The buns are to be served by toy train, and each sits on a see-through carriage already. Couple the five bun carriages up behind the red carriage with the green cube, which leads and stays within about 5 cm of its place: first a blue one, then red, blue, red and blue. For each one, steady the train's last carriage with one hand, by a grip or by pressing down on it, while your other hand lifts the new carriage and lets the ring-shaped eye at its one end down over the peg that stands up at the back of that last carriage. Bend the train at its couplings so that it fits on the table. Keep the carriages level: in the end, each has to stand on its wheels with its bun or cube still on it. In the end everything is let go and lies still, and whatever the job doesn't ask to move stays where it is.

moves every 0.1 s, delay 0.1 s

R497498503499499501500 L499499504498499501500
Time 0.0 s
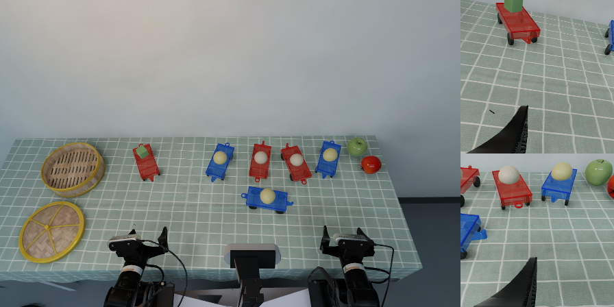C557 R587718322509539592600494493098 L435718322506543590599484501098

R495495506498497502500 L499499507496499501500
R489489513495495503500 L497495518492498502500
R484481520495492505500 L496489527490497502500
R479476526494492505500 L494486538487496502500
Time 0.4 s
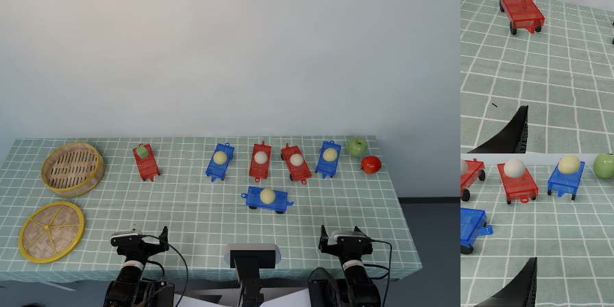C557 R584717325503546589600496498098 L434719325503554584599487505098

R476476530493492506500 L493487545486496503500
R482482522495495505500 L494490534491498502500
R483486521496497504500 L494493534491499502500
R483488521495498502500 L492497537489499502500
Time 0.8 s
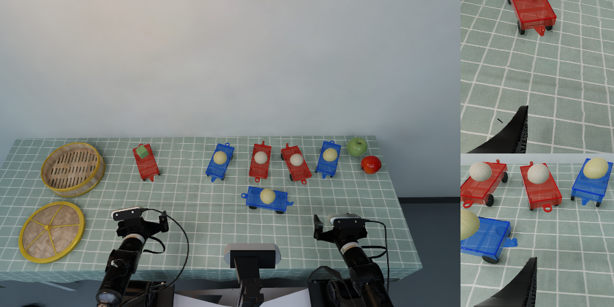C557 R577712332493553584600503506098 L432717337498567574599491510098

R481487523495498501500 L492498542488498502500
R480487525496499501500 L491499544488498501479
R481489525495500500500 L490503543487498501479
R481491525495500500500 L489505543486499501489
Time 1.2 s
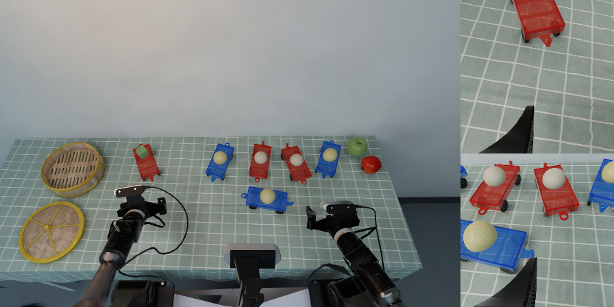C557 R570708340490558581599506508098 L429718352496578563599495513078

R487493518496500500500 L492504529490499501500
R484495519496501500500 L492504529491499500466
R480495522496501499500 L490506533490499500466
R475494526495502500500 L488507540488499500480
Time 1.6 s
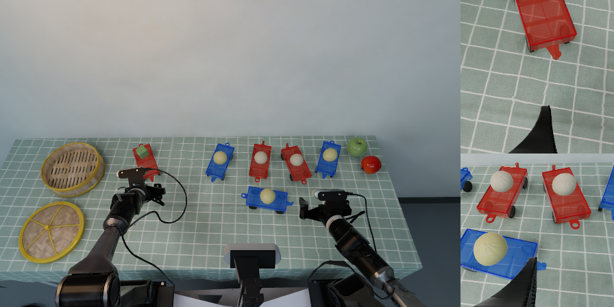C557 R564706346490562578599507508098 L427720363495584553599497514046

R483494520497501499500 L492505529491500500500
R480495521498502499500 L493505526492500500475
R476497524497503498500 L492506526491500499475
R471496528497504498500 L490506530491500499486
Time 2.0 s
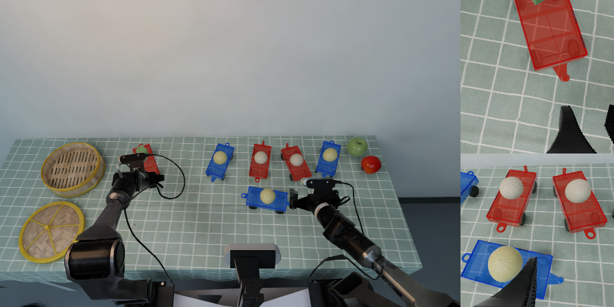C557 R558705352491564576600507507098 L425722371495589546599499513021

R469496529499504498500 L490508532490500499486
R467498529500505497500 L490509533490500499487
R467497528500506498500 L490510533490500499495
R467498528501506498500 L491509528491500499500
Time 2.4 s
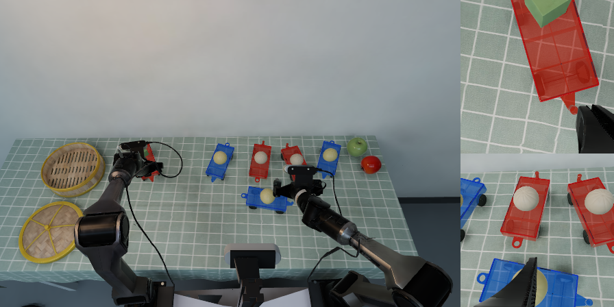C557 R546705361495566575600506502098 L422725382495593537599500513004

R467499528502506497500 L492508524492500499500
R467500528502506497500 L493507521493500499500
R467500528503506497500 L494505516494500499500
R467501527504506497500 L495504512496500499500
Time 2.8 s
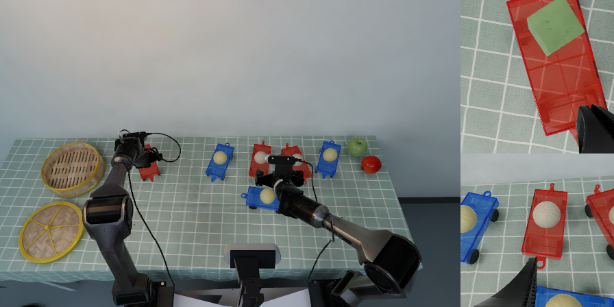C557 R533705371500565576600503497098 L419728391496596529599501513004

R467502526504507497500 L496503509497499499500
R466503526505507497500 L497501505
R466503526506507497500 L498500502
R467503526506507498500
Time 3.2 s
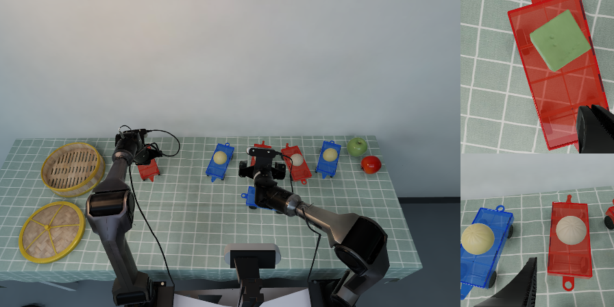C557 R522707378506562578600502491098 L419729392496596527599501513004

R467504526506507498500
R467506526507508498500
R468506525507508498500
R468509524508508498500
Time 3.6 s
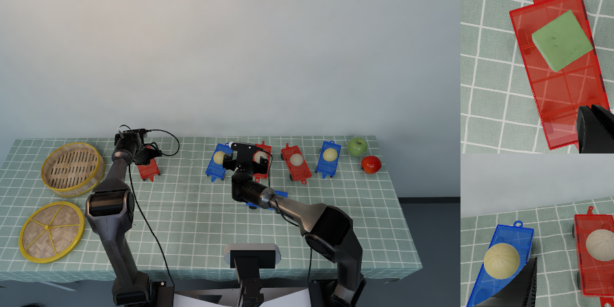C557 R508710387513557581599502483098 L418729392496596527599500513004

R468510524508508498500
R471510522508507498500
R474512520508506497500
R478512518507506497500
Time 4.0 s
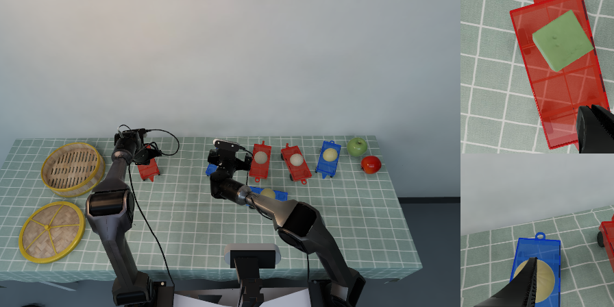C557 R499714393518551584597503478098 L418729392496596527599500514004

R482511515507505497500
R488508511505504497500
R491506509505503497500
R493504508505502497500
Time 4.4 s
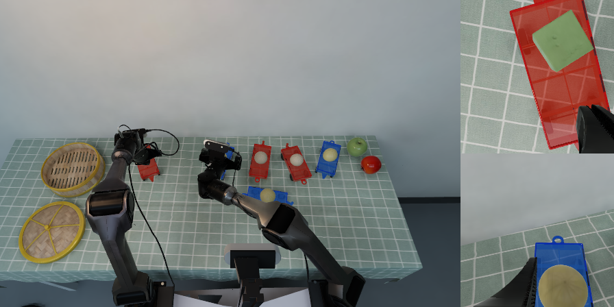C557 R493719398522547585596503474098 L418729392496596527599500514004

R494504507504502497500
R495504506504501497500
R496503505503501497500
R498501504503501497500
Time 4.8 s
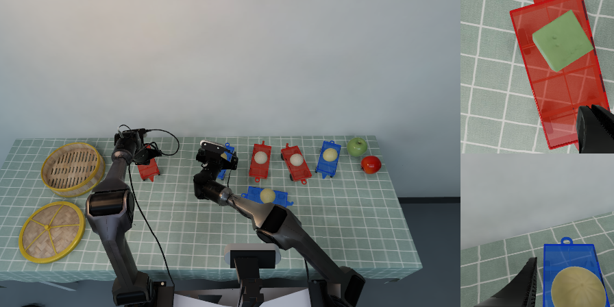C557 R490721399523544587596503473098 L418729392496596527599500514004

R499501503503501497500
R499501504503501497500
R498502504503501497500
R499500503502501497500
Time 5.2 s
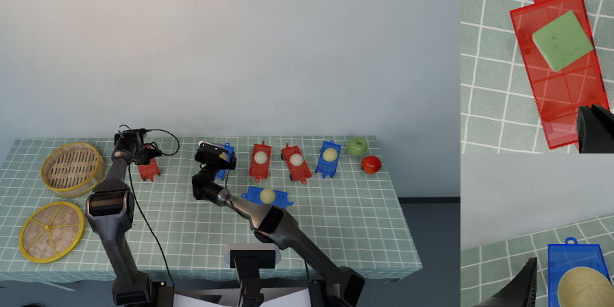C557 R489723401524543587596503473098 L418729392496596527599500514004

R501499501502501497500
R502497500502501498500
R502497500
R502497500
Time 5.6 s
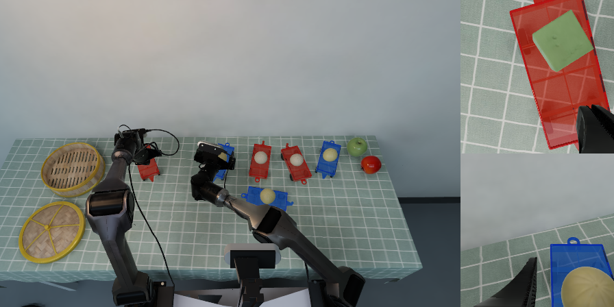C557 R489723401524542588596502473098 L418729392496596527599500514004

R502498500
R502498500
R502498500
R502497501
R502498500
R502498501
R502498500
R501498500
R501499500
hold
R502499501
R502498501
R502499501
R501499501
R502499501
R502498500
R502498500
R502499501
R502498501
R502498501
R501506500497500500500 L499502501500495500500
R500514499494500501500 L498505502500489500500
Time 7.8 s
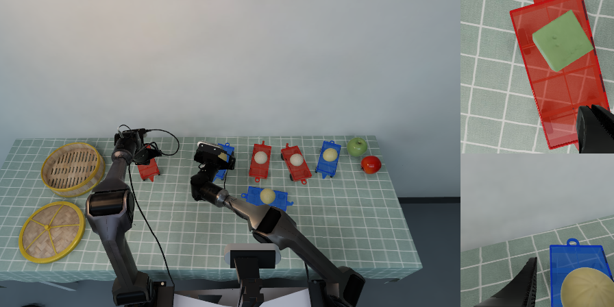C557 R489723401524542588596502472098 L418729392496596527599500514004

R501525499489500502500 L497509503500482500500
R500532499486500503500 L496512504500479500500
R500535501485500503500 L497512504501479500500
R502535503486500503500 L499512506501481500500
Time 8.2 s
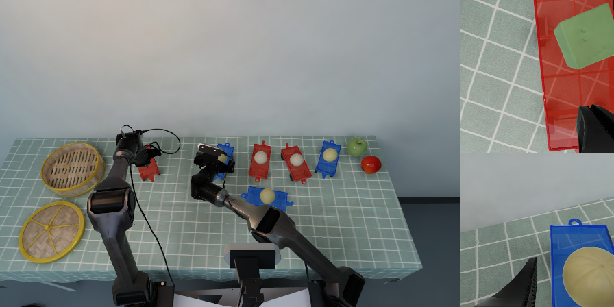C557 R488731399523553581596501472098 L416733392492597523593499536004

R502529503488500502500 L500510506502488501500
R502523503490500502500 L501509505502495501500
R502515503493500501500 L502508505
R503509502495500501500 L502508503
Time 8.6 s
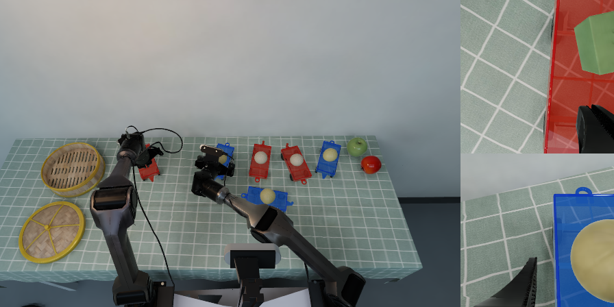C557 R488740399521563575596501472098 L416735393489597523589499546004

R504505502497500500465 L502509501
R504502503499501500465 L503510500
R504501503499501499478 L503511499
R504500503500501499492 L503512498
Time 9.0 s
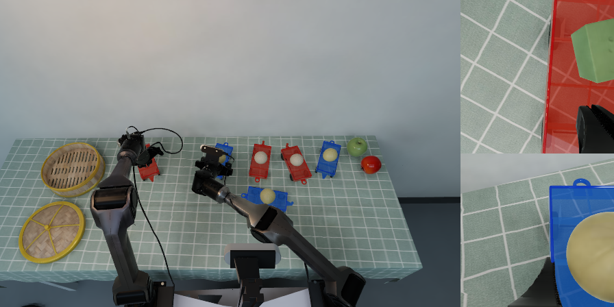C557 R488740399521564574596500472071 L415736394489596525589498546004

R504500503500501500492 L503512497
R504500502500500500492 L503512496
R504488499 L503511496
R505476496 L503512496
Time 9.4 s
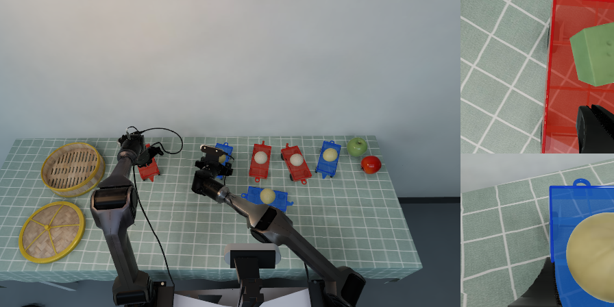C557 R488740399521564573596500472071 L415736395489596526589498546004

R498467489501495501490 L503511496
R492460483501491501490 L503512496
R480464477502486502490 L503511496
R467470474503481503490 L503511496
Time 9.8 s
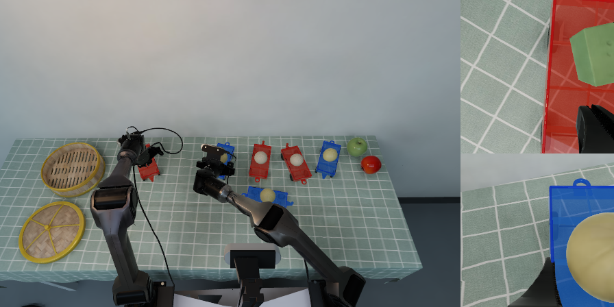C557 R488733394518566573598498478071 L415736395489596526589498546004

R473480481503485502490 L503511496
R472483482503484502490 L503512496
R471482481503482501490 L503511496
R475481484503484501490 L503511496
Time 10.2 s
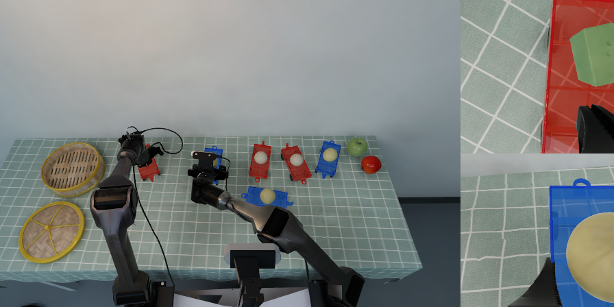C557 R478730385502566575600499498071 L415736395489596526589498546004

R473479480503482501490 L503512496
R471478474503480501490 L503512496
R475479477502482501490 L503511496
R478480472502483502490 L503511496
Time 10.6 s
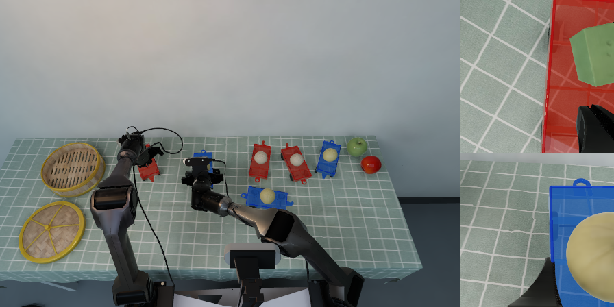C557 R471727377488566574599499516071 L415736395489596526589498546004

R481481467502484502490 L503512496
R483482461502484502490 L503511496
R485483471503488502490 L503511496
R484484471503487502490 L503512496
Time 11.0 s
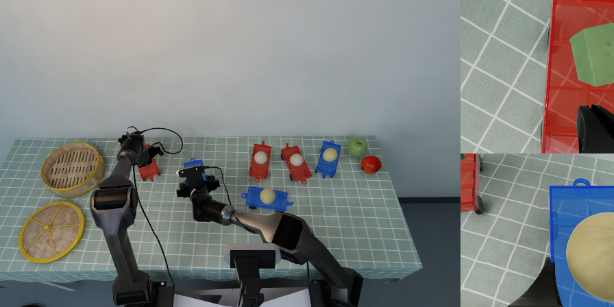C557 R466725366477566572595499531071 L415736395489596526589498546004

R483484469502485502490 L503511496
R484484470502486502490 L503511496
R475484479502482503490 L503511496
R467484489502478502490 L503512496
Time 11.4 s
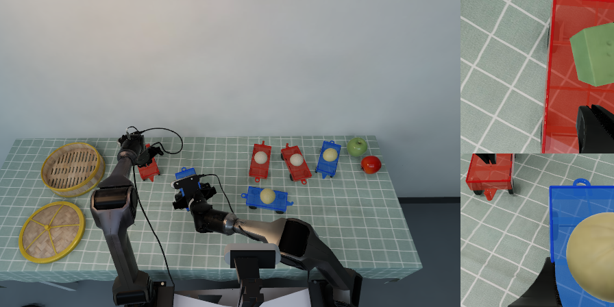C557 R461723357466565567589499546071 L415736395489596526589498546004

R462487502502477502490 L503511496
R462488514502478502490 L503511496
R474493515502486502490 L503511495
R479498516501489501490 L503511495
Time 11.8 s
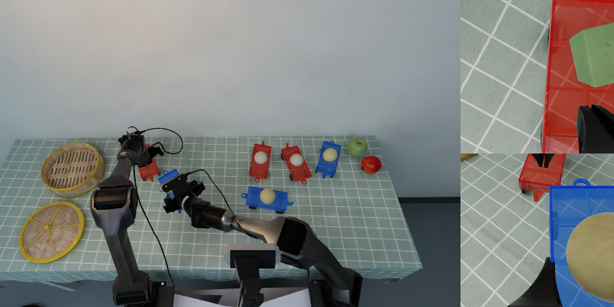C557 R451722359453565559578499563071 L415736395488596526589498546004

R479500515501490502490 L503511495
R480498514501491502490 L503511495
R482498512501492503490 L503511495
R484499510501494503490 L503511495
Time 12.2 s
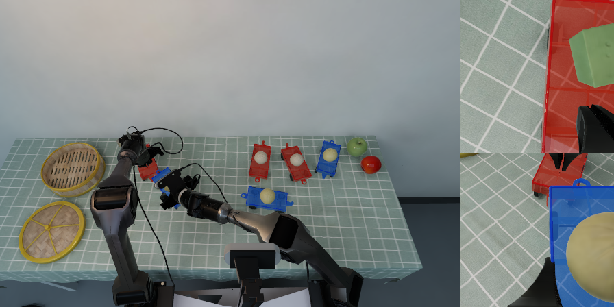C557 R446725362449566555572499569071 L415736395488596526589498546004

R485498509502495503490 L503511495
R487497508502495503490 L503511495
R490494506502497503490 L503511495
R492494505501498504490 L503511495
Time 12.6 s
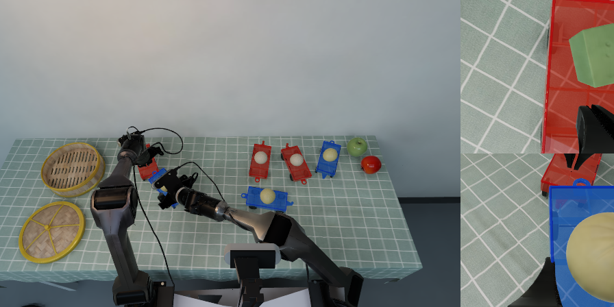C557 R443728363447567552569498573071 L415736395488596526589498546004

R493495505501498504490 L503511495
R492496504501498504490 L503511495
R492497504502498504490 L503511495
R493494504502499504490 L503511495
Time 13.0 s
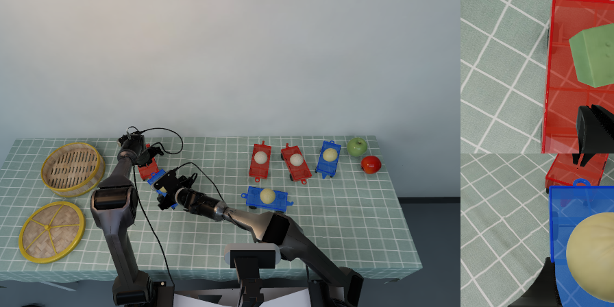C557 R442730363446567551568498574071 L415736395488596526589498546004

R494491504502499504490 L503511495
R495489504502500504490 L503511495
R495488505502500504490 L503511495
R495488504502499504490 L503511495
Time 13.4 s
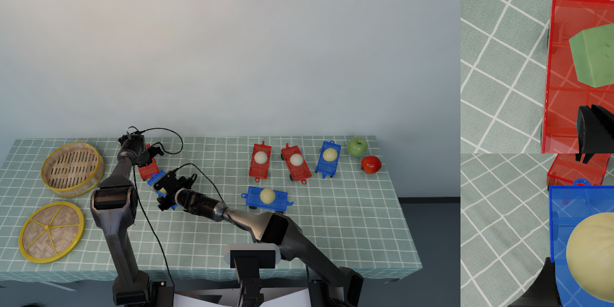C557 R442731363446567551568498574071 L415736395488596526589498546004

R495489504502499504490 L503511495
R495489504502499504490 L503511495
R496489504502499504490 L503511495
R496489504502500504490 L503511495
R496490504501500503490 L503511495
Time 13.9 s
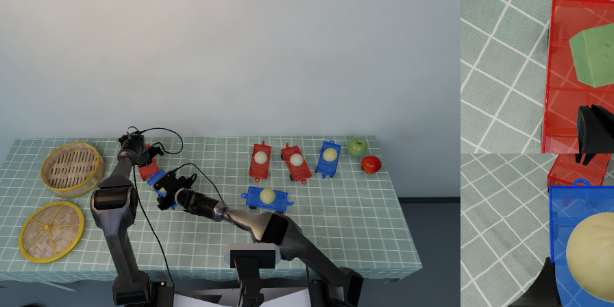C557 R441730363446567551568499574071 L415736395488596526589498546004

R496490504501500503490 L503511495
R496490503502499503490 L503511495
R497491503501499503490 L503511495
R497491503501499503490 L503511495
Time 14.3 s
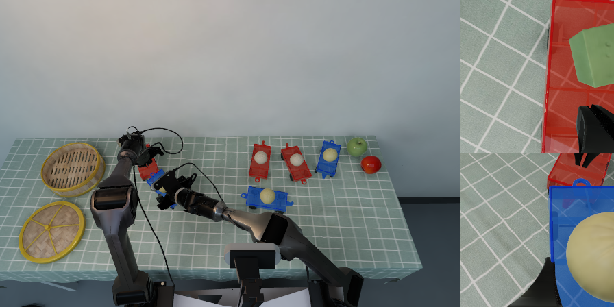C557 R441730363446566551568499574071 L415736395488596526589498546004

R497491503501499503490 L503511495
R497491503501500503490 L503511495
R497491504501500503490 L503511495
R497491504501500503490 L503511495
R497491503501500503490 L503511495
R497491503501500503490 L503511495
R497491504501500503490 L503511495
R497490504502500503490 L503511495
R497491504502500503490 L503511495
R497491503501500503490 L503511495
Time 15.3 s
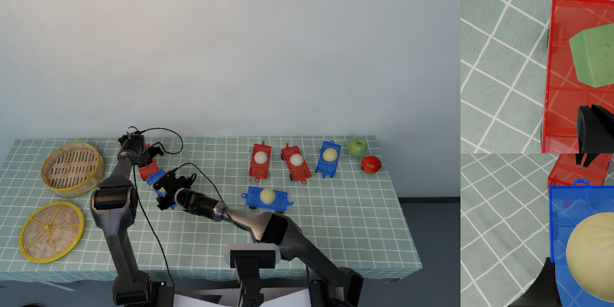C557 R441730363446566551568499574071 L415736395488596526589498546004

R497491503501499503490 L503511495
R497491503501499503490 L503511495
R496494502501500503490 L503511495
R496497502501500503490 L503511495
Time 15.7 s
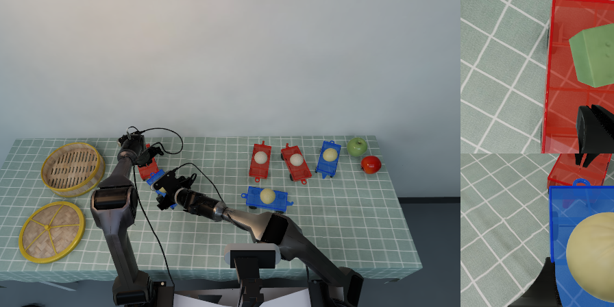C557 R441730363446567551568499574071 L415736395488596526589498546004

R495497502501500503490 L503511495
R495499501501499503490 L503511495
R494499501502499503490 L503511495
R493499501502499503490 L503511495
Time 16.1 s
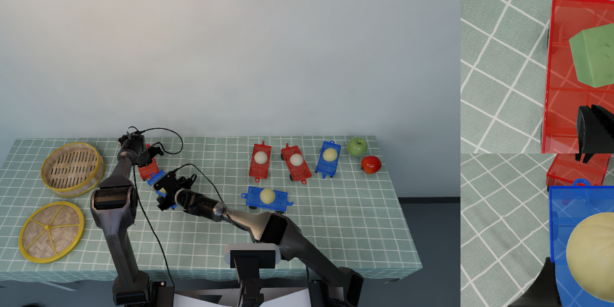C557 R441732364446567551568499573071 L415736395488596526589498546004

R493500501502499503490 L503511495
R493501499501499503490 L503511495
R492500498501499503490 L503511495
R492498498501499504490 L503511495
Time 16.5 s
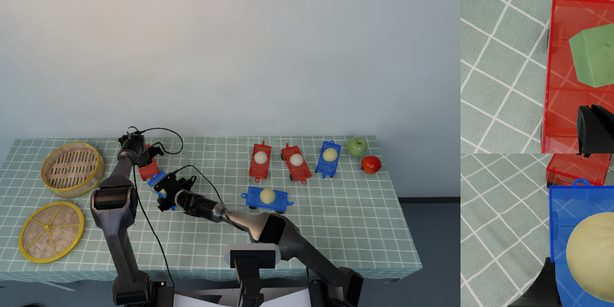C557 R441735363447567552569498573071 L415736395488596526589498546004

R493498499502498503490 L503511495
R494498500502498503490 L503511495
R495499500502498503490 L503511495
R495501500501499503490 L503511495
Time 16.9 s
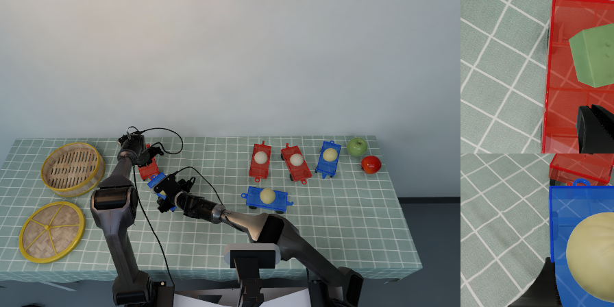C557 R440736363446566552568498573071 L415736395488596526589498546004

R495502500501499503490 L503511495
R496503500 L503511495
R496505500 L503511495
R496508500 L503511495
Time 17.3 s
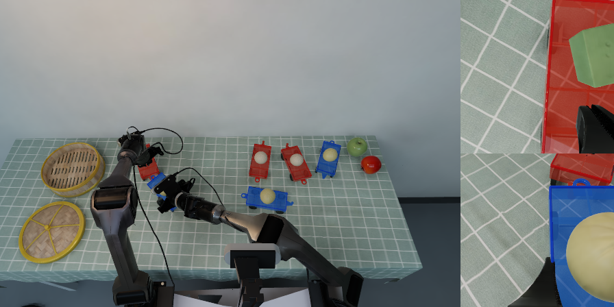C557 R440737364445565552568499573071 L415736395488596526589498546004

R496510500 L503511495
R497512500 L503511495
R500500500 L503511495
R500500500 L503511495
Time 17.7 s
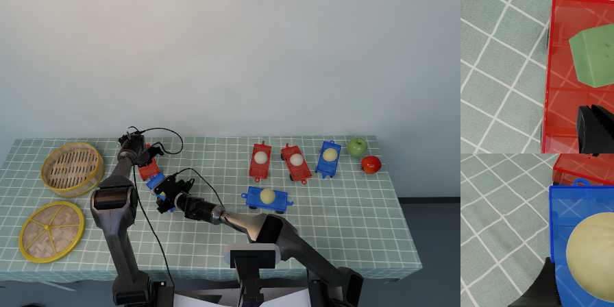C557 R439737364443563553568500574071 L415736395488596526589498546004

L503511495
L503511495
L503511495
L503511495
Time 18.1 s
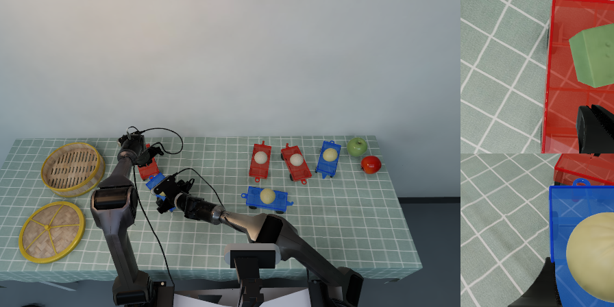C557 R439737364443564552567500574071 L415736395488596526589498546004

R502501498 L503511495
R503501495 L503511495
R503502495 L503511495
R503502493 L503511495
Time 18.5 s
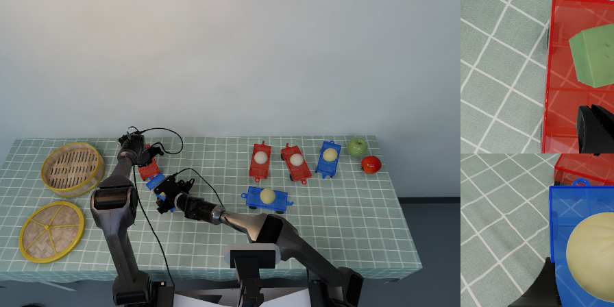C557 R439737363444564552568499574071 L415736395488596526589498546004

R503502493 L503511495
R502505494 L503511495
R501507495 L503511495
R501509496 L503511495
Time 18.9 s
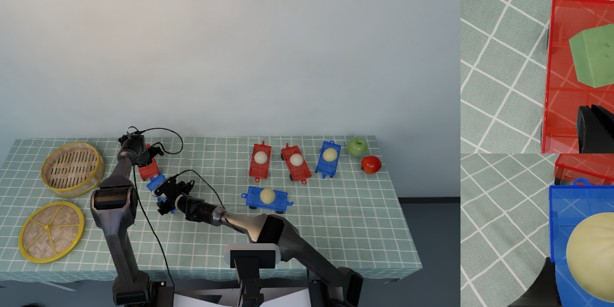C557 R440737362443564553568499574071 L415736395488596526589498546004

R501512497 L503511495
R501512497 L503511495
R501514496 L503511495
R501517496 L503511495
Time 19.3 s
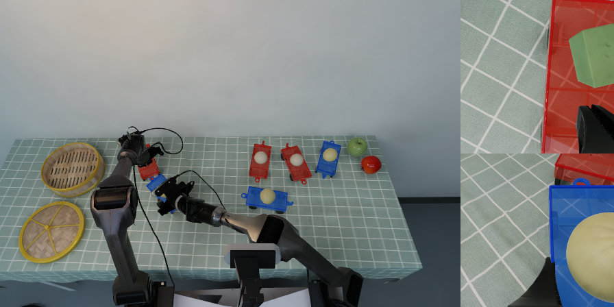C557 R439738362443563553568500573071 L415736395488596526589498546004

R502517497 L503511495
R502517496 L503511495
R502514497 L503511495
R501508497 L503511495
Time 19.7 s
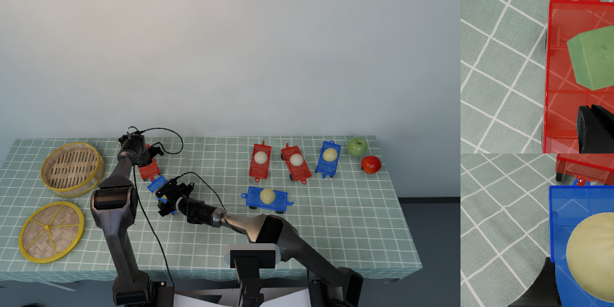C557 R440740362443563553568500573071 L415736395488596527589498546004

R501508497 L503511495
R501508497 L503510495
R501508497 L503510495
R501508497 L503511495
R501508497 L503510495
R501508497 L503510495
R501508497 L503510495
R501508497 L503510495
R501508497 L503510495
R501508497 L503510495
R501508497 L503510495
R501508497 L503511495
R501508497 L503510495
R501508497 L503510495
R501508497 L503510495
R501508497 L503510495
R501508497 L503511495
R500500500500500500490 L503511495
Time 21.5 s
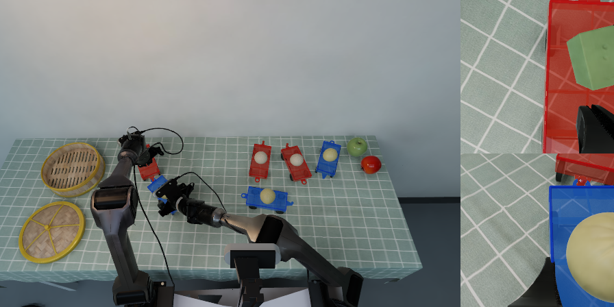C557 R440740362443563553568500573071 L415736395488596527589498546004

L503510495
L503510495
L503510495
R500500500500500500528 L503510495
R500499500500500500528 L503510495
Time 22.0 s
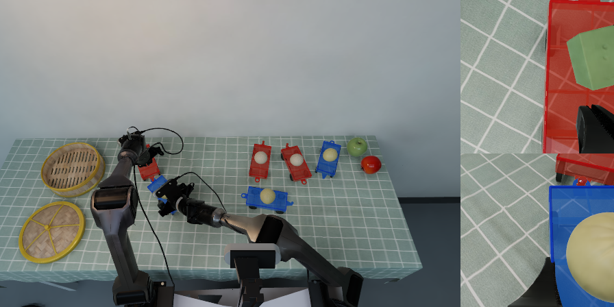C557 R440741362443563553568500573078 L415736395488596527589498546004

R499498500500500500519 L503511495
R498493501 L503510495
R499483500 L503510495
R499475500500500503500 L503510495
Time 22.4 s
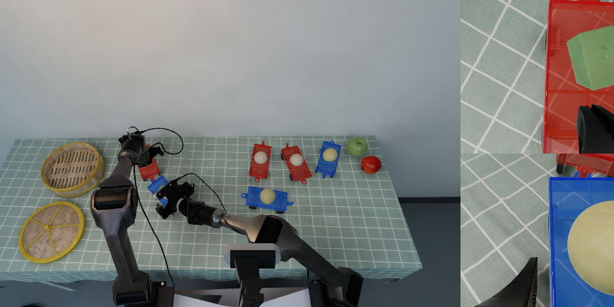C557 R441742361445565552568499573097 L415736395488596527589498546004

R505469494497498503500 L503510495
R510463489494497503500 L503510495
R518465486492496503500 L502496499500501500500
R523470487491497504500 L502481503502501500500
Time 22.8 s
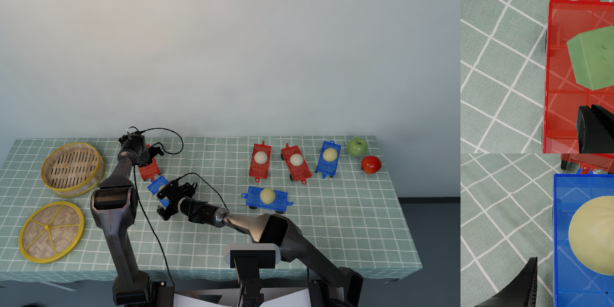C557 R444737356443569546565503576097 L415736395488596527589498546004

R519477494494498504500 L502480503
R523477498495499504500 L509471505504502501500
R529476498496499504500 L516463507506504501500
R527475499497500504500 L518462508507504501500
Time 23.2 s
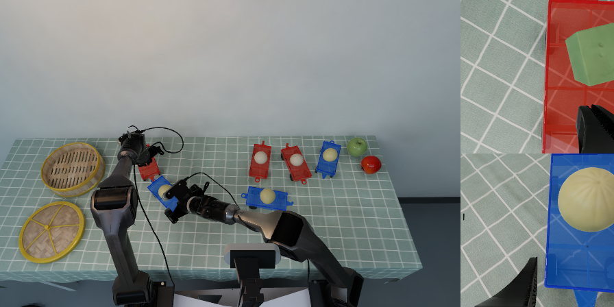C557 R455735352444574537563510577097 L418731395488595528590498544004

R529471504499501504500 L520467506507504501500
R532469507501501502500 L521473504506504502500
R537467508501500501500 L524477503505504502500
R539466510502500501500 L531480502505506502500
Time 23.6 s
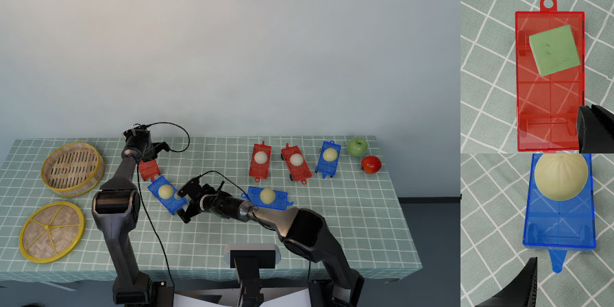C557 R464731352445575535563510577097 L424726397489594532592498540004

R540468511502500499500 L537483501505507502500
R540470511502500498500 L542484500506508501500
R541471512502500497500 L544485500507508501523
R542472512502499497500 L545484502507508501523
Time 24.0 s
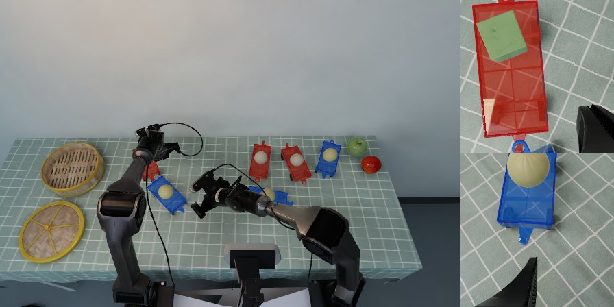C557 R478724354447577535562507578097 L437725396490593534595498532015

R542473512502499497500 L545484503507508501512
R543475511502499497500 L545484502507507500522
R543477511501499497500 L545483502508507500522
R544478510501499498500 L546483502508507499511
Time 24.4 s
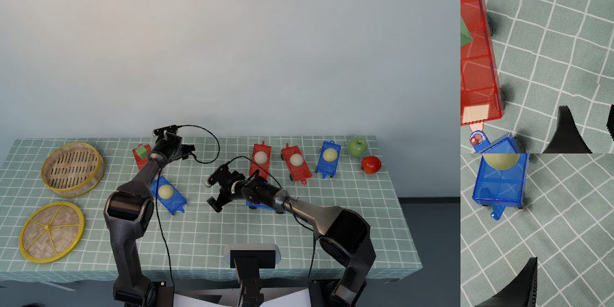C557 R493719357452581534561502579097 L454724395493592539597498523047

R529482508 L531484503507505499500
R530483507501500500500 L531484503507505499522
R533484508501500500500 L535484503507506499522
R542483509501499499500 L542484503508507500511
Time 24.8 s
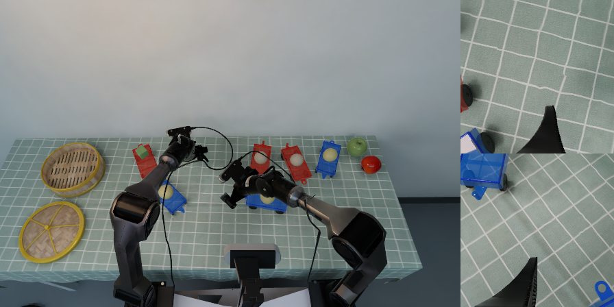C557 R502717358454582533560501580097 L462723394494591541598498518069

R530484507 L533485504507505499500
R530484506501499500500 L534486504507505499521
R533484506 L537487503507506499521
R541484507500499500500 L543486503508507499511
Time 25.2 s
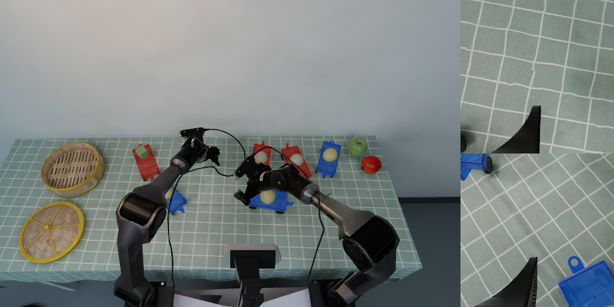C557 R514715360455584532558500581097 L473722393497589545599498512089

R529485506 L534486503507505499500
R530486505 L534486503507505498508
R534486505502499501500 L537487503507506498508
R542485506 L544487502508507498500
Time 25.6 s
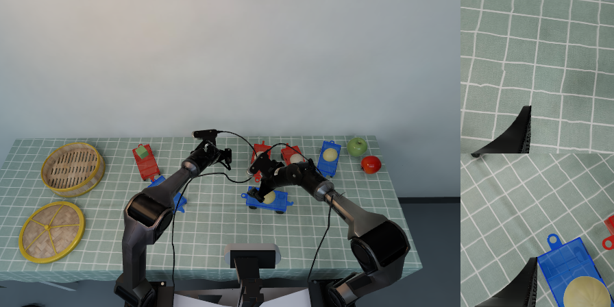C557 R525713361456585530557501582097 L484722392499588548600498506097

R529486505 L535487502507506498500
R529486504502499501500 L534487501507506498500
R534486504 L535487502508506498500
R542485504502499500500 L541486501508506498500
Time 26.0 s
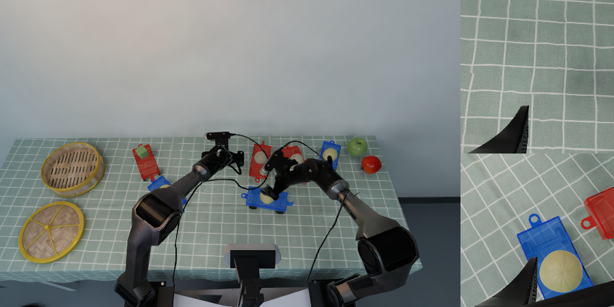C557 R536712363456585529556500583097 L495722391503586552600498499097

R530487503 L532487501507505498500
R529488502 L528487501506504498500
R534488501502499501500 L526488502506504498500
R539488501 L528488502506504498500
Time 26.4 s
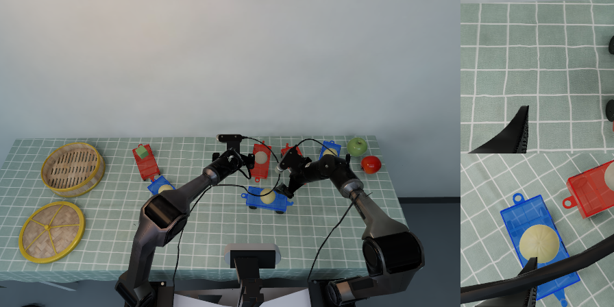C557 R549710363457586529555500583097 L505722390506583555600498493097

R537488501502498501500 L536492500507506498500
R532489501502498502500 L539494499507506499500
R526489502502498502500 L538495499507506499500
R519488503503499502500 L533494499506505499500
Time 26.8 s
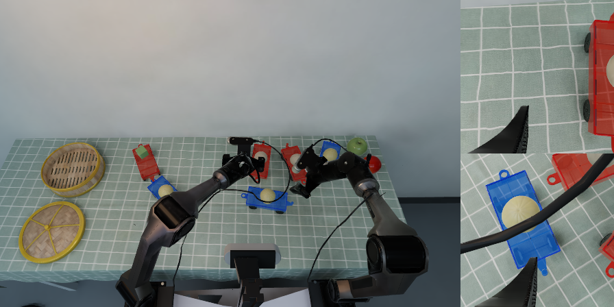C557 R559710363456586527554500584097 L515724389508582557599499488097

R513488504503500502500 L527492500506504498500
R509489504503500502500 L522491502505504498500
R507489504 L519490502505503498500
R505489505 L517489503505503498500
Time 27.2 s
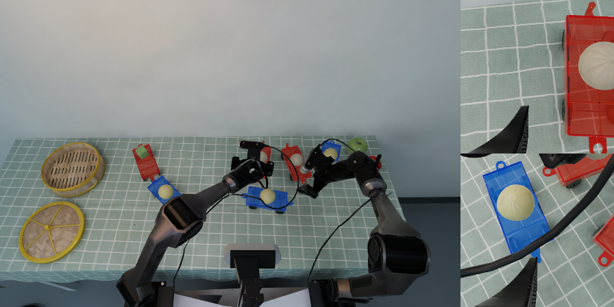C557 R562710363456585527553500585097 L522727388509580559599500484097

R504490505 L514488502504502498500
R502490505 L513488502504502498500
R501491505 L512488502504502498500
R501491505 L512489502504502498500
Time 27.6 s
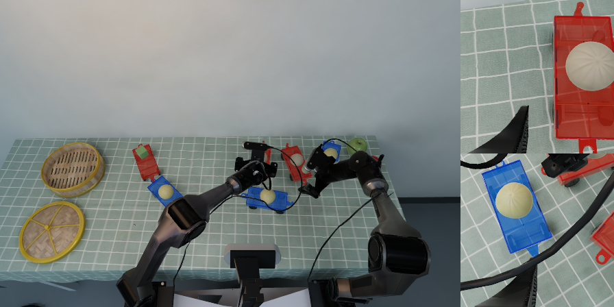C557 R563709363456585527552500585097 L524727388510579560598501482097

R501491504 L512489502504502498500
R501491505 L511488503504501498500
R501491504 L509487503503501497500
R501491504 L506486503503501497500
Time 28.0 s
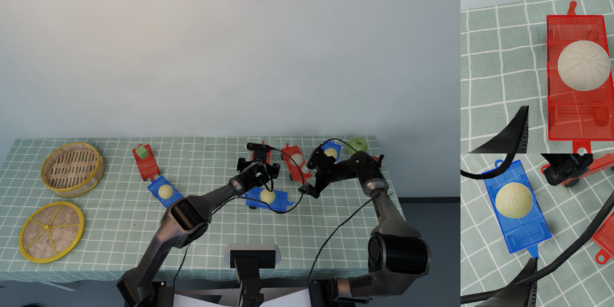C557 R563709363456585527552500585097 L526728388511579560598501481097

R501491504 L504486503503501498500
R500491505 L504486502503501498500
R500491505 L505486502503501498500
R500492504 L505486502503501498500
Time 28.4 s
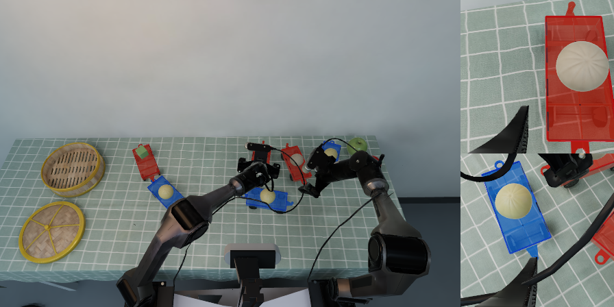C557 R563709363455585528553500585097 L526728388511579560598501481097

R501493503 L504486503503501498500
R501494503 L504486503503501498500
R501494503 L504486503503501498500
R500494503 L504486503503501498500
R500494503 L504486502503501498500
R500494503 L504487502503501498500
R500494503 L504489502502500498500
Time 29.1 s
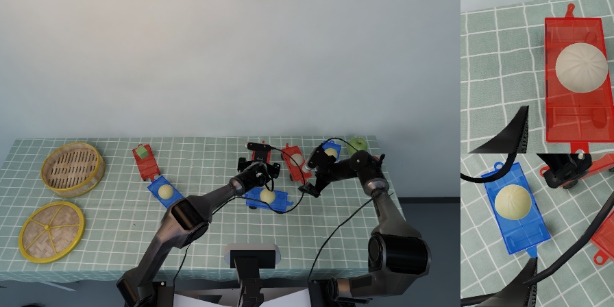C557 R563709363455585528553500585097 L526727388511578561598502481097

R500494503 L504489501
R500495502 L503490501
R501496501 L502492500
R501497500 L502492500
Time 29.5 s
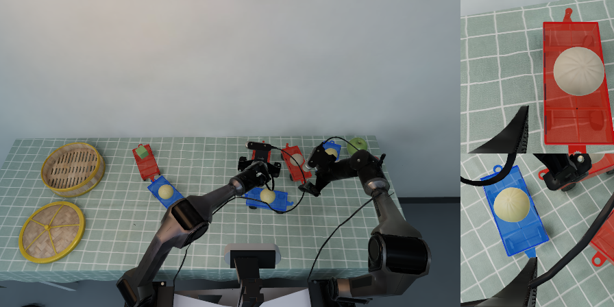C557 R563708364455584529553500585097 L527726388511578562598501481097

R500498500 L502492500
R500498500 L502493500
R500498500 L502492500
R500498500 L502492500
R500498500 L502492500
R500498500 L502492500
R500498500 L502492500
L502493500
L501495500
L500497500
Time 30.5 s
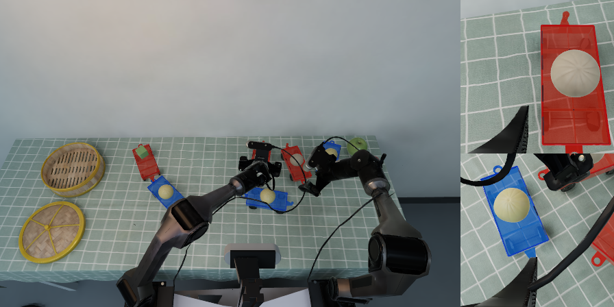C557 R563707364455584529553499585097 L527725388512577562598500481097

hold
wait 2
L501505505
L502513511
L503523519
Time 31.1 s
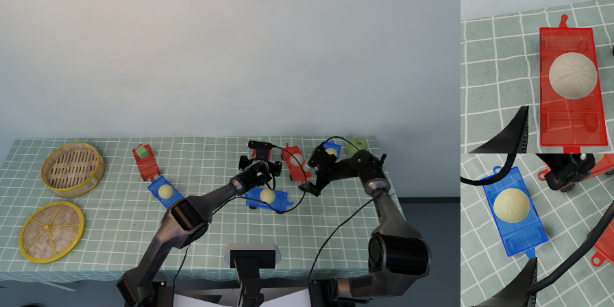C557 R563707364455584529553499585097 L528724389513577563598499481097

L503533525
L502537527
L501536526
L501529521
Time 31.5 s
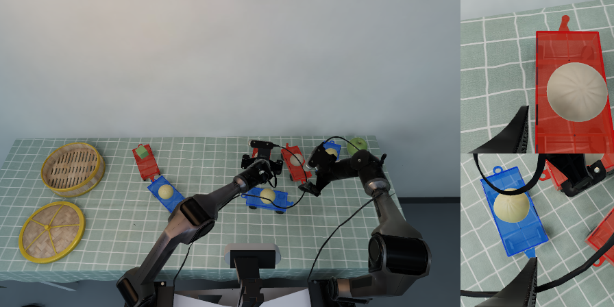C557 R563707364455584529553499585097 L530735397512577563598500481097

L502524517
L501517512500501500500
L499514509
L498510506500501500465
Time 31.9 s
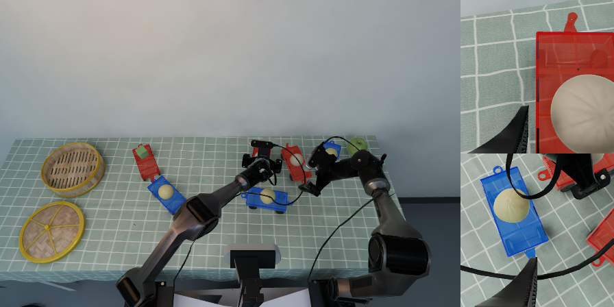C557 R563707364455584529553499585097 L531739399512577563598500481091

L498507505500500500465
L498506504500500500479
L498506504500500500492
L498506504500501500492
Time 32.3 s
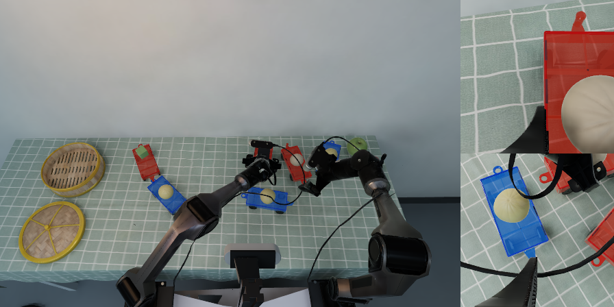C557 R563707364455584529553499585097 L531739400513577563598500481072

L498506504500501500492
L496494503
L495482502500502499490
L490472506501507499490
L485464511502512499490
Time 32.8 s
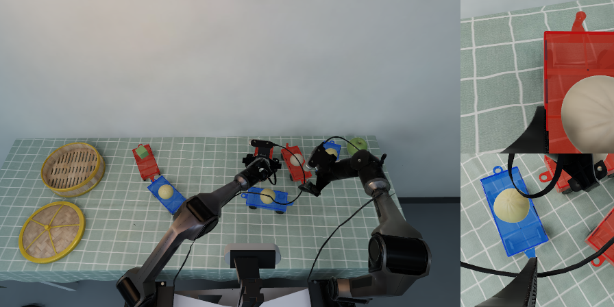C557 R563707364455584529553499585097 L531736400515577562598499478072

L481470518502516500490
L481477521502519500490
L481487519502521501490
L481492515502521501490
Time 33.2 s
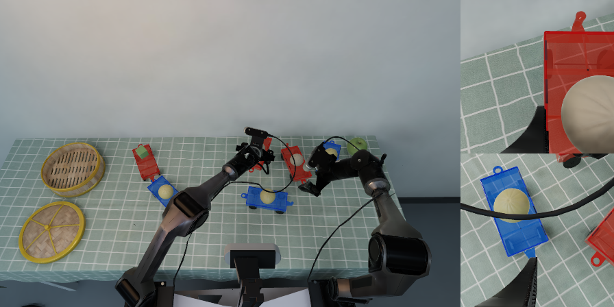C557 R563707364455584529553499585097 L524727406527577558590500457072

L481494509502521500490
L481493505502520500490
L479493499502518499490
L478493495503517499490
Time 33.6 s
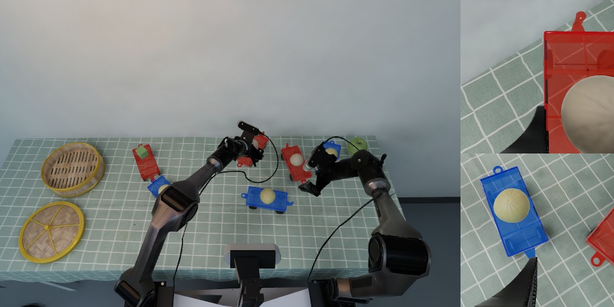C557 R563707364455584529553499585097 L519727406537578551580500440072

L476494491503516499490
L475495489503516499490
L473497487502516499490
L471499487502517499490
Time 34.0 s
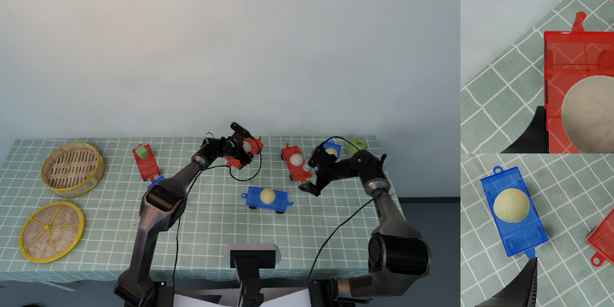C557 R563707364455584529553499585097 L511726401547577543567500426072

L468503485502518500490
L466506482501520500490
L465509480500522501490
L465510478500524500490
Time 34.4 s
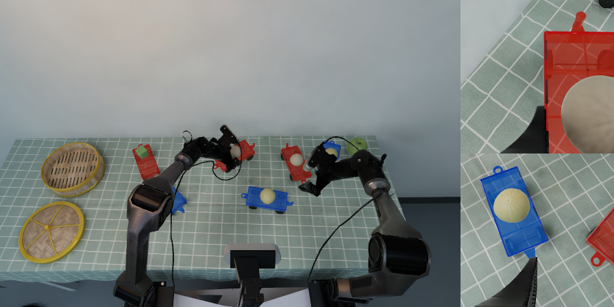C557 R563707364455584529553499585097 L499727395556577531546502411072

L466512476499524500490
L467514474499524500490
L470515474498523500490
L474515475498520499490
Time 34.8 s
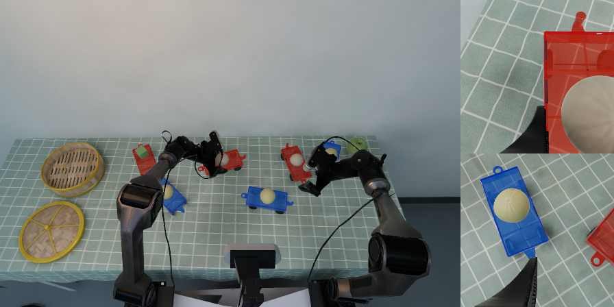C557 R563707364455584529553499585097 L488731389560578517522504403072

L480513479498516499490
L485515482497512498490
L489516485496509498490
L491517487496507498490
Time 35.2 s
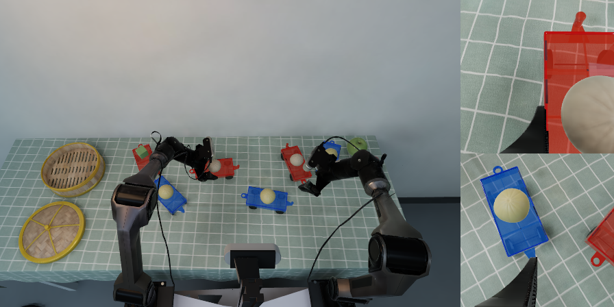C557 R563707364455584529553499585097 L483734385562578509509504400072

L493515488496506498490
L494513489496505498490
L495512491496503498490
L496513492496502498490
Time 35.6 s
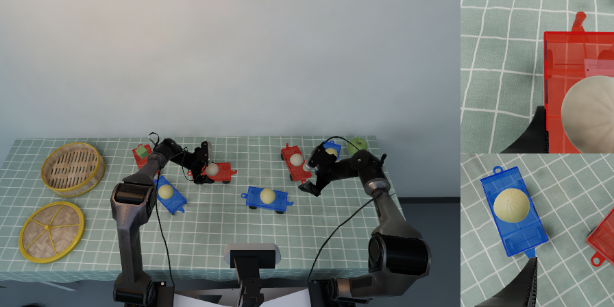C557 R563707364455584529553499585097 L482736384562578506504504400072

L497514492496502498490
L498514492496501498490
L498511493496500498490
L499508494496500498490
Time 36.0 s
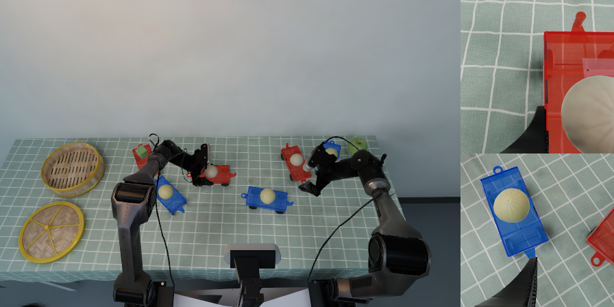C557 R563707364455584529553499585097 L481738383562578504502504400072

L499506495497500498490
L499506495497499498490
L499506495497499498490
L499506495496499498490
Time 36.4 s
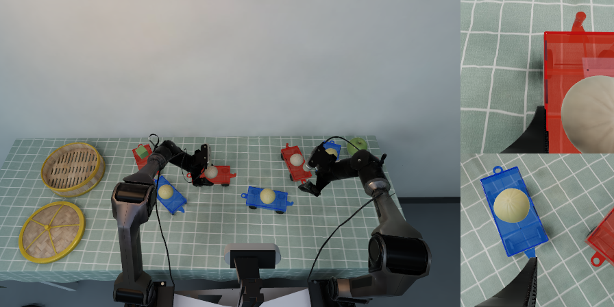C557 R563707364455584529553499585097 L481739383562578504502503400072

L498506496497499498490
L498506496497500498490
L498506496497500498490
L498506496497499498490
L498506496497499498490
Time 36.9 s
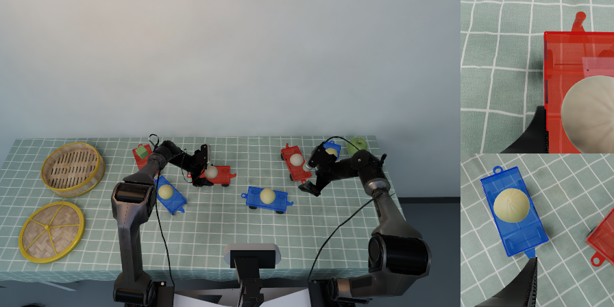C557 R563707364455584529553499585097 L481739383562578504501504400072

L498506496496499498490
L498506496496499498490
L499506496496499498490
L499506496497499498490
L499506496497499498490
L498506496497499498490
L498506496496499498490
L498506496496499498490
L498506496497499498490
L499506496497499498490
L499506496497499498490
L498506496496499498490
L498506496497499498490
L499506496497499498490
L499503498498500499527
L500501500500500500527
R491501503500498500500 L500501500500500500518
R482503505500496500500
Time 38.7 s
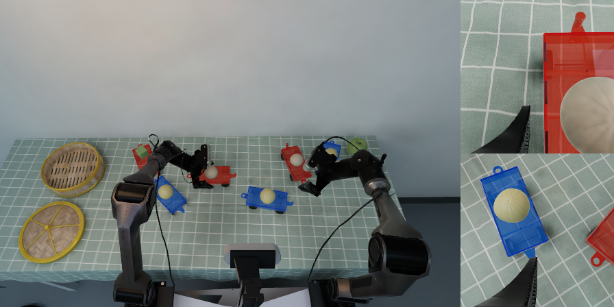C557 R562707364454584529552499585097 L481739382562578504501504400097

R470505509500493501500 L497492501500499501500
R462509511499490502500 L495483501500497501500
R458512513499490502500 L490480500499493503500
R456513514499490502500 L486482498497491503500
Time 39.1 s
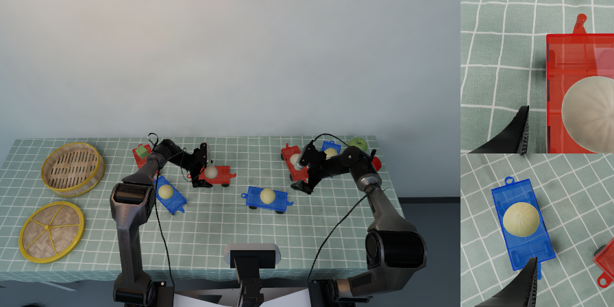C557 R553708366450583524544500590097 L480734383560579507504506400097

R458513513499491502500 L483487496496490504500
R457514513499491502500 L481495494494488505500
R457514513499491502500 L477500493493486505500
R455514513500490502500 L475503494493484505500
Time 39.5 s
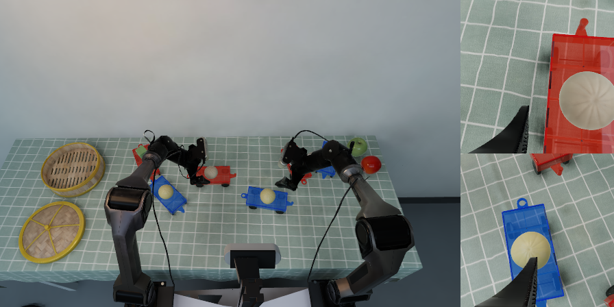C557 R537711371446582517532502595097 L475729382555583510516502401097

R468511510500493501500 L481504495495488504500
R467511510500493501500 L481504496496487504500
R464512510500492501500 L480505495496486504500
R457514511500490502500 L477505495495484504500
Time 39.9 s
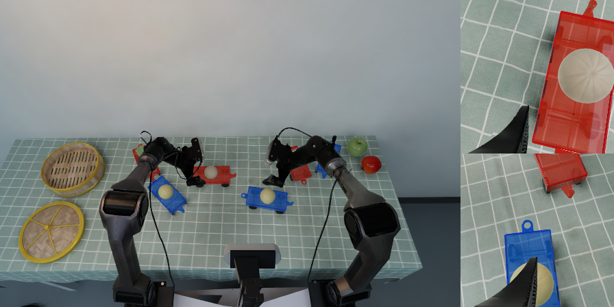C557 R528713374443581514525502597097 L471729381549586514527500404097

R467512507500493501500 L481505496496488503500
R467512507500493501500 L481504497495487503500
R464512508500492501500 L480504496495485503500
R461513508500491502500 L479504495495484502500
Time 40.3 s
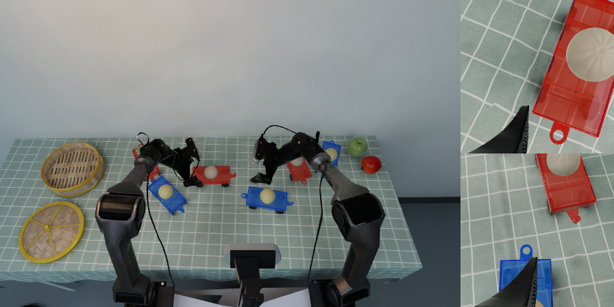C557 R516716378441580510516500599097 L465728380543589518541498409097

R458515507499490502500 L479503495494482502500
R457517506499490502500 L479501496494482502500
R460517504499491501500 L481501496494483501500
R460517504499491501500 L481500497493481501500
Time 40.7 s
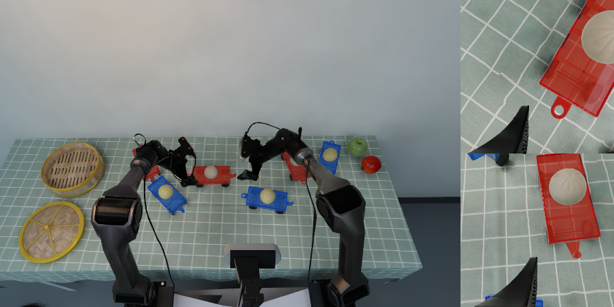C557 R505719381438579505508500600097 L460727380538590520555495417097

R459517504499491502500 L480499497492478500500
R466515503499493502500 L479498497491475500500
R473514501499494501500 L479497497491475500500
R484510499499497500500 L480499496490475500482
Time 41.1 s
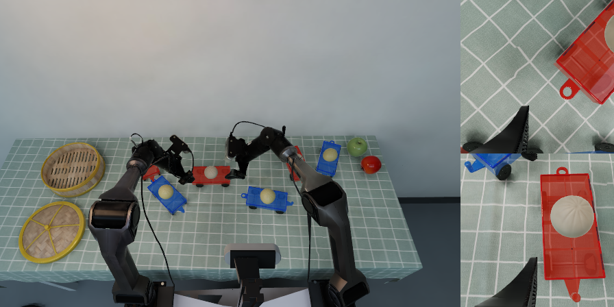C557 R494723384436577501499499600097 L455725380532592522574491433097

R491508497 L481499496490475500482
R495506496 L481499495491475501476
R496506497 L481500495492475502484
R497506497 L480502495493475502478
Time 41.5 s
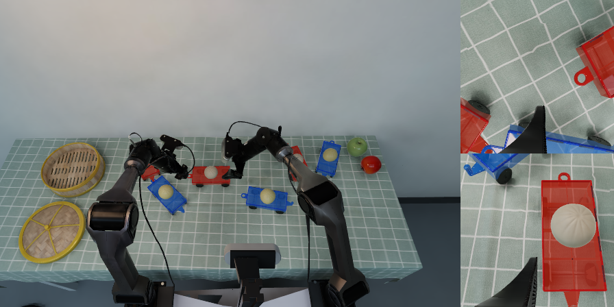C557 R493723384436577500498498600097 L449724379523595522590488459062

R496506497 L480504494493475502485
R496506497 L480505493492475502478
R497506497 L480507491492475502485
R497506497 L480508490492475502478
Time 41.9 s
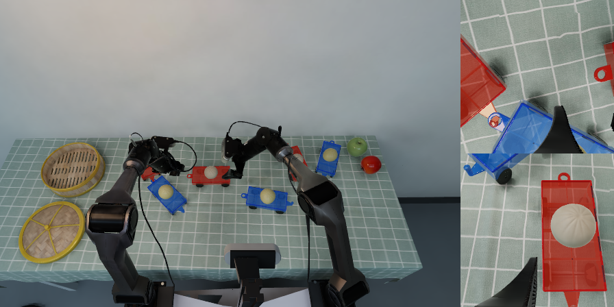C557 R493723384436577500498498600097 L444724379514597522598489485034

R497507497 L481508490492475502485
R497507497 L481508488492474502479
R497506497 L482509487491474502486
R497506497 L483509486491475502492
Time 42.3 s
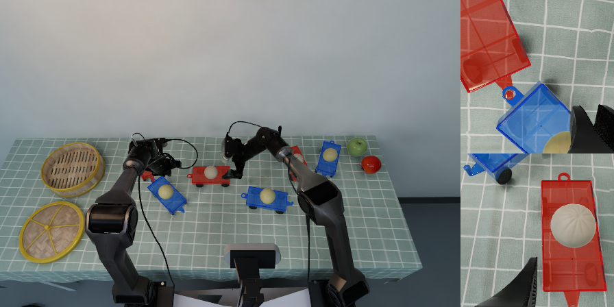C557 R493723384436577500498498600097 L439725377506598519599491513008

R497506497 L484509486491476502500
R497507497 L488509489493483502500
R497507497 L489508490493484502500
R497506497 L490509490494485501500
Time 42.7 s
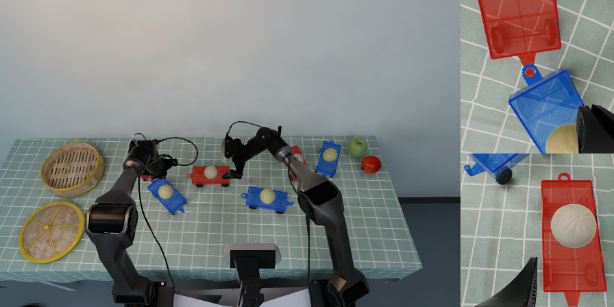C557 R492723383436577500498498600097 L436726375501599516595494531005

R497506498 L491509490494485501500
R498506498 L491510491494485501500
R498506498 L490510490493485502500
R498505498 L491510490493488502500
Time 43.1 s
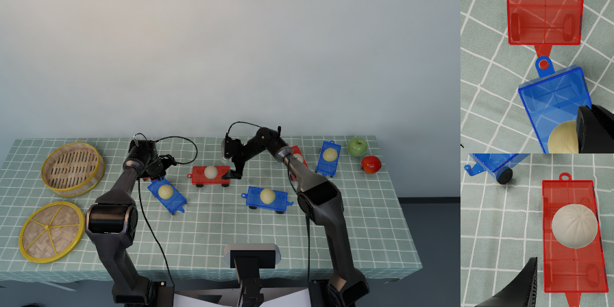C557 R492723383436577500498499600097 L434726373498599512589496546005

R498505498 L492509492494490501500
R498505498 L495508495496494501500
R498504498 L496507496497497500500
R499503499 L496507497497498500500
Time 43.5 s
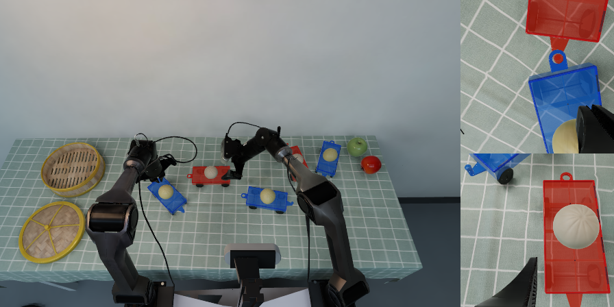C557 R492724383436577499498499600097 L433727372496599510585498553005

R499503499 L497507497497499500500
R499503499 L497507496497499500500
R499502499 L497507497497499500500
L497507497497499500500
L497507497497499500500
L497507497497499500500
L497507497497499500500
L497505497
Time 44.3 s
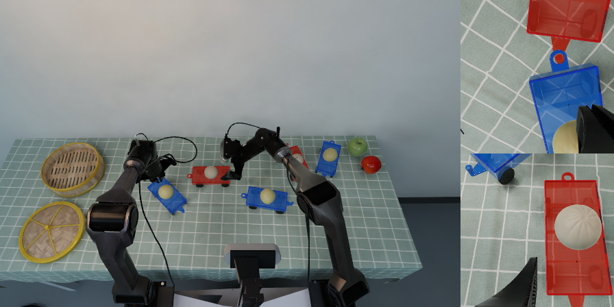C557 R492724383436577499498500600097 L433728372496600508585499553005

L498503497
L499502498
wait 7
R495507500 L499503499
R490514500 L499505499
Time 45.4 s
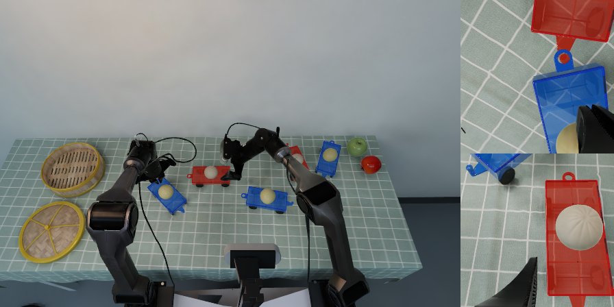C557 R491725382437577498498500600097 L432728372496600508584499554005

R482523500 L499509499
R477527502 L499512498
R476527504 L499514499
R475524505502501502500 L499514501501500501500
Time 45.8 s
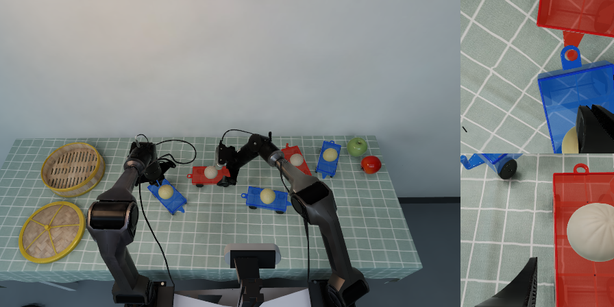C557 R486735381438579496497502600097 L432731370496600505584501554005

R479517506502502503500 L500513503
R482511506502502503500 L500512503
R487504506502502503500 L501510504
R490500506502501502500 L501509503
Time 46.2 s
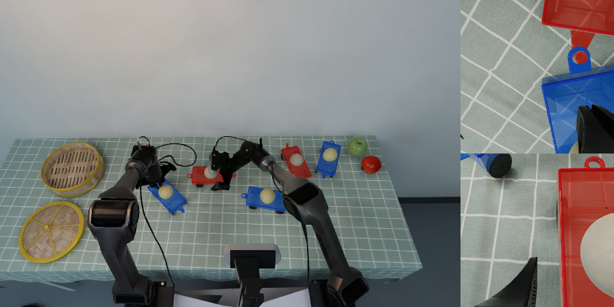C557 R481742381438578496497502600097 L431735370495600505584502555005

R493496506502501502465 L502507503
R495494506502501502465 L502507503
R497494505502501502479 L501509503
R498494504502501502494 L501510502
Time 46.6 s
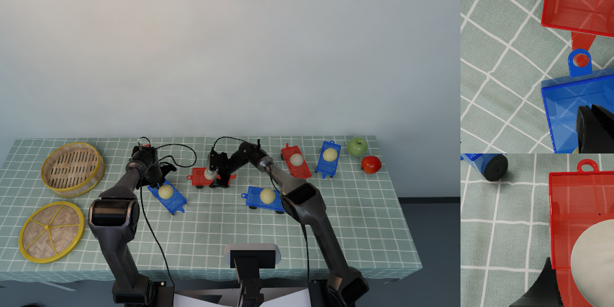C557 R480743381438578497497502600070 L431736370495600506584501555005

R498494504502501502494 L502510502
R498493504502501502494 L502510501
R499483502502501502504 L501509501
R501472500 L501510500
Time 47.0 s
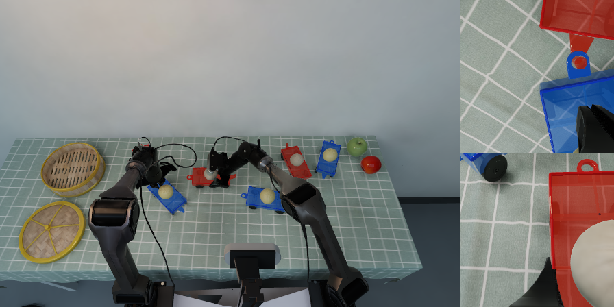C557 R480743381437578497498502600070 L431736370495600506584501555005

R502464493502502502500 L502510501
R502456487503502502500 L502510500
R500462481504503502500 L502509500
R497470477504503502500 L501509500
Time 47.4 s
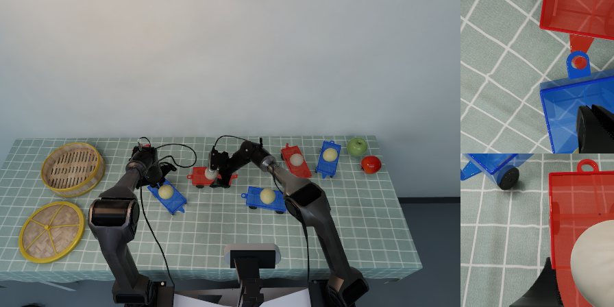C557 R481734375438578498499502600070 L431736370495600506584501555005

R496476472504505503500 L501510500
R496477467503506503500 L502510500
R495478477503505503500 L502509501
R495478478503504504500 L502509500
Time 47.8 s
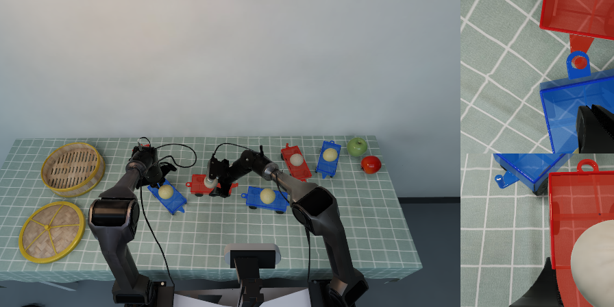C557 R481732364438579500503502600070 L431736370495600506584501555005

R496478476503505504500 L501510500
R498482470502506503500 L501509500
R497483469502506503500 L502509500
R497485472502506503500 L502510501
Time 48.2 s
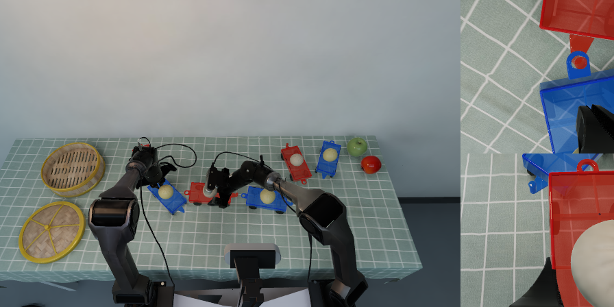C557 R481730353439579502507502600070 L431736370495600506584501555005

R497486484503505503500 L502510500
R496490490503504503500 L501509500
R495494493503504503490 L501509500
R495496494502503503504 L502510500
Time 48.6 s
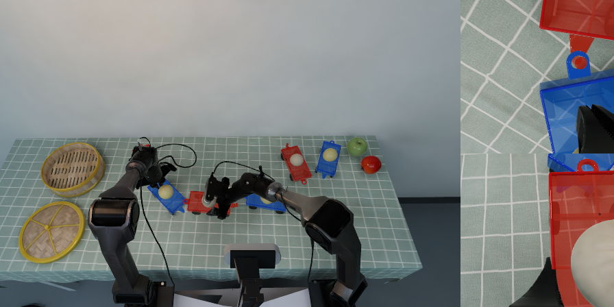C557 R481731347439579504510502600070 L431736370495600506584501555005

R495495494502503503500 L502510500
R496493497503502503500 L502509500
R496491500503502503500 L501509500
R496491501503501504490 L501510500
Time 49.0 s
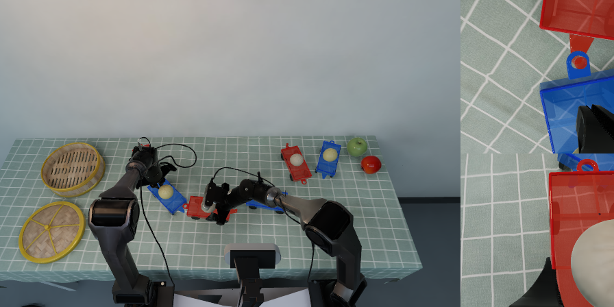C557 R480733344439579505511503599070 L431736370495600506584501555005

R495492501503501503490 L501509500
R495494501504501503490 L502509500
R495494501504501503490 L502509501
R496493503503501503490 L502510500
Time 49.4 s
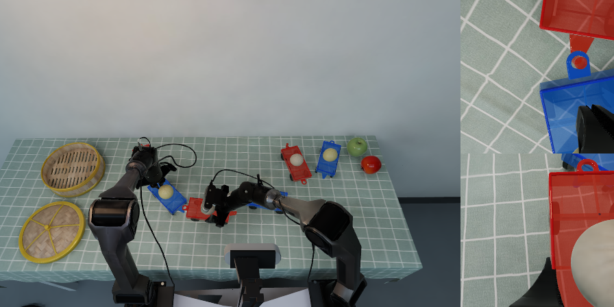C557 R480734343439579505512503599070 L431736370495600506584501555005

R497491504503501503490 L501510500
R497490505503501502490 L501509500
R497491505503500502490 L502509500
R497490505503501502490 L502510500
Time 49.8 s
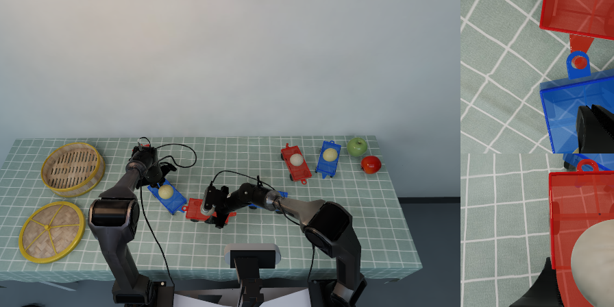C557 R479734343438578506512502599070 L431736370495600506584501555005

R498490505503500502490 L502510500
R498490505503501502490 L501509500
R497490505503500502490 L501510500
R497490505503501502490 L501510500
R498490505503500502490 L502509500
R498490505503500502490 L502509500
R498490505503500502490 L502510500
R498490505503501502490 L501509500
R498490505503501502490 L501509500
R498490505503501502490 L502510500
R498490505503500502490 L502509500
R498490505503500502490 L502509500
R498491504502500502490 L501510500
R498491504502500502490 L501510500
R498491504502500502490 L501509500
R498491504502500502490 L502509500
R498491504502500502490 L502509500
R498491504502500502490 L502510500
R498492504 L501510500
R498493503 L501509500
R498495502 L502509500
R498496502 L502510500
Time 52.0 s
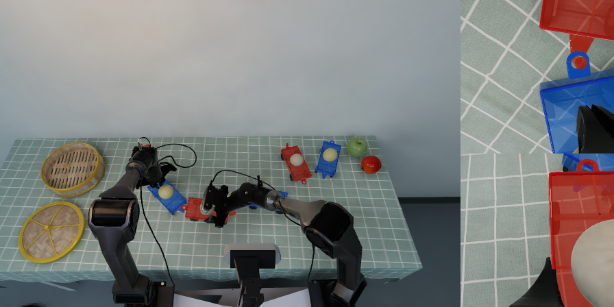C557 R479733343437578506511501599070 L431736370495600506584501555005

R498497502 L502510500
R498497502 L501509500
R498500502 L501509500
R497503501 L501510500
R497504501 L502509500
R497507502 L502510500
R498511501 L502510500
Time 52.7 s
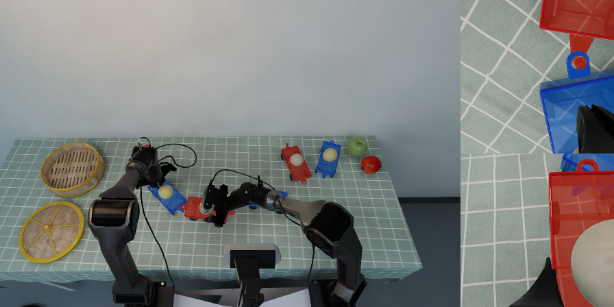C557 R478732344436577507512500599070 L431736370495600506584501555005

R498513500 L501509500
R499515499 L501509500
R499516498 L502510500
R499517498 L502510500
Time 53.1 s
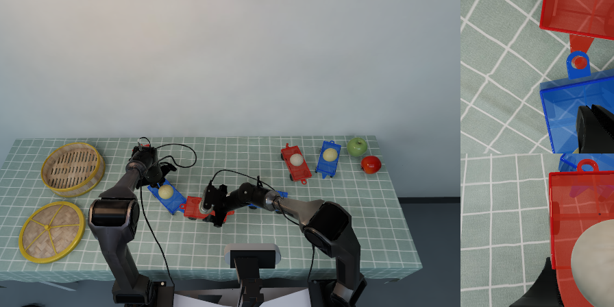C557 R477734344436576508512500599070 L431736370495600506584501555005

R500516498 L502509500
R501516498 L501509500
R501516498 L501509500
R501516497 L502509500
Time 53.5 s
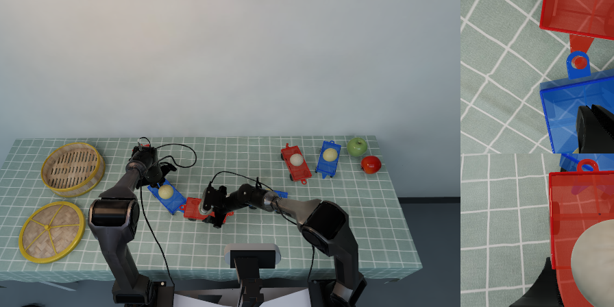C557 R477736344436576508512500599070 L431736370495600506584501555005

R501516497 L502510500
R502517497 L502510500
R502515497 L501509500
R501515498 L501509500
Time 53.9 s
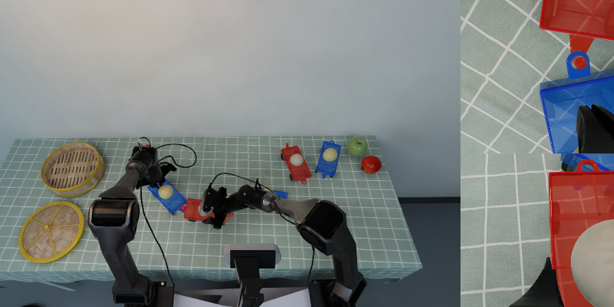C557 R477739344436576508512500599070 L431736370495600506584501555005

R500516498 L501510500
R500515498 L502509501
R501512498 L502509500
R501511498 L502510500
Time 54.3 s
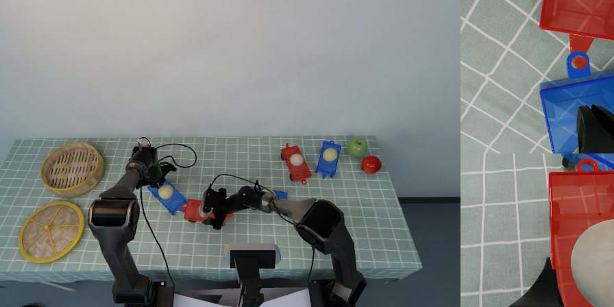C557 R477740344435576508512500599070 L431736370495600506584501555005

R502511498 L502510500
R502511498 L501509500
R502511498 L501509500
R502511498 L501509500
R502511497 L502510500
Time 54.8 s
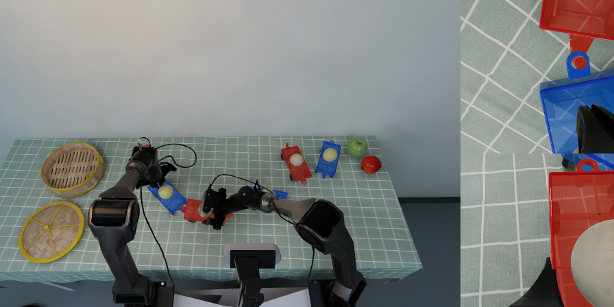C557 R476740344435576508512500599070 L431736370495600506584501555005

R502510498 L502510500
R500500500500500500490 L502509500
L501509500
L501510500
L502509500
R502501498 L502509500
R505501496 L502510500
R505501495 L501510500
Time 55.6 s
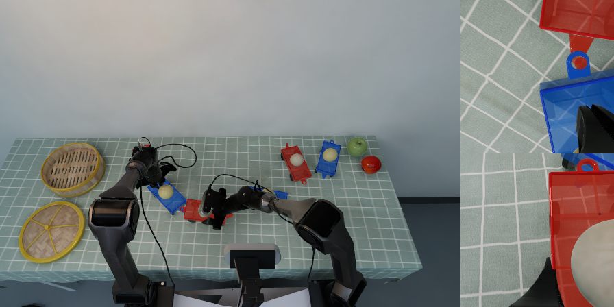C557 R476740344435576508512500599070 L431736370495600506584501555005

R506502494 L501510500
R506502494 L502509500
R505503495 L502510500
R504504496 L502510500
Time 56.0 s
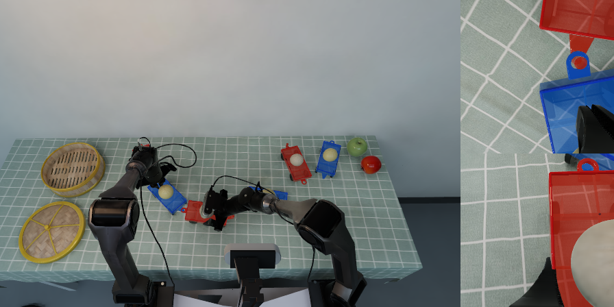C557 R478742343436576509513499599070 L431736371495600507583500555005

R502504498 L501510500
R502506497 L501509499
R502508497 L502509499
R502511497 L502510499
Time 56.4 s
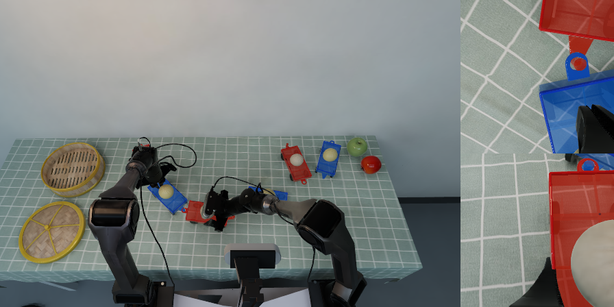C557 R478742343434575510513499599070 L431736371495600507583500555005

R500500500500500500490 L502510499
R500500500 L501509499
L501510499
L501510499
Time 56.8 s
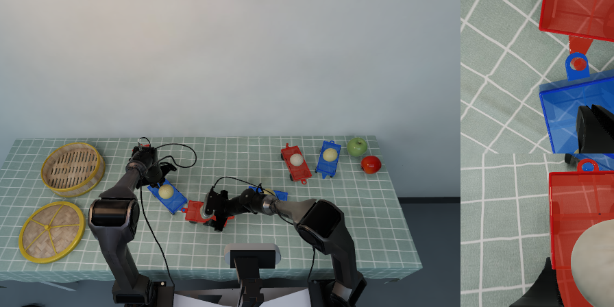C557 R478742344434575510514499599070 L431736371495600507583500555005

L502509499
L502509499
R500503499 L502510499
R500505499 L501510499
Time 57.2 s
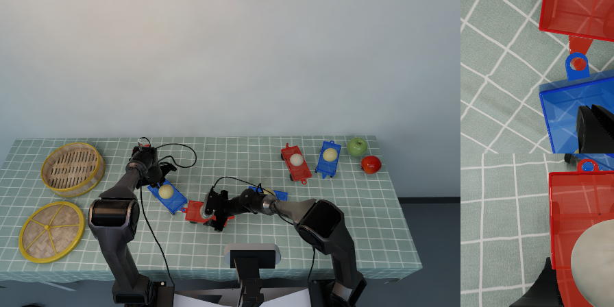C557 R478742343435575510513499599070 L431736371495600507583500555005

R500506500 L501509500
R500507500 L502509499
R501507499500500500529 L502510499
R501506499500500500529 L502510499
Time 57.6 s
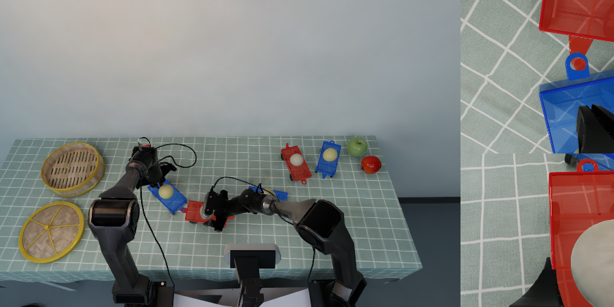C557 R477743344434575510513498599086 L431736371495600507583500555005

R501504499500500500520 L501495501501501500500
R501501499 L500481503
R503493499 L501468504505504500500
R504484499 L502455506508506500500
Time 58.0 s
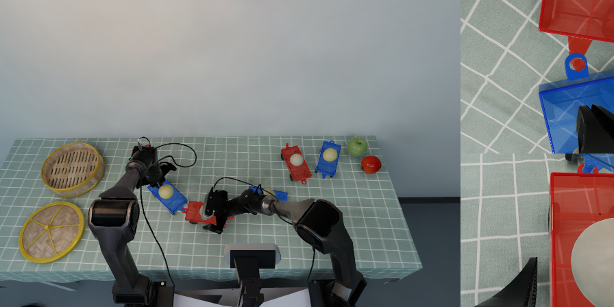C557 R478743344435575510513498599097 L431732371495600508584500554005

R515475498 L503456506510509500500
R524468497500500500500 L505463504510511500500
R523473496 L505475502507509500500
R531481495499500498500 L508480500507511500500
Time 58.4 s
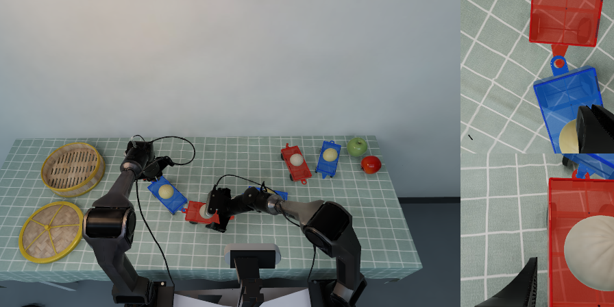C557 R483735343435575511512496599097 L431722372495598517589496546005

R537486492499500497500 L511483497507513500500
R542488491498500497500 L513483494508514500500
R544487491498499497500 L520485492509516499500
R545486492497499497500 L527486490509518499500
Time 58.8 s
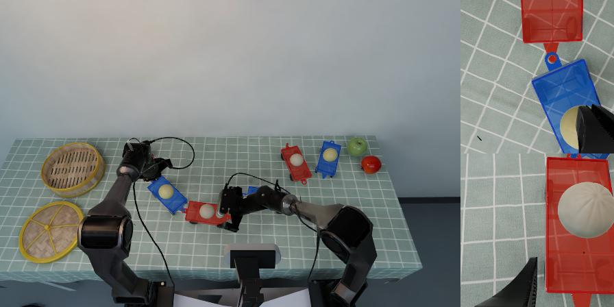C557 R494732341438578510512496599097 L433718369497598522593495535005

R539488492497499497500 L528488490508517499500
R534484501497499495500 L532492486509518498500
R530479509496499494500 L536496483509520497500
R523481510497499495500 L530498487508516498500
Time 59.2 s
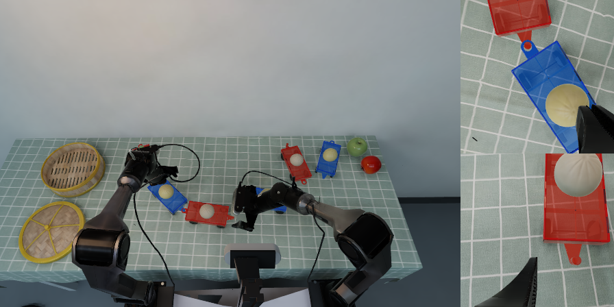C557 R505727342442581507509498600097 L442717364503596527598492517005

R522481517498501492500 L528500489508515498500
R524481522498502490500 L527501489509515498500
R520484520498503491500 L523501492508512498500
R527492518498504489500 L525504490507514498500
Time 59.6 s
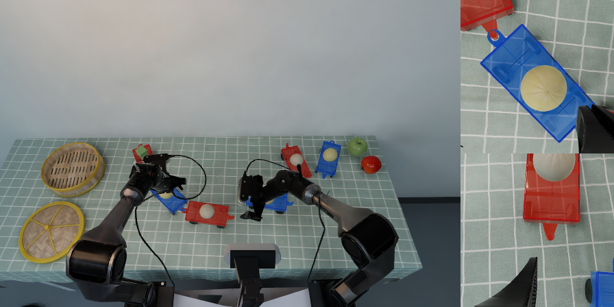C557 R512720349450587508510497599097 L450719358509594531600490500005

R532500515497504487500 L527507487507515498500
R538505515497504484500 L530511483507517498500
R538507513496504484500 L529511483507516498500
R535507511496504486500 L526509487507514498500
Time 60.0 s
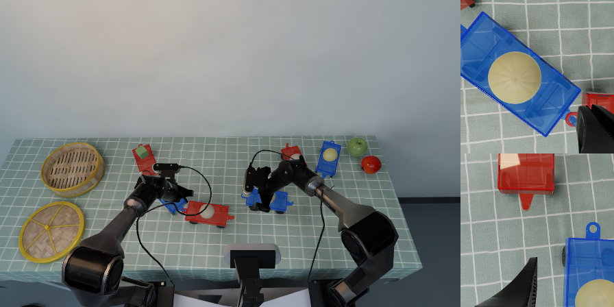C557 R522721354463593508513497599097 L456723352515594532598490486005

R526505508497503490500 L520505492506511498500
R521505505497503492500 L517503494505509498500
R518505504497503493500 L515502494505508498500
R516505503496503493500 L514501494505508498500
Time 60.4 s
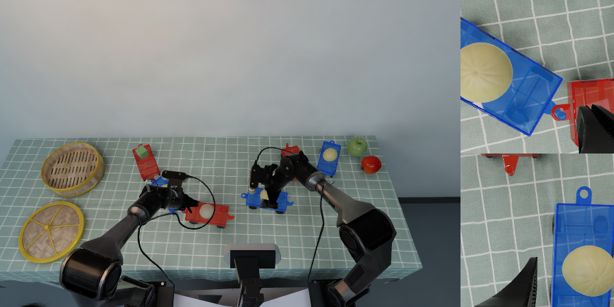C557 R529723356474596506515497599097 L461727348519593533596489474005

R515505503497503494500 L513501496505507498500
R513504502497502495500 L512499497505506498500
R510503501498502496500 L510498499504504498500
R509503500498502497500 L510498499504504498500
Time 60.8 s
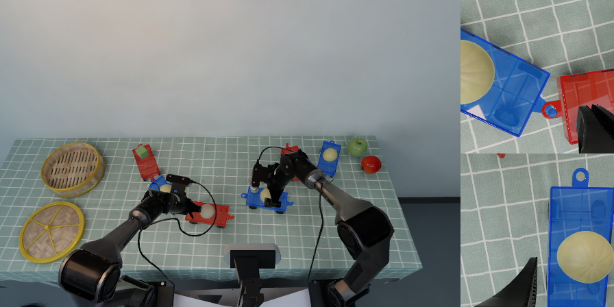C557 R532724357479598505516498599097 L463728346521592533595489470005

R509504500497502496500 L510499498504504499500
R510505499497502496500 L510499497504505499500
R509504499497502497500 L508498499504503499500
R507502499 L506497501504502499500
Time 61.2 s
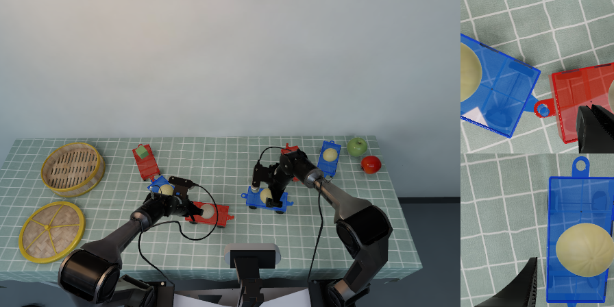C557 R534725357482598504516499599097 L465729345522592533594489467005

R505501499 L505496502504502498500
R504501499 L504495503504502498500
R503501499 L504495503503501499500
R503501500 L504495503503501499500
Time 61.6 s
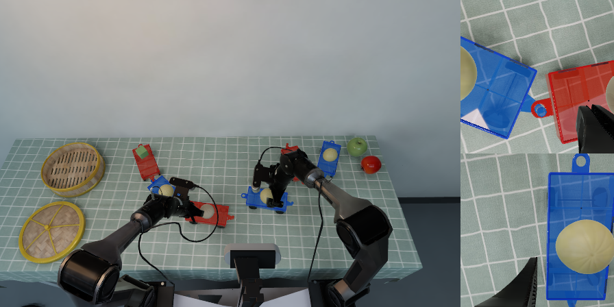C557 R534725357483598504516499599097 L465730345523592533593489466005

R503501500 L503495503503500499500
R503501500 L503495503503501499500
R503500499 L503495503503501499500
R503500499 L503495503503501499500
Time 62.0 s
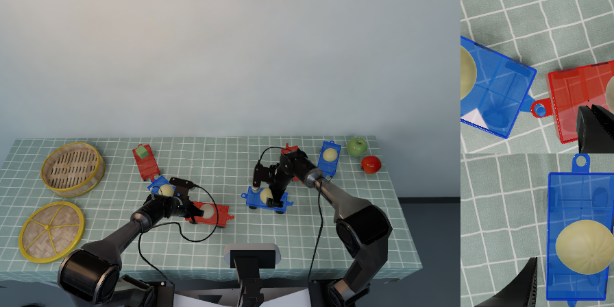C557 R534725357483598504517499599097 L465730345523592533593489466005

R503500499 L503495503503501499500
R503500500 L503495503503501499500
R502500500 L503495503503501499500
L503495503503501499500
L503495503503501499500
L503495503503501499500
L503496503
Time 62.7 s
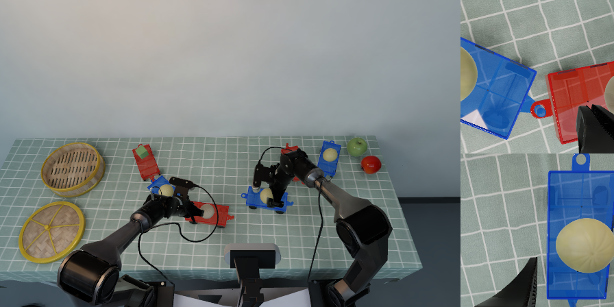C557 R534725357483598503517500599097 L465729345523591534593489466005

L502498501
L502499501
L502499501
L502499500
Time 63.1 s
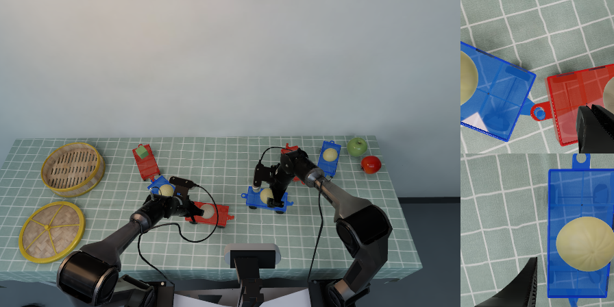C557 R535725357483599503518500598097 L466728345524591535593489465005

hold
L502499500
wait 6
R496507501501500502500 L501503500
R491513502501500503500 L501505500
R486522502501500505500 L502509499500501500500
R480528503501500507500 L503514499
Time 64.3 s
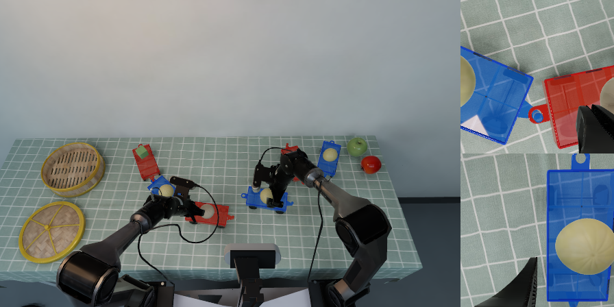C557 R533729358481598503519500598097 L467729346524590537593489464005

R481530502502499508500 L503517499
R483529502502499508500 L502518499499502500500
R487524500502499507500 L501516499
R489519500502500506500 L500515500
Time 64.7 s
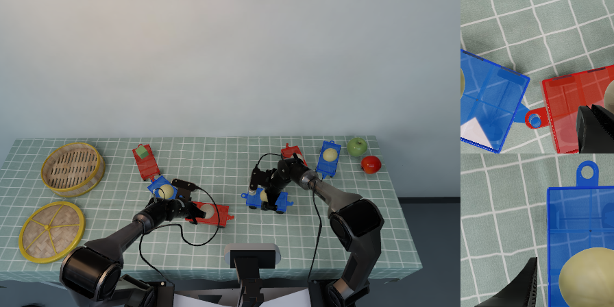C557 R529737358474597504519501598097 L468733345526590536592489463005

R492513499502500504500 L499513500
R494509500501499503500 L498513500
R496505499501499502465 L498511500
R497503498501499502465 L498511500
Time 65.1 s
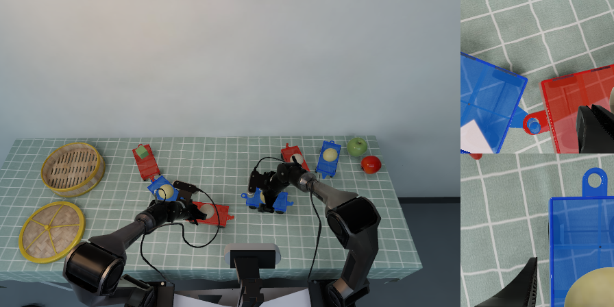C557 R527740358471596505519501598078 L468735346526589537592489462005

R498502499501500501479 L498510499
R498502499501500501492 L497511498
R498501498501500501492 L497511497497499502500
R499501498501500501492 L497511496497499502500
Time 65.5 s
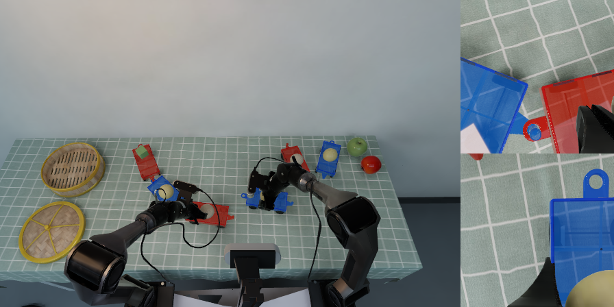C557 R527740358471596505519500598071 L468735347527588539592488463005

R498491498 L496511495496500502500
R498481498 L496511494496500502500
R496476493501496501490 L496511494496501502500
R493472490502493501490 L496511494496500502500
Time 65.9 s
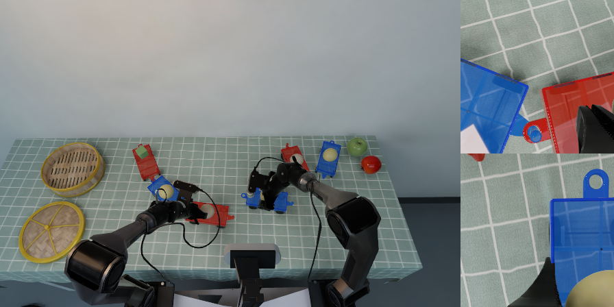C557 R527737357471596504518501598071 L468735347527588539592489463005

R490473482503489501490 L496511494496500502500
R487474475502486501490 L496511494496500502500
R489480480502488501490 L496511494496500502500
R490484478501488501490 L496511494496500502500
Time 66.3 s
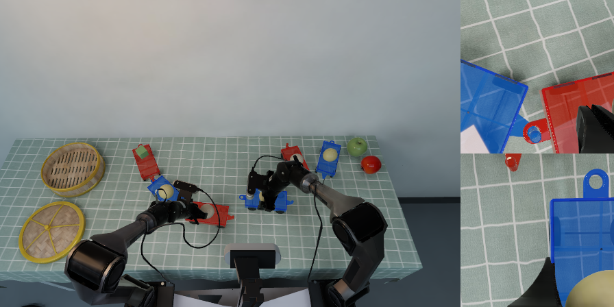C557 R524731352470595502507501600071 L468735347527588539592489462005

R491486478501488501490 L496511494496500502500
R491488479501489500490 L496511494496500502500
R492495481501491500490 L496511494496500502500
R492501484501493501490 L496510494496500502500
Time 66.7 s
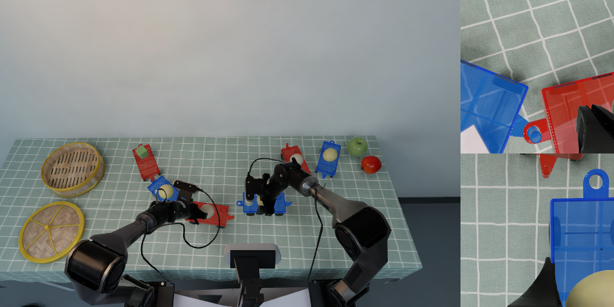C557 R522729347470595498498501600071 L468735347527588539592489462005

R494503486501494501490 L496510494496500502500
R494503489502494501490 L496510494496500502500
R493499493502496502490 L496510494496500502500
R493499495503497502490 L496510494496500502500
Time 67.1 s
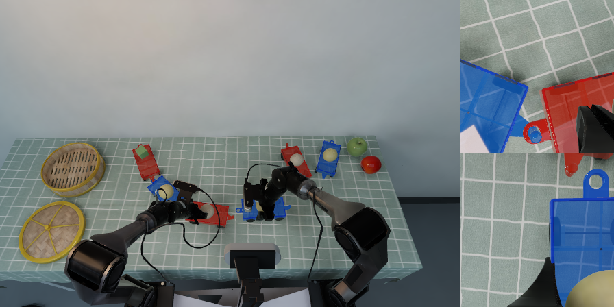C557 R522731344472596496493502600071 L468735347527588539592489462005

R493501495502498502490 L496510494496500502500
R493503494502499502490 L496510494496500502500
R493503494 L496510494496500502500
R493501496 L496510494496500502500
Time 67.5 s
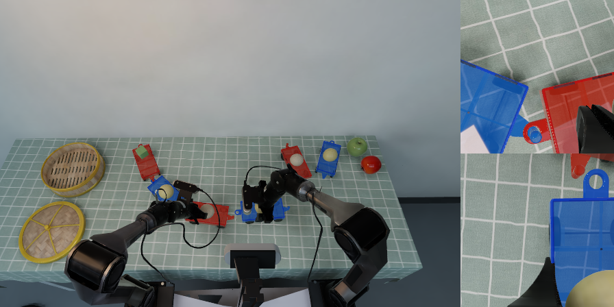C557 R521733343472596496493502600071 L468735347527588539592489462005

R494499497 L496510494496500502500
R495498498 L496510494496500502500
R496498498 L496510494496500502500
R496498498 L496510494496500502500
R496498498 L496510494496500502500
R496498498 L496510494496500502500
R496498498 L496510494496500502500
R496498498 L496510494496500502500
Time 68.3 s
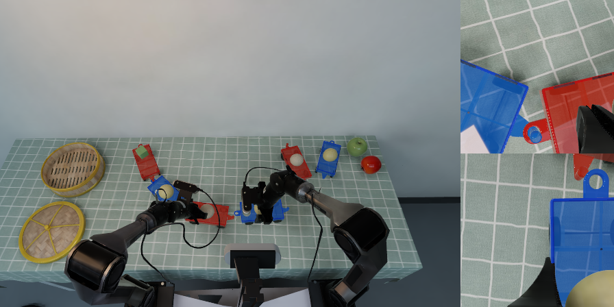C557 R521733342471596497493501600071 L468735347527588539592489462005

R496498498 L496510494496500502500
R497497499 L496510494496500502500
R498497500 L496510494496500502500
R499497500 L496510494496500502500
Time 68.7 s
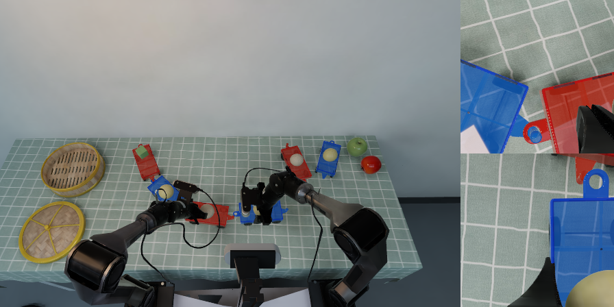C557 R520733342470595497493501600071 L468735347527588539592489462005

R499497500 L496510494496500502500
R499497500 L496510494496500502500
R499497500 L496510494496500502500
R500498500 L496510494496500502500
L496510494496500502500
L496510494496500502500
L496510494496500502500
L496510494496500502500
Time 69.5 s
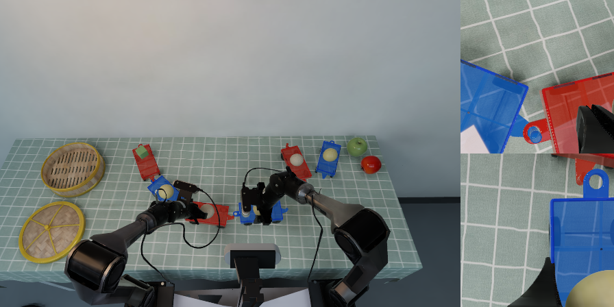C557 R520733342470595498492500600071 L468735347527588539592489462005

R499501500 L496510494496500502500
R498504499 L496510494496500502500
R497506498 L496510494496500502500
R496508497 L496510494496500502500
R497507497 L496510494496500502500
R497508497 L496510494496500502500
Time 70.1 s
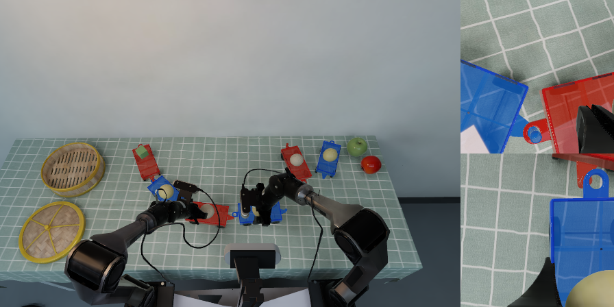C557 R519733341469595498492499600071 L468735347527588539592489462005

R497510497 L496510494496500502500
R498509498 L496510494496500502500
R499510498 L496510494496500502500
R500511499 L496510494496500502500
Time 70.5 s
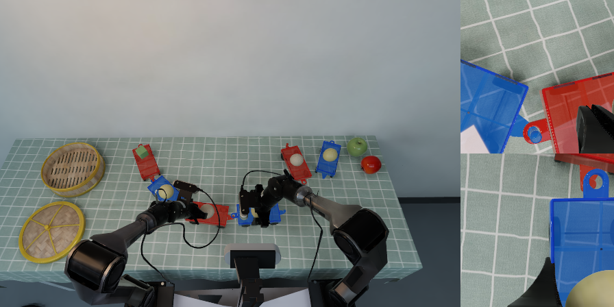C557 R518735341469595499492499600071 L468735347527588539592489462005

R500512499 L496510494496500502500
R500512499 L496510494496500502500
R500513499 L496510494496500502500
R500514498 L496510494496500502500
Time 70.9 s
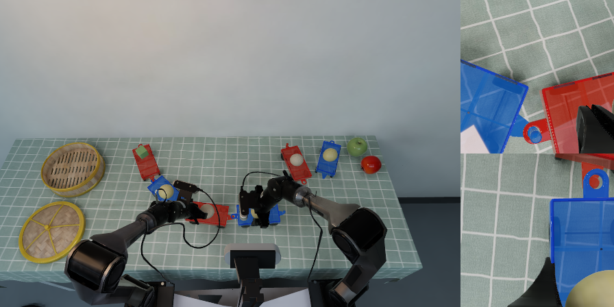C557 R518737341469595499492499600071 L468735347527588539592489462005

R500514499 L496510494496500502500
R500514499 L496510494496500502500
R500511499 L496510494496500502500
R500508499 L496510494496500502500
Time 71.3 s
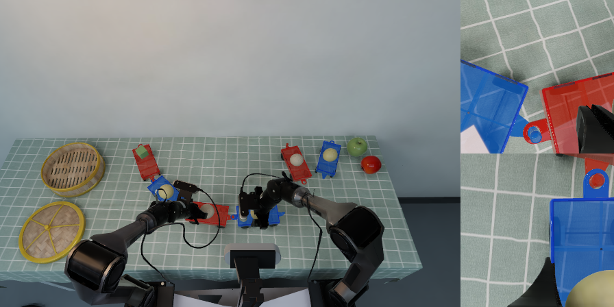C557 R518739341469595499492499600071 L468735347527588539592489462005

R500506499 L497510494496500502500
R500506499 L497510494496500502500
R500506499 L497510494496500502500
R500506499 L496510494496500502500
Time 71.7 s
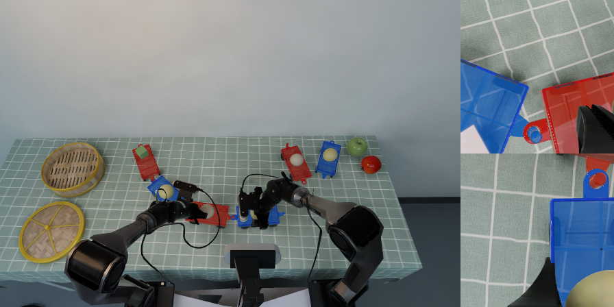C557 R518739341469595499492499600071 L468735347527588539592489463005

R500505499 L497510494496500502500
R500505499 L497510494496500502500
R500504499 L497510494496500502500
R500504499 L497510494496500502500
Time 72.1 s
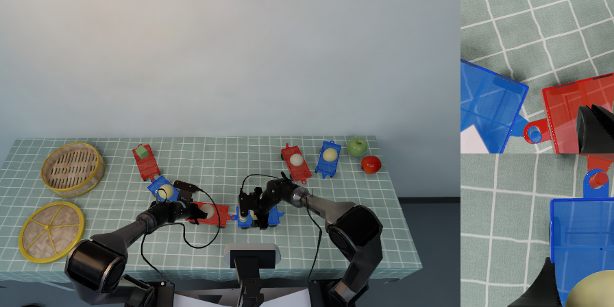C557 R518740341469595498492499600071 L468735347526588539592489463005

R500504499 L496510494496500502500
R500504499 L496510494496501502500
R500504499 L497510494496501502500
R500503499 L497510494496501502500
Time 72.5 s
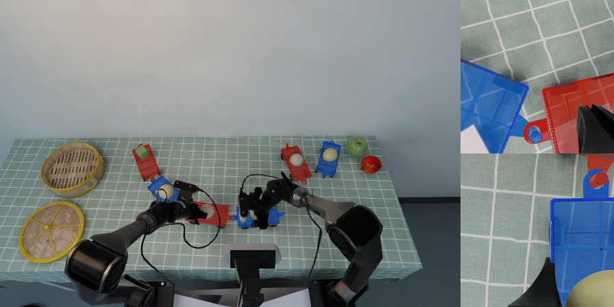C557 R518740341469595498492499600071 L468735347526588539592489463005

R500503499 L497510493496500502500
R500503499 L497510494496500502500
R500503499 L497510494496500502500
R500503499 L497510494496500502500
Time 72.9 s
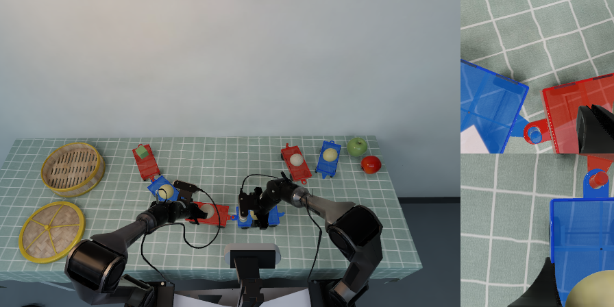C557 R518740341469595498492499600071 L468735347526588539592489463005

R500500500 L497510494496501502500
L497510494496501502500
L496510494496501502500
L497510493495501502500
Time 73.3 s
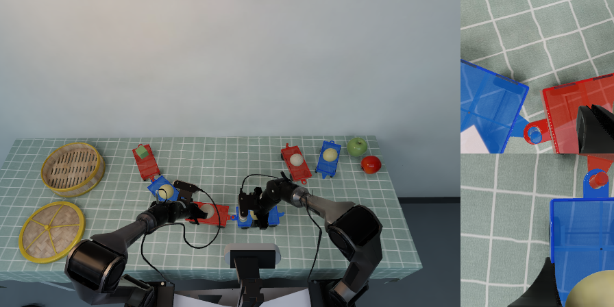C557 R518740341469595498492499600071 L468735347526588540592489463005

L497510493495500502500
R500500500500500500528 L497510493495500501500
R500499500501500500528 L497510493495500502500
R500498500501500500519 L500496498499501501500
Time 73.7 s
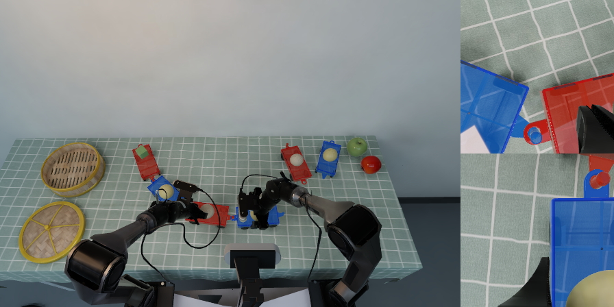C557 R517740341470595497492500600095 L468735347526588539592489462005

R501497501 L502482503502502500500
R501497502 L502481504
R500488503502501501500 L503469508506507501500
R498480505502502502500 L503459512510511503500
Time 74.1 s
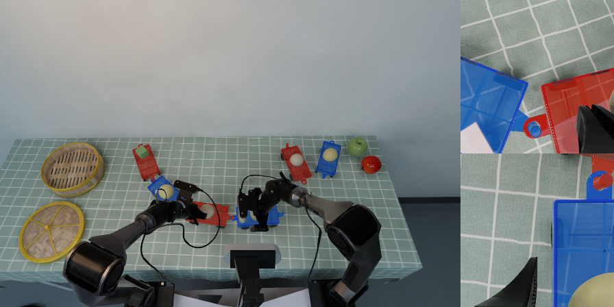C557 R517740341469595498492500600097 L469732347527588539591491459005

R494470507502507503500 L503459512512517506500
R490463508502511504500 L503464510513520509500
R488465509500516505500 L503472508512522510500
R487471510499520505500 L504476507511522510500
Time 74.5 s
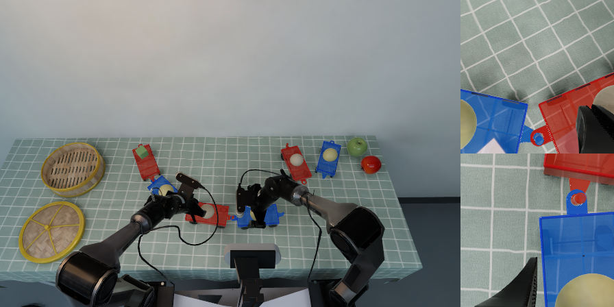C557 R514733343466594501502499600097 L469724349528586543582502443005

R491477513497523505500 L506478507511522510500
R494479515497524505500 L508479506511522510500
R505476522497524503500 L511480505511523510500
R514472528498524502500 L513481504510523510500
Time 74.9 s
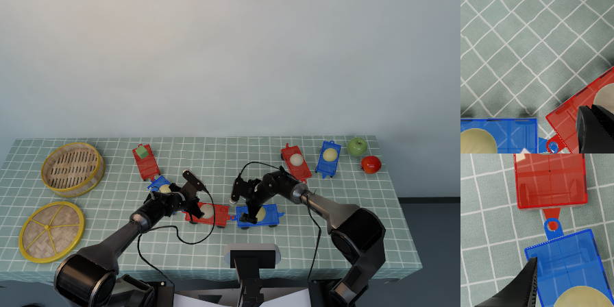C557 R511727348463593506530505595097 L471720350529585544563518424005

R525472531499523500500 L514482503509521508500
R532473532500521499500 L514484502508519507500
R534474530501518499500 L513486501507517506500
R536476529501517499500 L515487501506517506500
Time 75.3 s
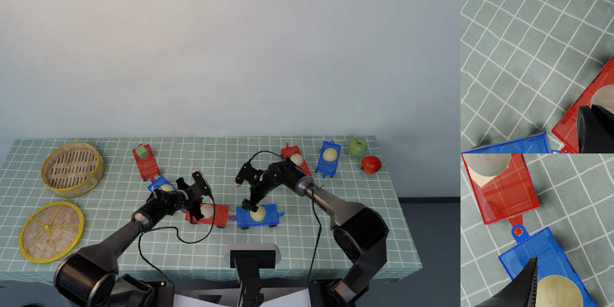C557 R519721357467594512550507586097 L475718350531584544544528415005

R538478529502517498500 L516489501506517506500
R538480527502517498500 L516490500506516506500
R540483528502518497500 L516492500506516506500
R541485528502518497500 L517492499506517507500
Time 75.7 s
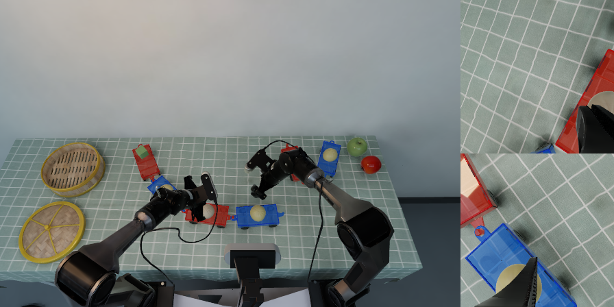C557 R528718364471594516564506577097 L479717349533584542529534410005

R538487526502517498500 L516492500505516506500
R539492526501517498500 L516493499506516506500
R540496527501518497500 L516494499506516506500
R537498525501517497500 L516495499506515506500
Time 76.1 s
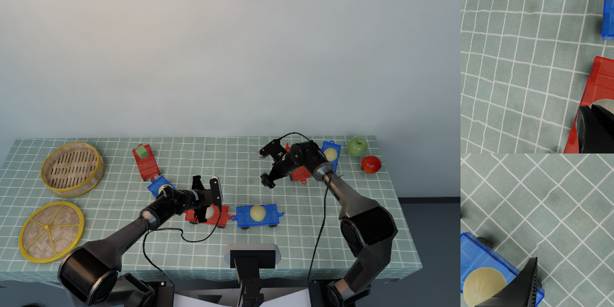C557 R541717374478595523578503562097 L484717348534585540508540409005

R538499525501517497500 L518495500507517506500
R539500526500517497500 L519495500508519507500
R531499520500513497500 L515494501507515505500
R532502520500513497500 L515494502507515504500
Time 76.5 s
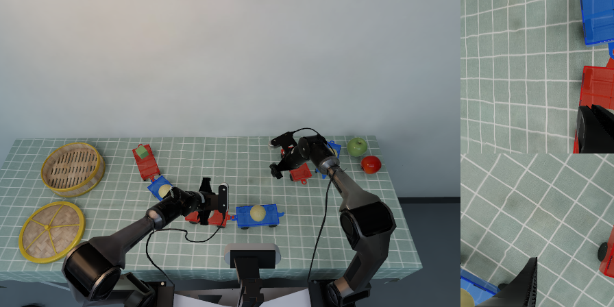C557 R550718381484596525587501549097 L488719346535586538488544411005

R534506522499514497500 L517494502507515504500
R533507522499514497500 L517494503507515504500
R533510522498515498500 L520495502508517504500
R532512522498515498500 L521497501509519506500
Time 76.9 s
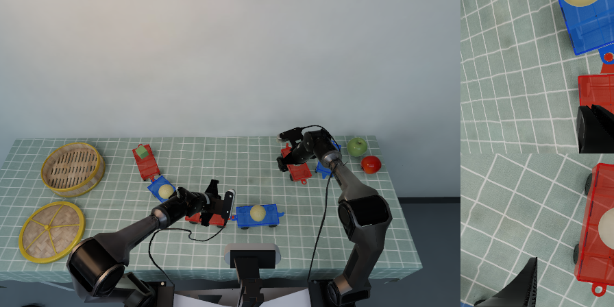C557 R558722388490596524593501536097 L493720345536586535471546416005

R527510519499512499500 L524499500509522507500
R523508515500510499500 L525500499509523507500
R515502509500506499500 L524500499509523507500
R510497506501504499500 L525501499509523507500
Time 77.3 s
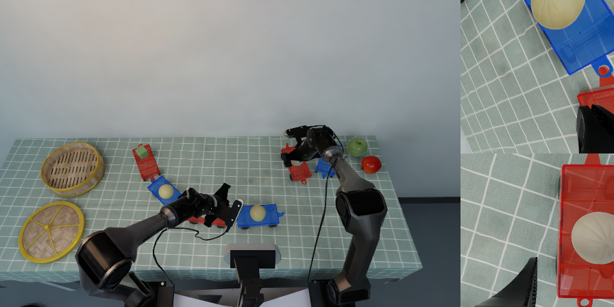C557 R563727392493597523596501527097 L499724343536588532446547430005

R508494504 L525501499509523507500
R508494502 L525501499508523507500
R508495501 L519498501506517505500
R508495501 L516497501506515504500
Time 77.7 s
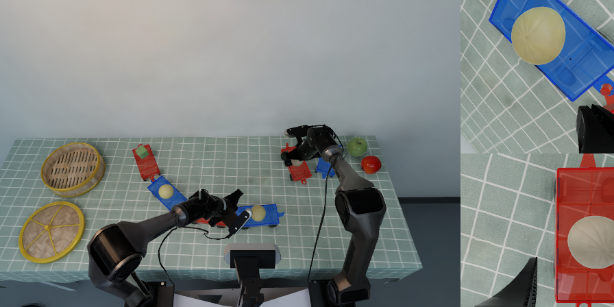C557 R563727392493597523596501527097 L505726342536589529429546447005

R508495501 L514498499505513504500
R508495501 L514499499505513504500
R508495501 L511498500504510503500
R506495501 L510497500503509502500
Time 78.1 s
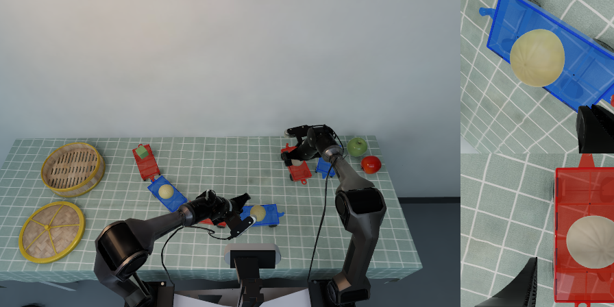C557 R564727392493597523596500526097 L508728341536589527422544457005

R504495501 L510496500503509502500
R502495501 L511496500504509503500
R501495500 L509496500503507502500
R500495500 L508496500502506502500
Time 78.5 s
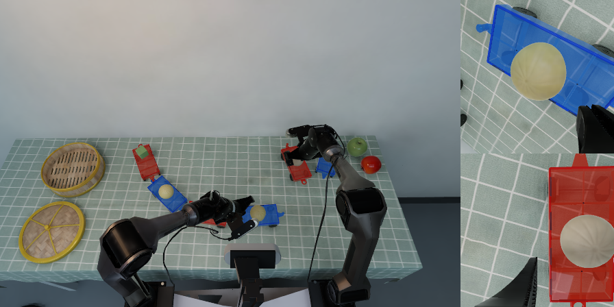C557 R565727392494597523597500526097 L510729340535590527417543465005

R500495500 L507496500502506502500
R500495500 L506495500502505501500
R500495500 L504494501502503500500
R500495500 L503494502
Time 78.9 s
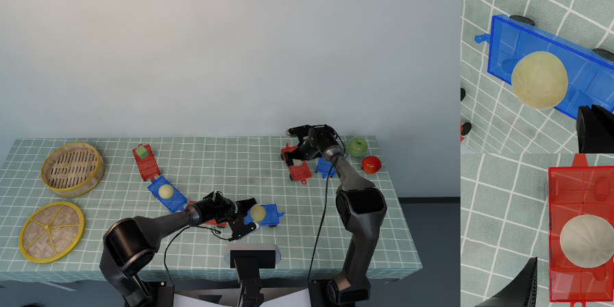C557 R565727392494597523597500526097 L511730340535590526415542469005

R500496500 L503494502
R500497500 L503494502
R500498500 L503494502
L503494502
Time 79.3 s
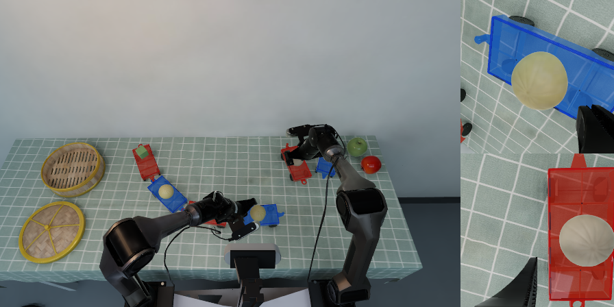C557 R565726392494597524597500526097 L511730340535590526415542469005

L503494502
L503494502
L503494502
L503494502
L503494502
L502495501
L501497500
hold
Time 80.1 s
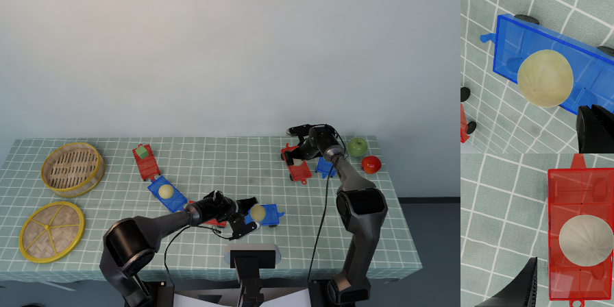C557 R565725392494597524597500526097 L512728340536589527415543470005

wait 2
R500506502 L500502500
R500513504 L500505500
R500522507 L500509500
R499531509 L500514500
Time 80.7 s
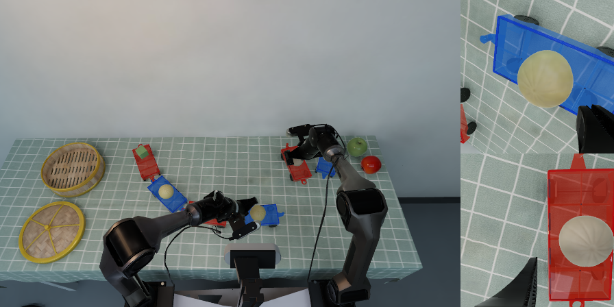C557 R565726393494597525597500526097 L512729340536590527415543470005

R499537509 L499517499
R499538508 L499519499499500500500
R499532507 L499517499
R499527506 L499516500
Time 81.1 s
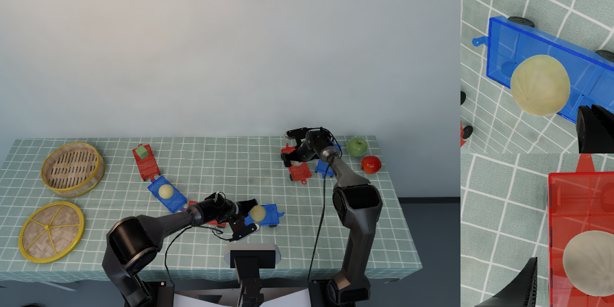C557 R564736396494597525597500525097 L512733340535590526414542472005

R499520504 L499514500
R499516502 L499513500
R500513501500500500465 L498512500
R500511500500500500465 L498511500
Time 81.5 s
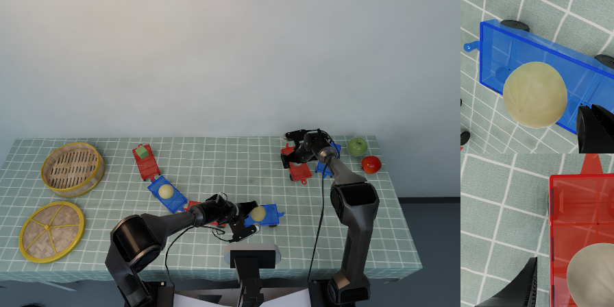C557 R564738397494597525597500525085 L512735340536589527414543472005

R500510500499500500479 L497512499
R500509499499500500493 L497513499
R500509499499500500492 L496513498
R500508499499500500492 L495513498498498501500
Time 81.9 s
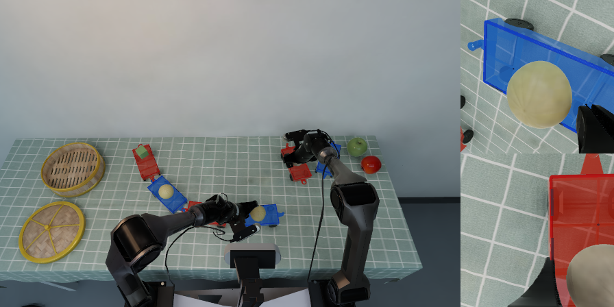C557 R564739397494597525597499525071 L513735341537589528415545472005

R500497499500501500490 L495513497498498502500
R500486498500502500490 L494513497497498502500
R499477493500509500490 L494513497497498502500
R498470489501515501490 L494513496498499502500
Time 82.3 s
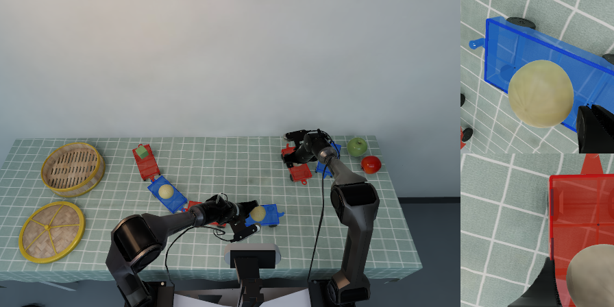C557 R565735395496597524598499520071 L513735341537588528415545472005

R497470486502521501490 L494513497498499502500
R495477481501523501490 L494513497498499502500
R496485476500524501490 L494513497497499502500
R497489473500525501490 L494513497498499502500
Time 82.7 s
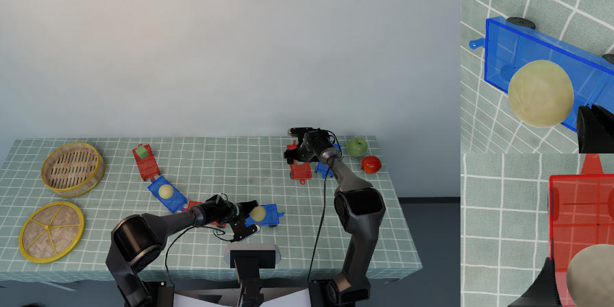C557 R565727390502596526600500494071 L513735341537588528415545472005

R498490472500525501490 L494513497498499502500
R498489471500525501490 L494513497497499502500
R500491470500525501490 L494513497498499502500
R501493468499525501490 L494513497498499502500
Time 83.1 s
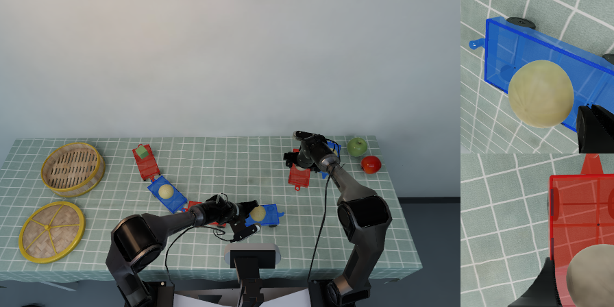C557 R565723380509596525594500466071 L513735341538588528415545472005

R504497468499525500490 L494513497497499502500
R505499467499525500490 L494513497497499502500
R507502468500525500490 L494513497498499502500
R508505468500525500490 L494513497497498502500
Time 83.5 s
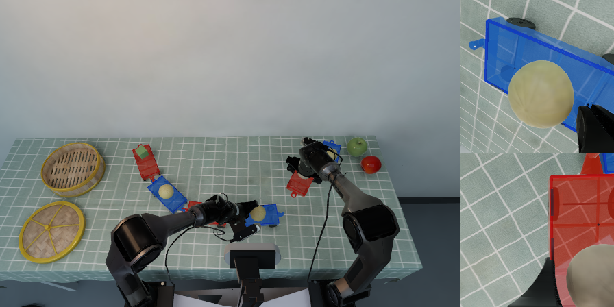C557 R567723370515597521580500440071 L513735341538588528415545473005

R508507470499525500490 L494513497497498502500
R508508471499525500490 L494513497497498502500
R508508472499525500490 L494513497497498502500
R508508472499525500490 L494513497497498502500
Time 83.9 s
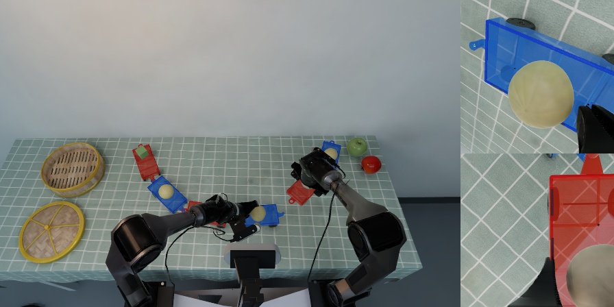C557 R569724362520597517563501422071 L513735341538588528415545472005

R506509474499525500490 L494513497497498502500
R505510475498523499490 L494512497498498502500
R503508482499516499490 L494512497498498502500
R501508485499511499490 L494513497498499502500
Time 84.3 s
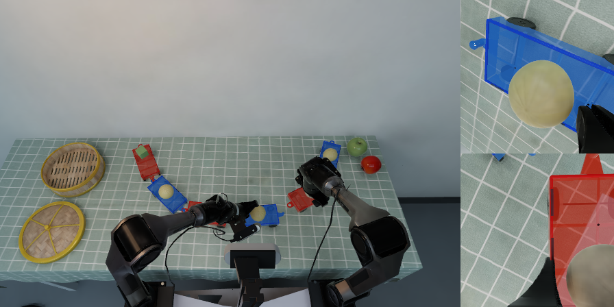C557 R571727355523597511540501408071 L513735341538588528416545471005

R499509487499508499490 L494512496498500502500
R498509488499508499490 L494512496498500503500
R498508490499506499490 L494512496498500503500
R497508492499504499490 L494512496498500503500
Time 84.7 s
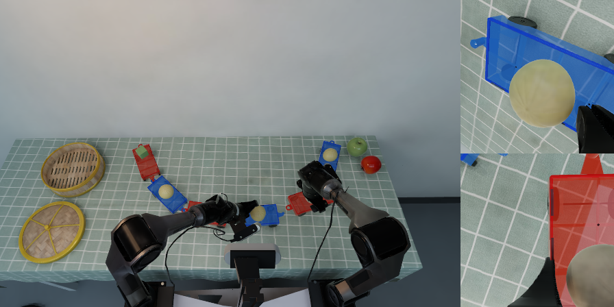C557 R571729352524597508531500405071 L513735341538588528416545471005

R497509494 L494512496497499503500
R496510494 L494512496497499503500
R495511495499501500490 L494512496497500503500
R496510496 L494512496498500503500
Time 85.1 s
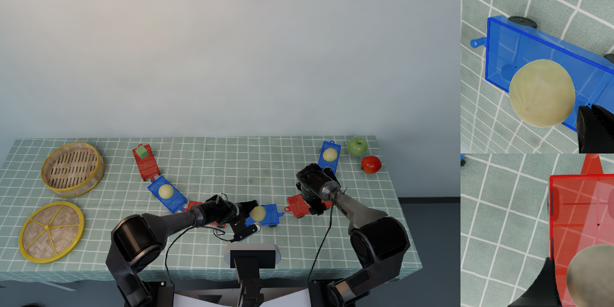C557 R570730350525597508528500404071 L513735341538588528416546471005

R497508497 L494512496498500503500
R498507498 L494512496498500503500
R498506498 L494513496497500503500
R498506498 L494512496497500503500
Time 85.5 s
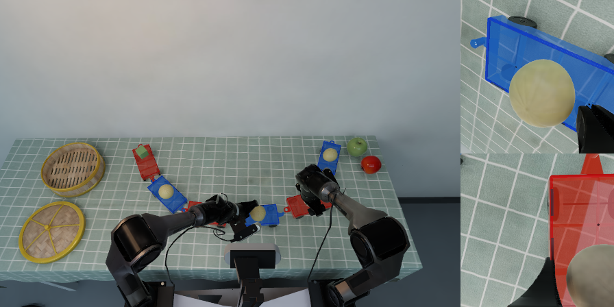C557 R570730350524597508527501404071 L513735341538588528416545471005

R498506498 L494512496498500503500
R498506498 L494512496498499503500
R498506498 L494512496498499503500
R499505498 L494513496497500503500
R500504498 L494512496497500503500
R500502499 L494512496498500503500
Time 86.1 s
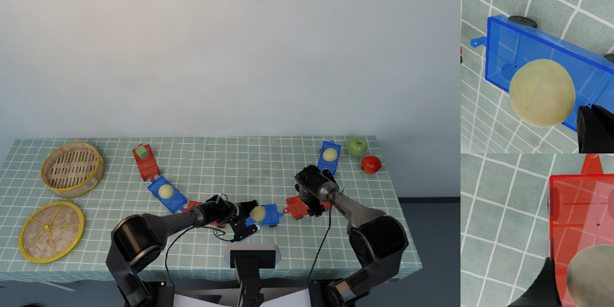C557 R569732350525597507528500404071 L513735341538588528416545471005

L494512496497500503500
L494512496497499503500
R499503499 L494513496497500503500
R498505499 L494513496497499503500
R497506498 L494512496497500503500
R497507498 L494512496497500503500
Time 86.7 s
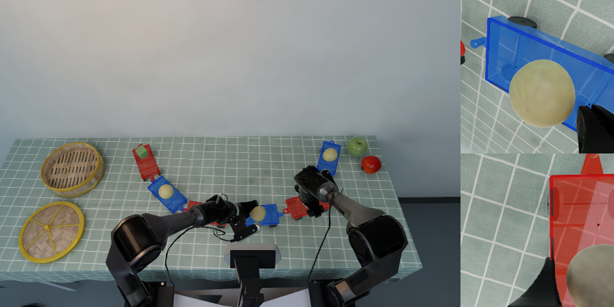C557 R569733349525597507528499404071 L513735341538588528416545471005

R497507498 L494512496497500503500
R497507498 L494512496497499503500
R498507499 L494512496497499503500
R500507499 L494512496497499503500
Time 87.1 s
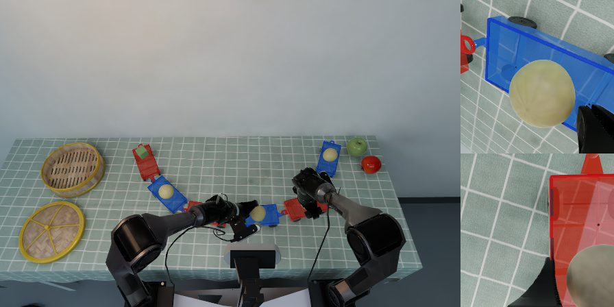C557 R568735349524597506528499404071 L513735341538588528416545472005

R501507500 L494512496497499503500
R501507500 L494513496497499503500
R501508499 L494512496497499503500
R501509499 L494512496497499503500
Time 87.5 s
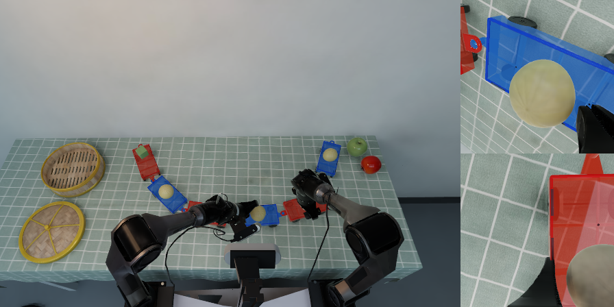C557 R568737349524597507528500404071 L513735341538588528416545471005

R501509499 L494513496497499503500
R501509500 L494513496497500503500
R501506500 L494512496497500503500
R500500500 L494512496498500503500
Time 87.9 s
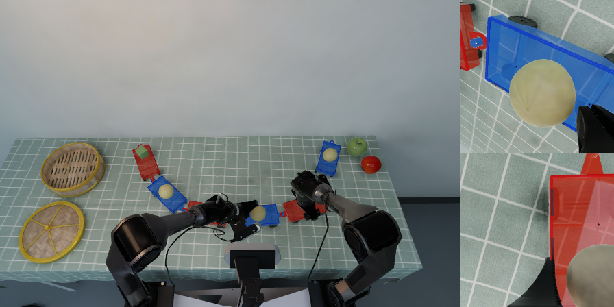C557 R568738349525597507528500404071 L513735341538588528416545471005

L494512496497499503500
L494513496497499503500
L494513496497499503500
R500501501500500500528 L494512496497499503500
R500501501500500500528 L494512496497499503500
R500500501500500500519 L498498499499500501500
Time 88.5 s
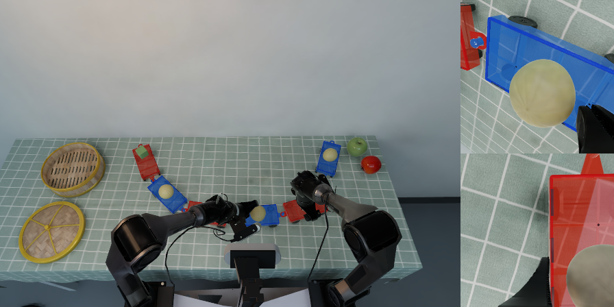C557 R568738349525597507528499404095 L513735341538588528416546471005

L502484502501500499500
L503482502
R500493502 L505469505503499497500
R500487502501499500500 L507457507504498496500
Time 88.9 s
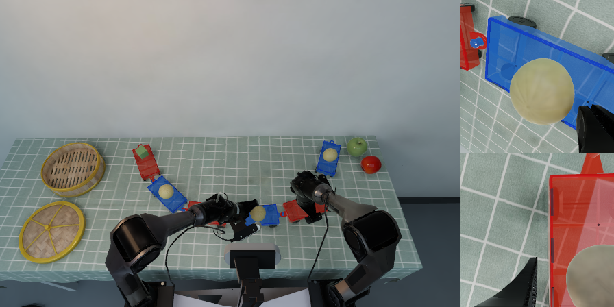C557 R568738349525597507528500404097 L513732341537589528415545471005

R501485502 L506458506503498496500
R505483502500496500500 L511458507502496497500
R509481504499492501500 L516459508500494498500
R514486508498488501500 L527467508499493499500
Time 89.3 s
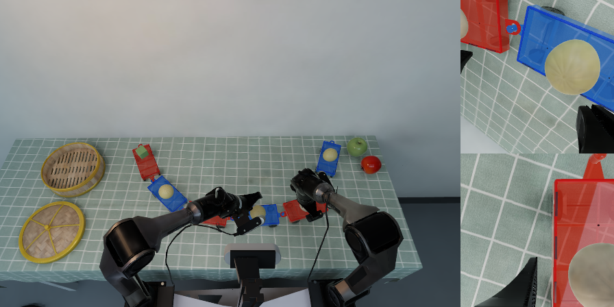C557 R569734351525597508534499406097 L518718344539587532418548469005

R519491511497486500500 L536478507499493500500
R518496510497487500500 L535490504498494501500
R518494520498486500500 L535498502498495501500
R519491530498484500500 L536502502498495500500
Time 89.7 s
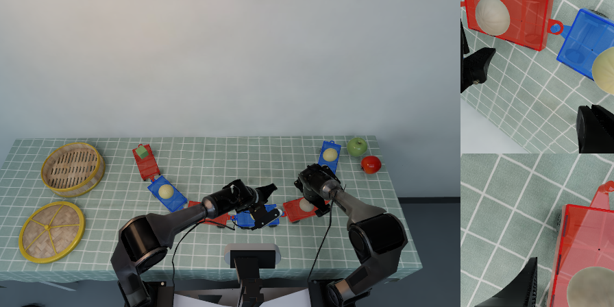C557 R574733354524597508546496411097 L529715346536588532419547464005

R516492528499486501500 L529502502499496499500
R515490528499486501500 L524503501499496499500
R515488530499487501500 L520504501499496500500
R516485534500486501500 L520504501500497500500
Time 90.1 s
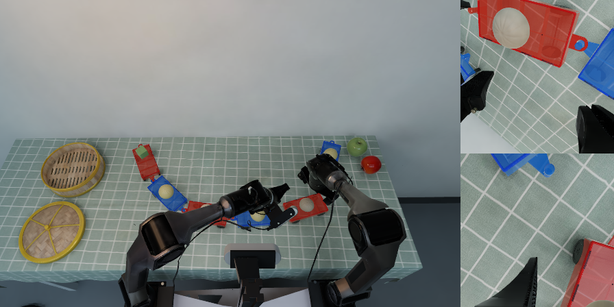C557 R579730365522597512560496420097 L538718346535588532421546459005

R518487535500485500500 L526509500499496501500
R520490536500483500500 L531513500499495501500
R517493529500486501500 L529512499499495501500
R518495530500485501500 L527513499499495501500
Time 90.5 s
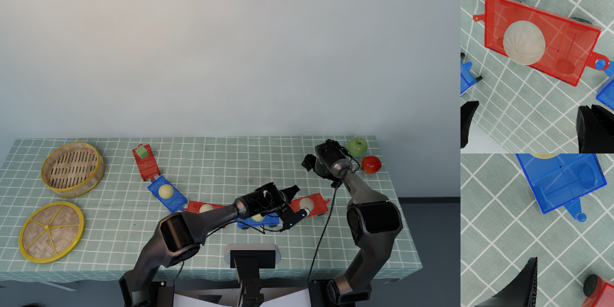C557 R585726378519597517574497433097 L548724346531589532422543455005

R520497532500483501500 L527513499499496500500
R516498525500486501500 L520508500500497500500
R515497523500487501500 L514505499500497500500
R514497522500488501500 L509501500
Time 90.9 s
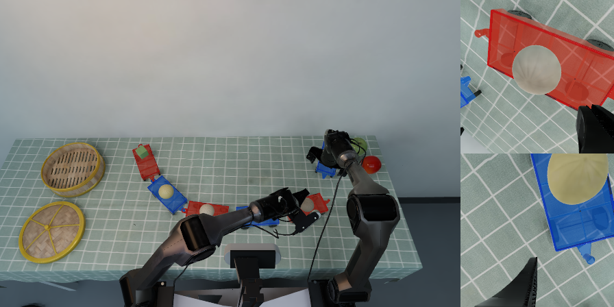C557 R589726386516597519583498444097 L554728345529590532422542453005

R514496523501489501500 L508499501
R512497517501492501500 L506498501
R510497514501493501500 L504497500
R508497512500494501500 L503495500
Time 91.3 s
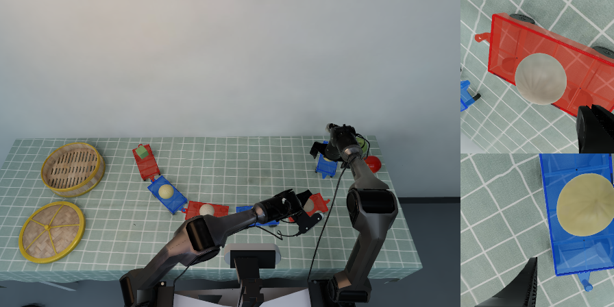C557 R593726393513597521589498454097 L555729345528590533423542452005

R508497511500494501500 L502494500
R507497509500495501500 L502494501
R507497508501496501500 L502494501
R505497505 L501495501
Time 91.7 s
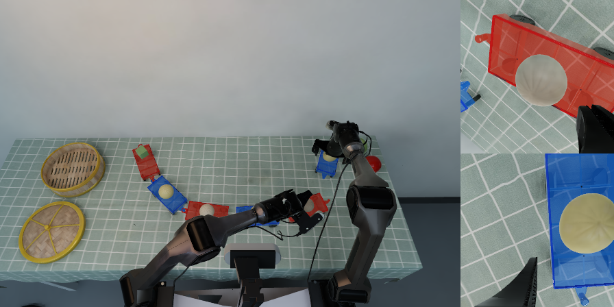C557 R595726396511597522591499460097 L556729345528590533423542452005

R505497506501497501500 L501495500
R505497507501497501500 L501495500
R506497507501497501500 L501495500
R505497504 L501495500
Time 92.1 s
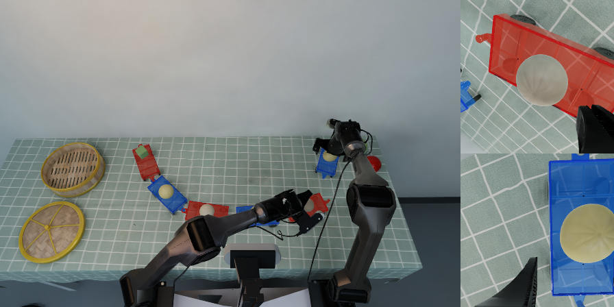C557 R596726398510597523593499463097 L556729345528590533423542452005

R504497502 L501495500
R502497501 L501495500
R502497500 L501495500
R502497500 L501495500
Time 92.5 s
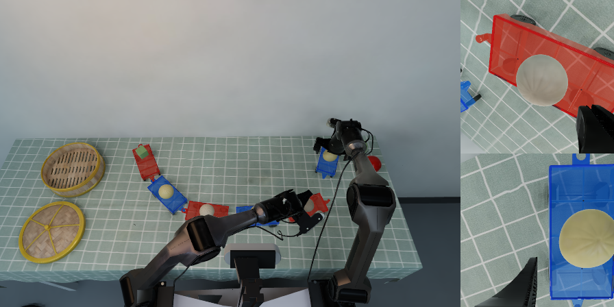C557 R596726398510597523593499463097 L556729345528590533423542452005

R502497500 L501496501
R502497500 L501496501
R502497500 L501496501
R502497500 L501496501
R502497501 L500497501
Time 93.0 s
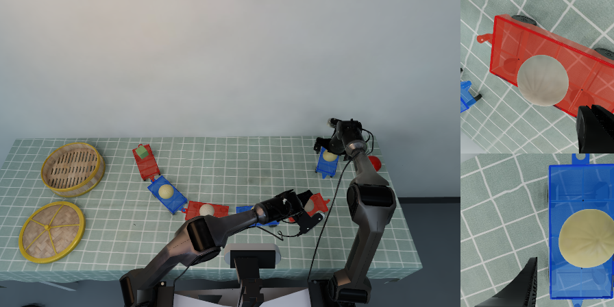C557 R596726398509597523593500463097 L556729345528590533423542452005

R501498501 L500497501
L500497500
L500497500
L500497501
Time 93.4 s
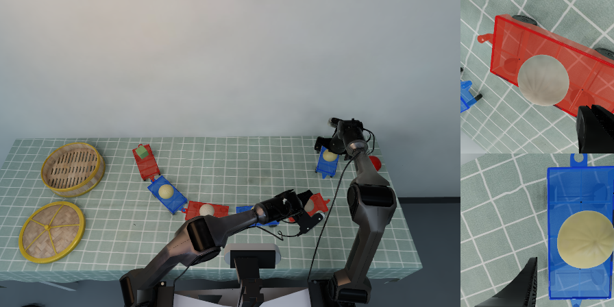C557 R597726398509597523593500463097 L556729345529590533423542452005

L500497501
L500497500
L500497500
L500497500
L500497500
L500497500
L500497500
L500498501
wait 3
R500506501 L500502500
R501513503 L500506500
R502523506 L500510500
R503531508 L501515501
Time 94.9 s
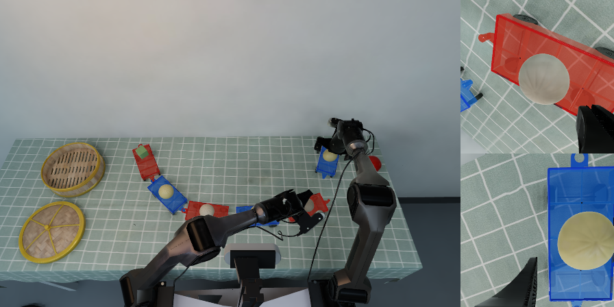C557 R597729399509597524593500463097 L556729345528590533423542451005

R503534508 L502516501
R503533507 L502518501
R502527506 L501519501
R502522505 L501520501
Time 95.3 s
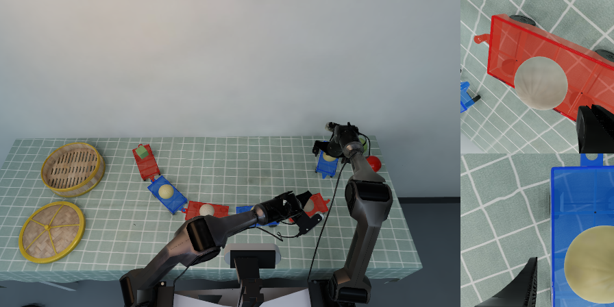C557 R598738401509597523593500463097 L556732345529590534424543452005

R501516503 L501520501
R501512502 L500519501
R501508501500500499465 L500517501
R501506500500500499465 L500516501
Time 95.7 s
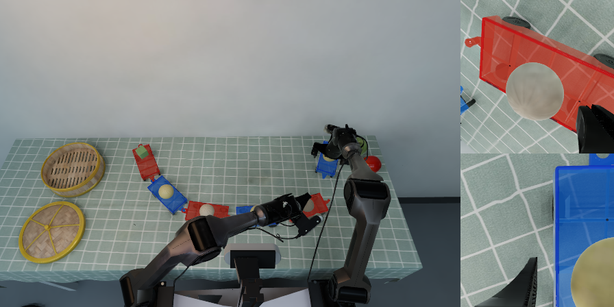C557 R598740402509597523593500463078 L556735345529590534424543452005

R501505500500500499478 L500515501
R501504500500500499493 L500515500
R501504500500500499493 L499515500
R501503500500500499492 L498515500
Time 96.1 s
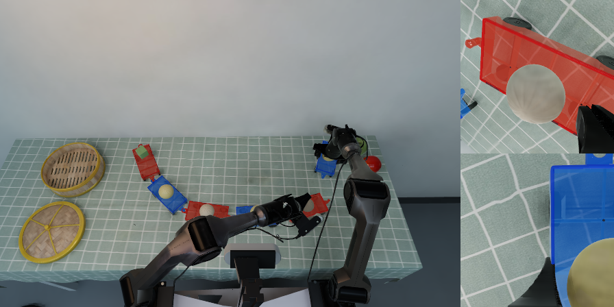C557 R598741402509597523593500463071 L557735346530589534424544452005

R501493499501499499490 L498515499
R501482499501497499490 L498515499
R500476494501491499490 L498515499
R499470491502485499490 L498515500
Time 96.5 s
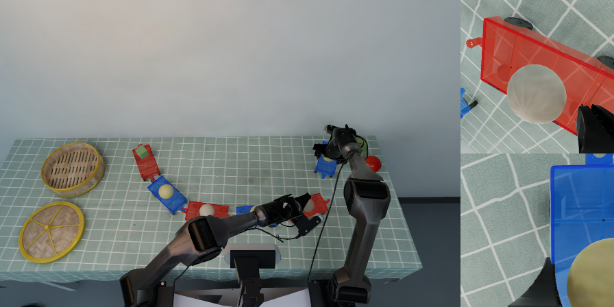C557 R598738401508597523595499468071 L557735346530589534424544452005

R499472488503480499490 L498515499
R498479484502477499490 L498515499
R500486481501476499490 L498515499
R501489480502475499490 L498515499
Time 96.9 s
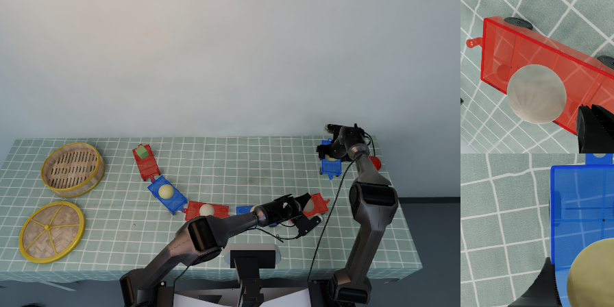C557 R598732395502597524600500493071 L557735346531589534424545452005

R505489479502475499490 L498515499
R508488477503475499490 L497514499
R513488474503475499490 L497514499
R516488471503475499490 L496513499
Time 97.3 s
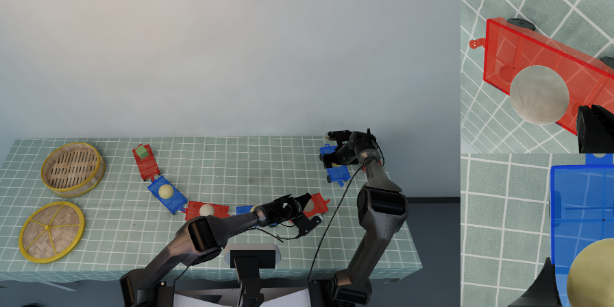C557 R600730388496597523598500517071 L557735346532588535425546453005

R519488468503475499490 L495513499498499502500
R520489465502475499490 L495513499498499503500
R513491475502483499490 L495513499498500503500
R512493474501483499490 L495513499498500503500
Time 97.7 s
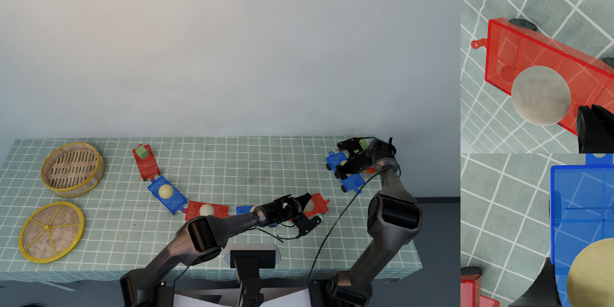C557 R608728377490597523590499544071 L558735346532588535425546453005

R513494470501481500490 L495513499498500503500
R513495464500476500490 L494513499498500503500
R513496462500475500490 L494513499498500503500
R509498464500475500490 L495513499498500503500
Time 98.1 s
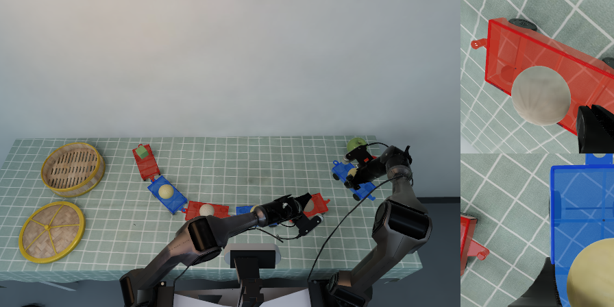C557 R613727367485597520577499564071 L558735346532588535425546453005

R506499466500475500490 L494513499498500503500
R503500468500474500490 L494513499498500503500
R501501469500474500490 L494513499498500504500
R498503471500475500490 L494513499498500504500
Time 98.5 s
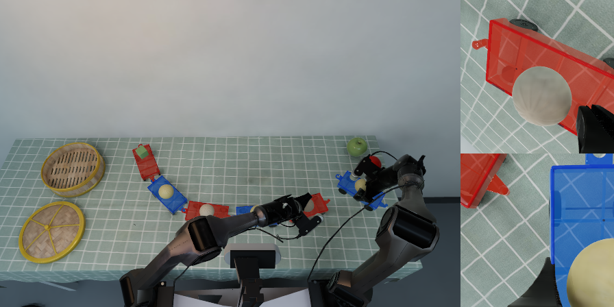C557 R615727357480597514556499583071 L558735346533588535425547453005

R496504474500478500490 L494513498498500504500
R495503481500484501490 L494513499498500504500
R494505485499488501490 L494513499498499504500
R493506488499490500490 L494513499498500504500
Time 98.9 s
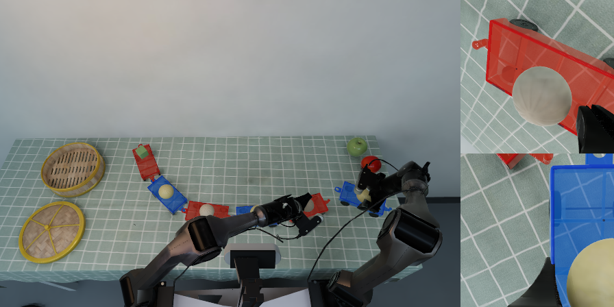C557 R614729351477597511540500592071 L558735346533588535425547453005

R492506489499492500490 L494513498498499504500
R494505491500493500490 L494513498498500504500
R494505494500495500490 L494513499498499504500
R495506496500496499490 L494513498498499504500
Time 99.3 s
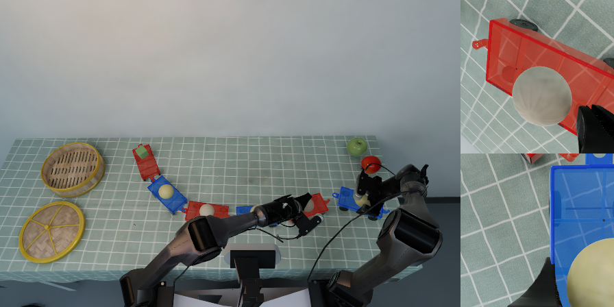C557 R613731349475597508534501594071 L558735346533588535425547453005

R494506497 L494513498498500504500
R494507498 L494513498498500504500
R495505498 L494513498498500504500
R496502499 L494513499498500504500
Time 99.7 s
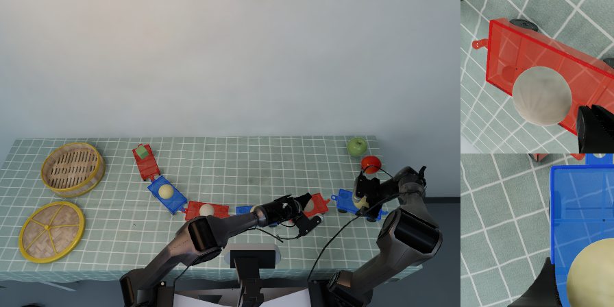C557 R612733348476597508533501594071 L558735346533588535425547453005

R496501499 L494513499498500504500
R496500499 L494512499498500504500
R497500499 L494513499498499503500
R497500499 L494512499498499503500
R497500499 L494512499498500504500
R497500499 L494512499498500504500
R497500499 L494512499498500504500
R497500499 L494512499498499503500
R498500499 L494512499498499503500
L494512499498500504500
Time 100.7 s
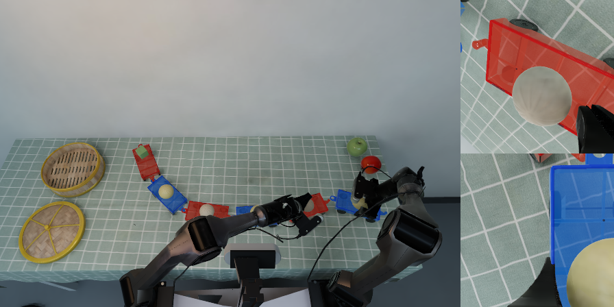C557 R611733348476597508533501595071 L558735346533588535425547453005

L494513499498500504500
L494512499498500504500
R499502500 L494512498498499503500
R498504500 L494512499498499503500
R497506500 L494512499498500504500
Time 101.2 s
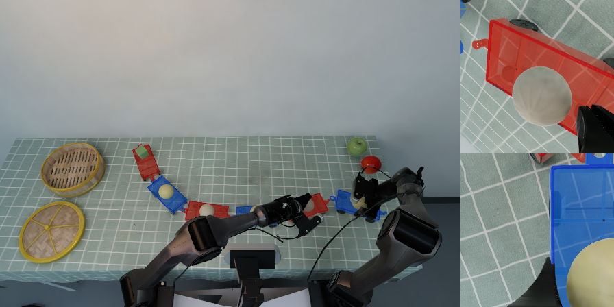C557 R611733348476597508532500595071 L558735346533588535425547453005

R497508500 L494513498498500504500
R497508500 L494513499498500504500
R496509501 L494513499498499503500
R497509501 L494513499498500504500
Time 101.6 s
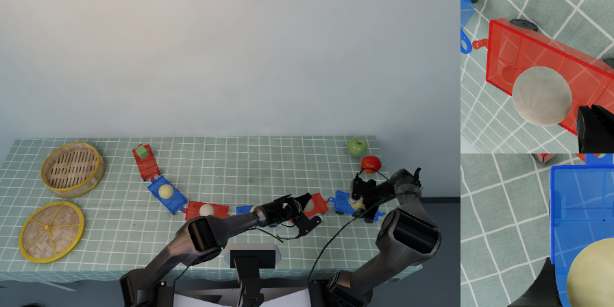C557 R610735348477597508532500595071 L558735346533588535425547453005

R498509501 L494513499498500504500
R499510500 L494512499498500504500
R498511500 L494512499498499503500
R498512500 L494512499498499503500
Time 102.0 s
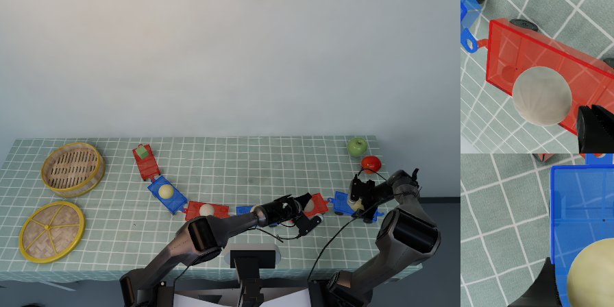C557 R610737348478597508532499595071 L558735346533588535425547453005

R498512500 L494513499498500504500
R498513500 L494513498498500504500
R499514500 L494512499498500504500
R498510500 L494512499498499504500
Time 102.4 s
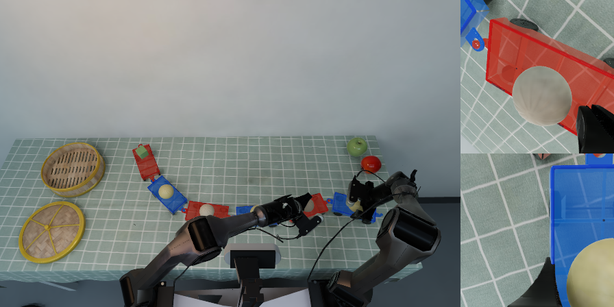C557 R610739348478597509532499595071 L558735346533588535425547453004

R498507500 L494512499498500504500
R498505500 L494512499498500503500
R498505500 L495512499498500503500
R498505500 L494513498498499504500
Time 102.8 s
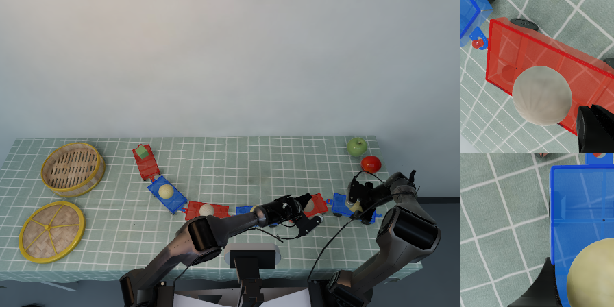C557 R610740348477597508532499595071 L558735346533588535425547453004

R498504500 L494513498498499504500
R499503500 L494512498498500504500
R499503500 L494512499498500503500
R499503500 L494512499498500503500
R499503499 L494513499498499504500
R499503499 L494513498498500504500
R500500500500500500490 L494512498498500504500
L494512499498499504500
L494513498498499504500
L494512499498500503500
R500500500500500500528 L494512499498500503500
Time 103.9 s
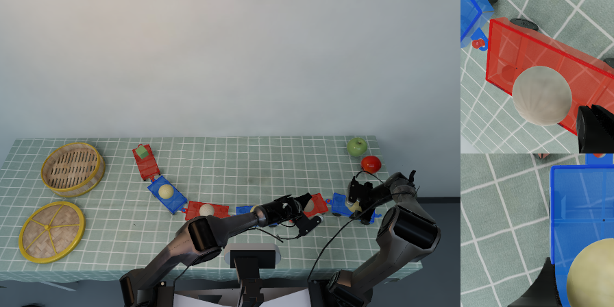C557 R610740349477597509532499595071 L558735346533588535425547453004

R500500500500500500528 L494512499498500504500
R500500500500500500519 L497498499499499501500
L499483501500498498500
L500479501500498497500
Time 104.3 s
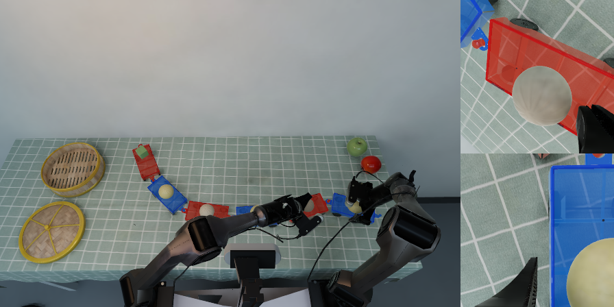C557 R610740349477597509532499595097 L558735346533588535425547453004

R501493500 L496467502499494495500
R501485501 L492453504498489492500
R501485501 L493454505498490492500
R504484500501500499500 L489457505497488490500
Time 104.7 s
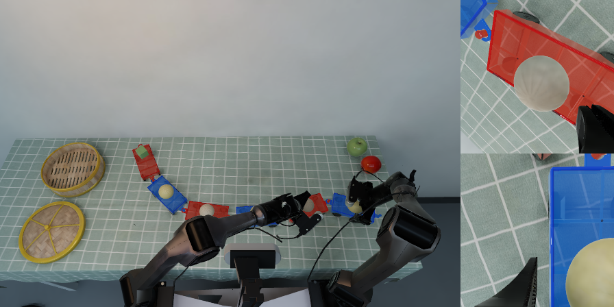C557 R610739349476597508531500595097 L556729346532588535429547447004

R507484498501501497500 L484463505496485491500
R514490496500501496500 L476466506494480490500
R520497494499502496500 L472467507493478490500
R525490491499502496500 L468470507493477489500
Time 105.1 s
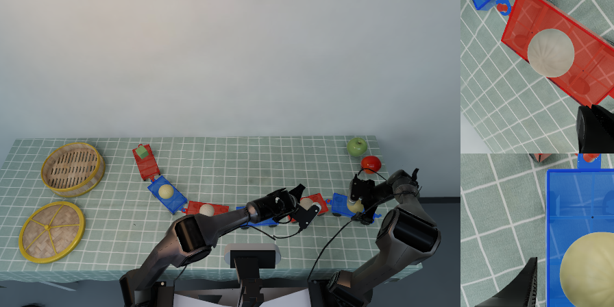C557 R613736348479597509532498595097 L548722347531588536446548431004

R527480489499502497500 L467471507493476489500
R517473490 L465472507493476489513
R505469491500500500500 L465471507493476488513
R489471491500499501500 L462471507494476488522
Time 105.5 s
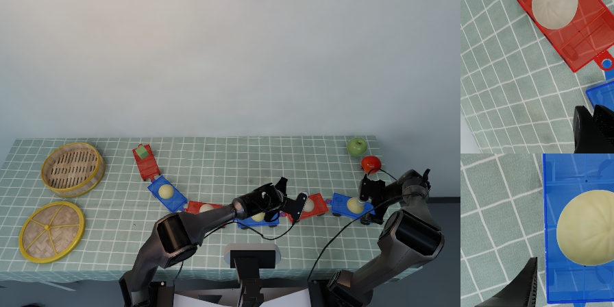C557 R617731346480598509533498594097 L538718348528589536466544417016

R478473491500499503500 L460471507494476488515
R482481493 L474475505497484490508
R483487494 L474476506497484490516
R485491494499500503500 L470476506497483490516
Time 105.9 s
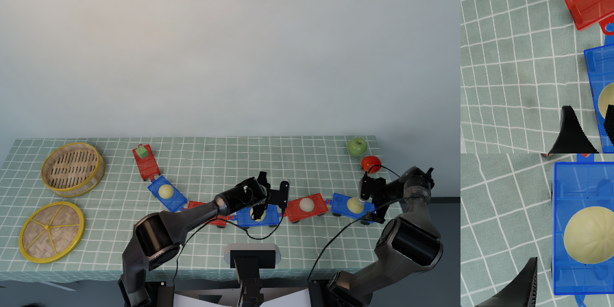C557 R613725345479597509531498595097 L526715350525590537487540409039

R488493495 L476478504498485491508
R492494496 L472477506498484491516
R495496497 L467476505497482490515
R497496497 L473478504498485491508
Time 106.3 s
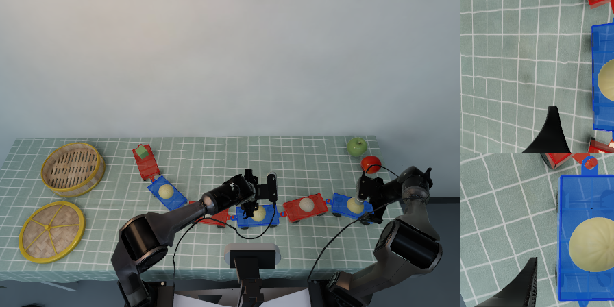C557 R611724344477597509531499595097 L516712350523590537505536407061

R497497497 L470478505498483491515
R497496497 L466479504497481491515
R497497497 L473481502498485492508
R497497497 L469481503498483492514
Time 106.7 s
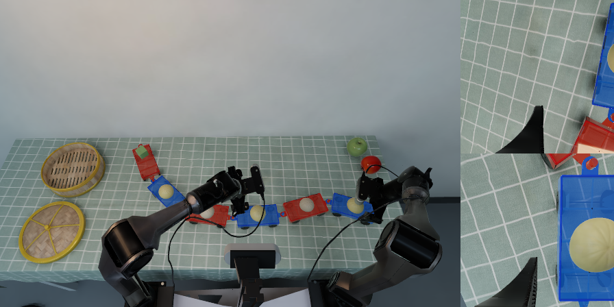C557 R611724344477597509531499595097 L505708352522590538527532409079

R497496497 L465481502497481491514
R497496497 L473483501498485493507
R497496497 L470483501498484492509
R497497498 L466483501497482492509
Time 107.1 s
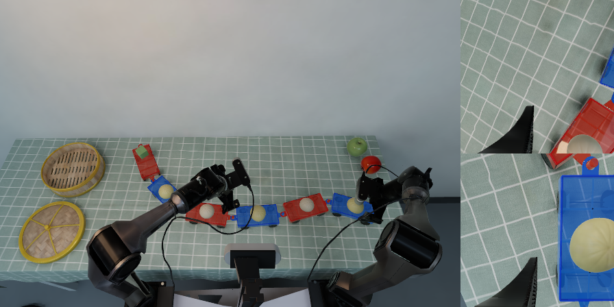C557 R611724344477597509531499595097 L495706352520590538544526414095

R497497498 L459482500497478491505
R497497497 L455481501497476490500
R497497497 L455482499498475490500
R498497498 L455483499498475491500
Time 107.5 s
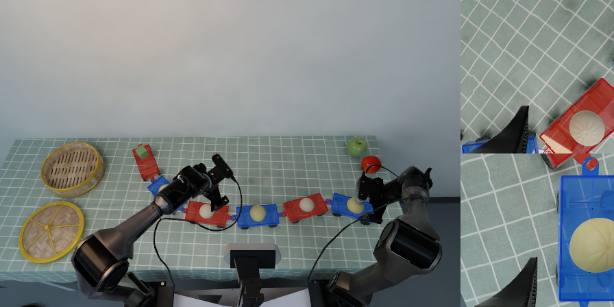C557 R611724344477597509531499595097 L481704353517591539566519427097

R498496498 L456483498498475491500
R498496498 L455483498498476491500
R498496498 L455485497498476491500
R498496498 L457488496498477492500
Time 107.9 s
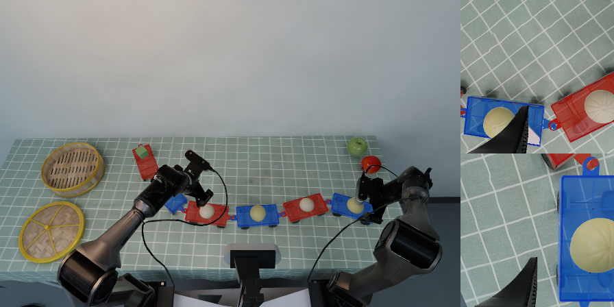C557 R610724344477597509531499595097 L468702353513591539583512445097

R498496498 L471490496499483494500
R498497498 L475490497499485495500
R499498499 L476490497500487496500
L476490497500487495500
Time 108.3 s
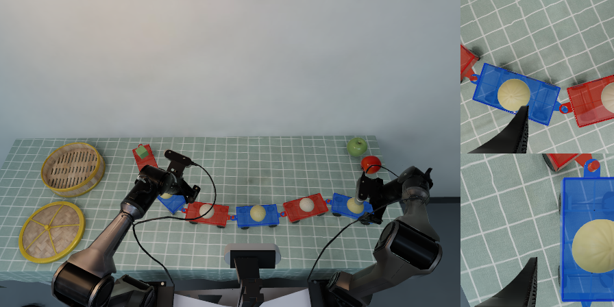C557 R610723344477597508531499595097 L458701352509592538592507461097

L483490497501490496500
L486490497501491496500
L488490497501492497500
L488491497501493497500
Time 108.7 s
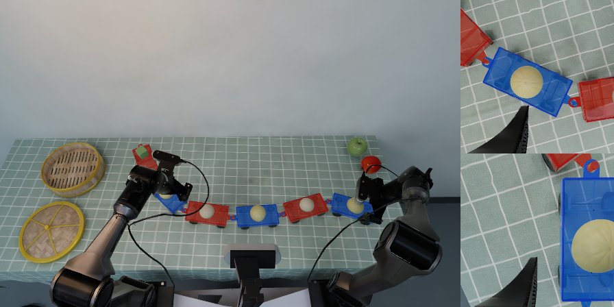C557 R610723344477597509531499595097 L452701352508592537595504470097

L489491498501493497500
L491491498501494497500
L492490498502494497500
L492490498502495497500
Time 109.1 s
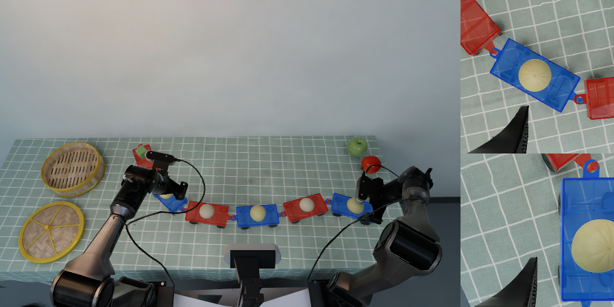C557 R610723344477597509531499595097 L449701351506593536597502477097

L493490498502495498500
L495491498502497498500
L498490498502498498500
L499490499503499499500
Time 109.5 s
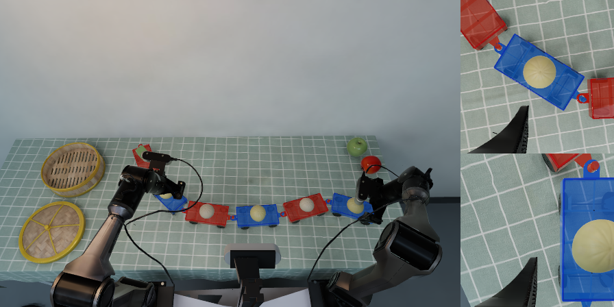C557 R610723343477597508531499595097 L447701351506593536598502480097

L499490499503499499500
L500490499503499499500
L500490499503500499500
L500490499503500499500
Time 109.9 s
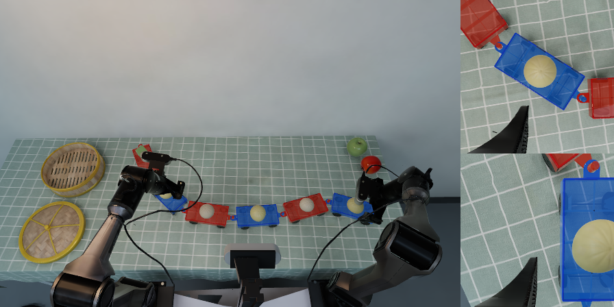C557 R610723343477597508531499595097 L447701351506593536598501480097

L499490499503500499500
L500490499503500499500
L500490499503500499500
L500491499503500499500
L500491499503500499500
L500490500503500499500
L500490500503500499500
L500490500503500499500
L500490500503500499500
L500490500503500499500
L500490500503500499500
L500491500
L500493501
L500495501
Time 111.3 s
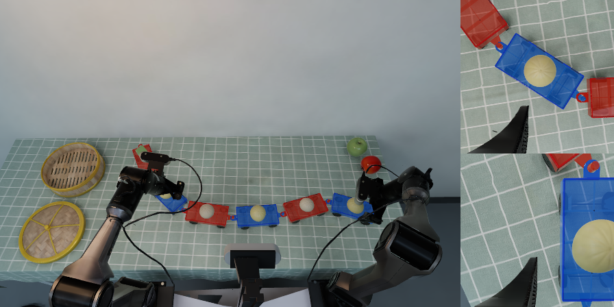C557 R610723343477597508531499595097 L447700351506593537598501480097

L500496501
L500497501
L500497502
L500497502
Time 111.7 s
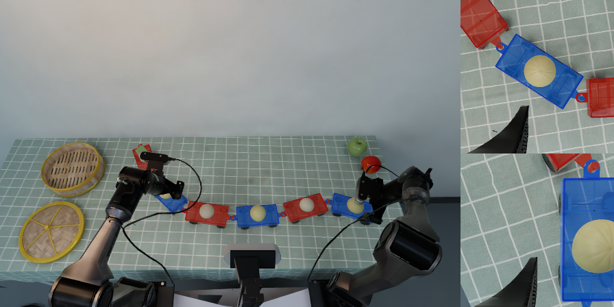C557 R610723343477597508531499595097 L447700351507593537598501481097

L500497502
L500498501
L500498501
L501498501
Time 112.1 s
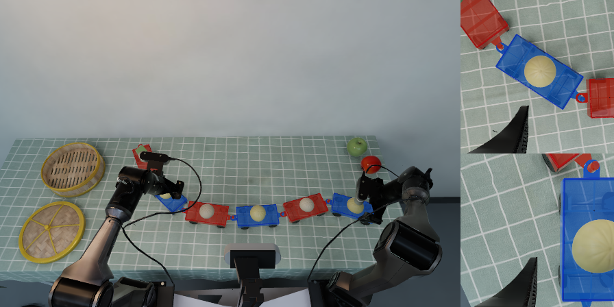C557 R610723343477597508531499595097 L447699351507592537598501481097

L501498501
L500498501
L501498501
L501498501
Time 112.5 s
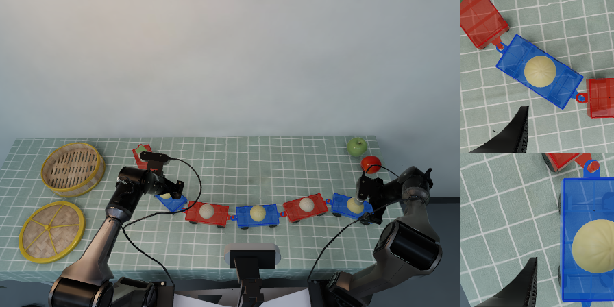C557 R610723343477597508531499595097 L447699351507592537598501481097

L501498501
L501498501
done
